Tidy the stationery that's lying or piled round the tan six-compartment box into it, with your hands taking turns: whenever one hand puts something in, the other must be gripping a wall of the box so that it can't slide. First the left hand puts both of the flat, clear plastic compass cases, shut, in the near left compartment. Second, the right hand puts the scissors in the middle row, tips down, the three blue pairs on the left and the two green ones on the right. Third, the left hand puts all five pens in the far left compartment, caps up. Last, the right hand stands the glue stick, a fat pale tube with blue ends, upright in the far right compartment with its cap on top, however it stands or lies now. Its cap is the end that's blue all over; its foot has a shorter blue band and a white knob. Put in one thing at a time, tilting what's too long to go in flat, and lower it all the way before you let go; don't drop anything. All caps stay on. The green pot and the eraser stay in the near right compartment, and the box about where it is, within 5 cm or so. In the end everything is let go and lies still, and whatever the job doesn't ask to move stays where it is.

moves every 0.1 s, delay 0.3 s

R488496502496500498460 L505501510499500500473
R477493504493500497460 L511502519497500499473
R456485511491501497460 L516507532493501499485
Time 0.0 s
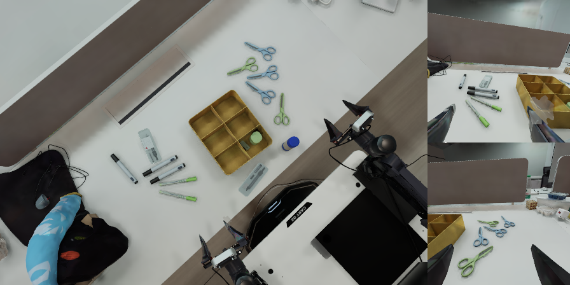C581 R607785324432500573573505568092 L503783226446500584583486554093

R440483517489502498462 L517509540490501500500
R428489519486503495474 L521514537483515502500
R426495520483503493488 L522517530478527503500
R427510519479503487500 L530528522473541502500
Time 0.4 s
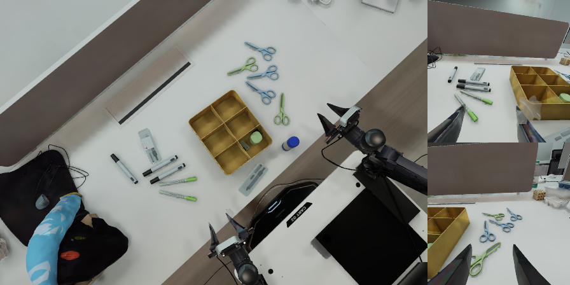C581 R594785325431516570572506569041 L509789235450511586585488551066

R430524518476503482500 L536539516471549502500
R433532516476503478500 L539541516475552503500
R434533515478503477500 L541541518480553505500
R439529513481502480500 L538537522485547506500
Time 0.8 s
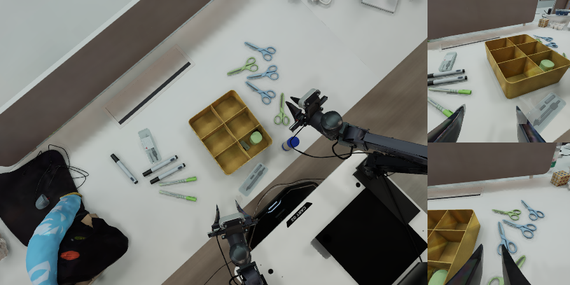C581 R565785333437542565575511565022 L517798246481538591598500520066

R444526511483502482500 L534532525488542506500
R460520508487502485500 L525524520491532505500
R473516504490501488500 L519518513492524503500
R490509500494501492500 L512509505495513501500
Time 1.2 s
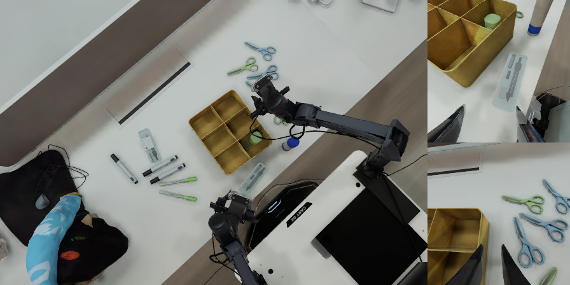C581 R538796340454572553579507561022 L529813254530562572592501461066

R499503498497500496500 L507503500498506499500
R502500498 L504500498
R500498499 L503499499
R500498499 L503498499
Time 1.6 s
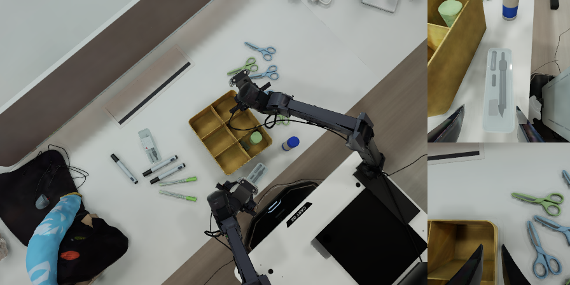C581 R528801342465582545581502559022 L534820260543570557580500440066

L503498499
L503499499
hold
hold
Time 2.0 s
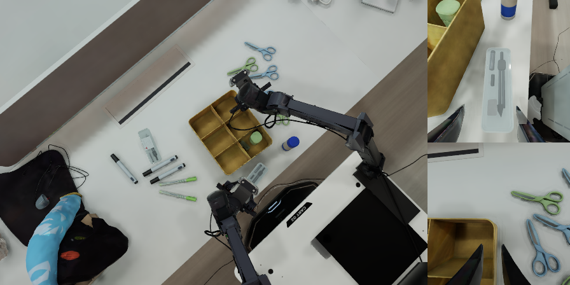C581 R528801342465583544581502559022 L535820259544570556579499439066

hold
R499509502 L503508502
R498518504 L505517504
R497525505 L506523506
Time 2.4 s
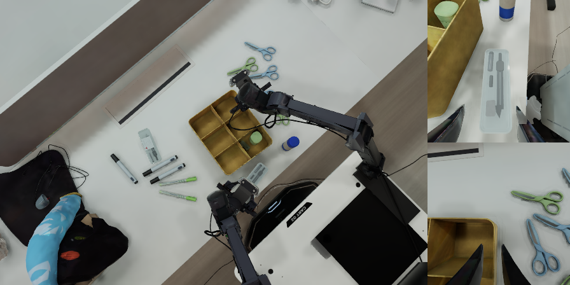C581 R528801342465583544581502559022 L535820259545569556579499438066

R497527506 L505523507501500501500
R497519505 L502517506
R497512504 L500512504
R498506503 L498506502
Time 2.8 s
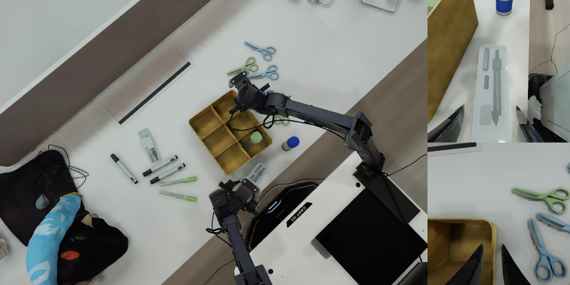C581 R528808342466583544581502559022 L537826260547569555578498437066

R499503502 L498503501
R500502501 L499502500499499501460
R500502501 L499502500499499501460
R500502502500500500478 L498502499499499501460
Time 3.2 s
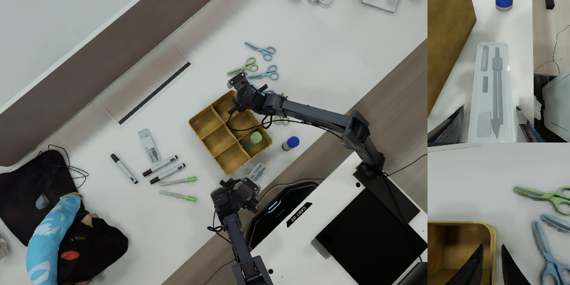C581 R527811343465583544581503559022 L538829262547568556577499437066

R500502502500500500478 L498502499499499501460
R501502501500500500490 L500486498499499501460
L502470497500499501460
L506448499497490494490
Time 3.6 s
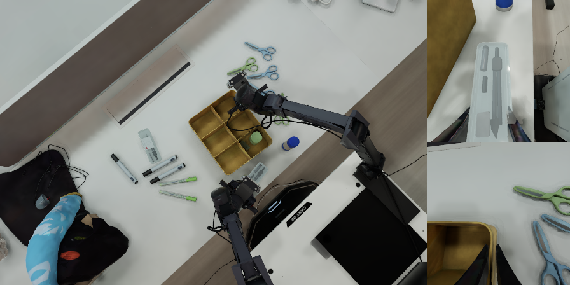C581 R527812343465583544581502559006 L538829262547568556577500437046

L508437502493482486490
L506439506484471477490
L503446509477463472490
L500455513473459469490
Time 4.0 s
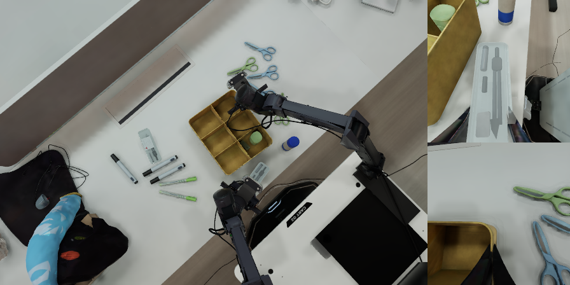C581 R527812343465583544580502559002 L539816261544569558582496443046

L498460516472457469490
L495468520471456469490
L494473521470456469490
L492479523470456470490
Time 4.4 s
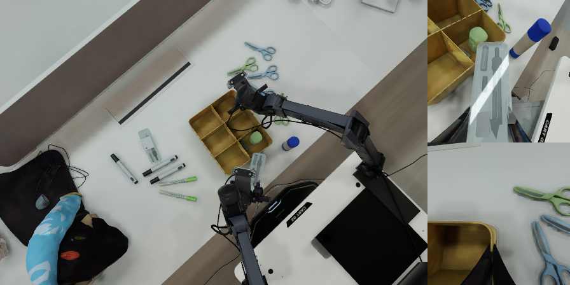C581 R527812343465583544580502559002 L539797266540571558590459489046

L491481524469456471490
L490486524469455472490
L490488523468455474490
L490492522468455475490
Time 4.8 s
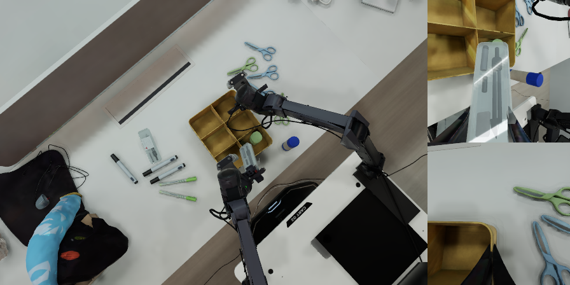C581 R527812343465583544580502559002 L536787275537578551559438552046

L491494521468454476490
L492498518469455479490
L493499515471457481490
L496500508477466485490
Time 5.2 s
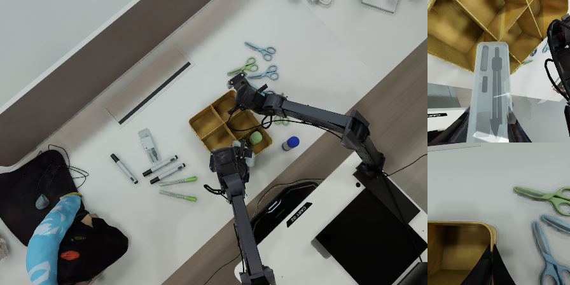C581 R527812343465583544580502559002 L532783286536584540499457590046

L498500502482473489490
L499498499489484494490
L499498498495493497490
L500498498
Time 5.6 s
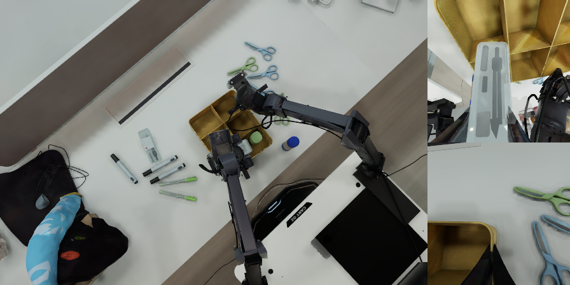C581 R527812343465583544580502559002 L530784292538588530450492586046

L500498499
L500497500
L500497500
L500498500
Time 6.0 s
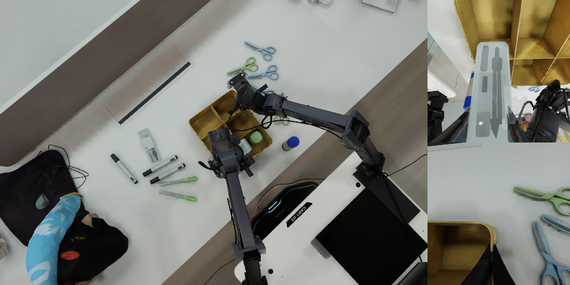C581 R527812343465583544580502559002 L529784291538588527442500582046

hold
hold
L501507500
L501515500
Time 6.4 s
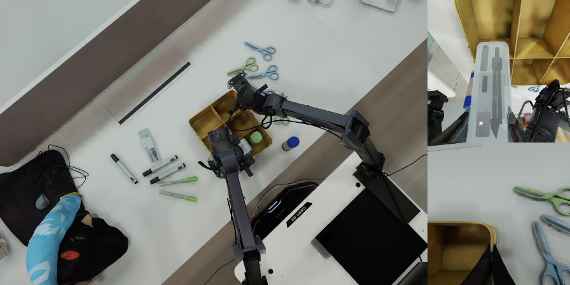C581 R527812343465582544580502559002 L529784291538588527442500581046

L500528501502499499490
L500534503503499499490
L499534505504499499490
L499531505503500499490
L499522504503500500490
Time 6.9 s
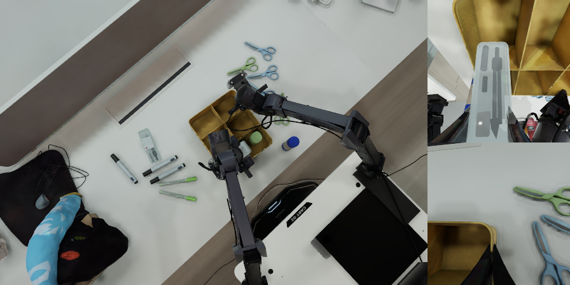C581 R527812343465582545580502559002 L530793290539588526442502581046

L500516504503500500490
L500511503
L500506503
L500503502
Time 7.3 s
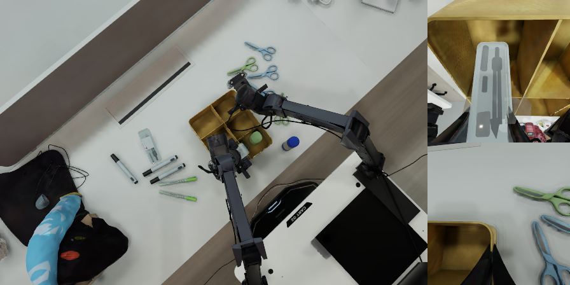C581 R527812343465582545580502559002 L529805290540588527441502581046

L499503501
L499503500
L499503500
L499503500
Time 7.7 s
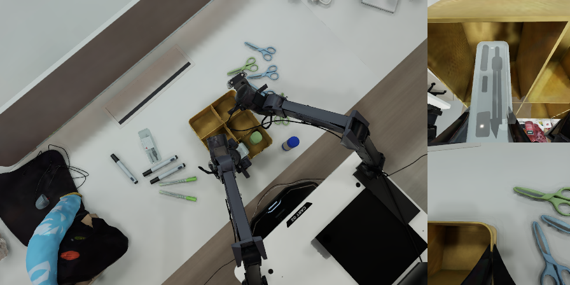C581 R527812343465582545580502559002 L530806291541587529441501581046

L499503500
L499503500
L499502500
L499504500
L499505500
L499504500500500501515
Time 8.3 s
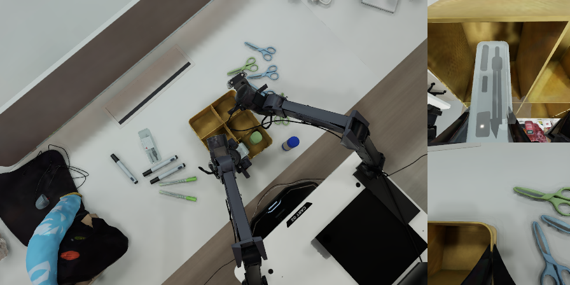C581 R527812343465582545580502559002 L530806291541587529441501581046

L499504500500500501515
L489500494502507506513
L482492489504515509500
L462489481504525514500
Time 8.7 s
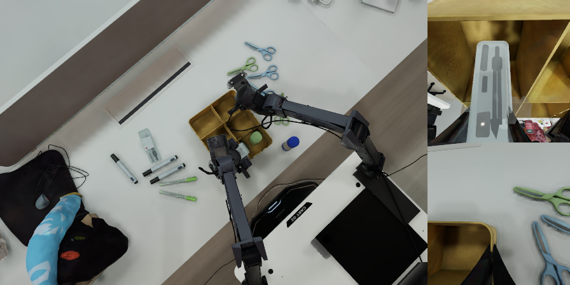C581 R527812343465582545580502559002 L530807291540587529441500580052

L445487476504531517500
L434492476504537520506
L434496477503540520506
L434497485505542522500
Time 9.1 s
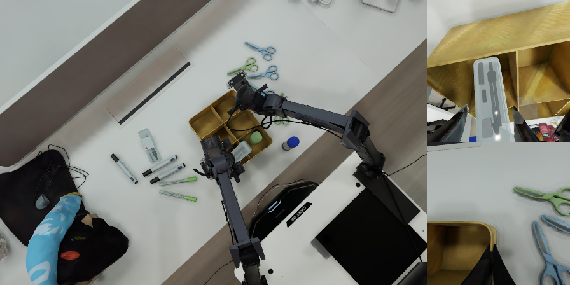C581 R527812343465582545580502559002 L520805288534590526459490591060

L435497491507543523500
L436501497510543526500
L436504501512542528500
L436509507514540531500
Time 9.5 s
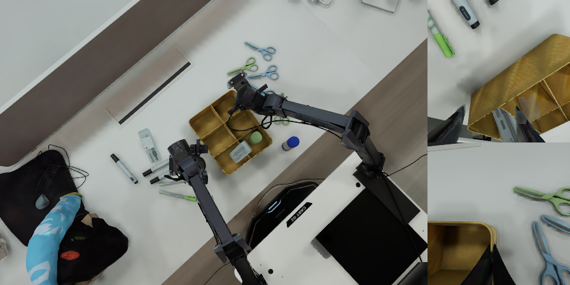C581 R527812343465582545580502559002 L493804282519596520507479597065

L435513510515538533500
L439516510514534533500
L442514512515531534500
L458514512511524527500
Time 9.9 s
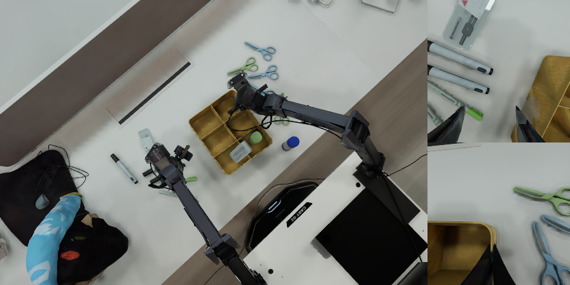C581 R527812343465582545580502559002 L470809282499596529559478577065

L471513511507518521500
L484504509504511512500
L495501506502506505500
L498496503501502502500
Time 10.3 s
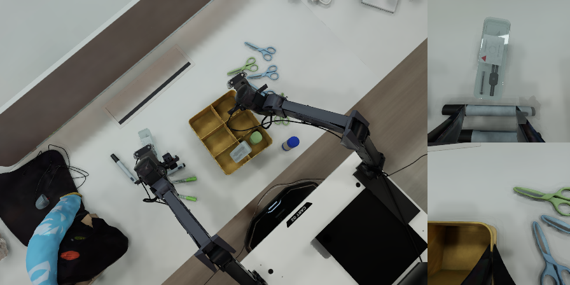C581 R527812343465582545580502559002 L451818283479587545586495551065

L499495503
L499496502
L499495502
L499496502
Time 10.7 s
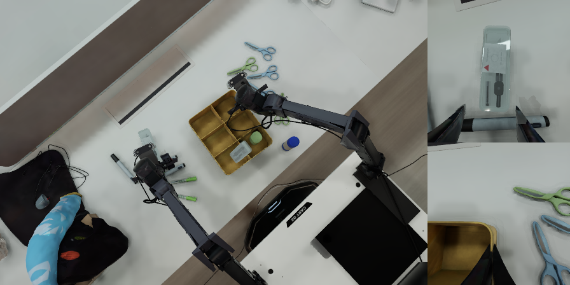C581 R527812343465582545580502559002 L449820284476585547589500545065

L500496501
L500497501
L500498501
L501498501
hold
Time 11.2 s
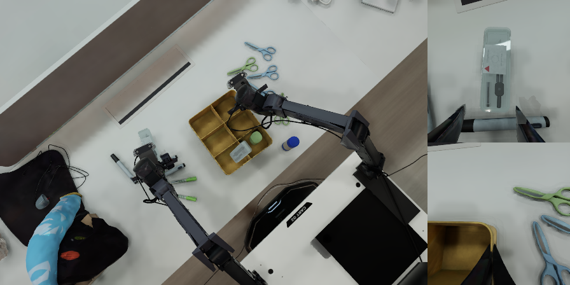C581 R527812343465582545580502559002 L449820285476585548589500545065

hold
L500507502
L500515505501501500500
L500522506
L500528505
L500524503
L500518502
L500510500
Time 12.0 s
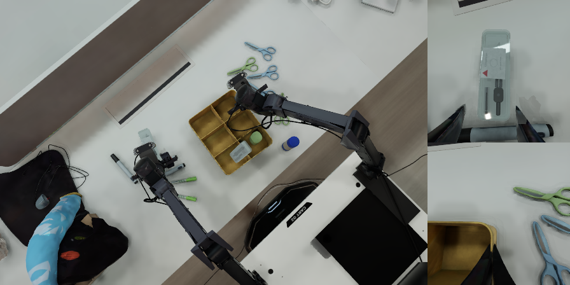C581 R527812343465582545580502559002 L448823287476583549590500544065

L501507499
L502505499499500499460
L502505499499500499460
L502505499499500499460
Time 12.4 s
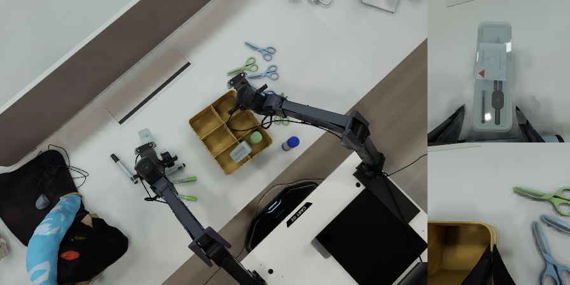C581 R527812343465582545580502559002 L448827287476583550590500544065

L502504499499500499460
L508496499498495494460
L515488499497491489460
L530472498496484482490
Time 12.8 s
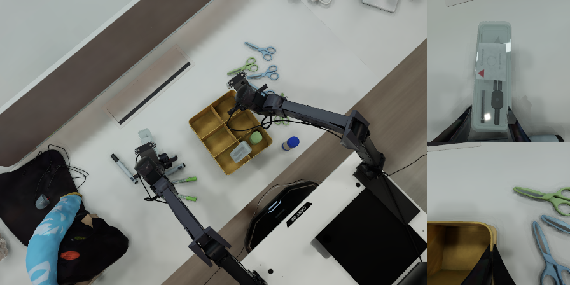C581 R527812343465582545580502559002 L448828287476583550590500544046

L540460497495478478490
L548449497495474475490
L550446496495472473490
L553450493494470471490
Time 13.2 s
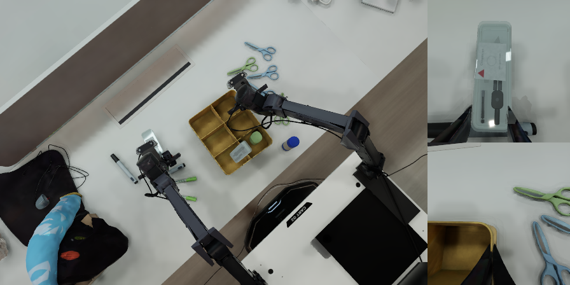C581 R527812343465582545580502559002 L455823287484589543583489555046

L555453491493469469490
L556455491492468468490
L558457492492467467490
L559465492490466465490
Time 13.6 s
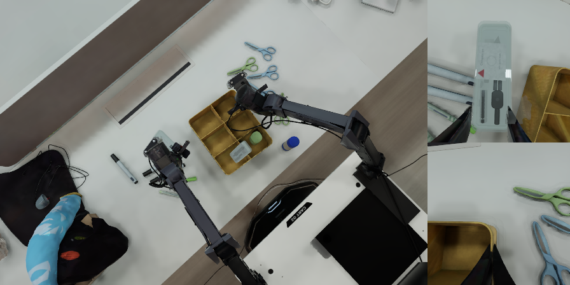C581 R527812343465582545580502559002 L473803288500594535554471579046

L560469492490465464490
L560473494490463463490
L560474496491462463490
L554478499494465466490
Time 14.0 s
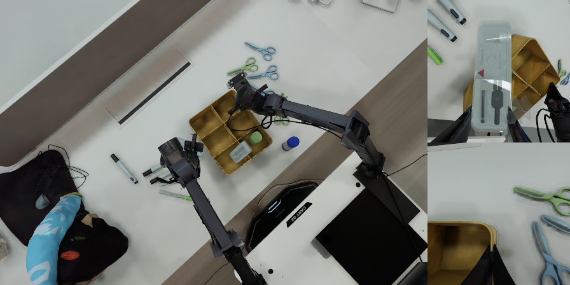C581 R527812343465582545580502559002 L494786287523592532505466594046

L547485502495468469490
L531491504496475476490
L521494505497481482490
L510496503499489490490
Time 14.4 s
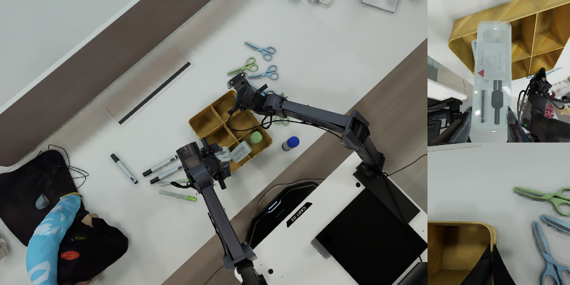C581 R527812343465582545580502559002 L515779285545581538454485587046

L504496502500495495490
L502496501500499497490
L502497500
L502498499
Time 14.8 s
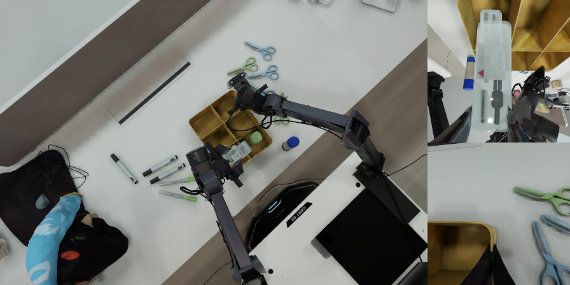C581 R527812343465582545580502559002 L522778286550574545435497576046

hold
hold
hold
hold
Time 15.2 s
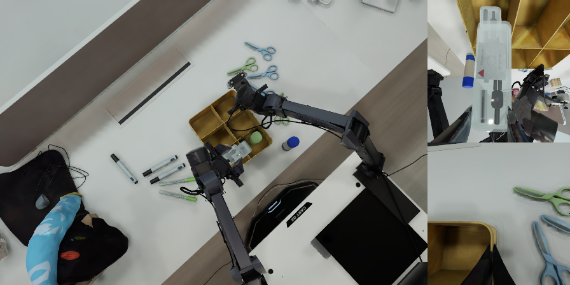C581 R527812343465582545580502559002 L522777286550573546435497576046

hold
hold
hold
L503508502499501502490
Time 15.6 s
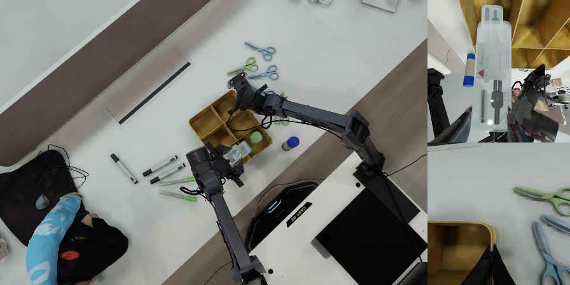C581 R527812343465582545580502559002 L523777286551573546435499576046

L506516503497502504490
L511531506495504508490
L513540508493506510490
L509542507495505509490
L504538505497503507490
L500529504500501505490
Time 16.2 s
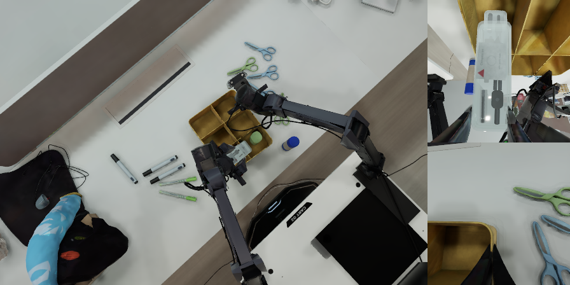C581 R527812343465582545580502559002 L526784287550577540438500578046

L498522504501500504490
L498514504
L498509503
L498505502
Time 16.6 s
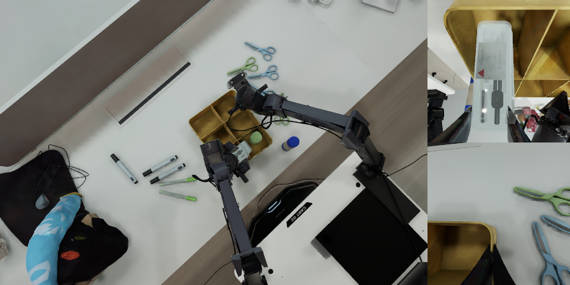C581 R527812343465582545580502559002 L529797288548581534440501580046

L498503501
L498502501
L498502500
L498501500
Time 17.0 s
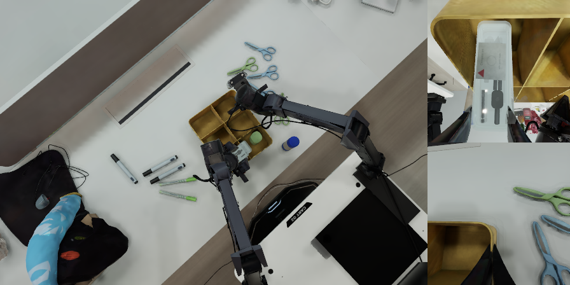C581 R527812343465582545580502559002 L529800289547581535440500580046

hold
hold
hold
hold
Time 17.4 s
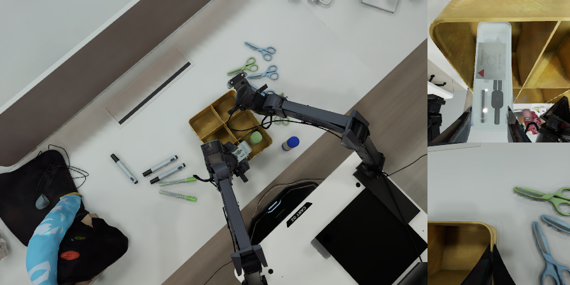C581 R527812343465582545580502559002 L529801289546582535440500580046

L500501501
L500503501
L500503500500500500515
L500502500500500500515
L496496496502504502513
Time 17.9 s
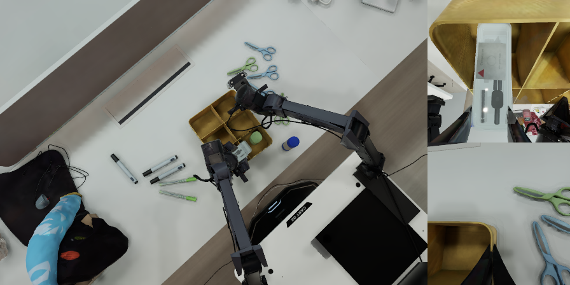C581 R527812343465582545581502559002 L528801289546582535440499580046

L491491492503507505500
L487490488509519514500
L484491487516530521500
L483495487520540528462
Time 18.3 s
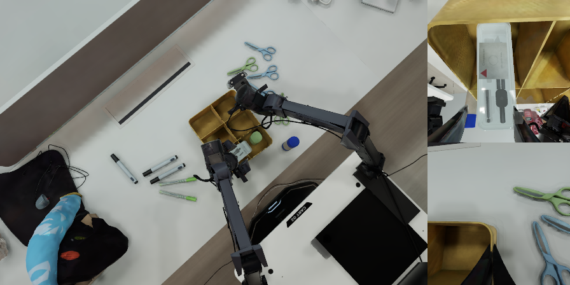C581 R527812343465582545581502559002 L528801289546582535443497582059

L483498486520545532462
R499500500499500500524 L484499487520548534475
R499499500499500500524 L485499490520549534494
R504485499502500498517 L486500492518550535500
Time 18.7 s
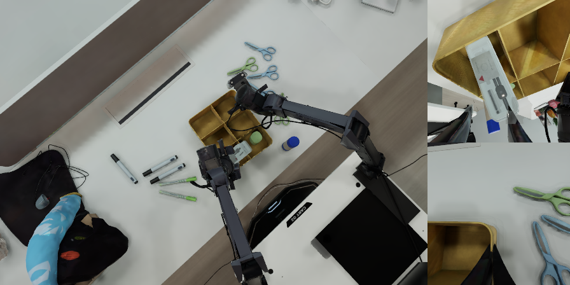C581 R527812343465582545581502559002 L523798285537586536480470593037

R507467498505501499500 L487501493517550535500
R509464500504504500500 L489501494515550536500
R510467504502508501500 L490501495513550536500
R523477516495521501540 L491501496512550537500
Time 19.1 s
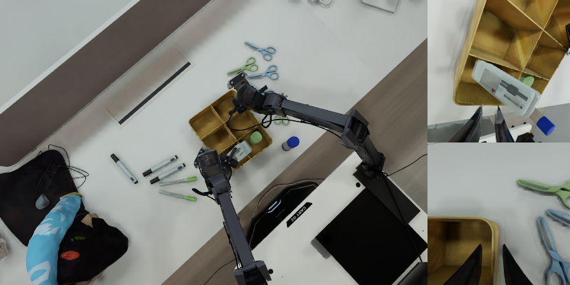C581 R528812341465585539581506559025 L518797281524590538549456575022

R536481526490532502540 L491502497510550538500
R545485535484544504539 L492501499509550539500
R549489539480550504521 L493501500507550539500
R546499537477554505509 L493501500505549540500
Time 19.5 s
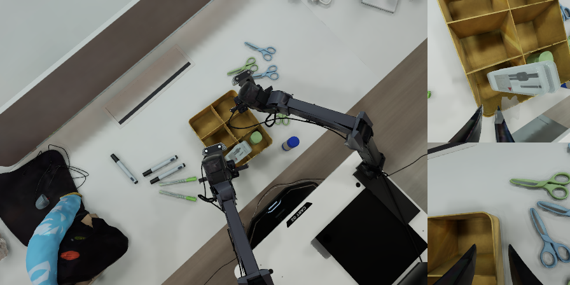C581 R531804341468587538588512545047 L515798278510591541595480522022

R543509532475555504500 L493502500504548541500
R540518530475554504500 L494501501502547542500
R537522530476554504500 L494500502500546542500
R535527530477550504500 L495500503498545543500
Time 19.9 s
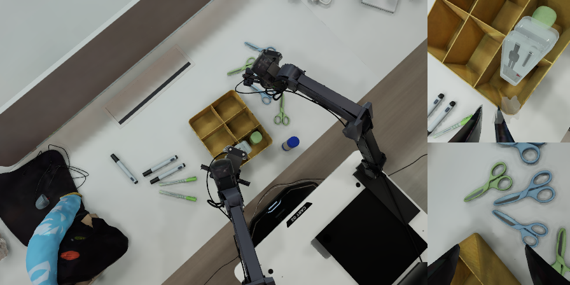C581 R546802355482595526595524479077 L514799277495588547589525462022

R534530530479547504500 L495501502497544544500
R527524523484537502500 L495501502495543546500
R519518517489529501500 L494500503493542547500
R510507508495514499500 L495499504491540547500
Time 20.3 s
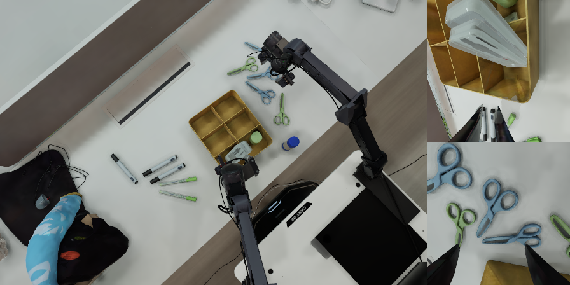C581 R558812366484599502557511419077 L513801277481583552533556424022

R504501503500504499500 L495499503489538547500
R504498502502499497500 L495499502488533543500
R505497503503499497500 L494499502489528539500
R505496503504498497500 L494499502491520530500
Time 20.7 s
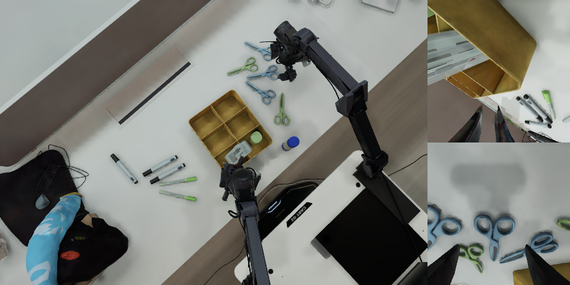C581 R563819372480598492526498404077 L513802277468575558460545420022

R505497503503498497500 L495499502493514523500
R504495504504498497500 L496498502497507513500
R503495502503499498500 L497500501499503506500
R502499500 L498500500
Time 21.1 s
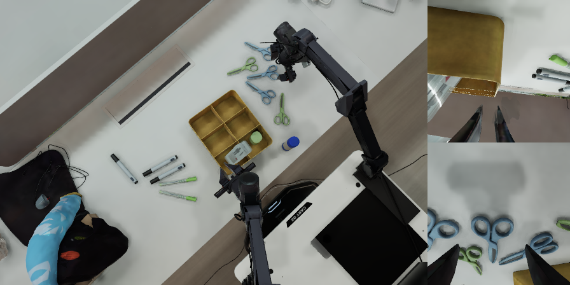C581 R564819372480598492526497403077 L512803277458567561423510436022

L498501500
L498501500
L498501500
L498501499
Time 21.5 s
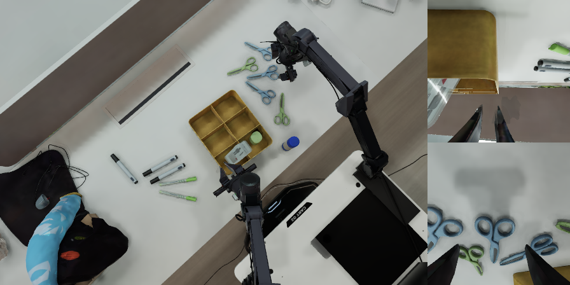C581 R564818372482598494527499404077 L512803278457565563420504440022

hold
hold
hold
hold
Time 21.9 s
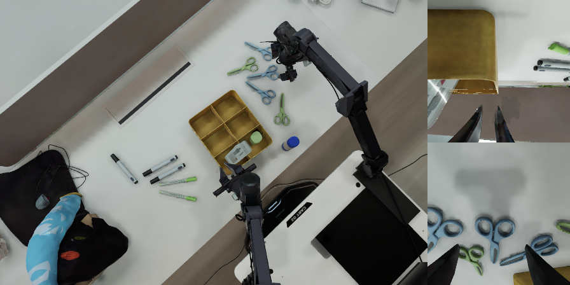C581 R564818372482598494527499404077 L511803278456565562420503440022

R501509500 L497510503
R501517499 L494520507
R500524500 L494526508
R499525501 L496524510
R498520502 L498516508
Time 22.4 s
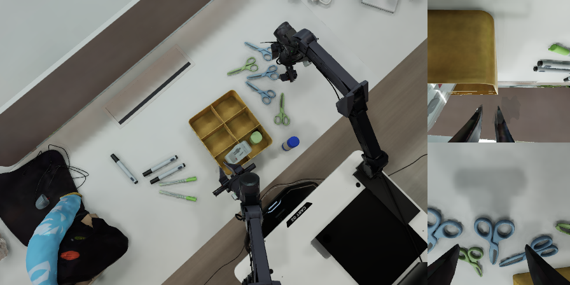C581 R565820372483598494527499404077 L511805278455564562420503440022

R498516502 L500510506
R498509502 L501503504
R499504501 L501501502
R499503501
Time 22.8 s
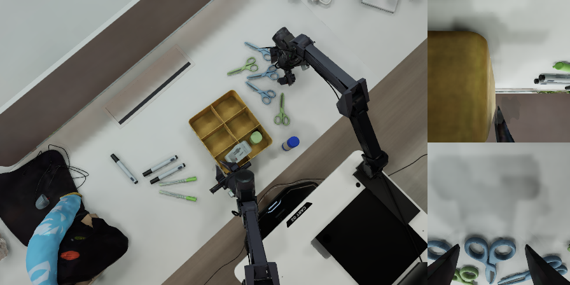C581 R565828372483598494527499404077 L508814280455565561421502439022

R499503501 L502500501
R499503501500500500460 L502500501500501499478
R499503501500500500460 L502500501500501499478
R499503500500500500460 L501500500500501500490
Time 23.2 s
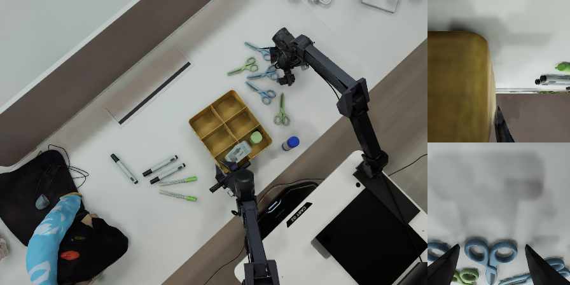C581 R565828372482598494527499404077 L508814281455564562420502439022

R500503500499500500460
R495488495500500501460
R491472490501499502460
R482454481508489503490
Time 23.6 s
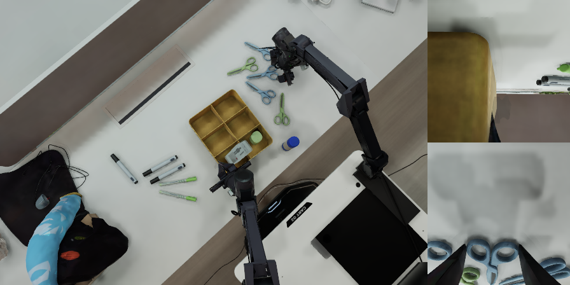C581 R564828372482598495527500404061 L508814281456564562420503440002

R476440476515480504490
R471439471520472504490
R469445469523469503490
R467453468525467501490
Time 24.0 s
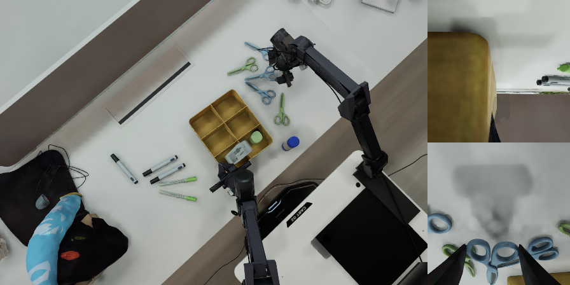C581 R560818368480598499535506406061 L508814281456564562420503440002

R465455467527466500490
R462462466529464498490
R461466465530464496490
R458472463529464494490
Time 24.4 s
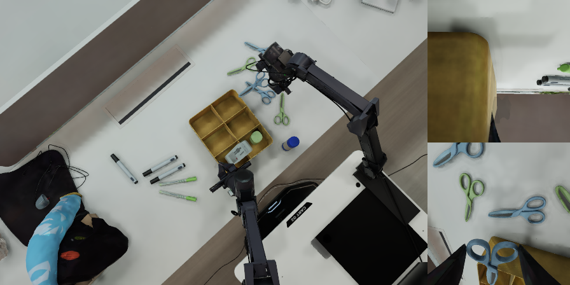C581 R548798354474595517567530432061 L508814281456564563420503440002

R457476461529464493490
R455480461528465492490
R454487460527465491490
R454493459526466490490
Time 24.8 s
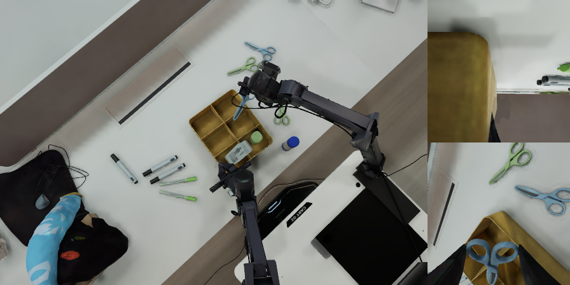C581 R533788338466588534590541483061 L508814281456564563420503440002

R453493458525466490490
R457494463522469491490
R464496467520472491490
R477497479516479493490
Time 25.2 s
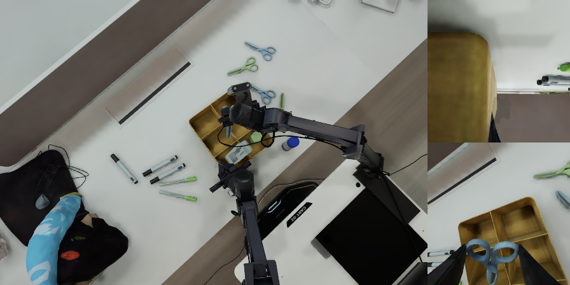C581 R516784321457579543589528536061 L508814281456564563420503440002

R485497486513484495490
R492496496508491498490
R496496501504497500490
R497496503
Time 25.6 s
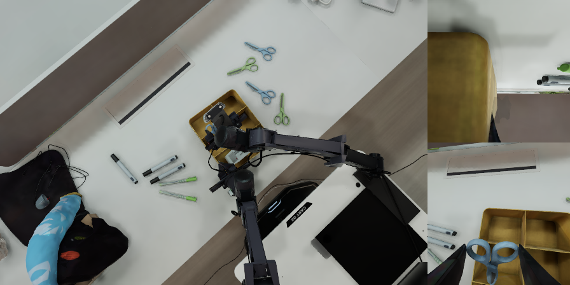C581 R503784309450575544573509568061 L509814281456564563420503440002

R498497502
R499498502
R499498502
R499496502
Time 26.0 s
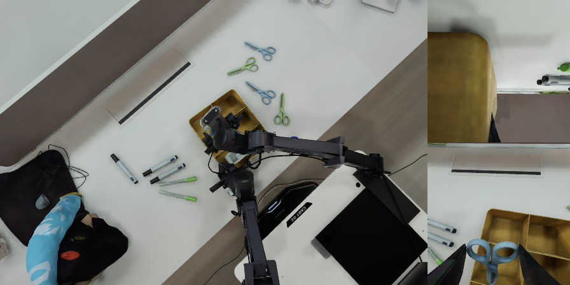C581 R502784308448574544569505573061 L509814281456564563420503440002

R499497501
R499498501
hold
hold
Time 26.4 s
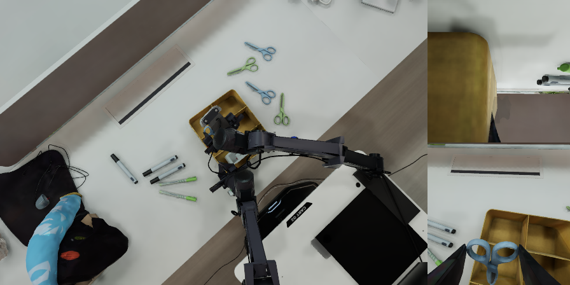C581 R502783308449573545569505572061 L509814281456564563420503440002

hold
R499507500
R498515499499500501490
R498527497498501501490
R496531495497501503490
R495531494497501504490
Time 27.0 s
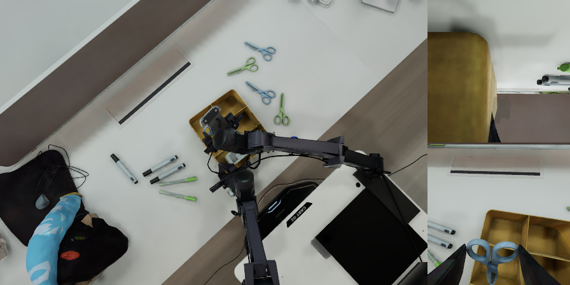C581 R502786308449573545569504572061 L509814281456564563420503440002

R494530493498501504490
R494521493498500504490
R495514494499500503490
R497508496
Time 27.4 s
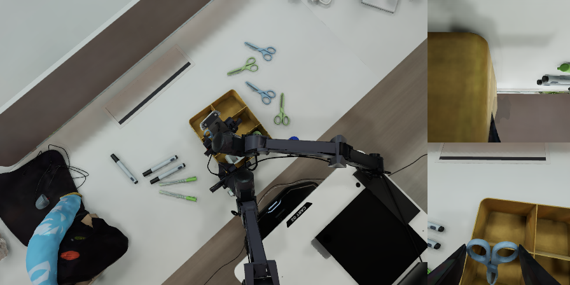C581 R502800308450574545570504571061 L509814281456564563420503440002

R498505496
R499503497
R499501498
hold
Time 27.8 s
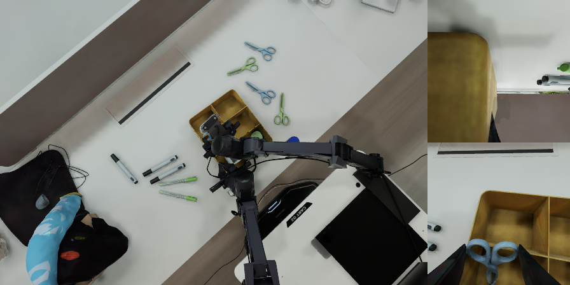C581 R501806306449573544570506571061 L509814281456564563420503440002

hold
hold
hold
hold
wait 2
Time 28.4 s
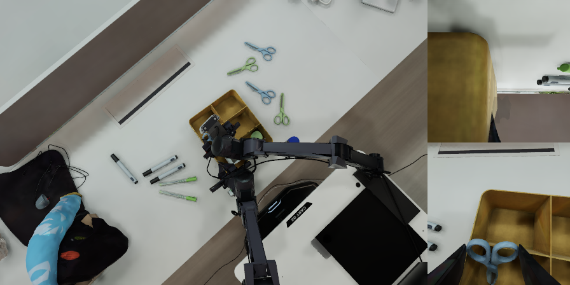C581 R501806306448573544570507571061 L509814281456564563420503440002

hold
R500503499
R500505499
R500504500499500500515
R500503500499499500515
R506490502496503499513
R512475504494507499500
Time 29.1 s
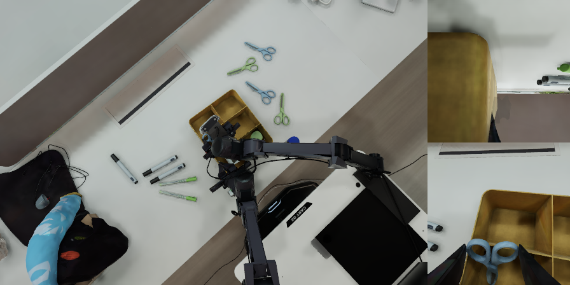C581 R500806306448573544570507571062 L509814281456564563420503440002

R523467510485523501500
R533469514478536503500
R543479520474547505500
R550494523473552504500
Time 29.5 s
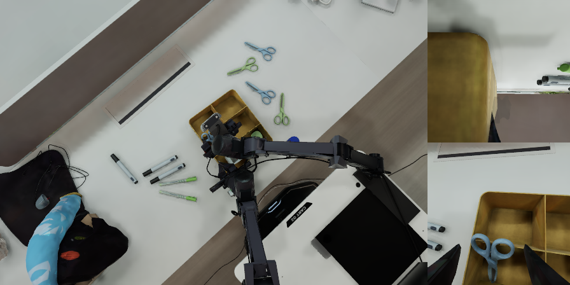C581 R502801307451575544575512565075 L509814281456564563420503440002

R552503524474554505500
R552505525476554508500
R552509526478554511500
R549508527480555514500
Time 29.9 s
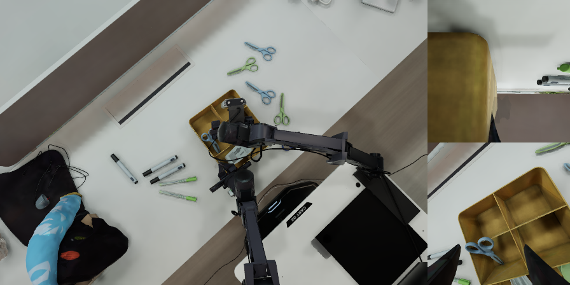C581 R515791314468585543595531509075 L509814281456564563420503440002

R545513528482554516500
R543518528483553517500
R541523528484552519500
R538525529484552521500
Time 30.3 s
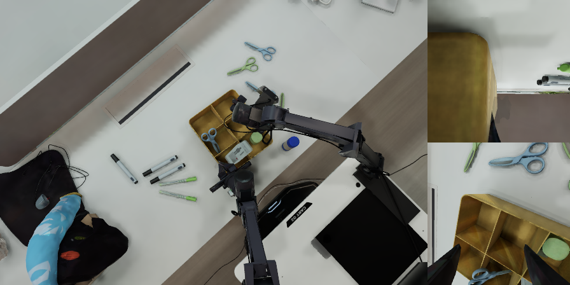C581 R534795325484592535572535440075 L509814281456564563420503440002

R533529529484551522500
R530531528483550522500
R522530524484544520500
R516526519485539519500
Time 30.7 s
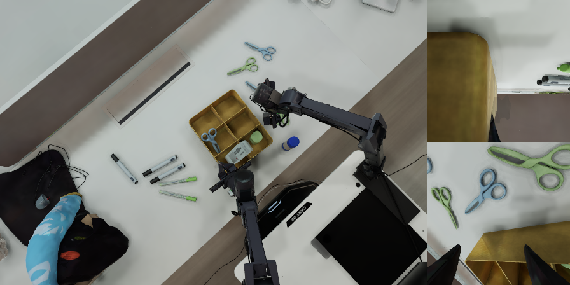C581 R550805336484595527511529405075 L509814281456564563420503440002

R508518511488529514500
R504512506490521510500
R500505502494511505500
R501504499497504502500
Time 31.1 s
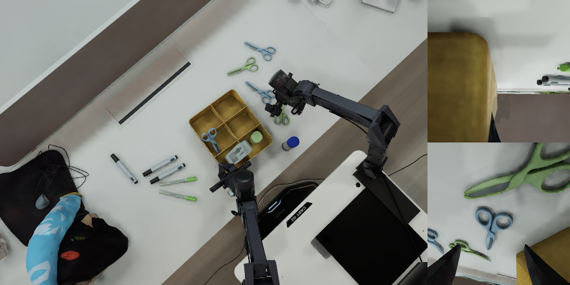C581 R559816345475595521455507411075 L509814281456564563420503440002

R501503498
R502503498
R502502498
R502502497
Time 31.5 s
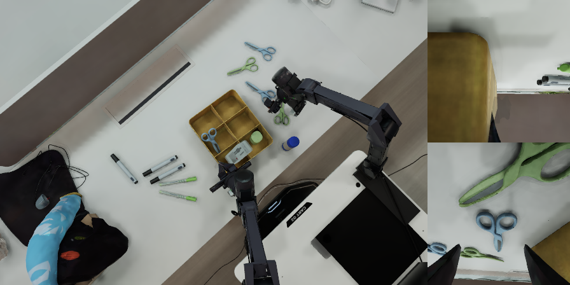C581 R559817347471594520442499418075 L509814281456564563420503440002

R502502498
R502501498
R501501499
hold
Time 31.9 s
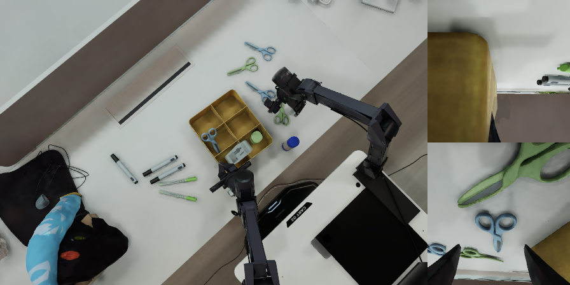C581 R559818347470594519443499418075 L509814281456564563420503440002

hold
hold
R500510499500497500500
R499519498500493499500
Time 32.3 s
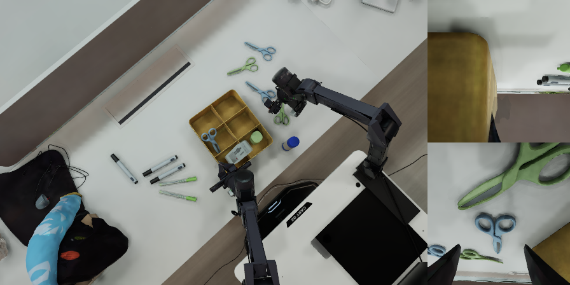C581 R559818346471594519443499418075 L509814281456564563420503440002

R497525499500493500500
R496525501501495501500
R496520502501497501500
R496515502
R497507502
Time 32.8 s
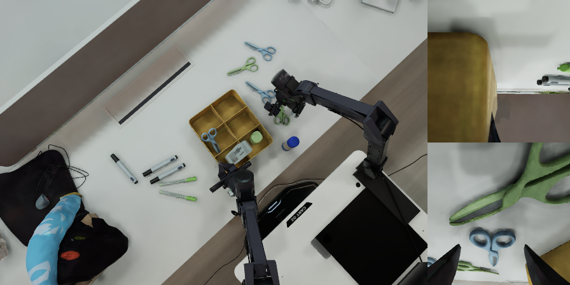C581 R560825346471594516447498415075 L509814281456564563420503440002

R500505500
R502505498
R502505498
R502505498499499499460
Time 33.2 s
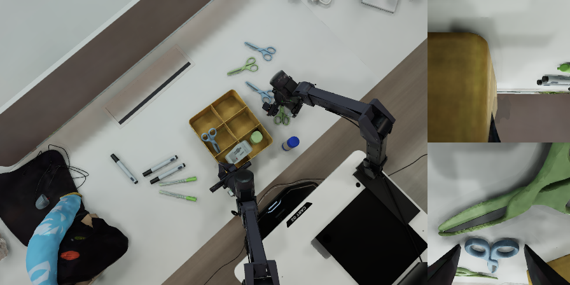C581 R558828347469594517448499414075 L509814281456564563420503440002

R502504498499499499460
R502504497499499498460
R502504497499500499460
R502486496500499499460
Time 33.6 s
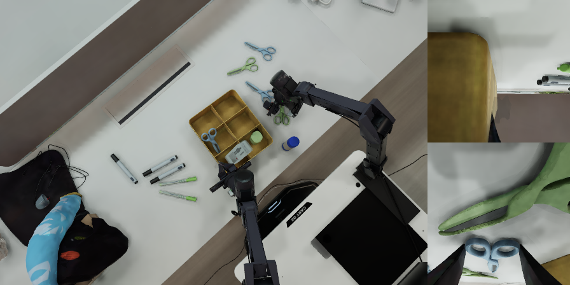C581 R558828347469593517449499414062 L509814281456564563420503440002

R501467496501497499460
R495447492510483497490
R486433493520470497490
R480437489527460494490
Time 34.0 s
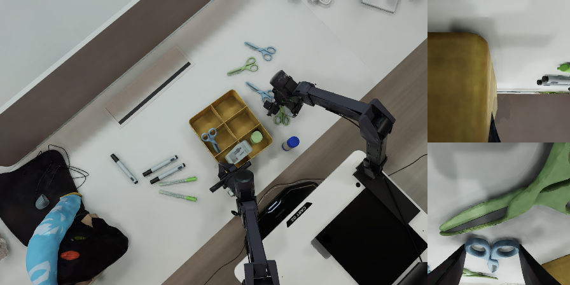C581 R559827346470594516449498414062 L509814281456564563420503440002

R478444487530456491490
R474452486533454488490
R471455485534455486490
R468460484535455483490
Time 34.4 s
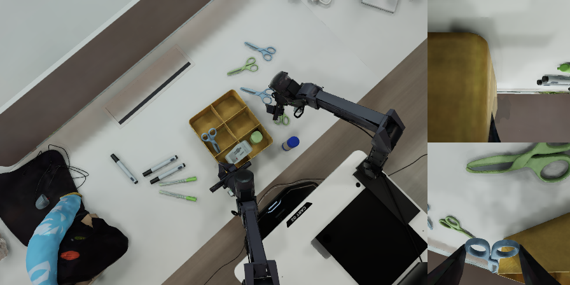C581 R553807341467591524485520403062 L509814281456564563420503440002

R466463483535456481490
R465471482533456478490
R465474481532456476490
R465477480531456475490
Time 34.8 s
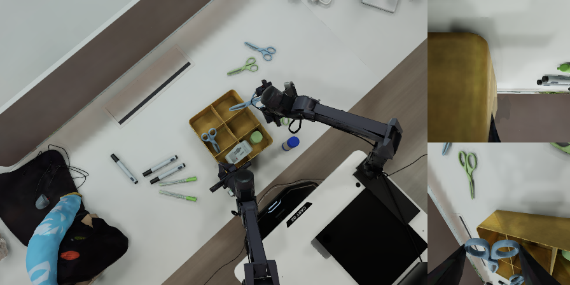C581 R542793333464585539544552427062 L509814281456564563420503440002

R464479479530456474490
R465483478528456472490
R466486478527455472490
R473489481524459474490
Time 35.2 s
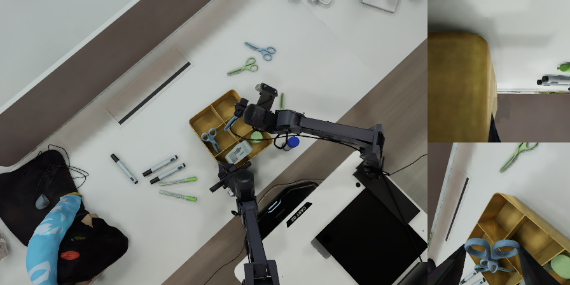C581 R528786324463580547586549485062 L509814281456564563420503440002

R478491484521463477490
R487492491516472483490
R493493495513479488490
R498492500508489495490
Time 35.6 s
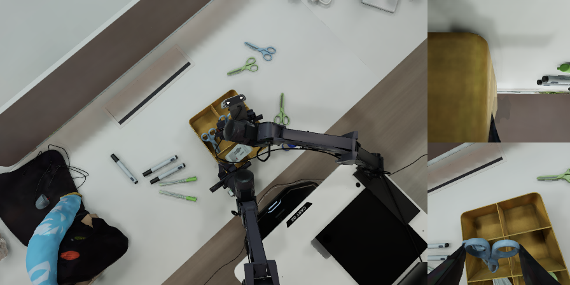C581 R515783314461579548588516545062 L509814281456564563420503440002

R498491501505495500490
R498490502503499502490
R497485503502501504490
R498485503502501504490
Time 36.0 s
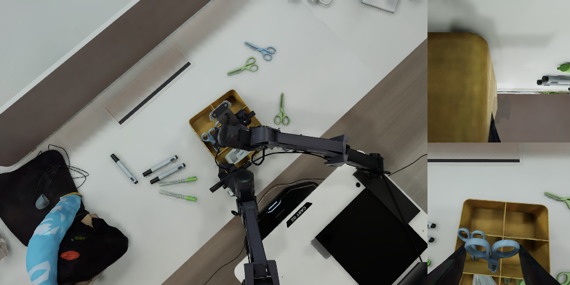C581 R513785312462579548575496566062 L509814281456564563420503440002

R500492502502501502490
R499495502
R498491501501501503490
R499492501501500503490
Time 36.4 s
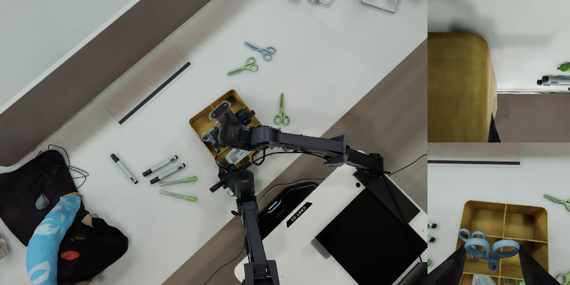C581 R512783312462579548575496566061 L509814281456564563420503440002

R500496500
hold
hold
hold
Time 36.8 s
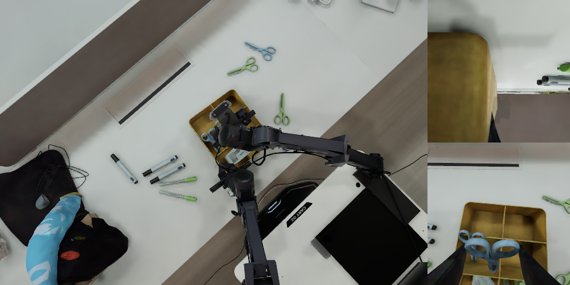C581 R512782313460577549575497566061 L509814281456564563420503440002

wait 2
R499510499499500500490
R498518498498501500490
R495531496495501502490
R494539494493501503490
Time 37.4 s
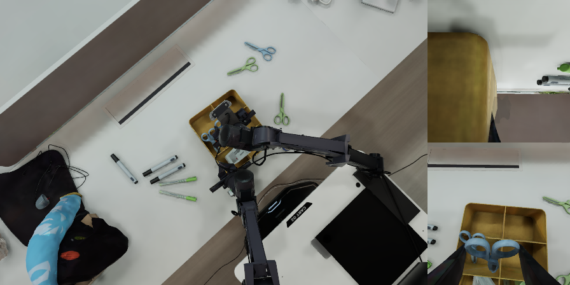C581 R512782312460577550575497566061 L509814281456564563420503440002

R492538493494500504490
R492534494496501504490
R493524495497501504490
R494518495498500503490
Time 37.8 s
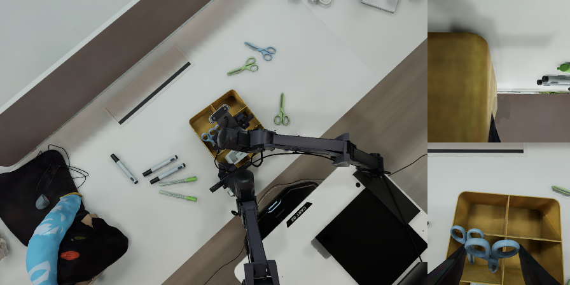C581 R512795311462580547576498565061 L509814281456564563420503440002

R495511496498500503490
R497507497
R498503498
R498502498
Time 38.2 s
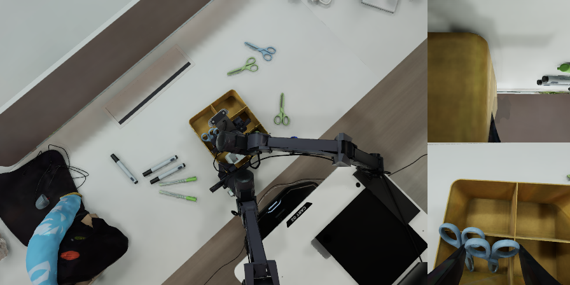C581 R511805310461580546576500565061 L509814281456564563420503440002

R499502497
R499502498
R499502498
R499502498
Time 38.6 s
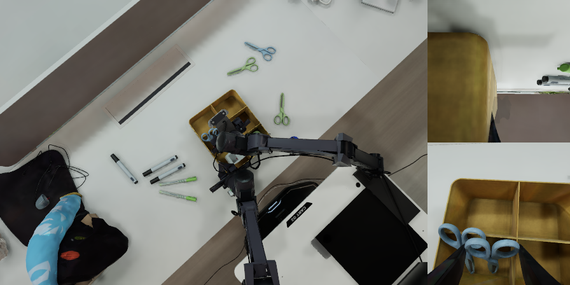C581 R510806310460579546576501565061 L509814281456564563420503440002

R499502498
R500502499
hold
hold
R500503499
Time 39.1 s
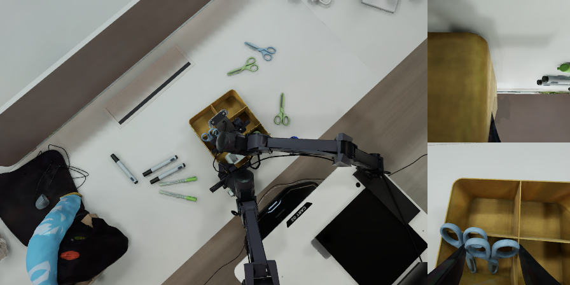C581 R510806309459579545576503565061 L509814281456564563420503440002

R500506499
R500505499500500499515
R501503499500499499515
R507488497499501499513
R513471498498503499500
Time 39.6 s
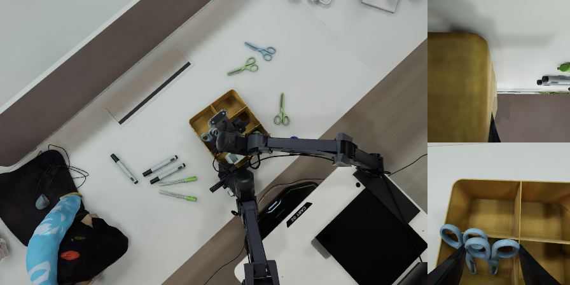C581 R510806310459579545576503565062 L509814281456564563420503440002

R522461507492514502500
R529460516487523505500
R537476530481535505500
R541487541478542504500
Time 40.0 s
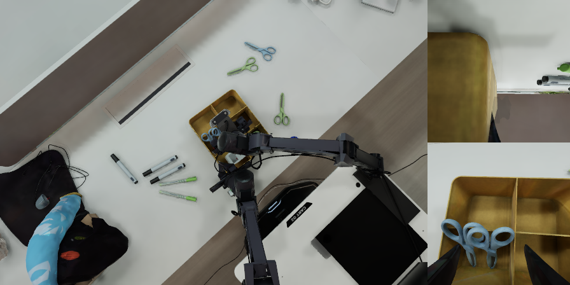C581 R513802309461581543578505562075 L509814281456564563420503440002

R541499547477546505500
R538509547477546505500
R534519547478546506500
R532521547480546507500
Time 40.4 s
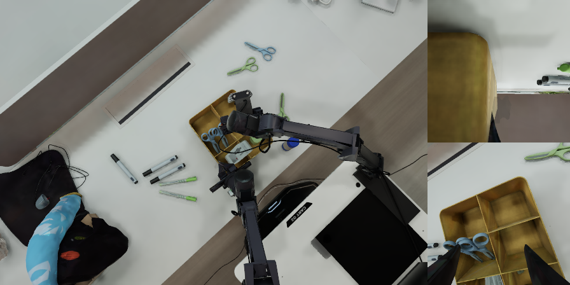C581 R524791321471588539595523521075 L509814281456564563420503440002

R530522549482545509500
R529523551483545510500
R527525552484544512500
R526526552485543513500
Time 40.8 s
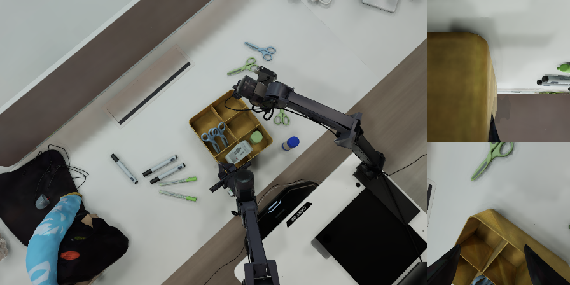C581 R536796340482594528586529458075 L509814281456564563420503440002

R526526552486541514500
R526525553486541515500
R526524554486540516500
R526523553486539517500
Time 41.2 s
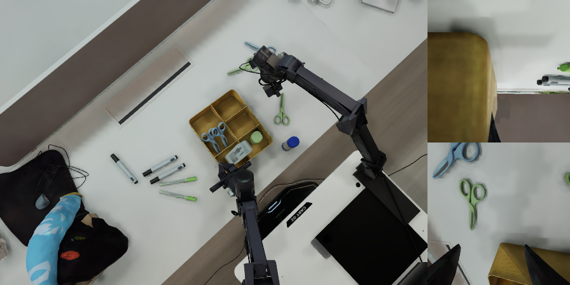C581 R546805360480596519545526415075 L509814281456564563420503440002

R523520545487534515500
R520517539488530514500
R513512526490522510500
R506508516492516508500
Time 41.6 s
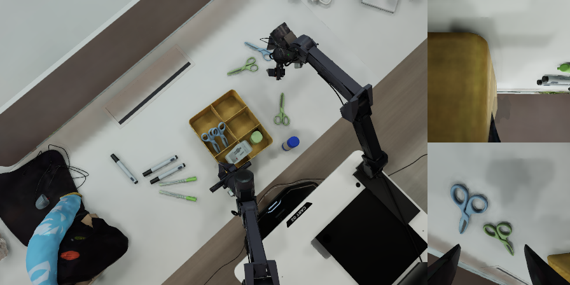C581 R556813381469594515493514401075 L509814281456564563420503440002

R502505506495508504500
R500503502498503501500
hold
hold
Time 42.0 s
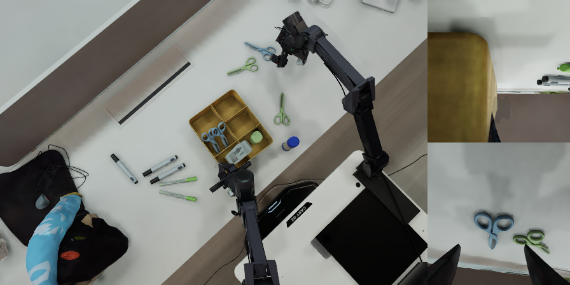C581 R562817391462591514465500406075 L509814281456564563420503440002

R501503499
R501503499
R501502499
R501502499
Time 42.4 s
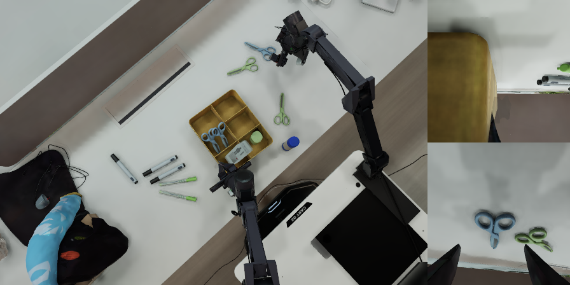C581 R561817391461591514464500407075 L509814281456564563420503440002

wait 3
R500509500
R499518500
R498524500
R496525502
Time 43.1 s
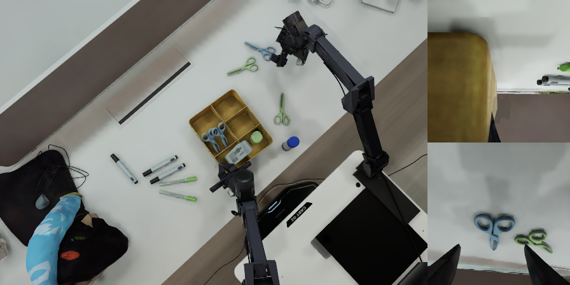C581 R562818391462591514464499407075 L509814281456564563420503440002

R496520503
R497516503
R499507502
R500505501
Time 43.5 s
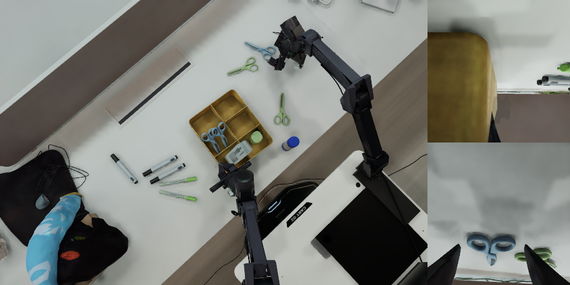C581 R561827390463592513464499407075 L509814281456564563420503440002

R502505500
R502504499
R502504499499501499460
R502504499499501499460
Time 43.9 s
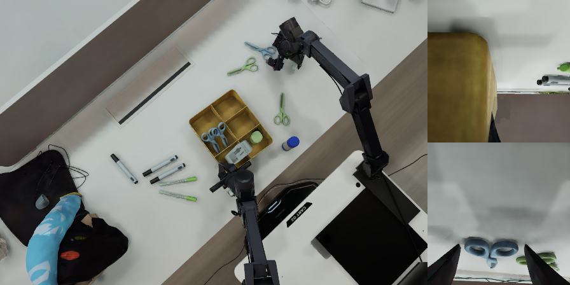C581 R560828391461591514465499407075 L509814281456564563420503440002

R503503501500501499460
R503503501500501499460
R500493495503495497460
R497482489507488495460
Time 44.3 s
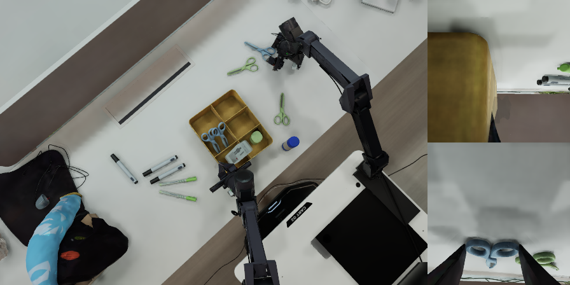C581 R560828391460591514464499407061 L509814281456564563420503440002

R490467474513478492490
R482453464517471493490
R475444458520466493490
R474445456521465492490
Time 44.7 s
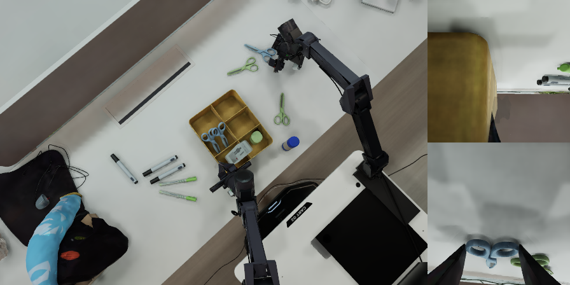C581 R560826388464592515472504404061 L509814281456564563420503440002

R475450454522464491490
R475453453522464490490
R473456453523463490490
R473459453524462489490
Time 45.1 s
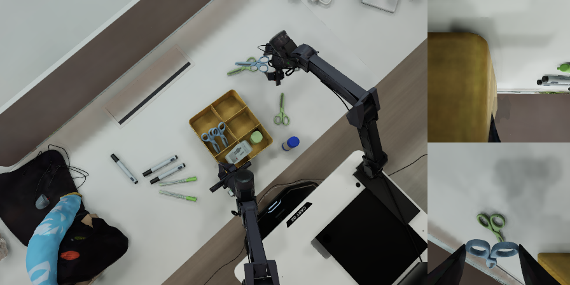C581 R551809371466592521514528405061 L509814281456564563420503440002

R472462452524461488490
R471464453525461487490
R470467453526460487490
R469470453526459486490
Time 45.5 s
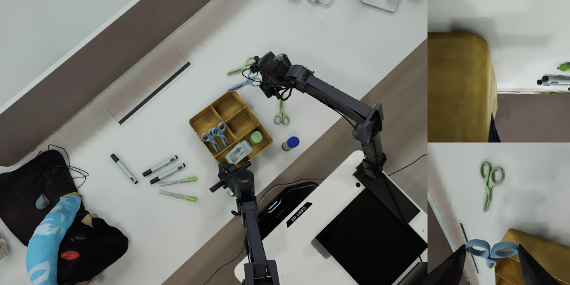C581 R540795352466589530559545433061 L509814281456564563420503440002

R468475454526459485490
R466480455526459485490
R467490455526458483490
R466491456526458483490
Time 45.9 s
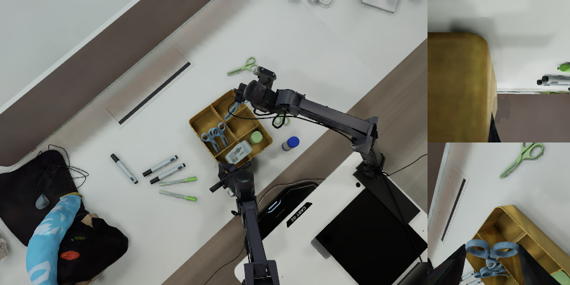C581 R528785333462584538588545486061 L509814281456564563420503440002

R470493463524462485490
R474495469521466487490
R482496480516475490490
R488495488512481493490
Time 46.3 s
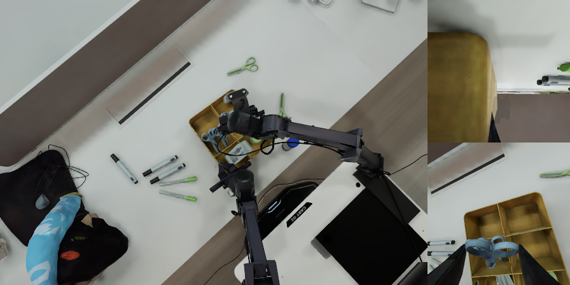C581 R515782315457580542587523545061 L509814281456564563420503440002

R495495495507490497490
R498495500504496500490
R498494501
R498490501
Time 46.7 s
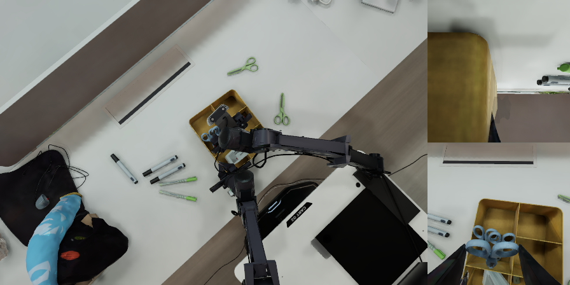C581 R509782307454578542570503571061 L509814281456564563420503440002

R498488501501500503490
R498489500
R499492500
hold
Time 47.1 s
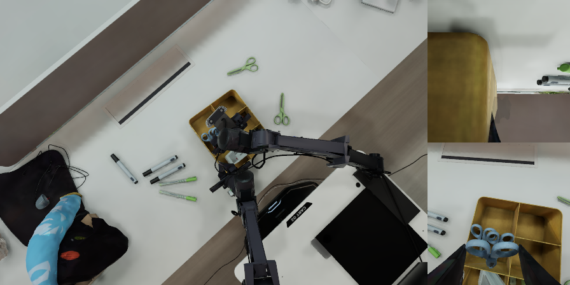C581 R509783307455578543569500573061 L509814281456564563420503440002

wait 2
R499507500
R498516499
R496529498499501500490
R494536497
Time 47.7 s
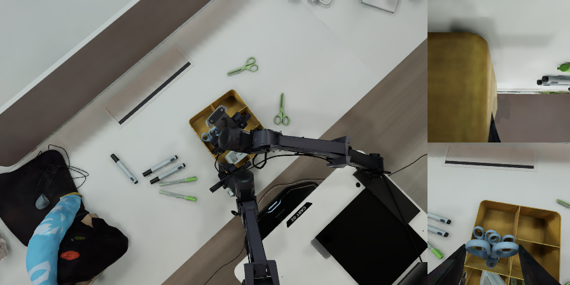C581 R509782307454577543569501573061 L509814281456564563420503440002

R493537497
R492533498499501503490
R493523499499501503490
R494516499499501503490
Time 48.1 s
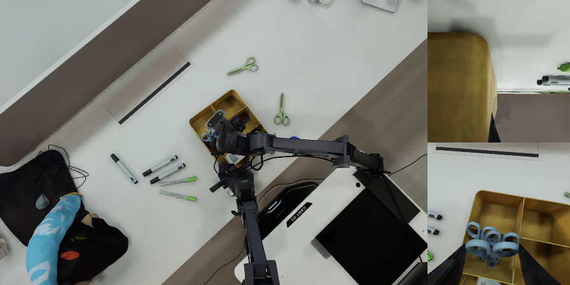C581 R509794307456579543569499573061 L509814281456564563420503440002

R496510499
R497509499
R498505501
R498503502
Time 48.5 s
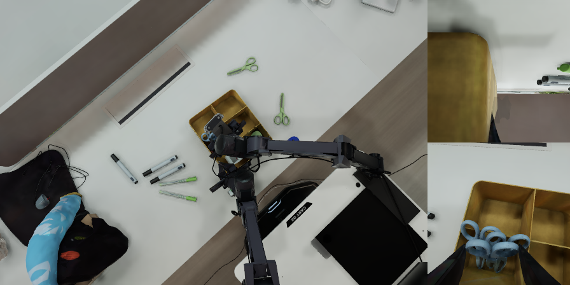C581 R507803306455578543569500572061 L509814281456564563420503440002

R499502502
R499502502
R499502502
R499502502
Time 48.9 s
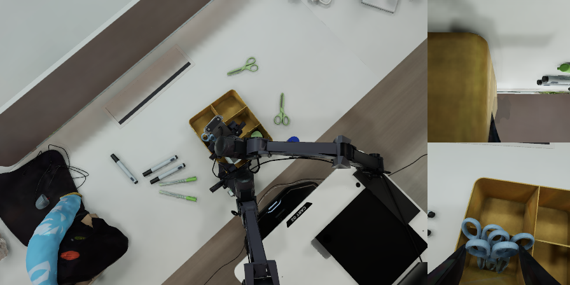C581 R507804305455578543569500573061 L509814281456564563420503440002

R499502501
R499502501
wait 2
R499502500
R499502500
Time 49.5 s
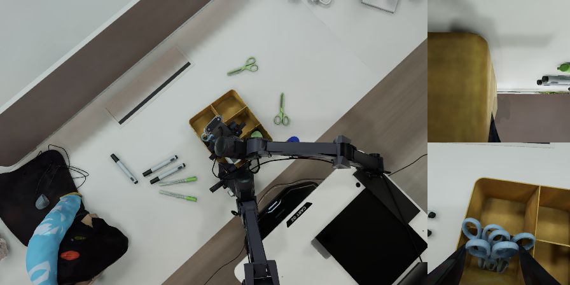C581 R507804305454578542569501572061 L509814281456564563420503440002

R499502500500500500515
R499501500500500500515
R506488500500496499513
R516476498500491497500
R525470507501482497500
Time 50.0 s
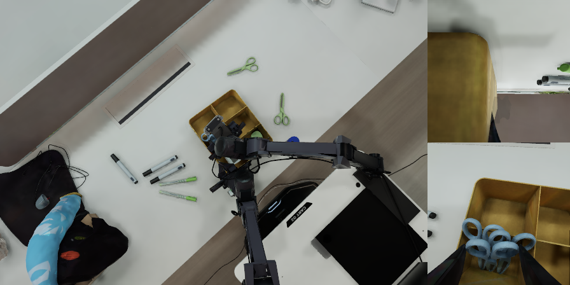C581 R506804305454578543569502572067 L509814281456564563420503440002

R529470519502476498500
R532483541504469501464
R533493555505464504464
R527501562507461507477
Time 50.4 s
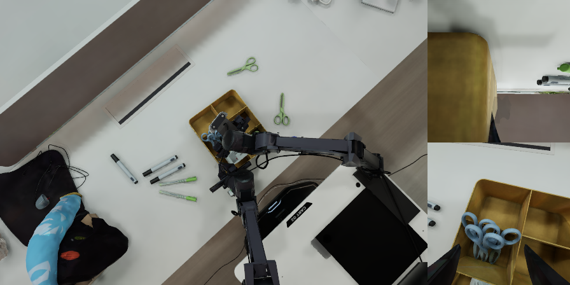C581 R512798308450579536559501580075 L509814281456564563420503440002

R522504562508460510495
R518510560508461510500
R515516558507463510500
R514524557506466509500
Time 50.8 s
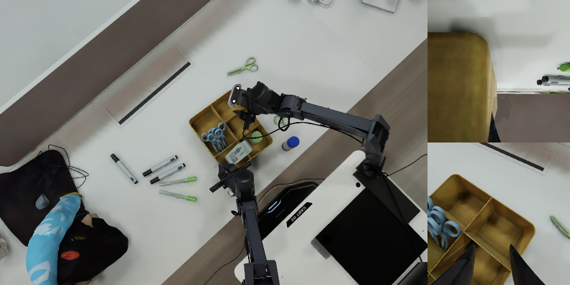C581 R525797333436575517526500597040 L509814281456564563420503440002

R515527556505469509500
R514530549504475506500
R514532541502480504500
R509527524499487501500
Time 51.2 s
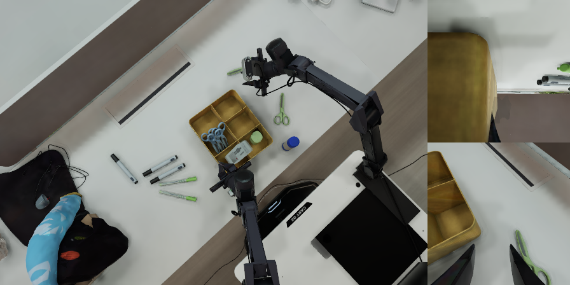C581 R532804361424565496487492599040 L509814281456564563420503440002

R506523512496492499500
R502511500496496499500
R500502492496497500500
R499496491497497501500
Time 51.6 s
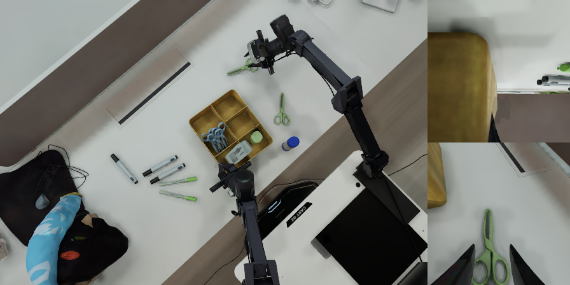C581 R536816380424563485471487595040 L509814281456564563420503440002

R498494492498497501500
R498497492498498501500
R499500492497498500500
R499497494
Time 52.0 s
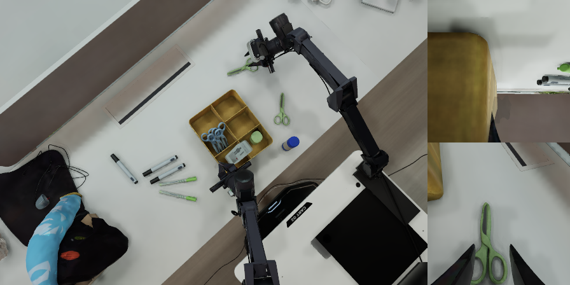C581 R537818380425564483469489594040 L509814281456564563420503440002

R498494497
R500500498
hold
hold
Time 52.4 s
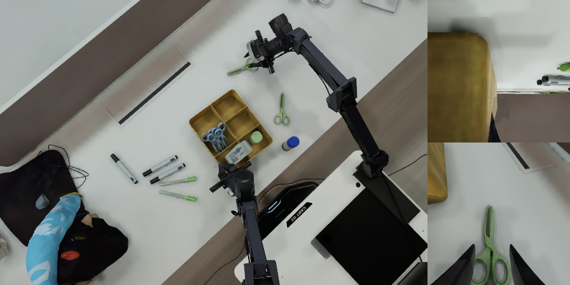C581 R536818379425563481468490594040 L509814281456564563420503440002

hold
R505501501499501499537
R509501503498503497537
R516500506498505495525
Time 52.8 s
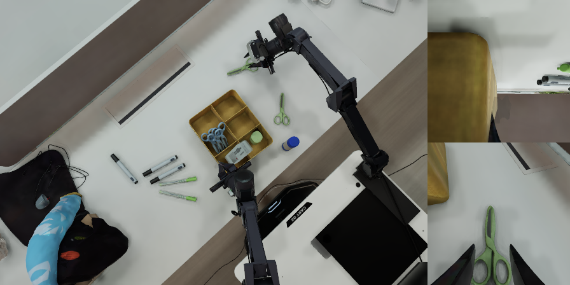C581 R536818379425563480467491594040 L509814281456564563420503440002

R521496510498507494507
R518505511498507494500
R512516508499506494500
R504523504499504495500
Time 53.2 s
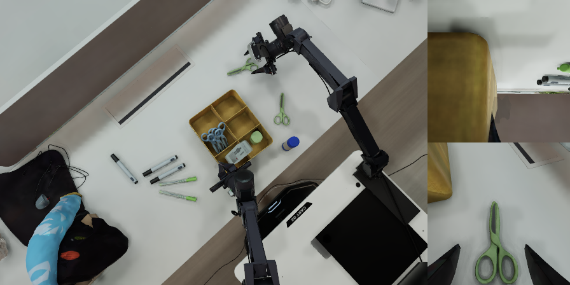C581 R539819378427565479469495595077 L509814281456564563420503440002

R498523503501503497500
R496518504
R498518504
R500509504
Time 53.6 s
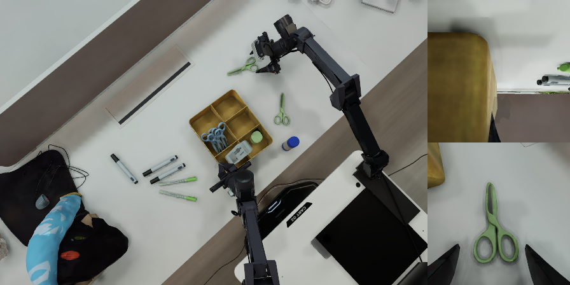C581 R543825380429568481474500597077 L509814281456564563420503440002

R501504503
R502503503
R503503503
R503503503501501497460
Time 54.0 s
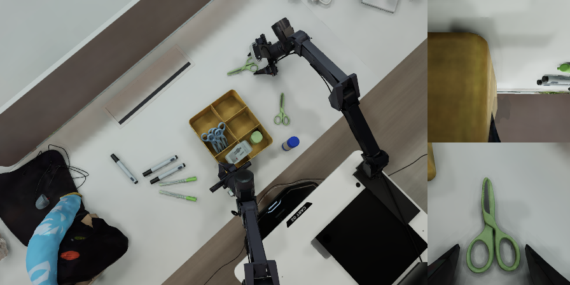C581 R542829380429568482474499597077 L509814281456564563420503440002

R503503503501501497460
R502503502500501498460
R502503502500501498460
R500484497502500500460
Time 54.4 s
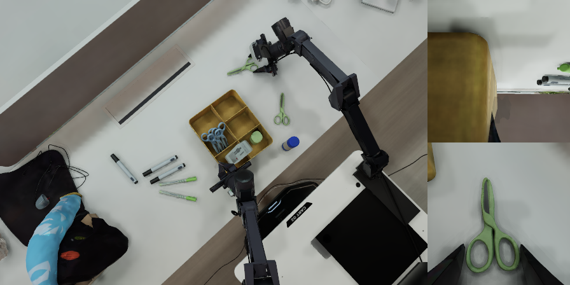C581 R542828381429568482475499597063 L509814281456564563420503440002

R497466493504499501460
R491444481515490502490
R485429471525481504490
R484430461534473502490
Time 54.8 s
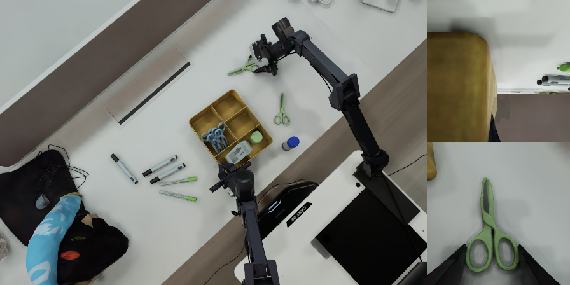C581 R543827380430569482475499597061 L509814281456564563420503440002

R486438457537470500490
R491449454539467496490
R494454452541466493490
R497462450541464489490
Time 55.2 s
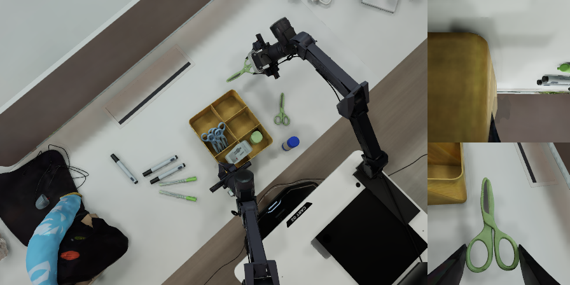C581 R537804369432572488453470583061 L509814281456564563420503440002

R498468449541463486490
R500477450539460481490
R502481452537459478490
R504488459533460477490
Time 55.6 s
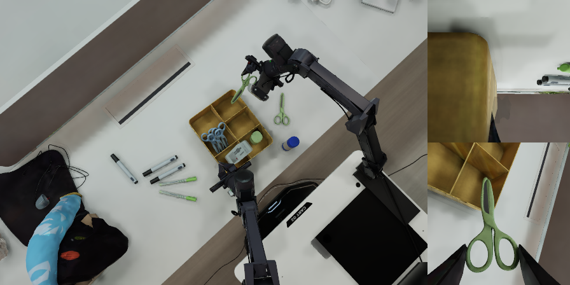C581 R534787349443582498422446532061 L509814281456564563420503440002

R504496465528462476490
R504501478521470481490
R505502486515477485490
R503499496509487493490
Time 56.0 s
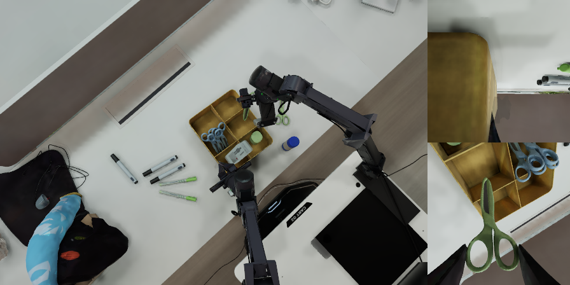C581 R532780331461591513411467467061 L509814281456564563420503440002

R503499502505495497490
R502499503
R500496502
R500495502
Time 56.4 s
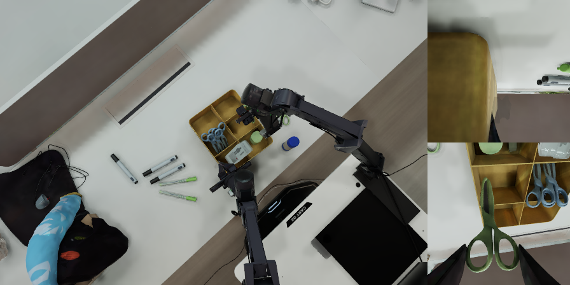C581 R533781325472594519420488441061 L509814281456564563420503440002

R500495502
R500496502
R500497501
hold
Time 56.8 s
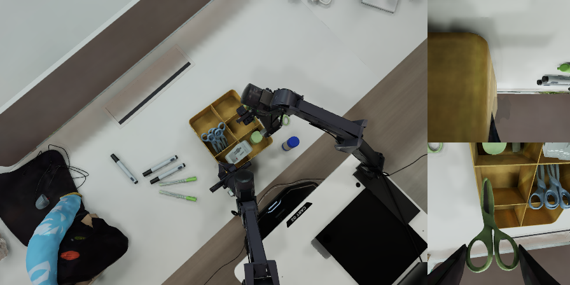C581 R533781325472594519420489441061 L509814281456564563420503440002

hold
hold
hold
R499509500498500499490
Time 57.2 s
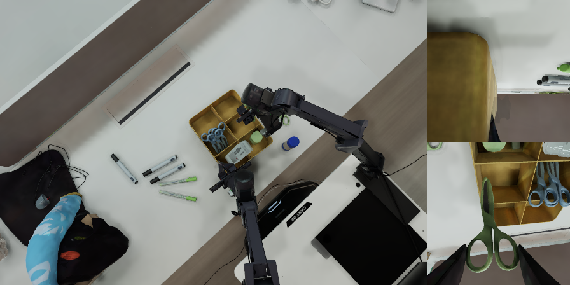C581 R533780326472594520420489441061 L509814281456564563420503440002

R498518501496500498490
R496534500493501497490
R493545499490501496490
R492548498490501496490
R492545499490501497490
R494535498492501498490
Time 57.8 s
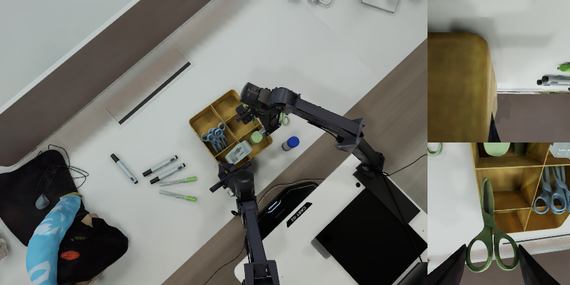C581 R533788326475596516419489442061 L509814281456564563420503440002

R495528498493501499490
R496519497496501500490
R497514497497500500490
R498508497
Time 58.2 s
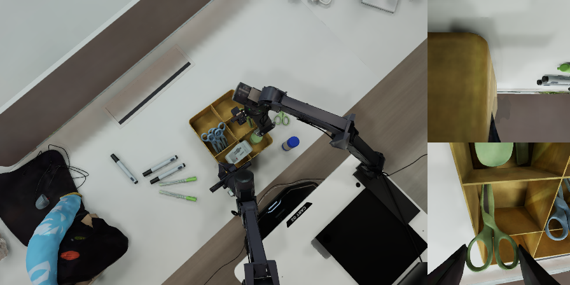C581 R532802327480598507418487444061 L509814281456564563420503440002

R499505497
R500505497
R500505497
R500505497
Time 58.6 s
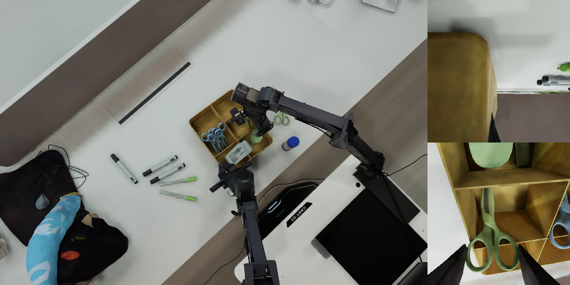C581 R531805327480598506418486444061 L509814281456564563420503440002

R501504498
R501503498
R501503498
R501503498
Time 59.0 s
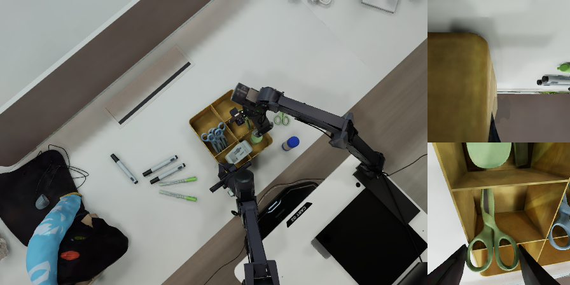C581 R531806326479598505418485444061 L509814281456564563420503440002

R501502499
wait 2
R500502500
R500503500
R500503500500501500515
R500502500500500500515
R504490498500501499513
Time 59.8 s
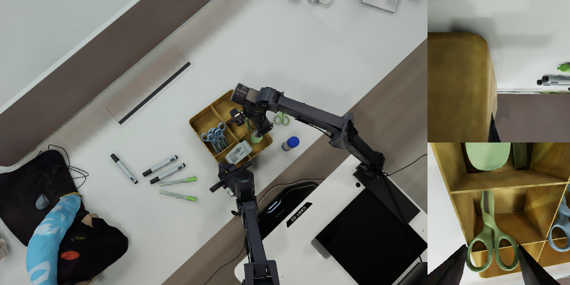C581 R531806326479598504418485444061 L509814281456564563420503440002

R507474497500502500500
R518471498498508499500
R528476499497513496500
R543488510495520494465
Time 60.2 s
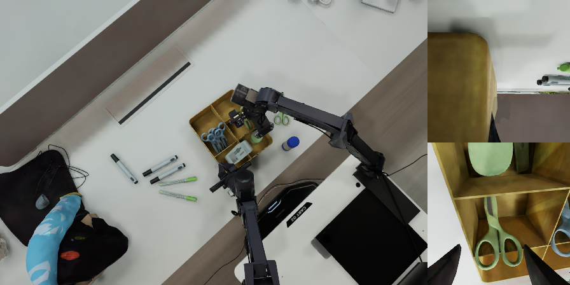C581 R532806325481598503417486445074 L509814281456564563420503440002

R554498520494525493465
R559510528495527494478
R556518528495525495495
R545527522497521497500
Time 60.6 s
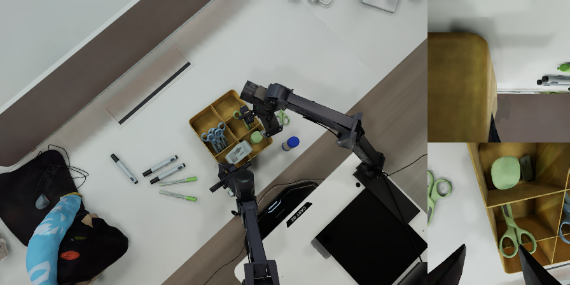C581 R544801326490599501408491461053 L509814281456564563420503440002

R537533515497517499500
R522531508499509501500
R509526505501503503500
R499512503502500504500
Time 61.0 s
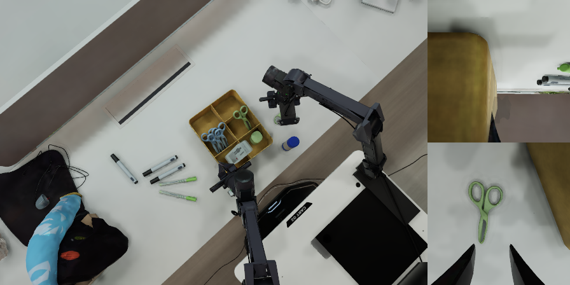C581 R567810336500600496400500492040 L509814281456564563420503440002

R496501503502500504500
R495495503502500504500
R496495502
R497495502
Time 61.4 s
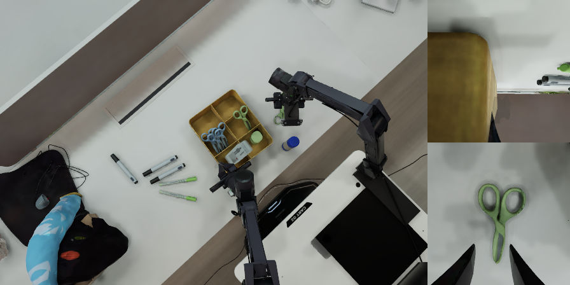C581 R573820337501600495400501498040 L509814281456564563420503440002

R497495501
R497496501
R498498501
hold
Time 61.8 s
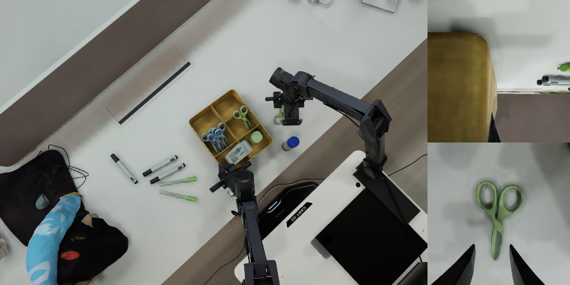C581 R572819337499600496400499498040 L509814281456564563420503440002

hold
R498508499499504500500
R497516498499509501500
R497524497499509500500
R498529498499507499500
R498525498499504500500
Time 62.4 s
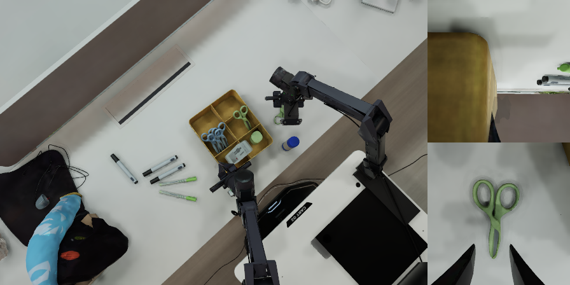C581 R571820338497600496400497501040 L509814281456564563420503440002

R499520499
R500511499
R501505499
R501504499
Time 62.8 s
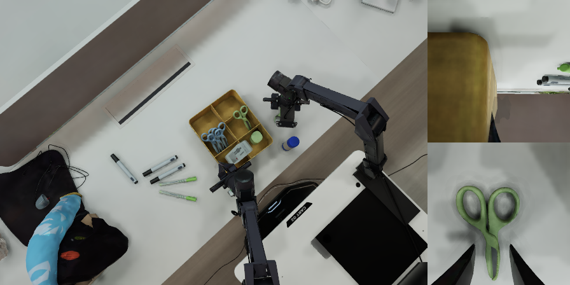C581 R571828337496600496400496508040 L509814281456564563420503440002

R502504499
R502504498499501499460
R501504498499501499460
R500504498499501499474
R501503499499501499484
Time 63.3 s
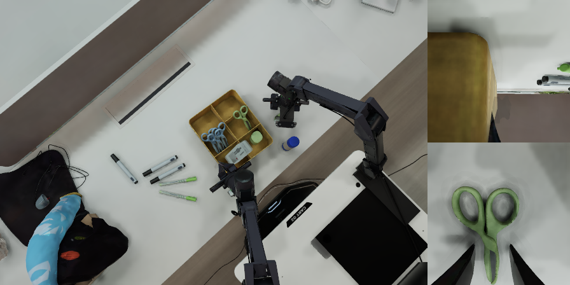C581 R571829337496600496400496508033 L509814281456564563420503440002

R495497506499498499484
R490491514499495499484
R485488523500489499490
R483489526499485498490
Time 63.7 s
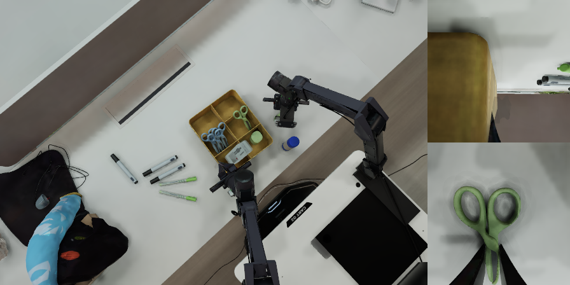C581 R570828337496600496400497508017 L509814281456564563420503440002

R485500527499483498490
R488509524500482498490
R493512518500487498490
R496509513500491498490
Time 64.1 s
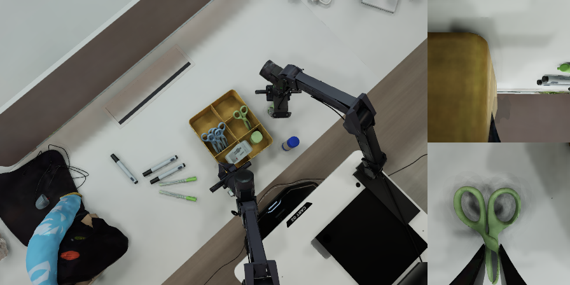C581 R562825347496600496400495496017 L509814281456564563420503440002

R500504506500496498490
R502501502
R503501501
R503501501
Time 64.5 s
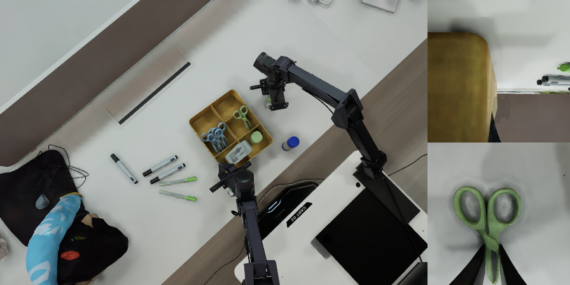C581 R558828353497600495402496482017 L509814281456564563420503440002

R503501501
R503501501
R503501501
R502501501
R502501501
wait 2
R501501500500500500540
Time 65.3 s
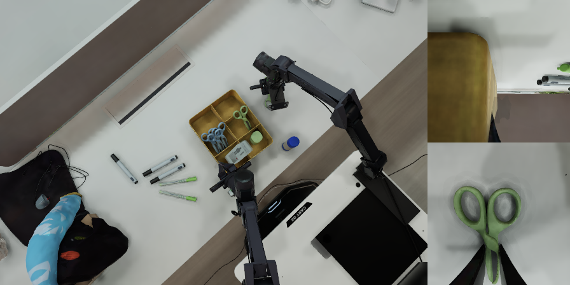C581 R558829353497600495402497481017 L509814281456564563420503440002

R501500500500500500540
R502494493503500501540
R504488485505500502535
R505480477512501505521
R499472472518501509509
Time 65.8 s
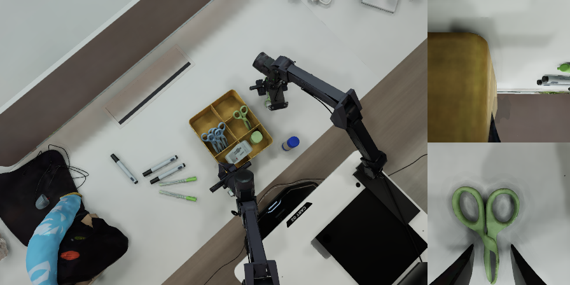C581 R559828353498600496402497480049 L509814281456564563420503440002

R495472477518501508500
R495478484515502504500
R497488493508502502500
R498492499504502502500
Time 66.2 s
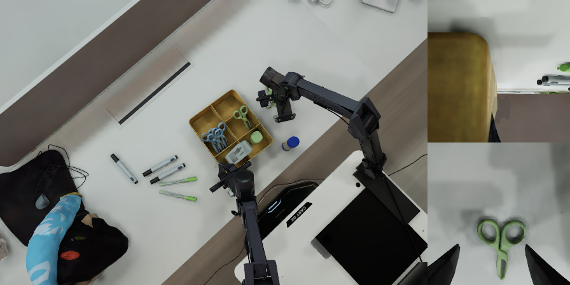C581 R563823343496599509402498479077 L509814281456564563420503440002

R496494501501501503500
R496495501501501503500
R496495501501501503500
R495494501501501503500
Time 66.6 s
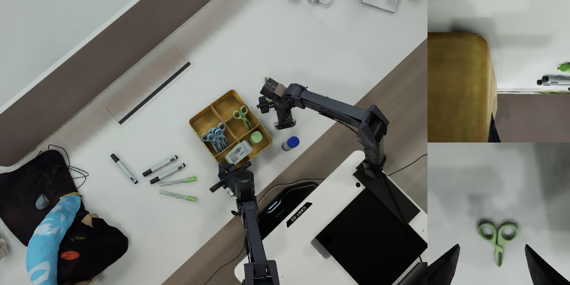C581 R563820340496598519402500480077 L509814281456564563420503440002

R496496500
R497498500
R498498500
hold
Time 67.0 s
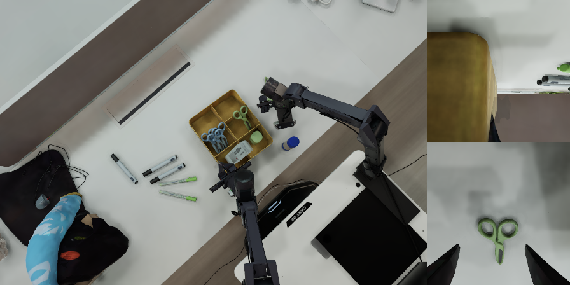C581 R563819340495598520402499481077 L509814281456564563420503440002

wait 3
R498509500
R496519501
R496527501
R498531501
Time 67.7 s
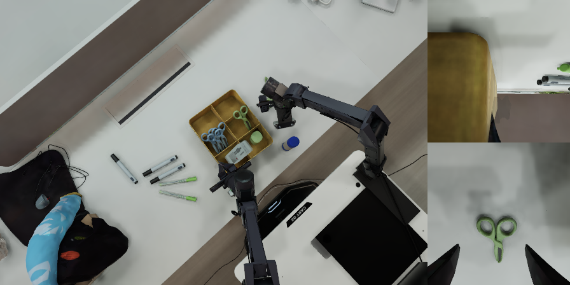C581 R563819341494598520402498481077 L509814281456564563420503440002

R499525501
R500520501
R501511500
R501506500
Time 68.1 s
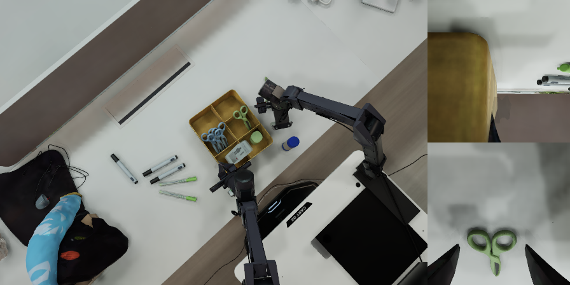C581 R561826341494598520402498481077 L509814281456564563420503440002

R501506500
R501506500
R501506499499501499460
R501506499499501499460
R501505499499500500460
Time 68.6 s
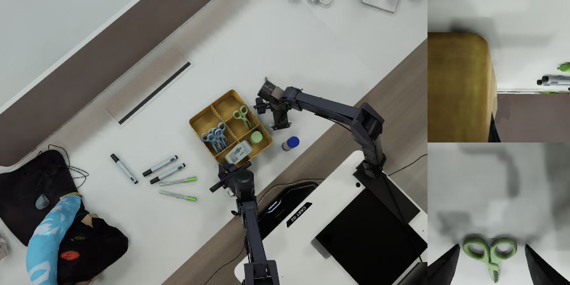C581 R561828341494598521402498481077 L509814281456564563420503440002

R501505499499500500460
R501487501498500500460
R501471502498501500460
R496460501496516506490
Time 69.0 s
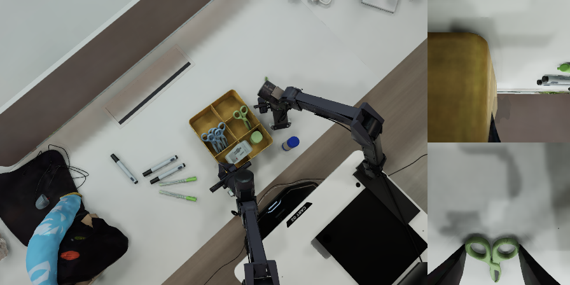C581 R561828341494598521402498481061 L509814281456564563420503440002

R492456499495531512490
R483456495492545519490
R475455491490552523490
R468456487490556526490
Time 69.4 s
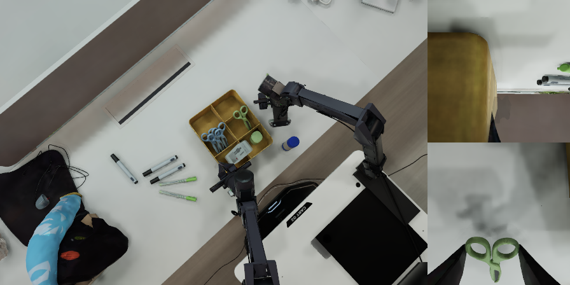C581 R559819342491598519401492493061 L509814281456564563420503440002

R466458485489556527490
R464461485489556528490
R462461487489557530490
R462463488490558531490
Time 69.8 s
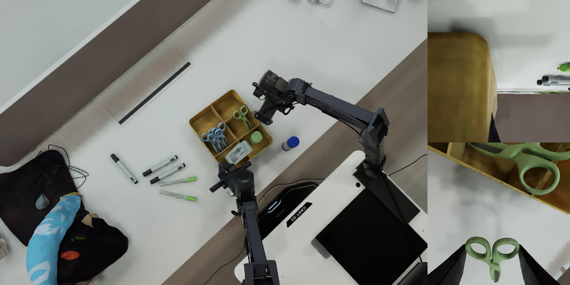C581 R550804339475595519421469553061 L509814281456564563420503440002

R462464489490558531490
R464467491489558532490
R466471492488558533490
R473481494488556532490
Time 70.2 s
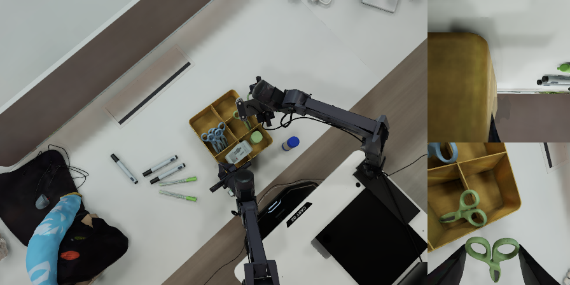C581 R537793333461587530485462591061 L509814281456564563420503440002

R478484496488554531490
R487487500491544526490
R494491503493535521490
R500494505497521512490
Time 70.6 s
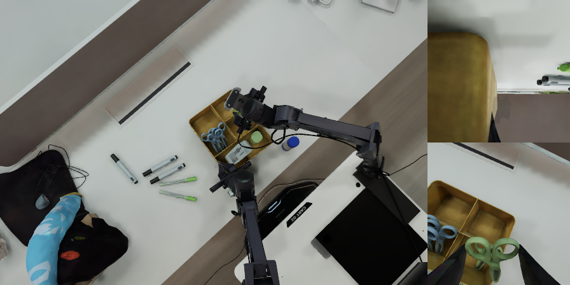C581 R525785327456577547557483580061 L509814281456564563420503440002

R501494505500510506490
R501494504501504502490
R500494503502502501490
R501495503502502501490
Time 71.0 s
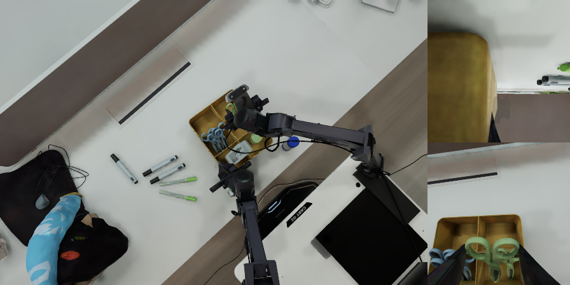C581 R522784327459573555583504555061 L509814281456564563420503440002

R501496503
R500496502
R500497501
R499497500
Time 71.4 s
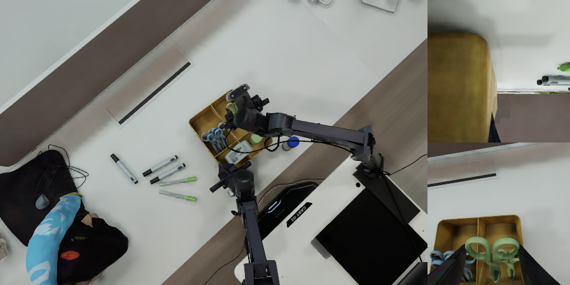C581 R522783327460572556584505554061 L509814281456564563420503440002

R499497500
R500498501
hold
hold
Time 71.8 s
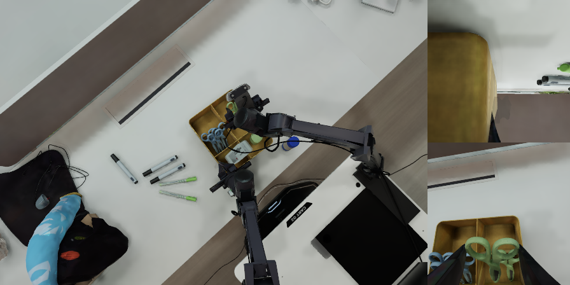C581 R522783327460572557585504553061 L509814281456564563420503440002

R501508499
R502516497500498499490
R503528493501497499490
R503534491501495499490
R501535490501496500490
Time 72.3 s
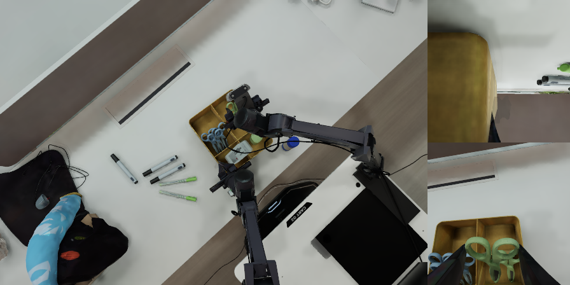C581 R522785327460572557585504553061 L509814281456564563420503440002

R500532491
R500523492
R500517494
R500510497
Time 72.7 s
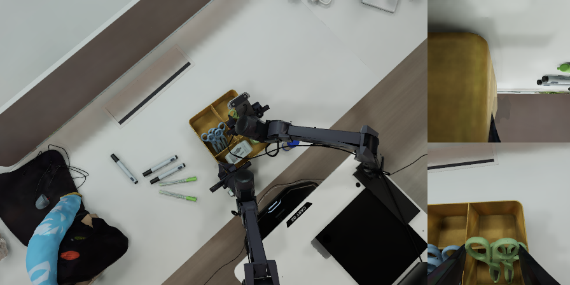C581 R525799324461572557583501556061 L509814281456564563420503440002

R500505499
R500503500
hold
hold
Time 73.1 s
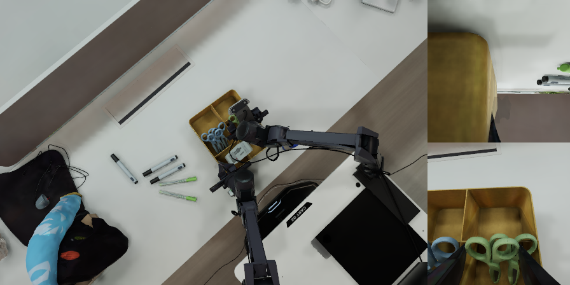C581 R525805322459572556582502557061 L509814281456564563420503440002

hold
hold
hold
R500502501
R500502500
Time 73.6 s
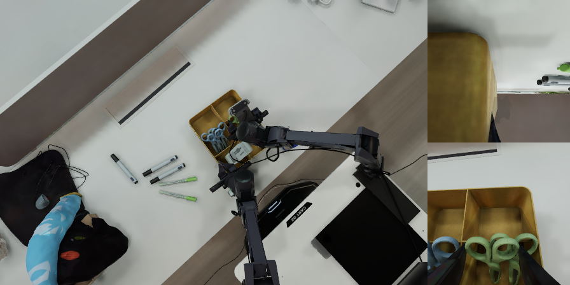C581 R525805322459571557582502557061 L509814281456564563420503440002

R500502500499499499515
R500501500499499499515
R504488494495498495513
R510474488491498491500
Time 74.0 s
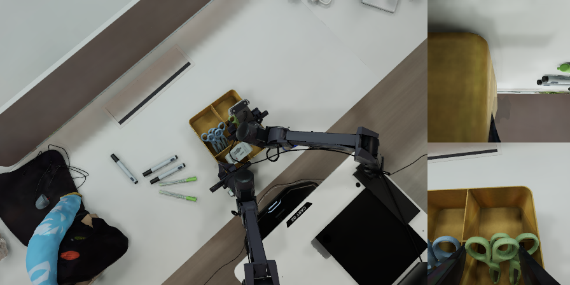C581 R525806322458571556582503557061 L509814281456564563420503440002

R526475480484497487500
R542484476480497483500
R557498474480497484460
R565505474482498487460
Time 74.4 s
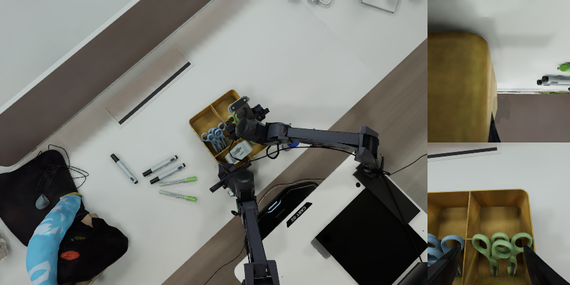C581 R526800321462577551582502558074 L509814281456564563420503440002

R554510479486499491460 L500500500500500500524
R538512485489499494479 L500499500500500500524
R519508492493499497491 L505488496500500499517
R507502495497499498500 L509477492
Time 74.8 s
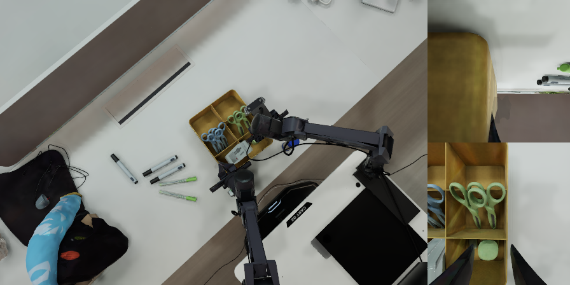C581 R546798313476592531581501559037 L508814281456564562420502440005

R502499497 L508476491501499497500
R502499497 L504482492501497496500
R502499497 L490491488497490490505
R502499497 L477494485495483485505
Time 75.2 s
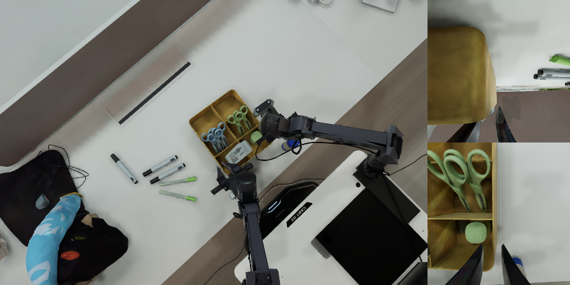C581 R552801311479595525581503559022 L510809278455565562420500441025

R502499498 L464500480492473476500
R501499499 L459507477490466470500
L462519480488460466500
L469527483488457464500
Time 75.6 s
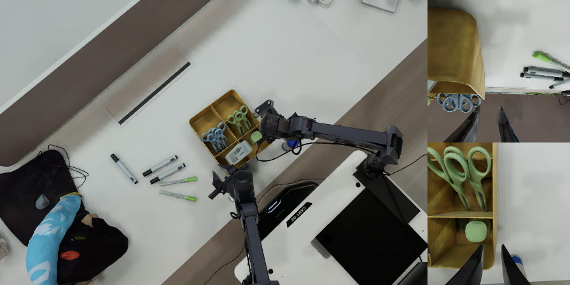C581 R553801310480595524581502559022 L504804274454572552430506429029

L476532486489459467500
L481532489490463470500
L488527492493471476500
L495521494495478481500
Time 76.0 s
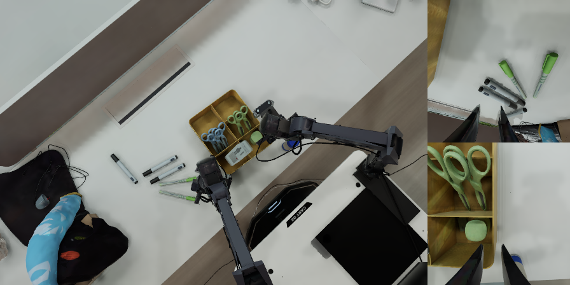C581 R553801310480595524581502559022 L486810268466592519477512403029

L501510497498487489500
L506504500500494494500
L507500501501498496500
L505500502501498497500
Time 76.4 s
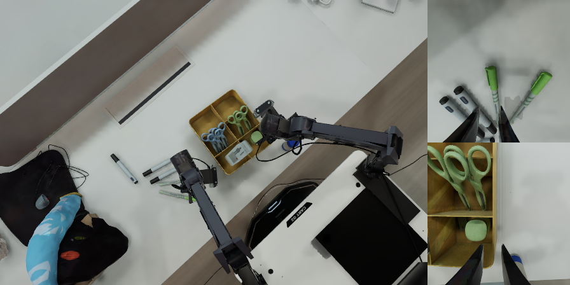C581 R553801310480595524580502559022 L479819265486599502512503401029

L505500502501498497500
L505500502501499497500
L504501501
L502501501
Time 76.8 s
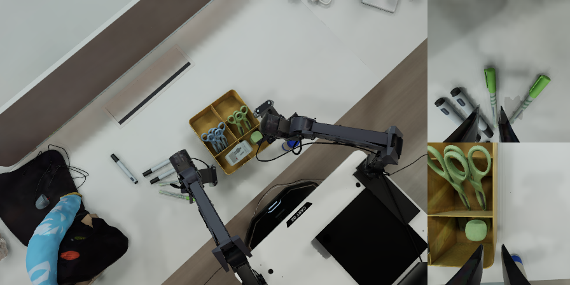C581 R553801310480595524580502559022 L480819265488599501515503401029

hold
hold
hold
hold
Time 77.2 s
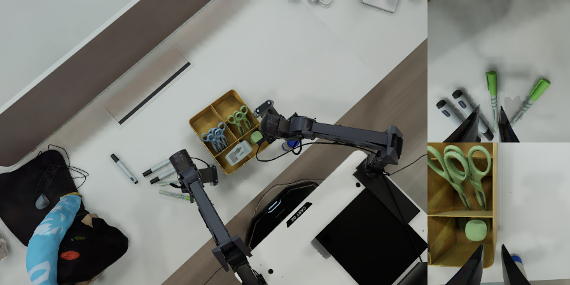C581 R553801310480595524580502559022 L481819266490599501516503401029

R499511501 L500510500
R498522501 L500520500
R497529502 L499526501
R495531503 L498526502
R496524504 L498520503
R497516503 L498515502
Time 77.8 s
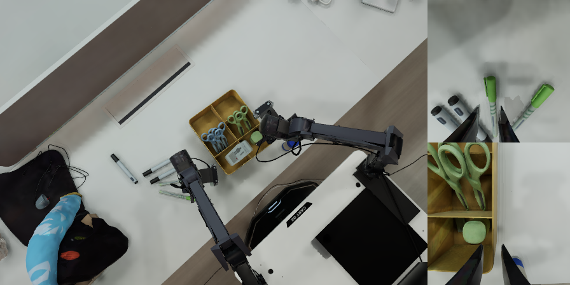C581 R553805310480595524580502560022 L481823265490600501516502401029

R498508502 L499508501
R499505501 L499503501
R500504501 L499503500501499500470
R500504501 L499503500501499500470
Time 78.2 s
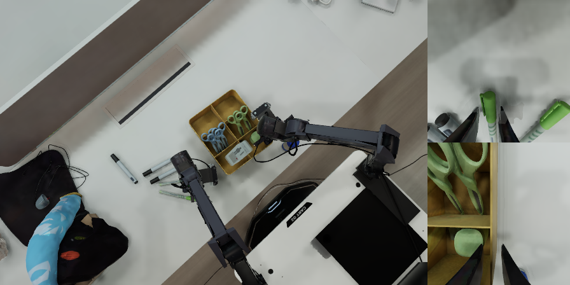C581 R552811311479595524580503560022 L481830266490600501516503401029

R500504501500500500478 L499502502501500500483
R500504501500500500478 L499502502501500500489
R500504501500500500490 L500486511505494498489
R500503500 L501470520510488495489
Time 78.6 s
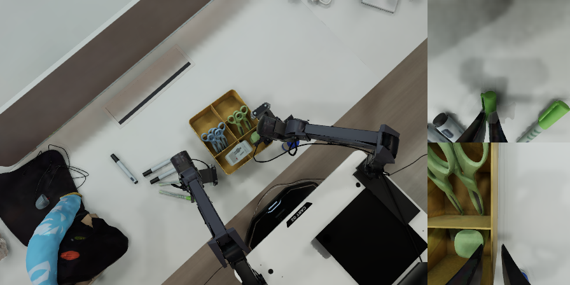C581 R552812311479595524580503560016 L481830265490600501516502401012

R500503500 L503453536517481491490
R500502500 L506445547521477488490
R500503500 L508444555525473485490
R500503500 L509449556526472483490
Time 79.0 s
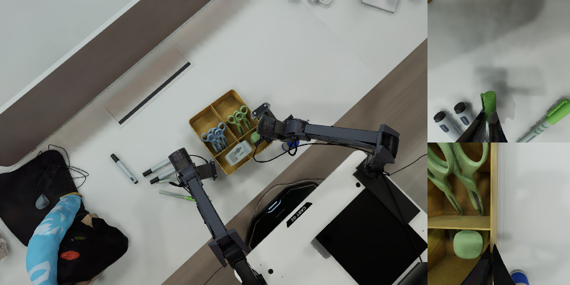C581 R552812311479595524580502560002 L481824271493599508525510404012

R500502500 L512452558527471479490
R500502500 L512452561529470477490
R500503500 L514453562529469472490
R500503500 L515455562528467468490
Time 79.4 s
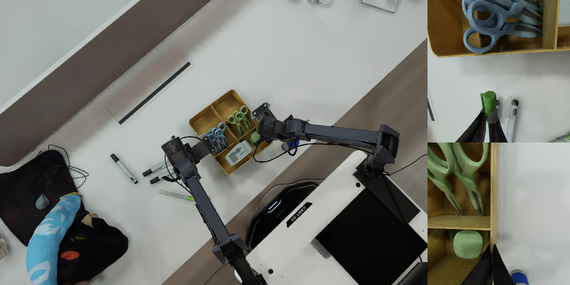C581 R552812311479595524580502560002 L482804292501592539558531425012

R500502500 L518461560524464463490
R500502500 L520465557520462459490
R500502500 L521476546513462461490
R500502500 L519484536507464464490
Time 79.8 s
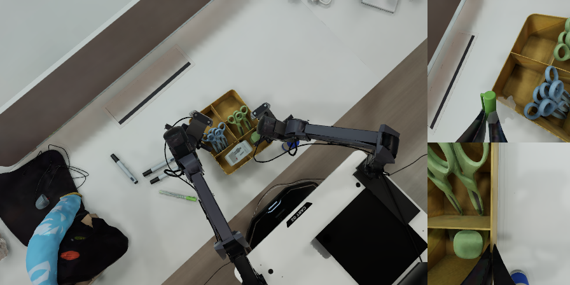C581 R552812311479595525580502560002 L487790314507573569591524466012

R500502500 L513491524503471474490
R500502500 L507494515501478482490
R500502500 L500494507501487491490
R500502500 L497493503501494497490
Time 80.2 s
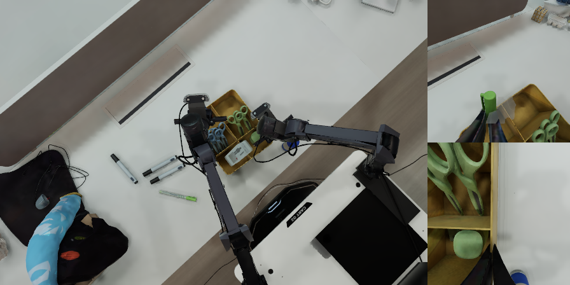C581 R552812311479595525580502560002 L496785330503561579598483510012

R500502500 L496494501
R500502500 L496494501
R500502500 L496494501
R500502500 L496494501
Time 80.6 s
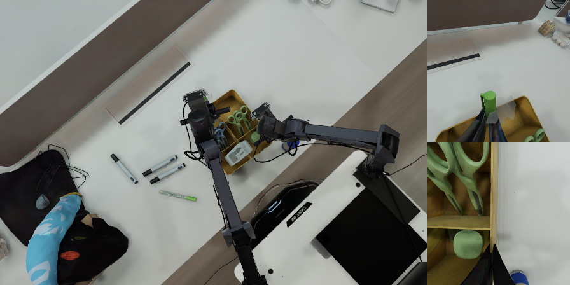C581 R552812311479595525580502560002 L498784332499562579593471523012

R500502500 L497495501
R500502500 L499497501
R500502500 L499498501
R500502500 L500498500
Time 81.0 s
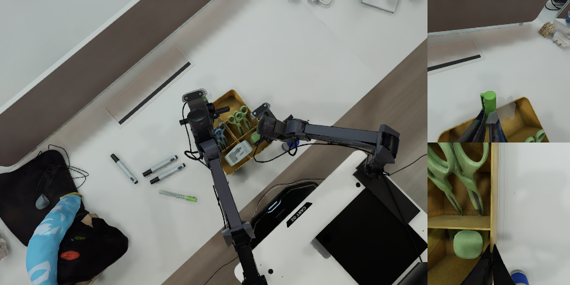C581 R552812311479595525580502560002 L497784333498561579593472524012

R500502500
R500502500 L501507501
R500502500 L502515501
R500502500 L504527500
R500502500 L507532501502501500490
R500502500 L507531502
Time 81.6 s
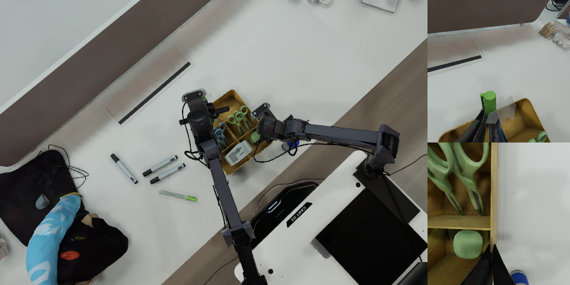C581 R552812311479595525580502560002 L497786333498561579593472524012

R500502499 L506528502
R500502499 L504519502
R500502500 L503515502
R500502500 L503510502
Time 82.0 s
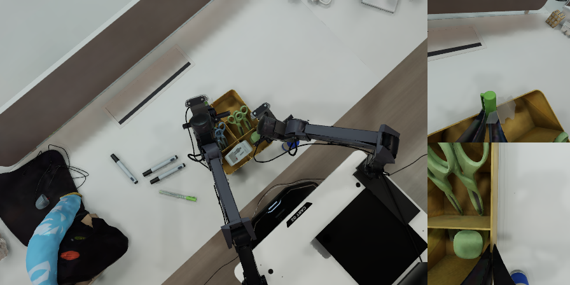C581 R552812311479595525580502560002 L499800332498562579593472524012

R500502500 L503509501
R500502500 L502507500
R500502500 L502505500
R500502499 L502504500
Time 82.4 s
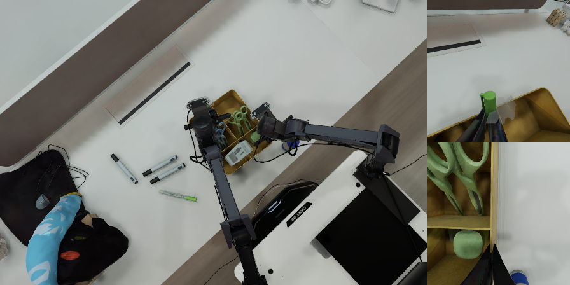C581 R552812311479595525580502560002 L499805333498560580593472523012

R500502499 L501503499
R500502500 L501503499
R500502500 L502504499
R500502500 L501502500
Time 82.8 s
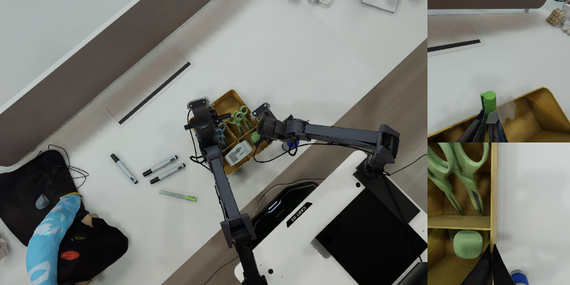C581 R552812311479595525580502560002 L499805333498559580593472523012

R500502500
R500502500
R500502499
R499502499
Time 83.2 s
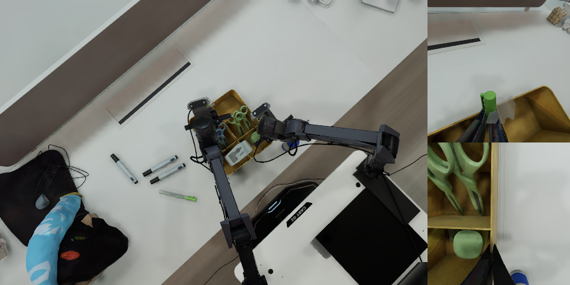C581 R552812311479595525580502560002 L500806333498560580593472523012

R500502500 L500502500
R500502500 L500505500
R500502500 L500503500500500500515
R500502499 L500502500500500500515
R500502499 L497490488499499499512
R500502500 L493477477498499499500
R500502500 L478470460494490493500
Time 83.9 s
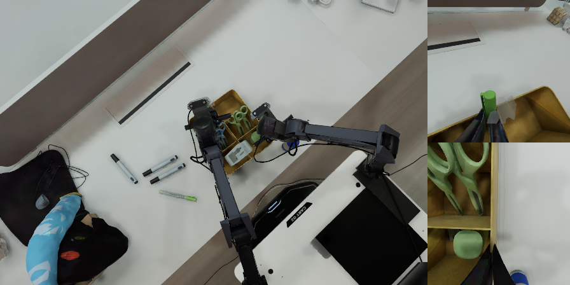C581 R552812311479595525580502560002 L500806333498560580593472523019

R500502500 L465469448490481488500
R500502499 L454487440484472483506
R500502499 L454501439480467480506
R500502500 L456511441478463478500
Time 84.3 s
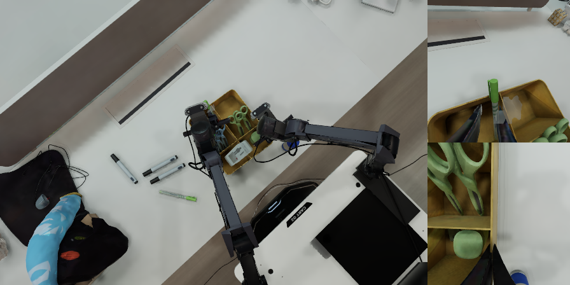C581 R552812311479595525580502560002 L496799324496563577590468530025

R500502500 L458513443478460478500
R500502500 L461519445479458478500
R500502500 L463530444478456477500
R500502500 L465535444480456477500
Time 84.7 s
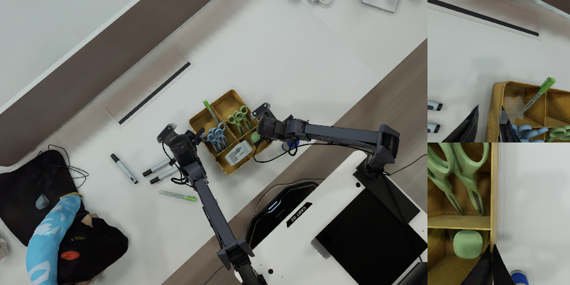C581 R552812311479595525580502560002 L478797303484581556559462571031

R500502499 L465536443481455478500
R500502499 L469534447484460481500
R500502500 L474533451486465483500
R500502500 L483526464489473486500
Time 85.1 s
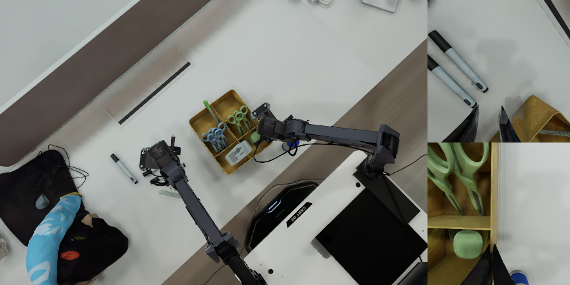C581 R552812311479595525580502560002 L463806285486595527504473596031

R500502499 L491520475491479488500
R500502499 L499510486494488493500
R500502500 L505504492496496496500
R500502500 L505500496
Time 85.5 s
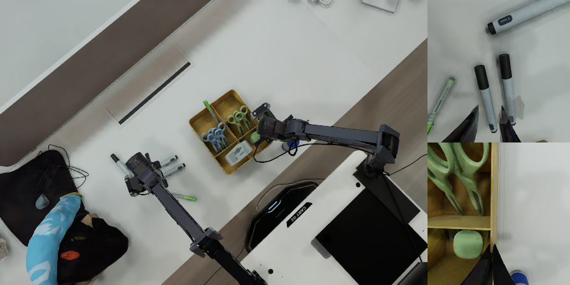C581 R552812311479595525580502560002 L452817269496600509460491591031

R500502499 L503500497
R500502499 L503500496
R500502500 L503500496
R500502500 L503501497
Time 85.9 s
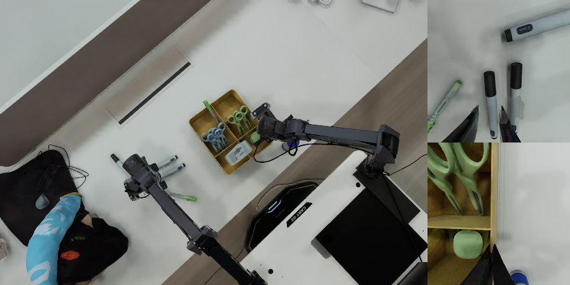C581 R552812311479595525580502560002 L452819268500600506454495589031

R500502500 L501499498
R500502500
R500502499
R500502499
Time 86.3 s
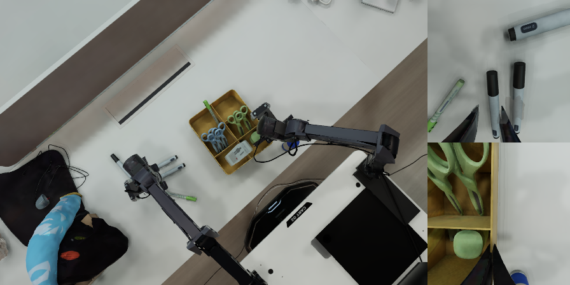C581 R552812311479595525580502560002 L453819267501600504454496589031

R500502500
R500502500 L499509501501499500500
R500502499 L498519501
R500502499 L497524503
R500502500 L497522505
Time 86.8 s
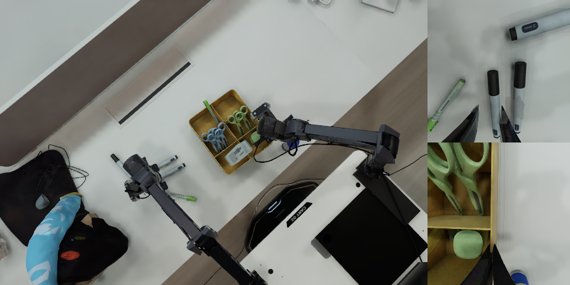C581 R552812311479594525580502560002 L453820267501600504454497589031

R500502500 L497515504
R500502499 L498511503
R500502499 L499504503
R500502500 L499502503
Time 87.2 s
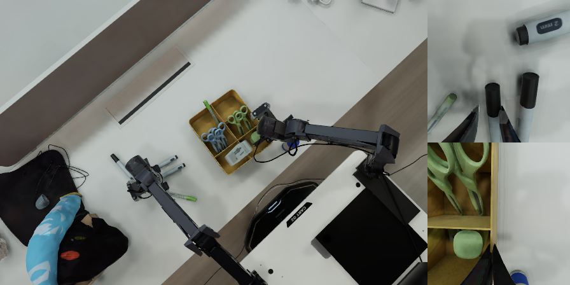C581 R552812311479594525580502560002 L453829267502600504454498589031

R500502500 L499501502501499500468
R500502500 L498501502501499500468
R500502499 L499501501500499500482
R500502499 L500501501500499500484
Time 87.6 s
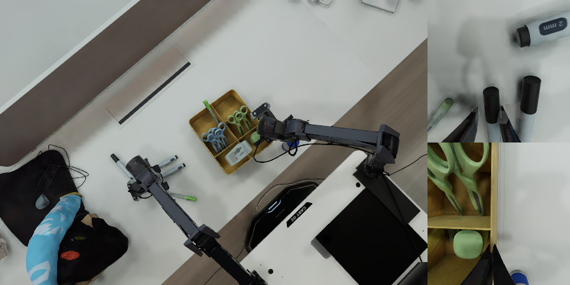C581 R552812311479594525580502560002 L453830267501600504454497589025

R500502499 L505489508502504502484
R500502500 L509476515504509505484
R500502500 L516457531508517510490
R500502500 L520442544512523515490
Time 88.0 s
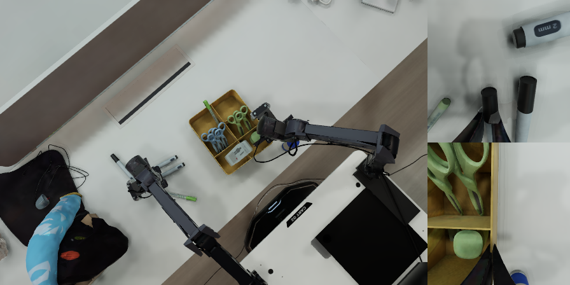C581 R552812311479594525580502560002 L452829268501600505453496588016

R500502499 L523439552514527518490
R500502499 L524439554514528519490
R500502499 L523443554514530520490
R500502500 L524445553515531521490
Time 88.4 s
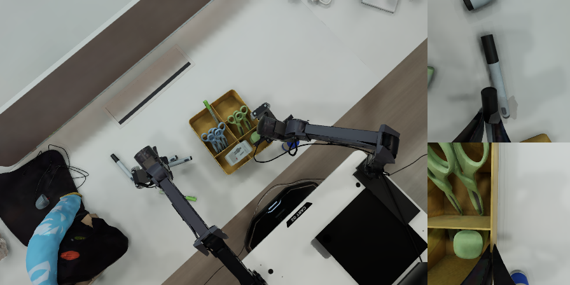C581 R552812311479594525580502560002 L459815280492598516474482595016

R500502500 L526448555516534524490
R500502500 L528449557518536526490
R500502499 L532455558520539529490
R500502499 L535461557521542530490
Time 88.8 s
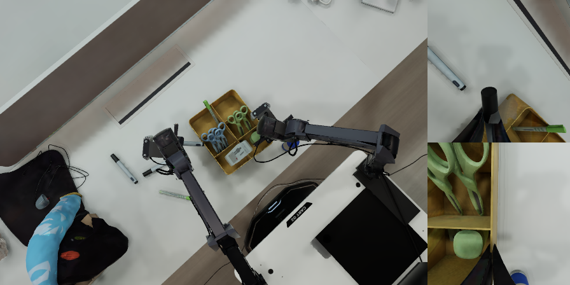C581 R552812311479594525580502560002 L469796300481590538516464592016

R500502499 L537473551521542530490
R500502500 L539481545521541530490
R500502500 L534489533517530523490
R500502500 L529491524513521516490
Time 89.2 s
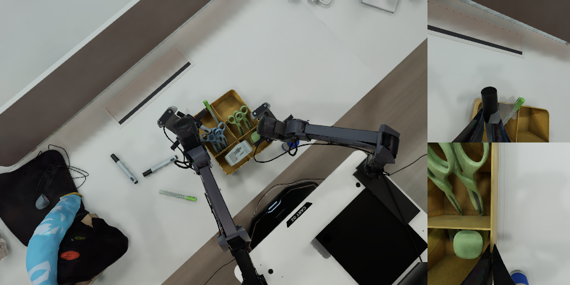C581 R552812311479594525580502560002 L482785320481572566568461562016

R500502499 L516489513508510509490
R500502499 L506487507506505505490
R500502499 L499487503505501502490
R500502500 L499488502504501502490
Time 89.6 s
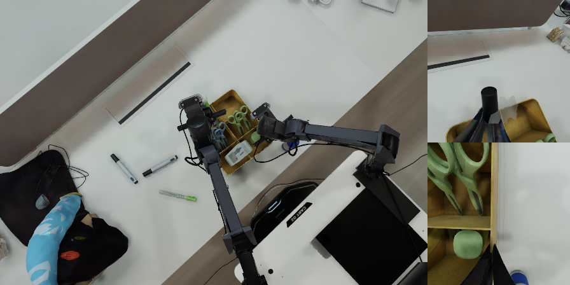C581 R552812311479594525580502560002 L494786330492559580592472529016

R500502500 L499488502504501501490
R500502499 L500488503504501501490
R500502499 L500491502503501501490
R500502500 L500495501
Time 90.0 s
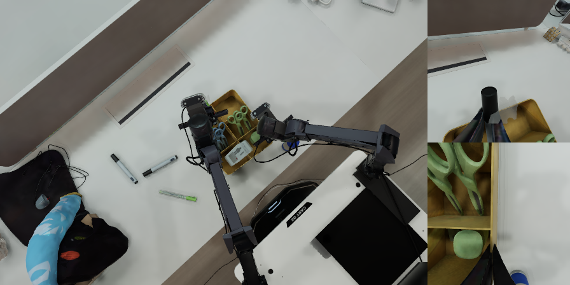C581 R552812311479594525580502560002 L495786331493557582593474527016

R500502500 L500497501
R500502499 L500498501
R500502499
R500502500
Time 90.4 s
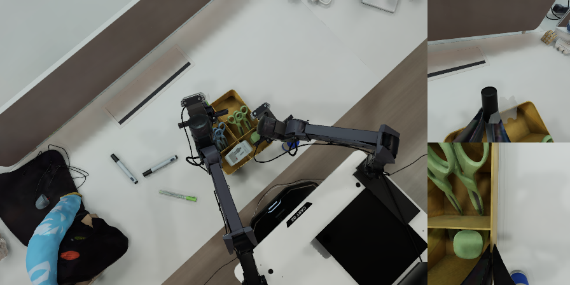C581 R552812311479594525580502560002 L495784331493555583593474525016

R500502500
R500502499 L500508500
R500502499 L501516500500501500490
R500502499 L502531499500503499490
R500502500 L503541499501504499490
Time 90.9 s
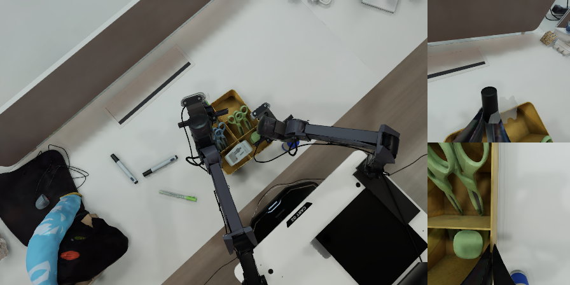C581 R552812311479594525580502560002 L495783332493555583593474525016

R500502500 L503541499501503499490
R500502500 L502537500
R500502499 L502531500
R500502499 L502528500
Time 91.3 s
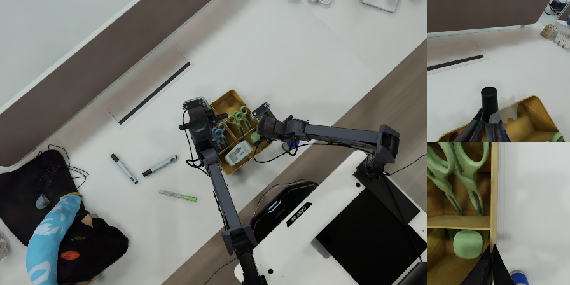C581 R552812311479594525580502560002 L496794331496554584594473522016

R500502500 L502520500
R500502500 L502515500
R500502499 L502511500
R500502499 L502510500
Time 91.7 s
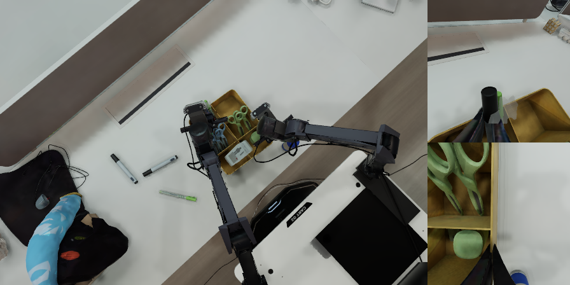C581 R552812311479594525580502560002 L496803330497553585594472521016

R500502500 L502509499
R500502500 L502509499
R500502499 L502509499
R499502499 L502509499
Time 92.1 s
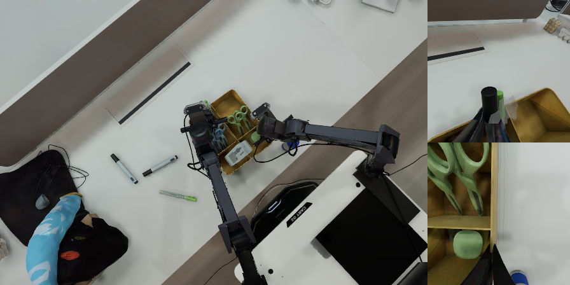C581 R552812311479594525580502560002 L496804331496552585594473521016

R500502500 L502507499
R500502500 L501504500
R500502499
R500502499
R500502500
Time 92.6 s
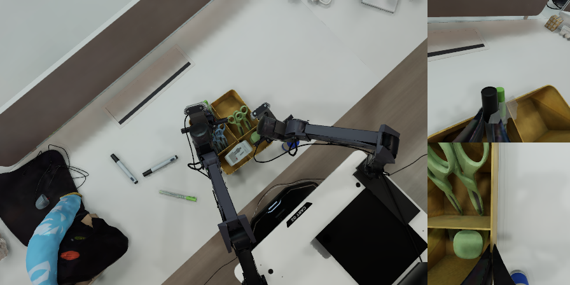C581 R552812311479594525580502560002 L496806330497554584594472521016

R500502500
R500502499 L500502500
R500502499 L500504500
R500502500 L500503501500500500515
R500502500 L500503500500500500515
R500502499 L497489488499500500512
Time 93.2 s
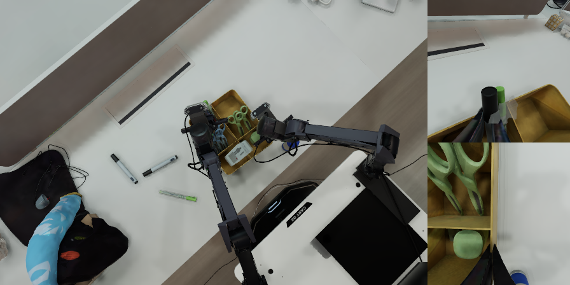C581 R552812311479594525580502560002 L496806330497554584594472521016

R500502499 L493474477
R500502499 L480467458495493494500
R500502500 L466467446492485489500
R500502500 L454483440487475482500
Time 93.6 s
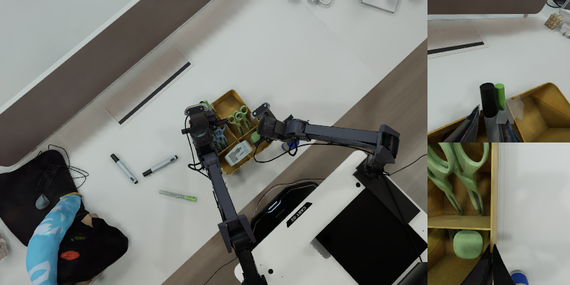C581 R552812311479594525580502560002 L497806329498554584594472521030

R500502499 L452496440483469478500
R500502499 L452510444481463474500
R500502500 L453515447480459473500
R500502500 L455521453481456473500
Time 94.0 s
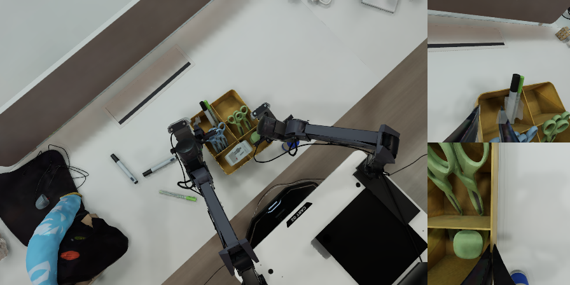C581 R552812311479594525580502560002 L483794310489563577583463542030

R500502499 L457531455481454472500
R500502499 L459540455482453473500
R500502500 L459542454482452474500
R500502500 L463540458485456478500
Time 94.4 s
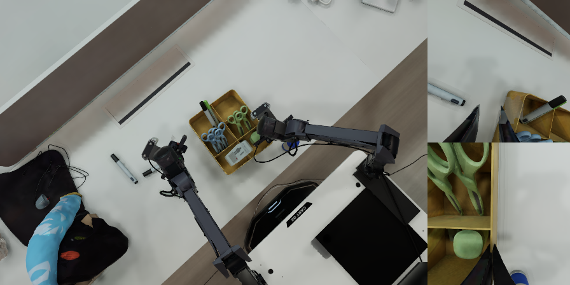C581 R552812311479594525580502560002 L466798294480582554538456581030

R500502500 L470538461486461481500
R500502499 L481528471489471486500
R500502499 L489521478491478489500
R500502499 L496511486494488493500
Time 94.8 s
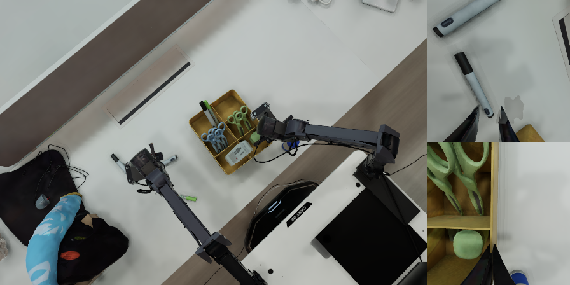C581 R552812311479594525580502560002 L450812280484595527477470593030

R500502500 L501506491496494496500
R500502500 L503502493497498498500
R500502499 L502501495
R500502499 L502501495
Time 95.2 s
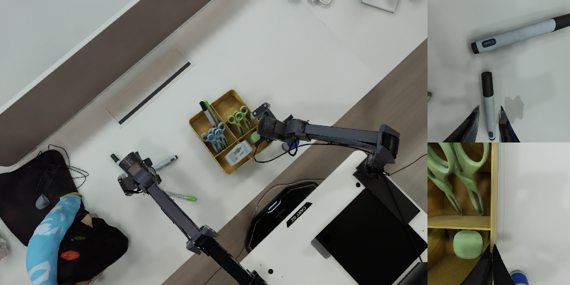C581 R552812311479594525580502560002 L445818274490598516453481586030

R500502500 L502501495
R500502500 L501500496
R500502499 L500500497
R500502499
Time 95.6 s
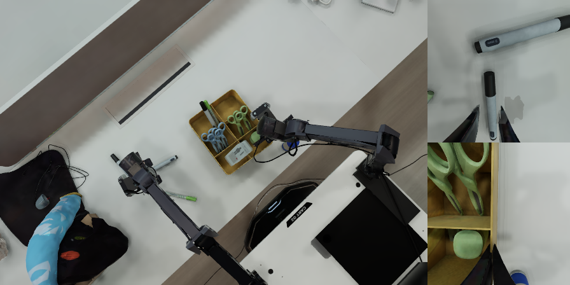C581 R552812311479594525580502560002 L445819274491598516452482586030

R500502500
R500502500
R500502499
R500502499 L499510502
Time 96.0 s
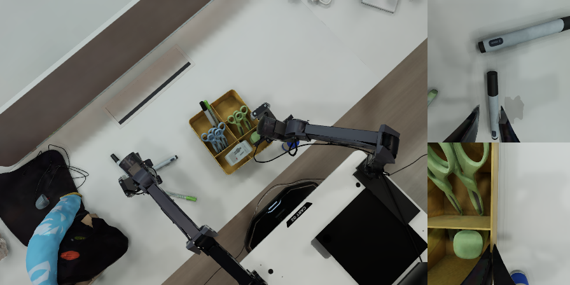C581 R552812311479594525580502560002 L446819273491599514452483586030

R500502500 L498519503
R500502500 L496525504
R500502499 L496525505
R500502499 L497519505
R500502499 L498513504
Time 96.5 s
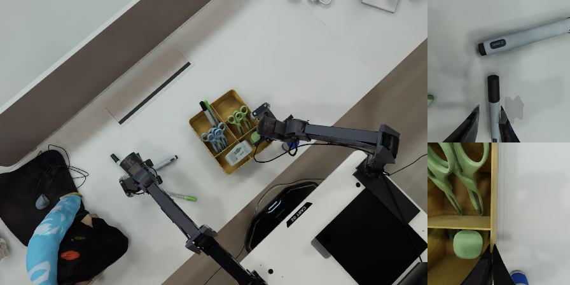C581 R552812311479594525580502560002 L445823273492599514451484586030

R500502500 L498505503
R500502500 L499502501
R500502499 L499501501501500501470
R500502499 L499501501501500501470
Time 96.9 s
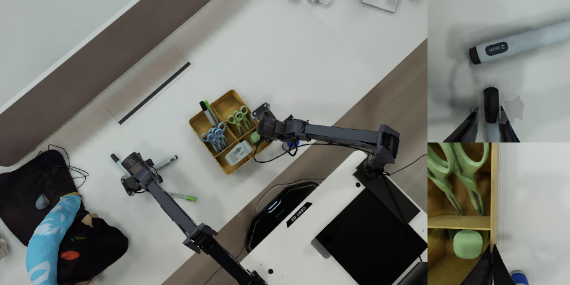C581 R552812311479594525580502560002 L445829274491599514451484586030

R500502500 L499500501501500501483
R500502500 L499500501500500501484
R500502499 L502491509502506504484
R500502499 L505483516504512508484
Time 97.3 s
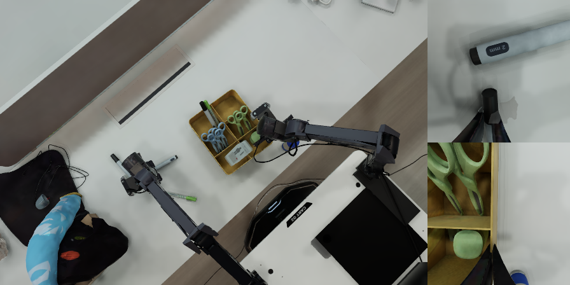C581 R552812311479594525580502560002 L445829274491599514451483586017

R500502499 L512468531507521514490
R500502500 L517454543510528519490
R500502500 L519445551513533523490
R500502499 L520444553513535524490
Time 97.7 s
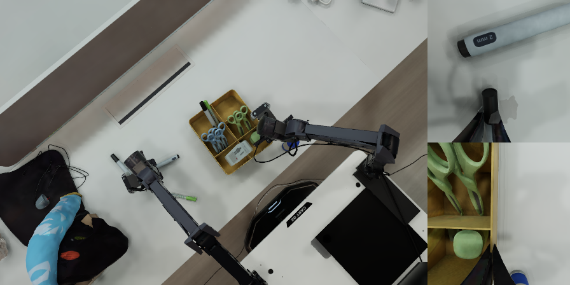C581 R552812311479594525580502560002 L446828277488598517460480589017

R500502499 L521445550513536526490
R500502500 L523446548513537526490
R500502500 L526445546515539528490
R500502499 L530445545516540528490
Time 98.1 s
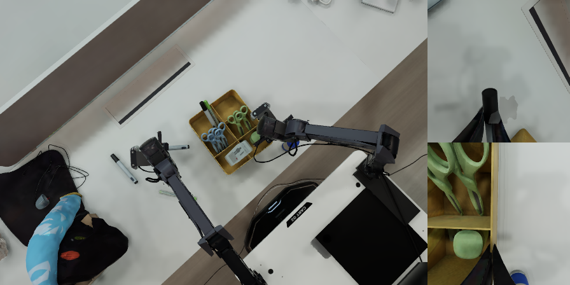C581 R552812311479594525580502560002 L455810296474589538505461592017

R500502499 L536449543517541530490
R500502500 L543452542518542531490
R500502500 L549461538517538529490
R500502499 L552468534516534527490
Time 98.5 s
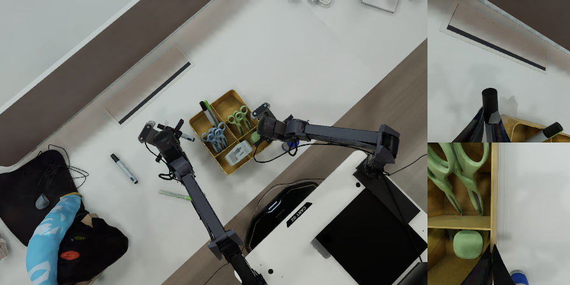C581 R552812311479594525580502560002 L464794312473572564557458571017

R500502499 L546478526512521517490
R500502500 L539484520508510509490
R500502500 L520487510505503504490
R500502499 L506488504503501502490
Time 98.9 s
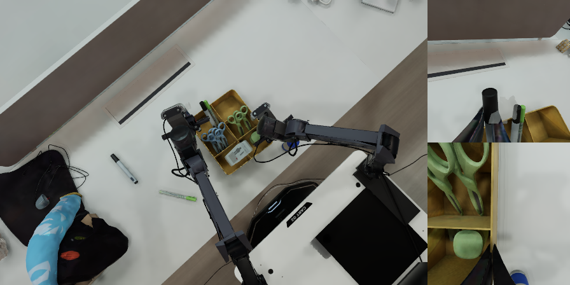C581 R552812311479594525580502560002 L481785325487553584591472531017

R500502499 L500488501503501502490
R500502499 L497489499503500502490
R500502500 L499489500503500501490
R500502500 L499489500503500501490
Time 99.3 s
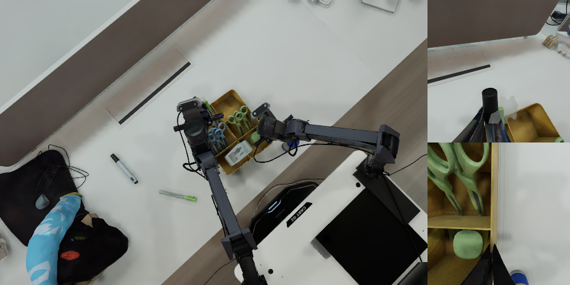C581 R552812311479594525580502560002 L490784329490550586594475525017

R500502499 L501491501
R500502499 L501494501
R500502500 L501497501
R500502500
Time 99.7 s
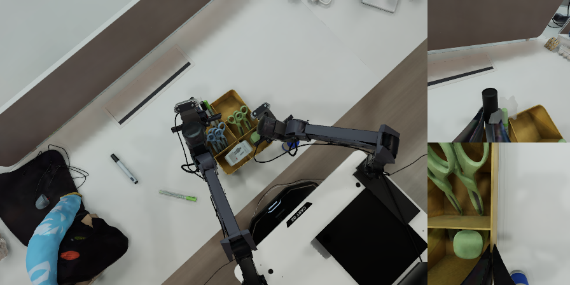C581 R552812311479594525580502560002 L488783329489549587594476526017

R500502499
R500502499 L502507500
R500502500 L503515499
R500502500 L505530497
R500502499 L507541496499501500490
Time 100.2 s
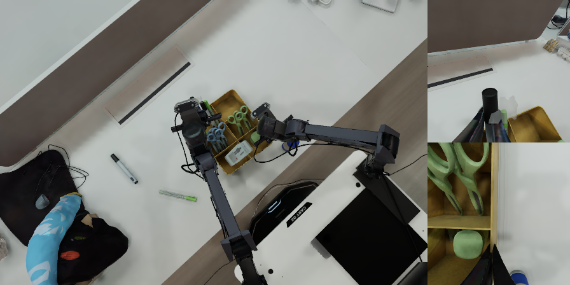C581 R552812311479594525580502560002 L489782329489548587594476525017

R499502499 L506540496
R500502499 L505536497
R500502500 L504530498
R500502500 L503528499
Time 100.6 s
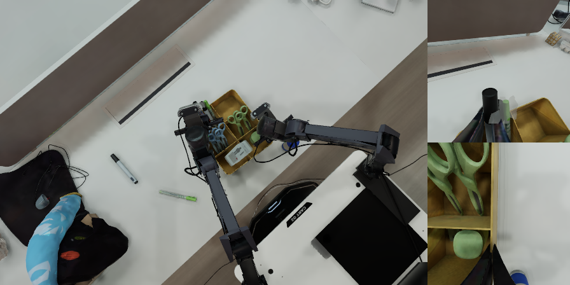C581 R552812311479594525580502560002 L491793327490548587594476525017

R500502499 L501520499
R500502499 L500515499
R500502500 L500511499
R500502500 L499509499
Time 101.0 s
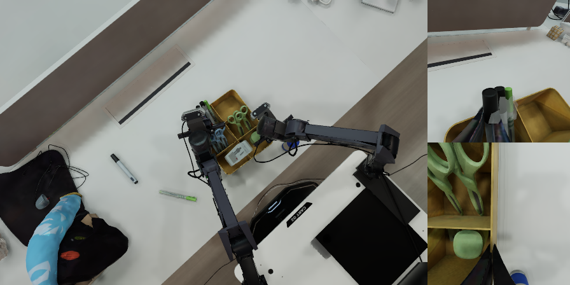C581 R552812311479594525580502560002 L493802326490547588594476524017

R500502500 L499509499
R500502499 L499509499
R500502499 L499509499
R500502499 L499509499
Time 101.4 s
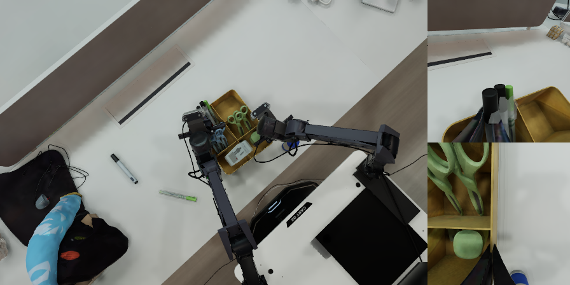C581 R552812311479594525580502560002 L493803326490547588594476523017

L499507499
R500502500 L499504500
R500502500
R500502500
R500502499
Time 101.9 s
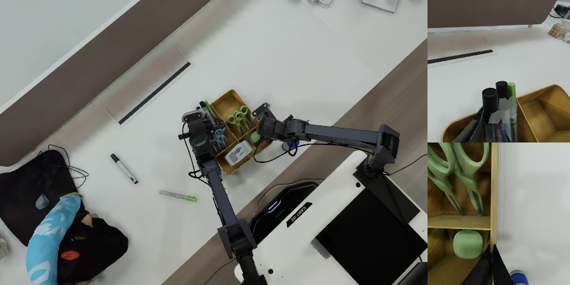C581 R552812311479594525580502560002 L493804326490548587594476524017

R500502499
R500502499 L500502500
R500502500 L500504500
R500502500 L500503500500500500515
R500502499 L500503500500500500515
R500502499 L500492487497504503512
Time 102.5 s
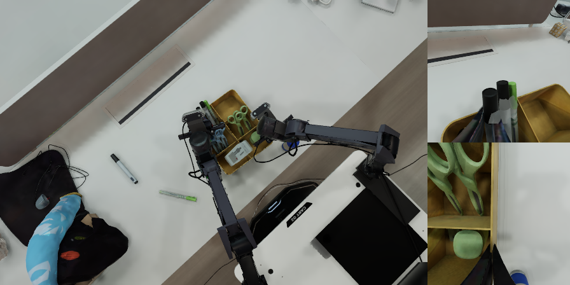C581 R552812311479594525580502560002 L493805326489548587594476524017

R500502499 L500479476495509506500
R500502500 L498473456492518513500
R500502500 L492474441490523519500
R500502499 L490491431486529523500
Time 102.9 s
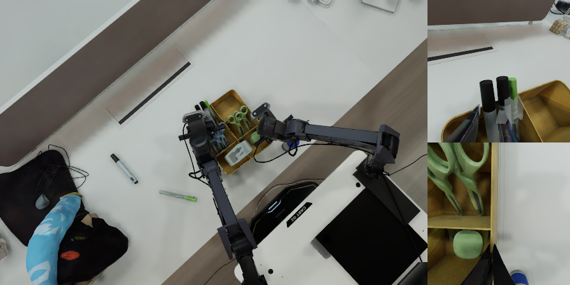C581 R552812311479594525580502560002 L493805324491550586595479522030

R500502499 L493501430483533524500
R500502500 L495510432481537526500
R500502500 L496514433480540527500
R500502499 L498517438480543527500
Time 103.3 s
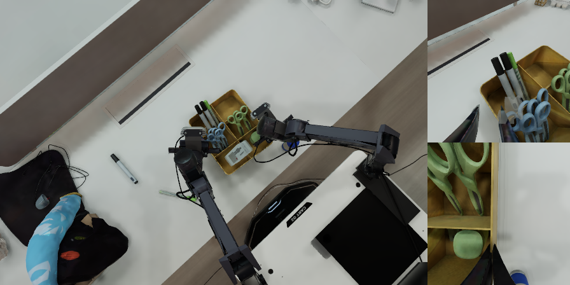C581 R552812311479594525580502560002 L488796303501560580600503496030

R500502499 L499519441479544527500
R500502499 L498523445477545527500
R500502500 L497527447476546527500
R500502500 L496531449475546525500
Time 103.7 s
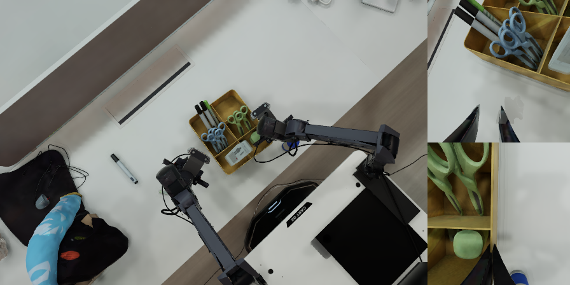C581 R552812311479594525580502560002 L485800280512580559581527448030

R500502499 L495531450475546524500
R500502499 L496530456477542520500
R500502500 L496527462479538517500
R500502500 L497519474485528512500
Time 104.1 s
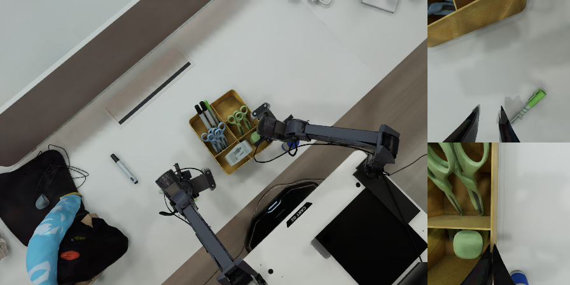C581 R552812311479594525580502560002 L482809262506596528530525408030

R500502499 L497513483490520508500
R500502499 L499505491495511504500
R500502499 L501501494497505501500
R500502499 L503499496
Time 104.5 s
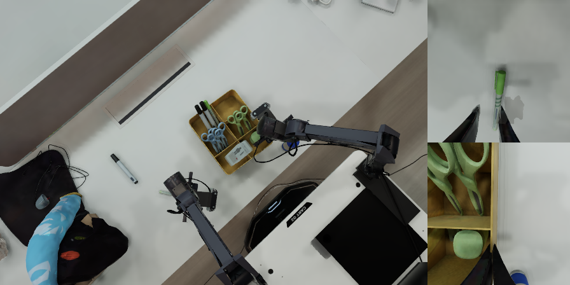C581 R552812311479594525580502560002 L480819250494600506486505401030

R500502499 L504499496
R500502500 L504499496
R500502500 L504499496
R500502499 L503500496
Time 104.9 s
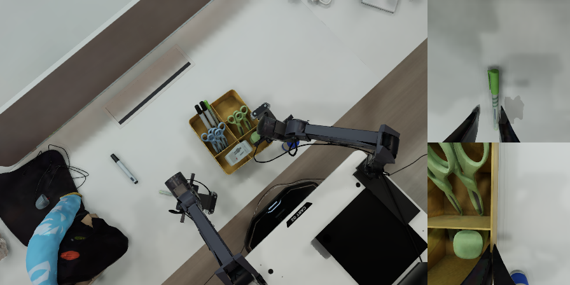C581 R552812311479594525580502560002 L480820250491600504479502402030

R500502499 L502500497
R500502499 L501500498
R500502500
R500502500
R500502499
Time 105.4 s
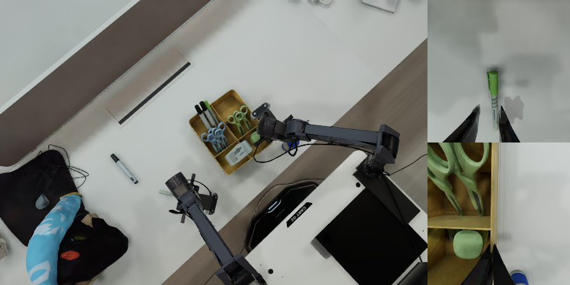C581 R552812311479594525580502560002 L480819249492600503479502402030

R500502499 L500510500
R500502499 L499520501
R500502499 L498526502
R500502499 L497528503
R500502500 L498522503
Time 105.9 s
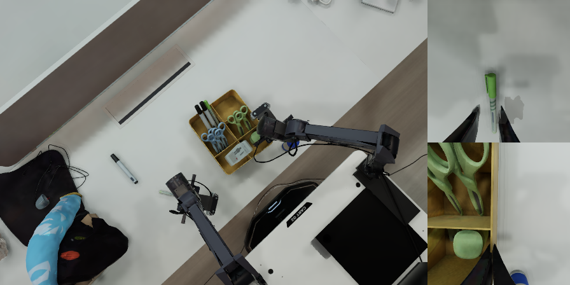C581 R552812311479594525580502560002 L481821248492600503479501402030

R500502500 L498517503
R500502499 L498509502
R500502499 L499504501
R500502500 L499504501500500500470
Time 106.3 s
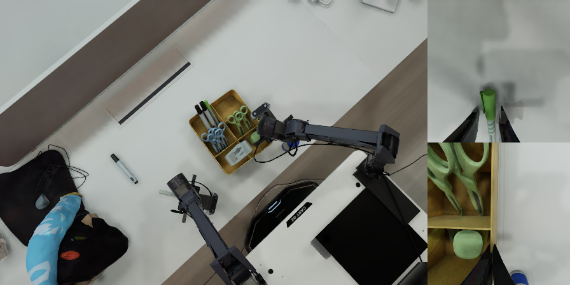C581 R552812311479594525580502560002 L481829249492600503479501402030

R500502500 L499504501500500500470
R500502499 L500504499499500500483
R499502499 L500504499499500500489
R500502499 L501494506503494496489
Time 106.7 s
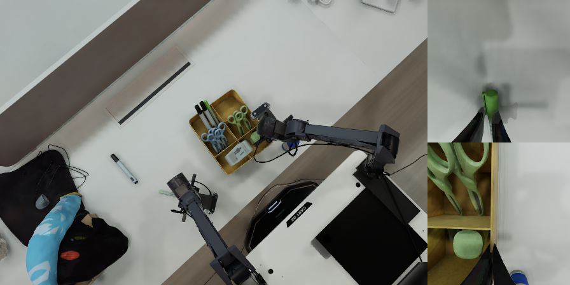C581 R552812311479594525580502560002 L480830249492600504479502402014

R500502499 L502484512507488492489
R500502499 L505470530515480487490
R500502500 L506460543520475484490
R500502500 L506454555524473480490
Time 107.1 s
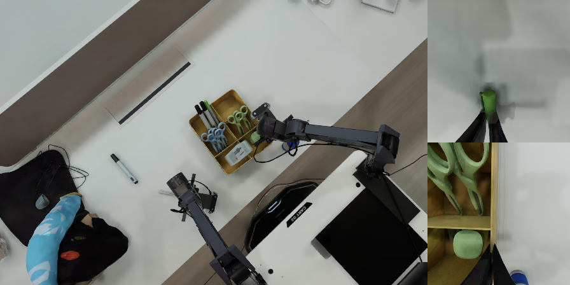C581 R552812311479594525580502560002 L480829250493600505482503402012

R500502499 L507453558524473476490
R500502499 L507453559524474472490
R500502499 L506453560524475469490
R500502499 L506454561521476464490
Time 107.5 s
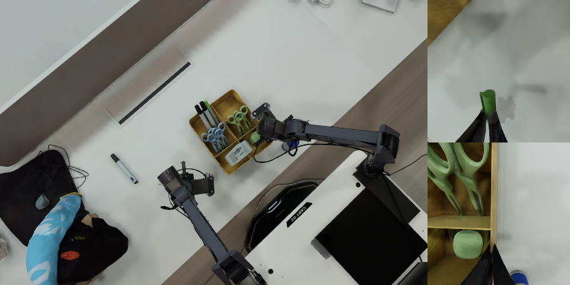C581 R552812311479594525580502560002 L481815267507595529513528405012

R500502500 L505454562520478461490
L507456561515478456490
R500502499 L507457561512479453490
R500502499 L510462558505479449490
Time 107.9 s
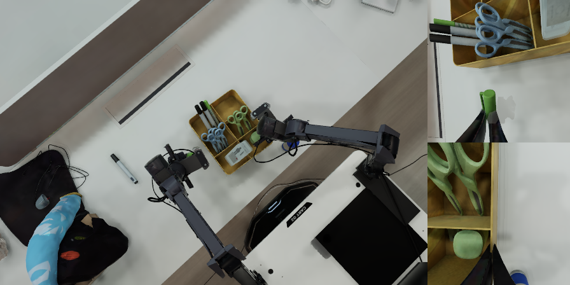C581 R552812311479594525580502560002 L481799289525577558553539425012

R500502499 L513466555499480447490
R500502499 L517474545494482450490
R500502499 L518480536492484454490
R500502500 L514485525493488466490
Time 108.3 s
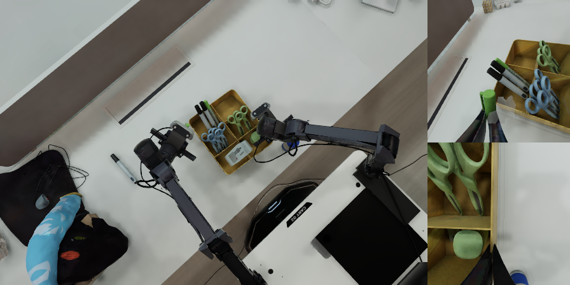C581 R552812311479594525580502560002 L481788311540551576586506450012

R500502500 L512488518495491476490
R500502499 L509492509497496487490
R500502499 L505492504500499494490
R500502499 L501489502
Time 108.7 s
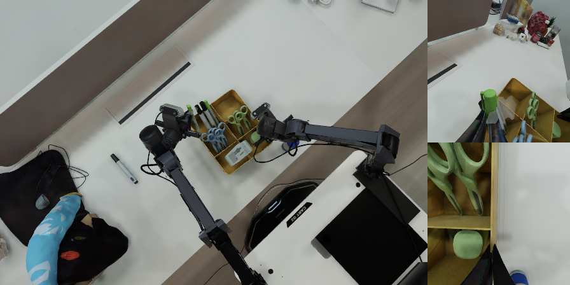C581 R552812311479594525580502560002 L486784323546538580586459470012

R500502499 L500490501
R500502500 L501490501503501500490
R500502500 L501491501503501500490
R500502499 L501493501
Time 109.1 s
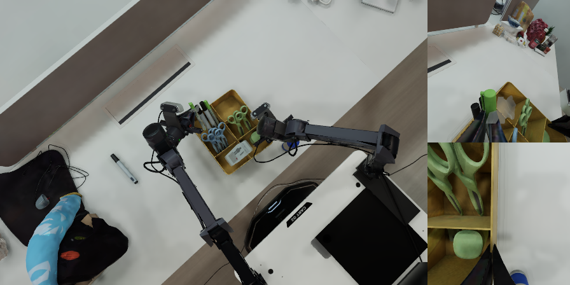C581 R552812311479594525580502560002 L488785325547537580583450475012

R500502499 L501495500
R500502499 L501496500
R500502499 L501497500
R500502499 L500498500
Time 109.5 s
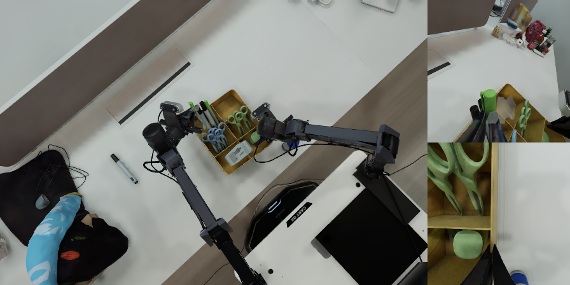C581 R552812311479594525580502560002 L488783325547535581583451473012

R500502500 L500498500
R500502500
R500502499
R499502499
R500502499 L501508499
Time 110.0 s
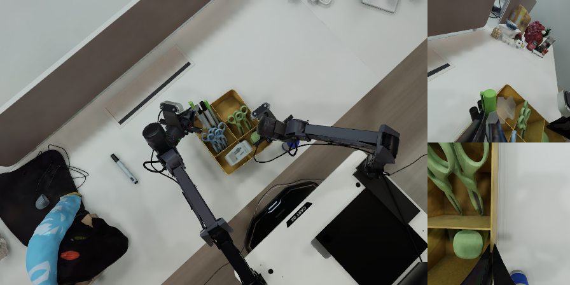C581 R552812311479594525580502560002 L488783325547535581583451473012

R500502499 L501516499
R500502499 L502529499
R500502499 L502537498
R500502500 L502538498
R500502500 L502534499
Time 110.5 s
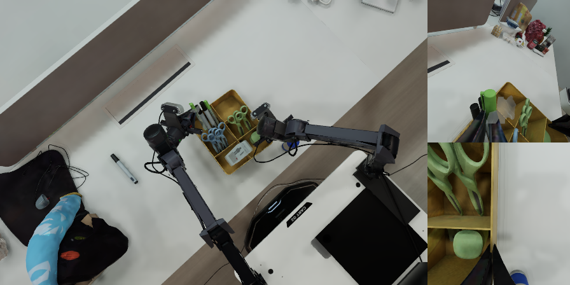C581 R552812311479594525580502560002 L489787324548535581582450473012

R500502499 L501524500
R500502499 L501519501
R500502499 L500514501
R500502499 L501512500
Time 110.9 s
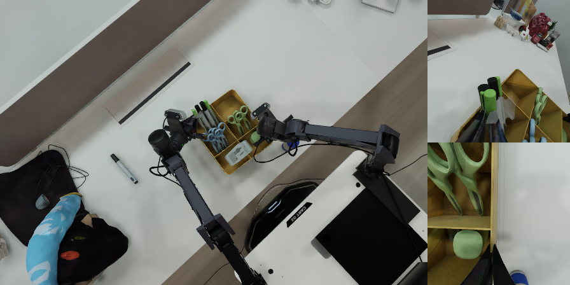C581 R552812311479594525580502560002 L490801323548535580582450473012

R500502499 L501510501
L501508501
R500502500 L500507501
L500507501
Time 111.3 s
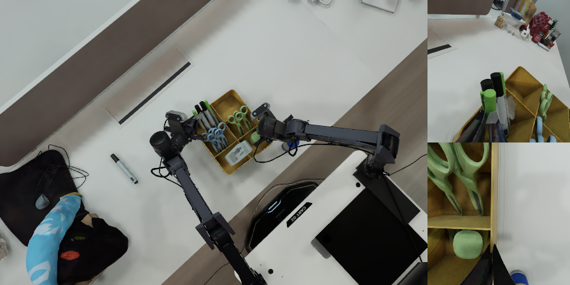C581 R552812311479594525580502560002 L490804323547534581583451472012

R500502499 L500506501
R499502499 L500506501
R500502499 L500505500
R500502499 L500503500
R500502499
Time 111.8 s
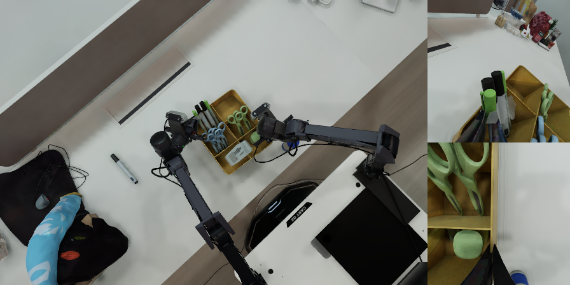C581 R552812311479594525580502560002 L490805323547534581583451472012

R500502500
R500502500
R500502499
R499502499
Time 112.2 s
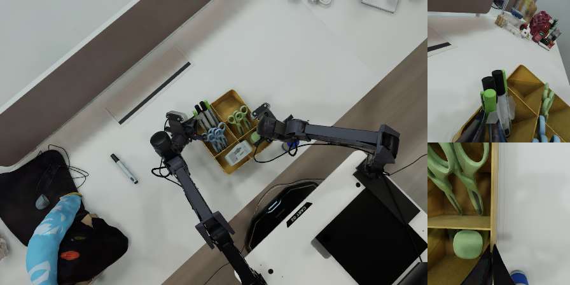C581 R552812311479594525580502560002 L490805323547534581583451472012

R500502499
R500502499
R500502499 L500502501
R500502500 L500504501499500500490
R500502500 L500503501499500500515
R500502499 L500502500499500501515
R499502499 L491491491499500501512
R500502499 L482481483
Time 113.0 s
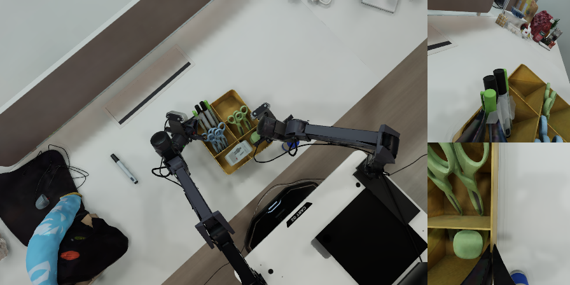C581 R552812311479594525580502560002 L490806323547535581583451473013

R500502499 L464476473496495502500
R500502499 L446473467496490505500
R500502499 L437482466493486507506
R499502499 L434493468490483508506
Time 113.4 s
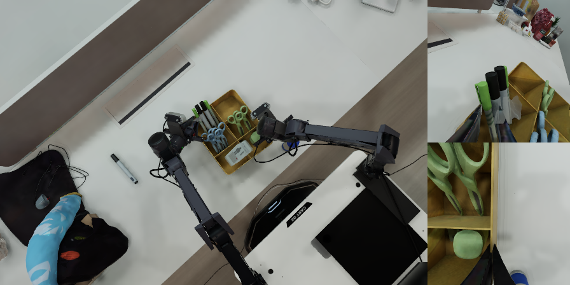C581 R552812311479594525580502560002 L487805320547537580583450475025

R500502499 L436504468486479509500
R500502499 L436511469484477510500
R500502499 L439518468481473511500
L440519467480470513500
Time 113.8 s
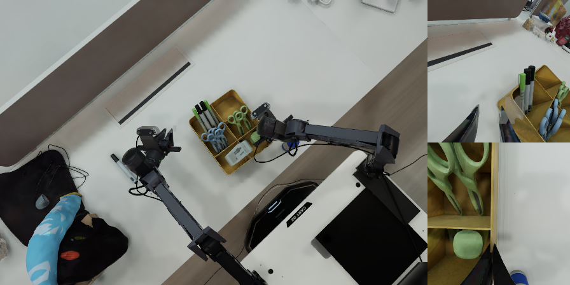C581 R552812311479594525580502560002 L462799307526548584590456497031

R500502499 L442526464478469512500
R500502499 L442524463478469512500
R500502499 L446522467481474510500
R500502499 L449525467483478507500
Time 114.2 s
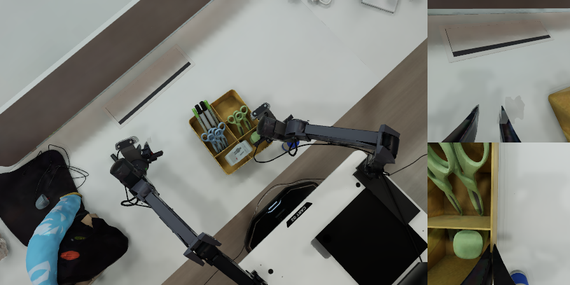C581 R552812311479594525580502560002 L440807296491569572590474536031

R500502499 L462522473489486503500
L473517481493491502500
R500502499 L486508491497496501500
L495502496
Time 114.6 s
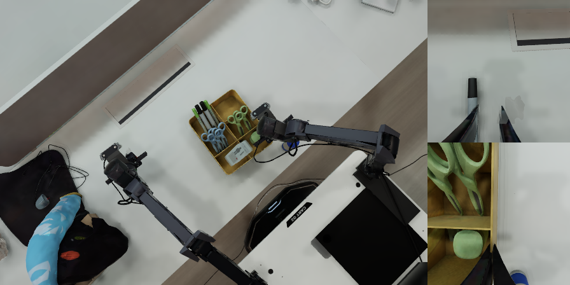C581 R552812311479594525580502560002 L421815285464580548577496564031

R500502499 L500499498
R500502499 L500498499
R500502499 L499497499
L499496499
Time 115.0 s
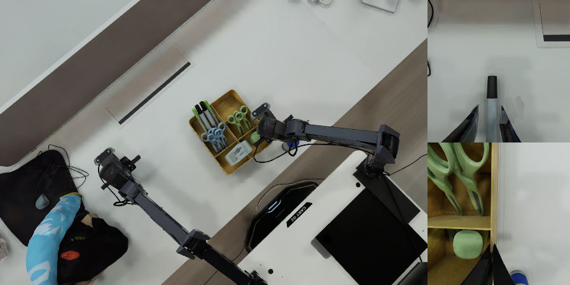C581 R552812311479594525580502560002 L416819281460581543573500568031

R500502499 L500497499
hold
R500502499 L500498500
L500498500
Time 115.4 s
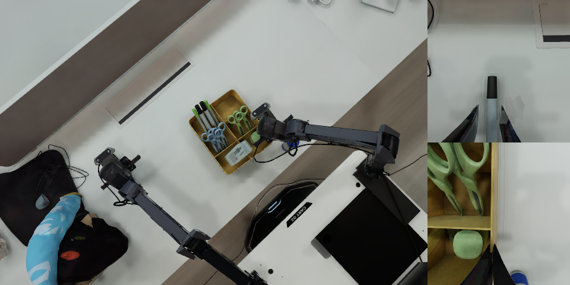C581 R552812311479594525580502560002 L416819281460581543573500568031

L500498500
R500502499 L500498500
hold
hold
R500502499
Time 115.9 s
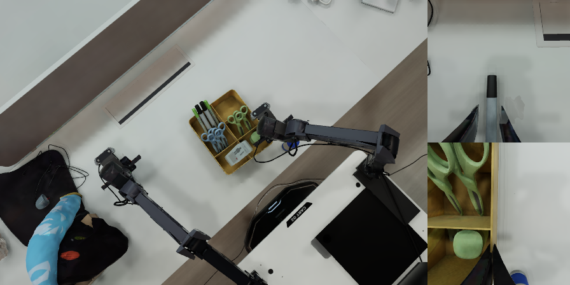C581 R552812311479594525580502560002 L416819281460581543573500568031

hold
L497509501
R500502499 L494518503
R500502499 L493525504
L495531503
R500502499 L496524502
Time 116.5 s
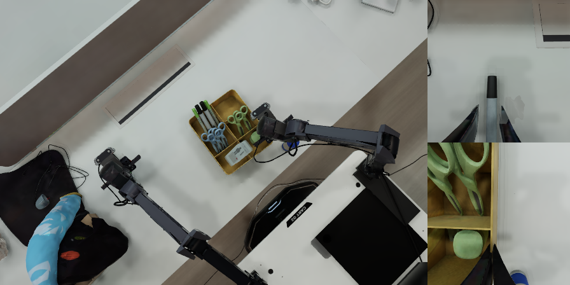C581 R552812311479594525580502560002 L415819282460581543573500568031

L496516502
R500502499 L497508502
R500502499 L498505501
R500502499 L499505499500499499468
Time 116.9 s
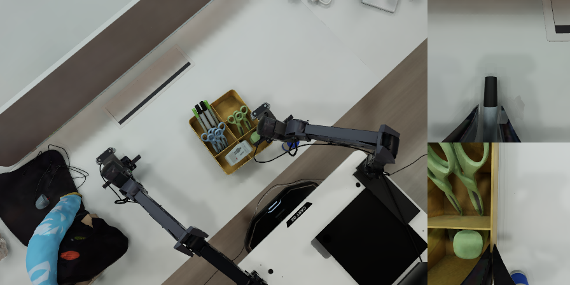C581 R552812311479594525580502560002 L414828283460581543573500568031

R500502499 L500504499500499499468
R500502499 L500504499499500499482
R500502499 L500505499499500499485
R500502499 L509500497499500499485
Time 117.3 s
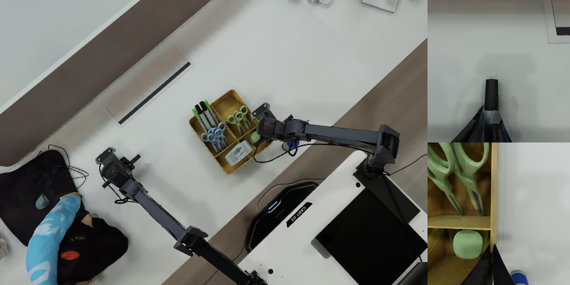C581 R552812311479594525580502560002 L414828283460581543573500568017

R499502499 L519497495499500499485
R499502499 L534490492499506500490
R500502499 L542484493500513501490
R500502499 L547489496502520502490
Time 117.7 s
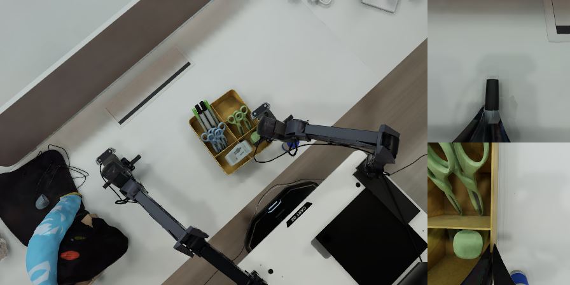C581 R552812311479594525580502560002 L415828282460582542572500569016

R500502499 L548498495502523502490
R500502499 L545511494501520501490
R500502499 L541515494501516501490
R500502499 L528511498502511501490
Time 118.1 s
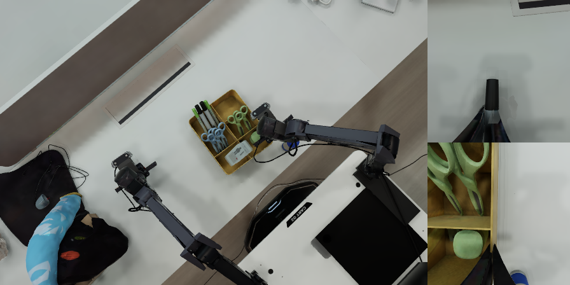C581 R552812311479594525580502560002 L432824278468582547582500557016

R499502499 L517507500502508501490
R499502499 L509506501501505500490
R500502499 L506505500500503500490
L505505500
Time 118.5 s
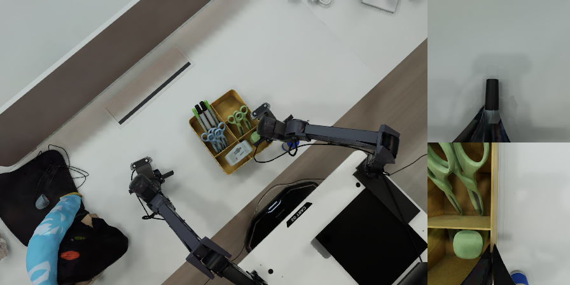C581 R552812311479594525580502560002 L445828275475582552590500543016

R500502499 L504505500
R500502499 L504505500
R499502499 L504505500
R500502499 L504504500
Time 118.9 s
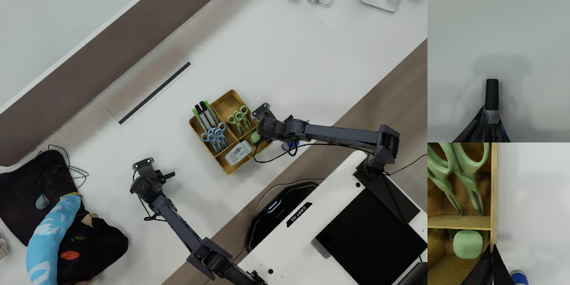C581 R552812311479594525580502560002 L446828275475581554591501541016

R500502499 L503504500
R500502499 L503504500
R500502499 L503503500
R499502499 L502503499
R499502499 L501503499
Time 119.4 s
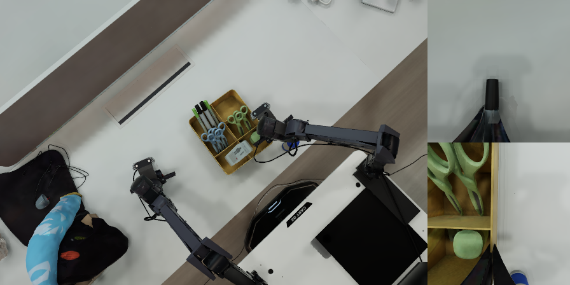C581 R552812311479594525580502560002 L446828275476581554592501540016

R500502499 L501503499
R500502499 L501503499
R500502499 L501503499
R500502499 L501502499
R500502499 L501502499
R499502499 L501502499
R499502499 L501502499
R500502499 L501502500
R500502499 L501501500499500499517
R500502499 L501501499499500499517
R500502499 L500490499489500496514
R500502499 L496474499481499494500
R499502499 L496468500477499493500
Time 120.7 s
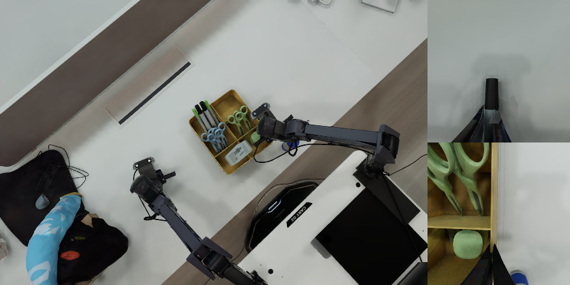C581 R552812311479594525580502560002 L447829275477581554592499540023

R499502499 L497469500478499492500
R500502499 L499483496486499495500
L502493491493499497500
R499502499 L497493497
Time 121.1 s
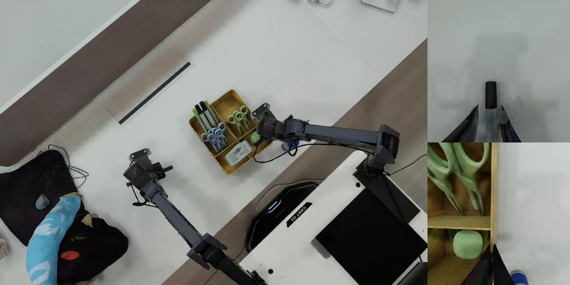C581 R552812311479594525580502560002 L446821277486592536592499539031

R500502499 L492491501501500503500
R500502499 L492491501502500504500
R499502499 L493491501502500504500
R499502499 L494491502502499503500
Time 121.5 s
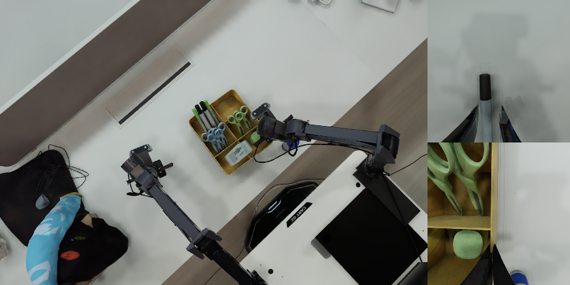C581 R552812311479594525580502560002 L449821276493596525592497539031

R500502499 L495490502502500503500
R500502499 L497494502
R500502499 L498497501
R500502499
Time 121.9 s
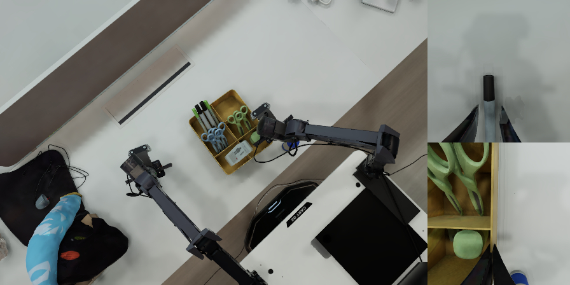C581 R552812311479594525580502560002 L447820276491596526592498539031

R499502499
R499502499 L498509501500499500500
R500502499 L496518501
R500502499 L496525502
R500502499 L497529502499498499500
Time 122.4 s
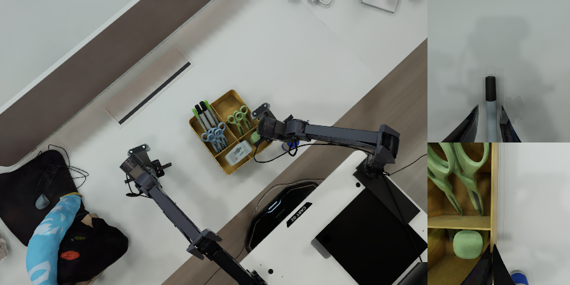C581 R552812311479594525580502560002 L446819277489596527592499539031

R499502499 L499526501
R499502499 L500520501
R500502499 L500511501
R500502499 L501507501
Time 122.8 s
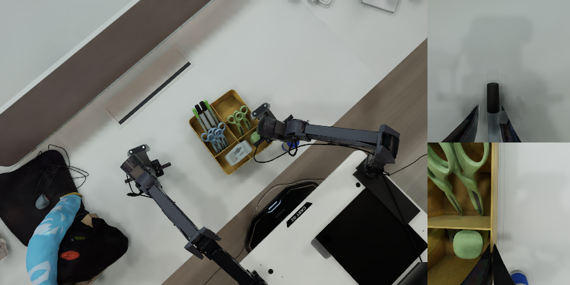C581 R552812311479594525580502560002 L445826277488596527592500540031

R500502499 L502506500500500499468
R500502499 L502506500499500499468
R499502499 L502505500499500499482
R499502499 L502504499499500499484
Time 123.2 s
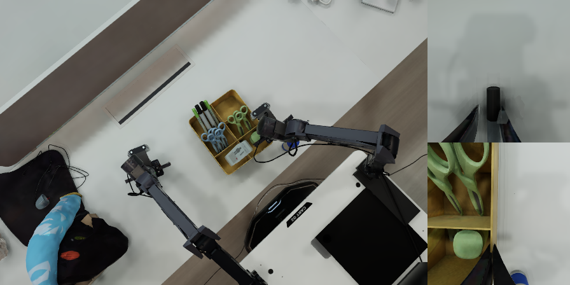C581 R552812311479594525580502560002 L445828278488596527592500540025

R500502499 L508493505501500499484
R500502499 L513483512502500499485
R499502499 L522466525511501498490
R499502499 L530450539521504498490
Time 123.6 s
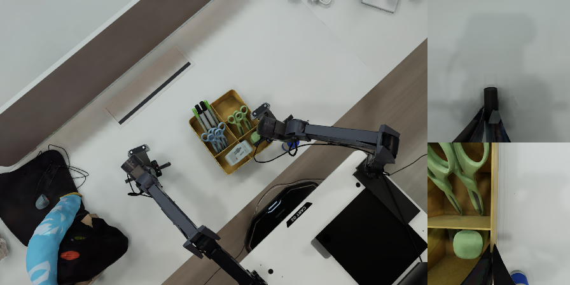C581 R552812311479594525580502560002 L444828278488596527592500540016

R500502499 L532441549531506496490
R500502499 L531440552535507495490
R500502499 L532442553537508493490
R499502499 L532442554538510492490
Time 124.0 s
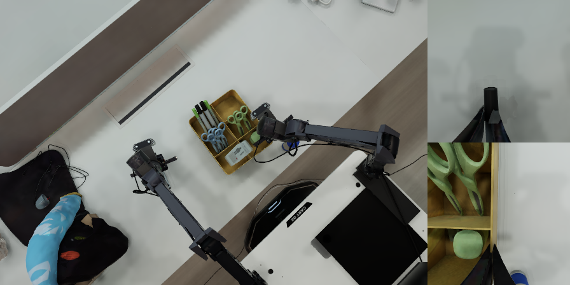C581 R552812311479594525580502560002 L453817287491591541592492537016

R499502499 L534443555540512489490
R500502499 L537444554540513488490
R500502499 L539452549539514486490
R499502499 L539458544537514486490
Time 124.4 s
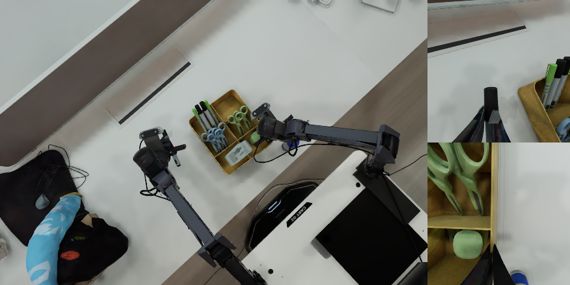C581 R552812311479594525580502560002 L464799305504565576593470521016

R499502499 L531473532529511488490
R500502499 L524482521522509490490
R500502499 L512486509514505495490
R500502499 L505490502507502498490
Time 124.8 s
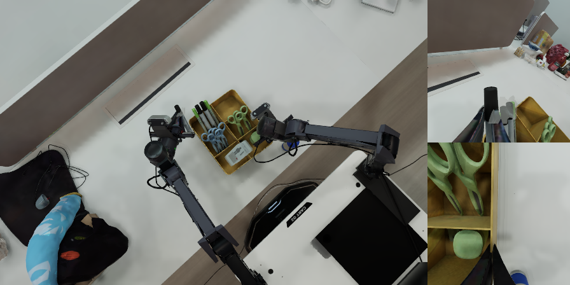C581 R552812311479594525580502560002 L477785323524523594587453490016

R499502499 L501494500
R499502499 L500496500
R500502499 L500496500
R500502499 L500496500
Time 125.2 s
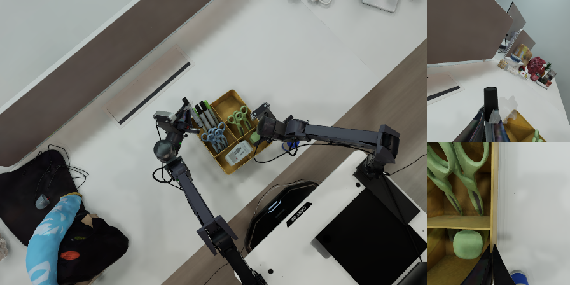C581 R552812311479594525580502560002 L482783328530508595583449478016

R499502499 L500497500
R499502499 L500498500
R500502499
R500502499
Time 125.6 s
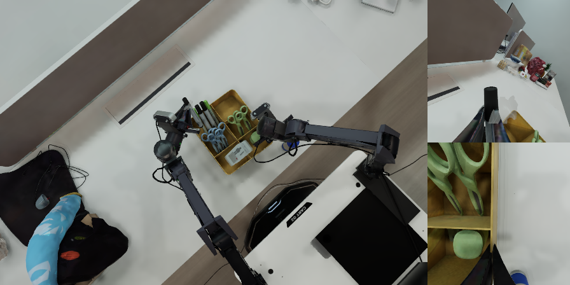C581 R552812311479594525580502560002 L482782328530507595583449477016

R499502499
R499502499 L499507497
R500502499 L499515494
R500502499 L500530491500501501490
R499502499 L502539490
R499502499 L505543491
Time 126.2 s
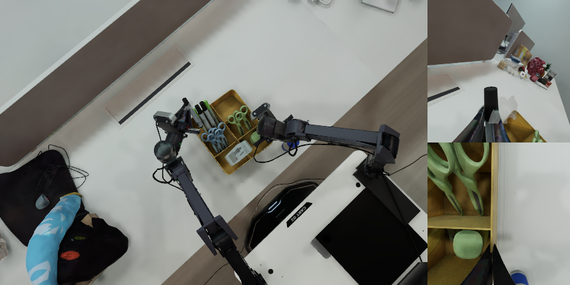C581 R552812311479594525580502560002 L482783327530506595583449477016

R500502499 L506540492
R500502499 L505529494
R500502499 L504522496
R499502499 L503514497
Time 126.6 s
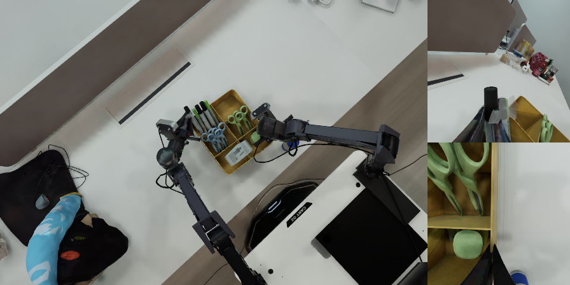C581 R552812311479594525580502560002 L483797323531507595583448477016

R500502499 L502511498
R500502499 L501506499
R499502499 L501505500
R499502499 L501504500
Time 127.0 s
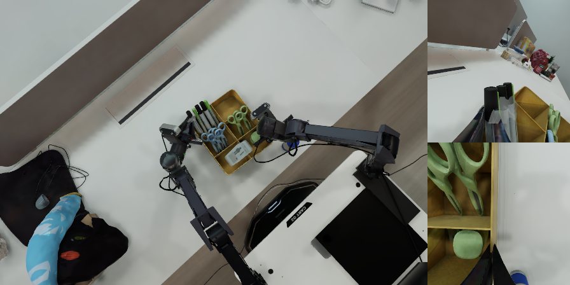C581 R552812311479594525580502560002 L484804322531506595583449477016

R500502499 L501504500
R500502499 L501504500
R499502499 L501504500
R499502499 L500503500
R500502499 L500502499
R500502499
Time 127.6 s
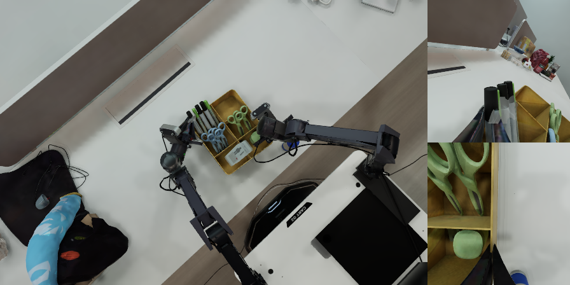C581 R552812311479594525580502560002 L484804321531506595583450477016

R499502499
R499502499 L500504500
R500502499 L500506500
R500502499 L500505500500501500515
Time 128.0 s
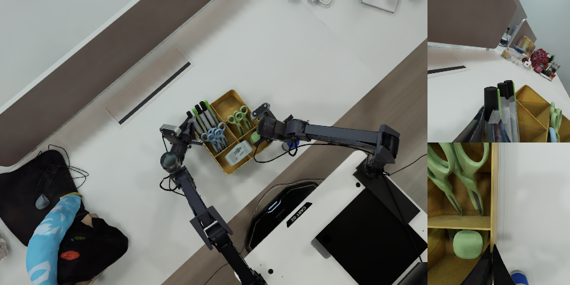C581 R552812311479594525580502560002 L484805321531506595583450476016

R499502499 L499505500499500499515
R499502499 L498499494490494499512
R500502499 L496489488482489501500
R500502499 L499481478468481504500
R499502499 L504482471457476506500
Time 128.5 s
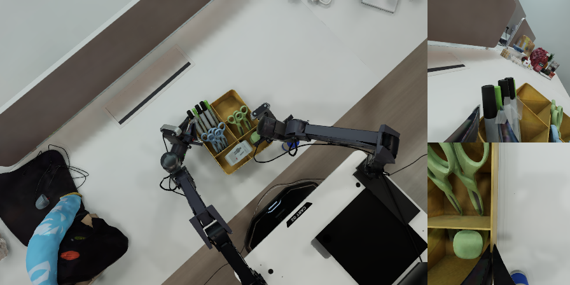C581 R552812311479594525580502560002 L485807321531508595583449477029

R499502499 L519495461446478506492
R499502499 L528506454440480505492
R500501499499501500524 L531514447441484504495
R499501499499500500524 L533516443445487503500
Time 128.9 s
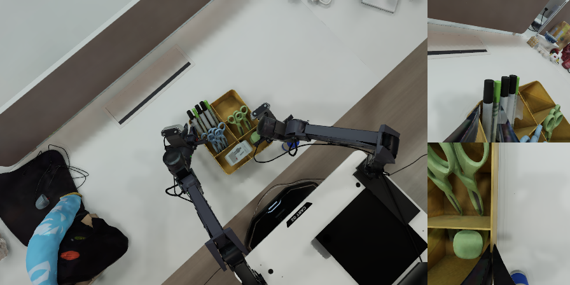C581 R552812311479594525580502560002 L485799313508546588586452517028

R502487498499500499517 L525517453456491503500
R504471496 L518517462465493503500
R509461493502498501500 L507510477480495502500
R513459491505495502500 L501504486491496501500
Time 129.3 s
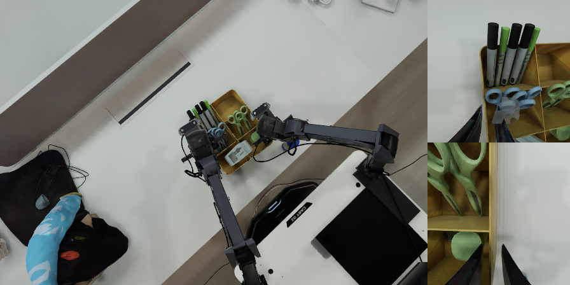C581 R552813311479595524580503560023 L497799299492591542583483553022

R525455488509491504535 L498500494497498500500
R535452487512488505535 L498499496
R542460483512489506522 L498499496
R543472481512490506505 L499499497
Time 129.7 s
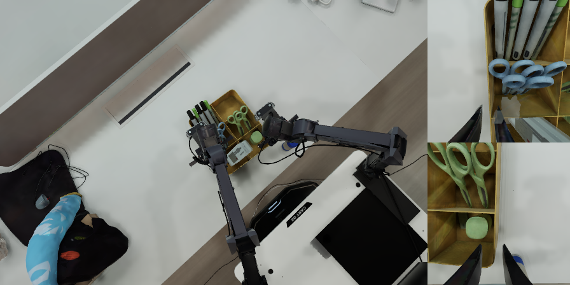C581 R555800308475594525578504563031 L501803293490598520581496558022

R543491478510492505500 L499499498
R540501478509494506500
R530509483506497505500
R519510489503500504500
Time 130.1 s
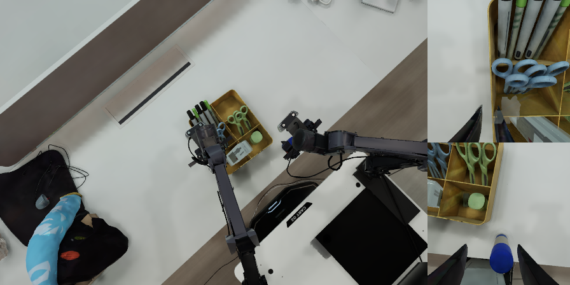C581 R570788300464588532568502573059 L500803292490598519581497559022

R508505497502501502500
R502499501
R499496503
R500496503
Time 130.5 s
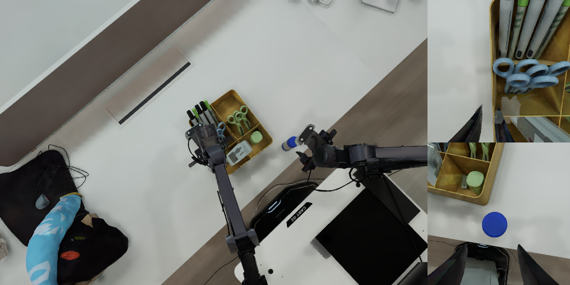C581 R581792293459584534564501577059 L500803292490598518580497559022

R500496503
R500496503
R500497502
R499498501
hold
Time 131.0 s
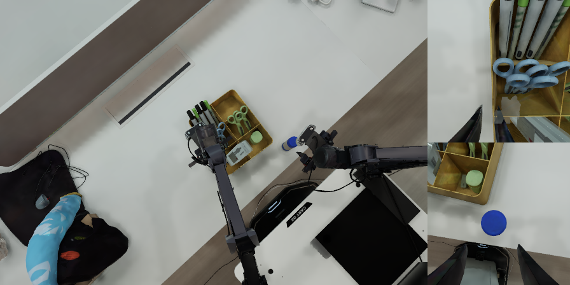C581 R581792293458584535564500576059 L500803292490598518580497559022

hold
hold
hold
R494511505 L499510501
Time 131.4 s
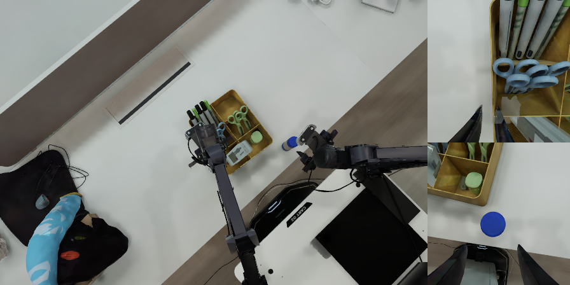C581 R581791294458584536565500576059 L500803292490598518580497559022

R487523510 L498520503
R484530512 L498526504501499501500
R483530510 L498526505
R487521506 L499519505
R491515503 L499510505
R495507501 L500505503
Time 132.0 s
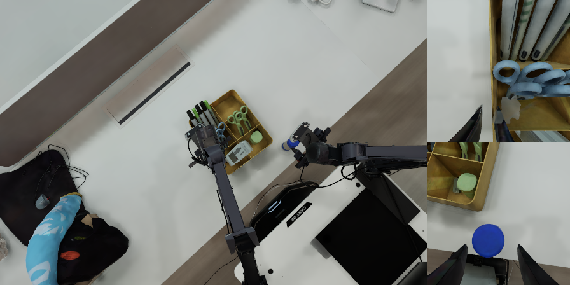C581 R577799298459583537566499575059 L500810292490598517580498560022

R498504499 L500503501
R500501498499499500460
R501501498499499500460 L501500501
R501501498499499500460 L501501500500500500478
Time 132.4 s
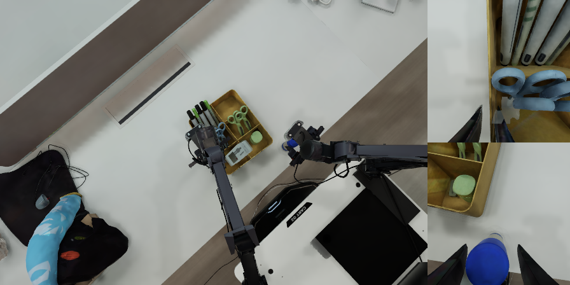C581 R574804300458583537566500575059 L499814293489598519580498560022

R501501498499499500463 L500501500500500500478
R501500498499499500463 L501501501500500500490
R500498498499499500463
R496489506
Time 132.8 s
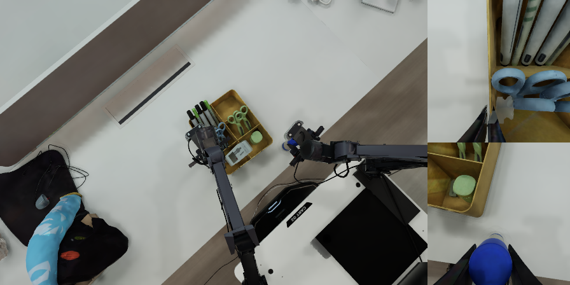C581 R574804300458583537566500575037 L499814293489598519580497560006

R492479515501499502490
R480464530502498505490
R473456539503496506490
R464451544503493507490
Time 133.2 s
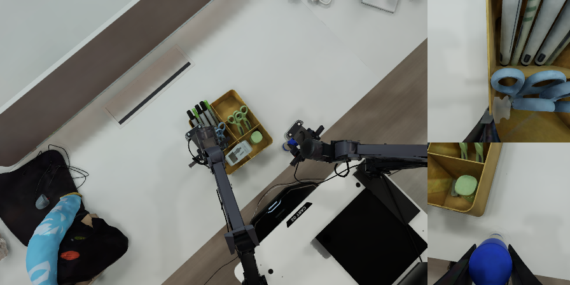C581 R574801300458583536565501576037 L499814293489598519580497560002

R460453544504490506490
R453458542504487505490
R448461540504486505490
R442471535503485503490
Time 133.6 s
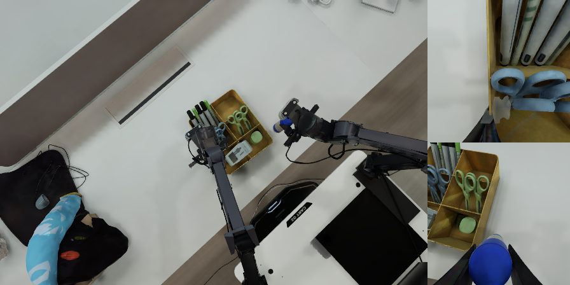C581 R563785316450578537563503578037 L499814293489598519580497560002

R438479529503484501490
R440497518500486496490
R444510509498489492490
R460520500496493489490
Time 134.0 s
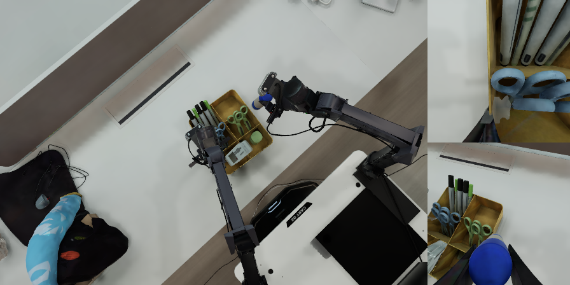C581 R542772332441574533551502586037 L499814293489598519580497560002

R473524494495496488490
R489514494496498492490
R499506496498500496490
R503498499
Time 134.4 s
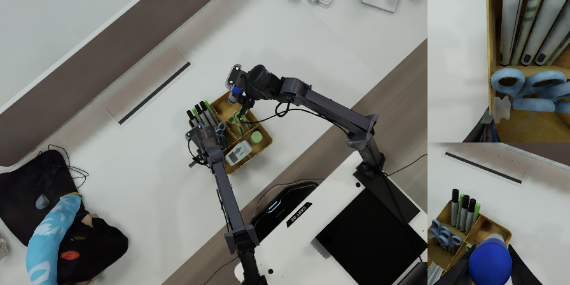C581 R521776337445580525541500591037 L499814293489598519580497560002

R500495501
R500496500
R500496500
R500497500
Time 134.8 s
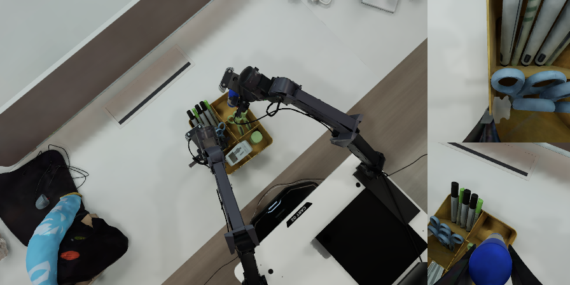C581 R520779336450584522539500592037 L499814293489598519580497561002

R500497500
R499497501
R499497501
hold
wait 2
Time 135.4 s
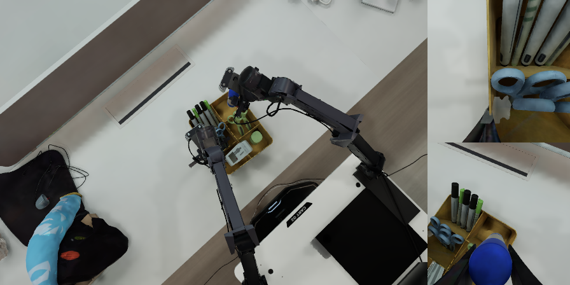C581 R520779336449583522540500592037 L499814293489598519580498561002

hold
R499508500
R499516499500499500490
R497527499501498501490
R494533500501497502490
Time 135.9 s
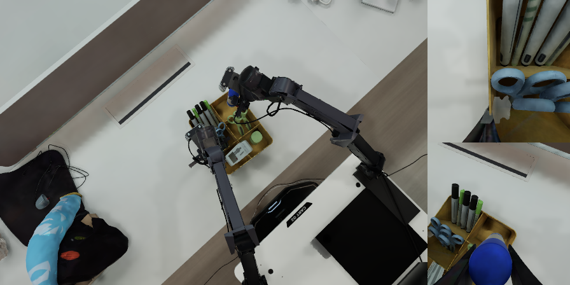C581 R520779336449583522540500592037 L499814293489598519580498561002

R492533500501497503490
R493531500501497503490
R494522499501498503490
R494514500501499503490
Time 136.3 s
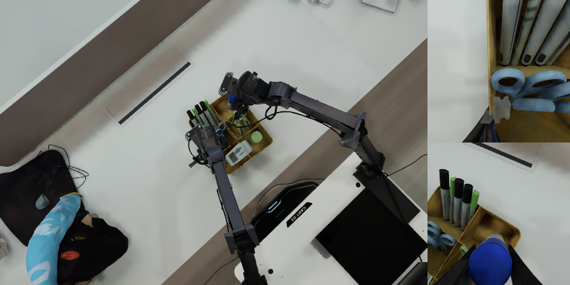C581 R520792335451584521539500592037 L499814293489598519580498561002

R495507500
R497504499
R498501499
R498499498
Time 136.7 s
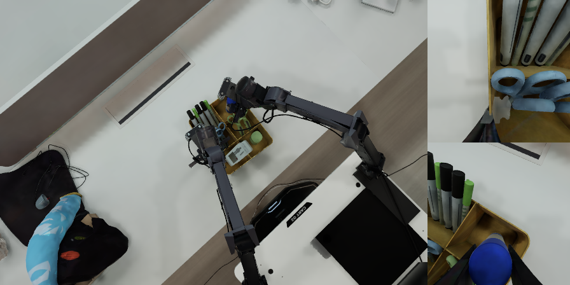C581 R519802335450584521538500592037 L499814293489598519580498561002

R498497498
R499498498
R499498498
R499498498
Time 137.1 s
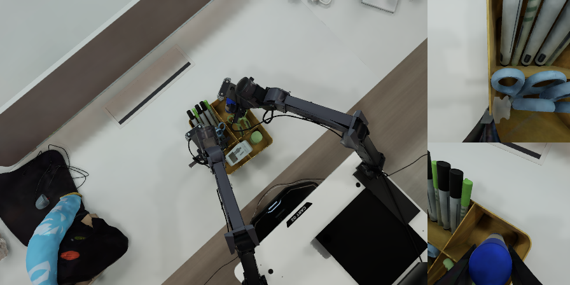C581 R519803336449583521538500592037 L499814293489598519580498561002

R498498498
R499499499
hold
hold
hold
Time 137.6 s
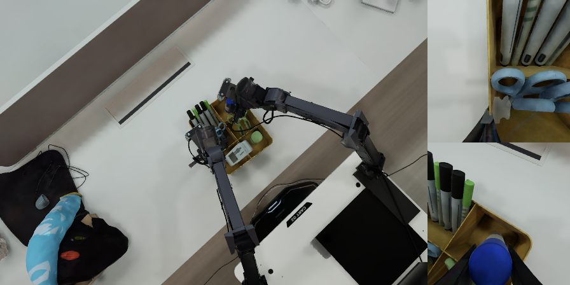C581 R519802335448583521538500593037 L499814293489598519580498561002

R500502500
R499504501
R500503501500500500521
R500502500500500500522
R501503500500500499518
R502503500
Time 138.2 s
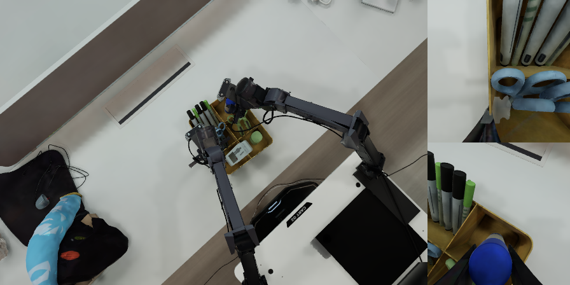C581 R519802335448583521537500593038 L499814293489598519580498561002

R508489497
R514474494
R525463490
R532460487
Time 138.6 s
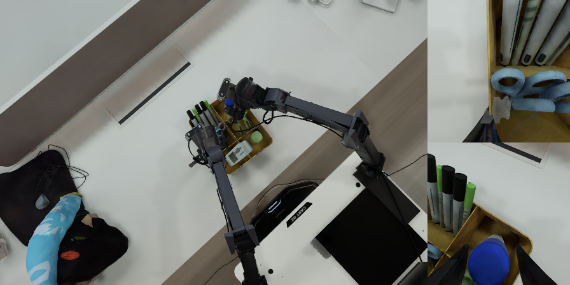C581 R519802335448582521537500593057 L499814293489598519580498561002

R531473487
R527485488
R516498493 L500500500500500500524
R507503497 L500499500500500500524
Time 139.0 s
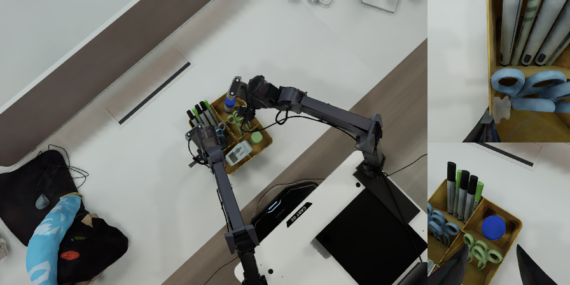C581 R527787332446582522537500593057 L499814293489598519580498561002

R502504499 L502485493499500499517
R501504499 L503470486
R501504499 L508462472
R501504500 L512460461
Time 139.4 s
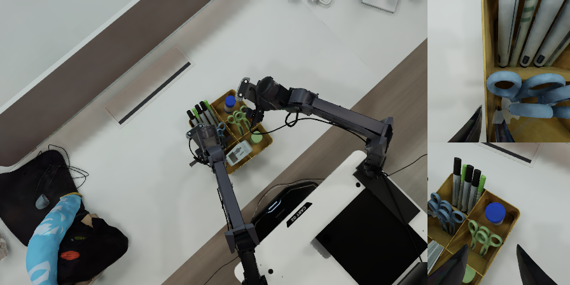C581 R532784330447582521537500593057 L500815294488598518580498560023

R501503501 L513472460
R501503500 L512483466
R500502501 L506493480
R500502501 L502495492
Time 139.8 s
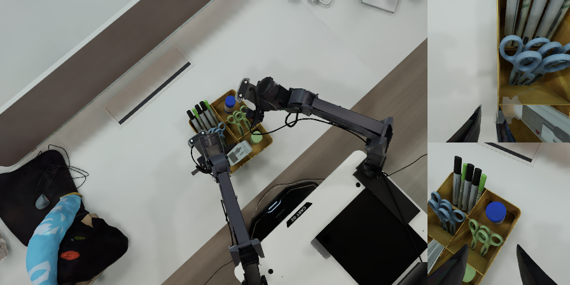C581 R532784329447582521537500593057 L503803284489598518580498560025

L500496498
L500496498
L500496498
L500496497
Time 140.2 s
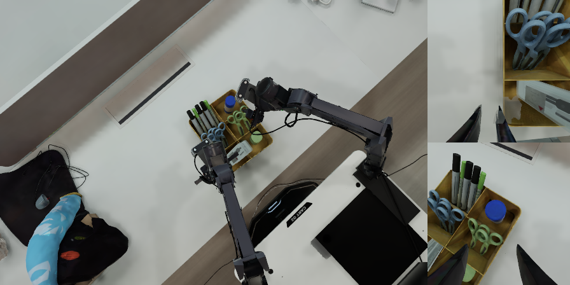C581 R532785329448583521537500593057 L505801278489598518580498560025

L500497498
L500498498
hold
hold
hold
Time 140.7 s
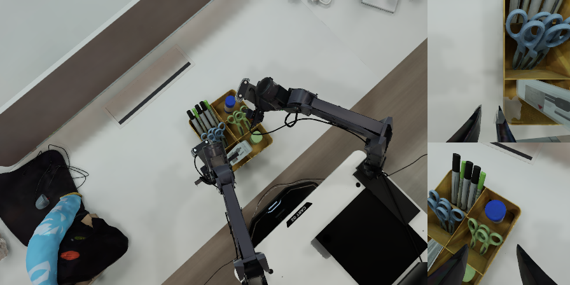C581 R532785329448583521537500593057 L505800278489598518580498560025

hold
hold
hold
hold
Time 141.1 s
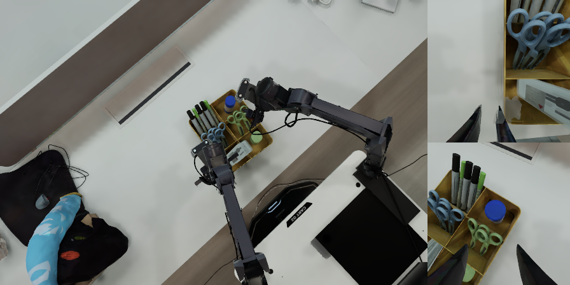C581 R532785329448583521537500593057 L505800277489598518580498560025

hold
hold
hold
hold
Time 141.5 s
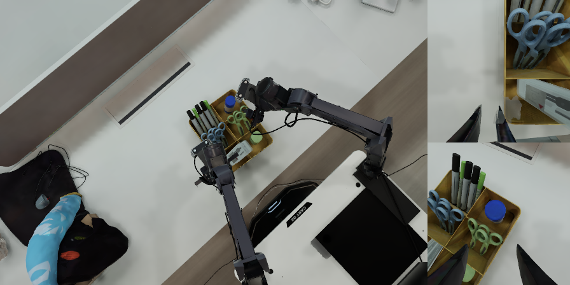C581 R532785329448583521537500593057 L505800277489598518580498560025

hold
hold
hold
hold
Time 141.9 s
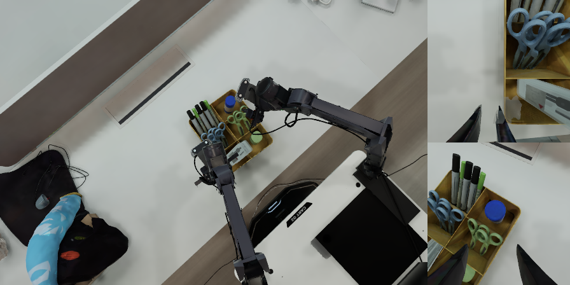C581 R532785329448583521537500593057 L505800277489598518580498560025

done
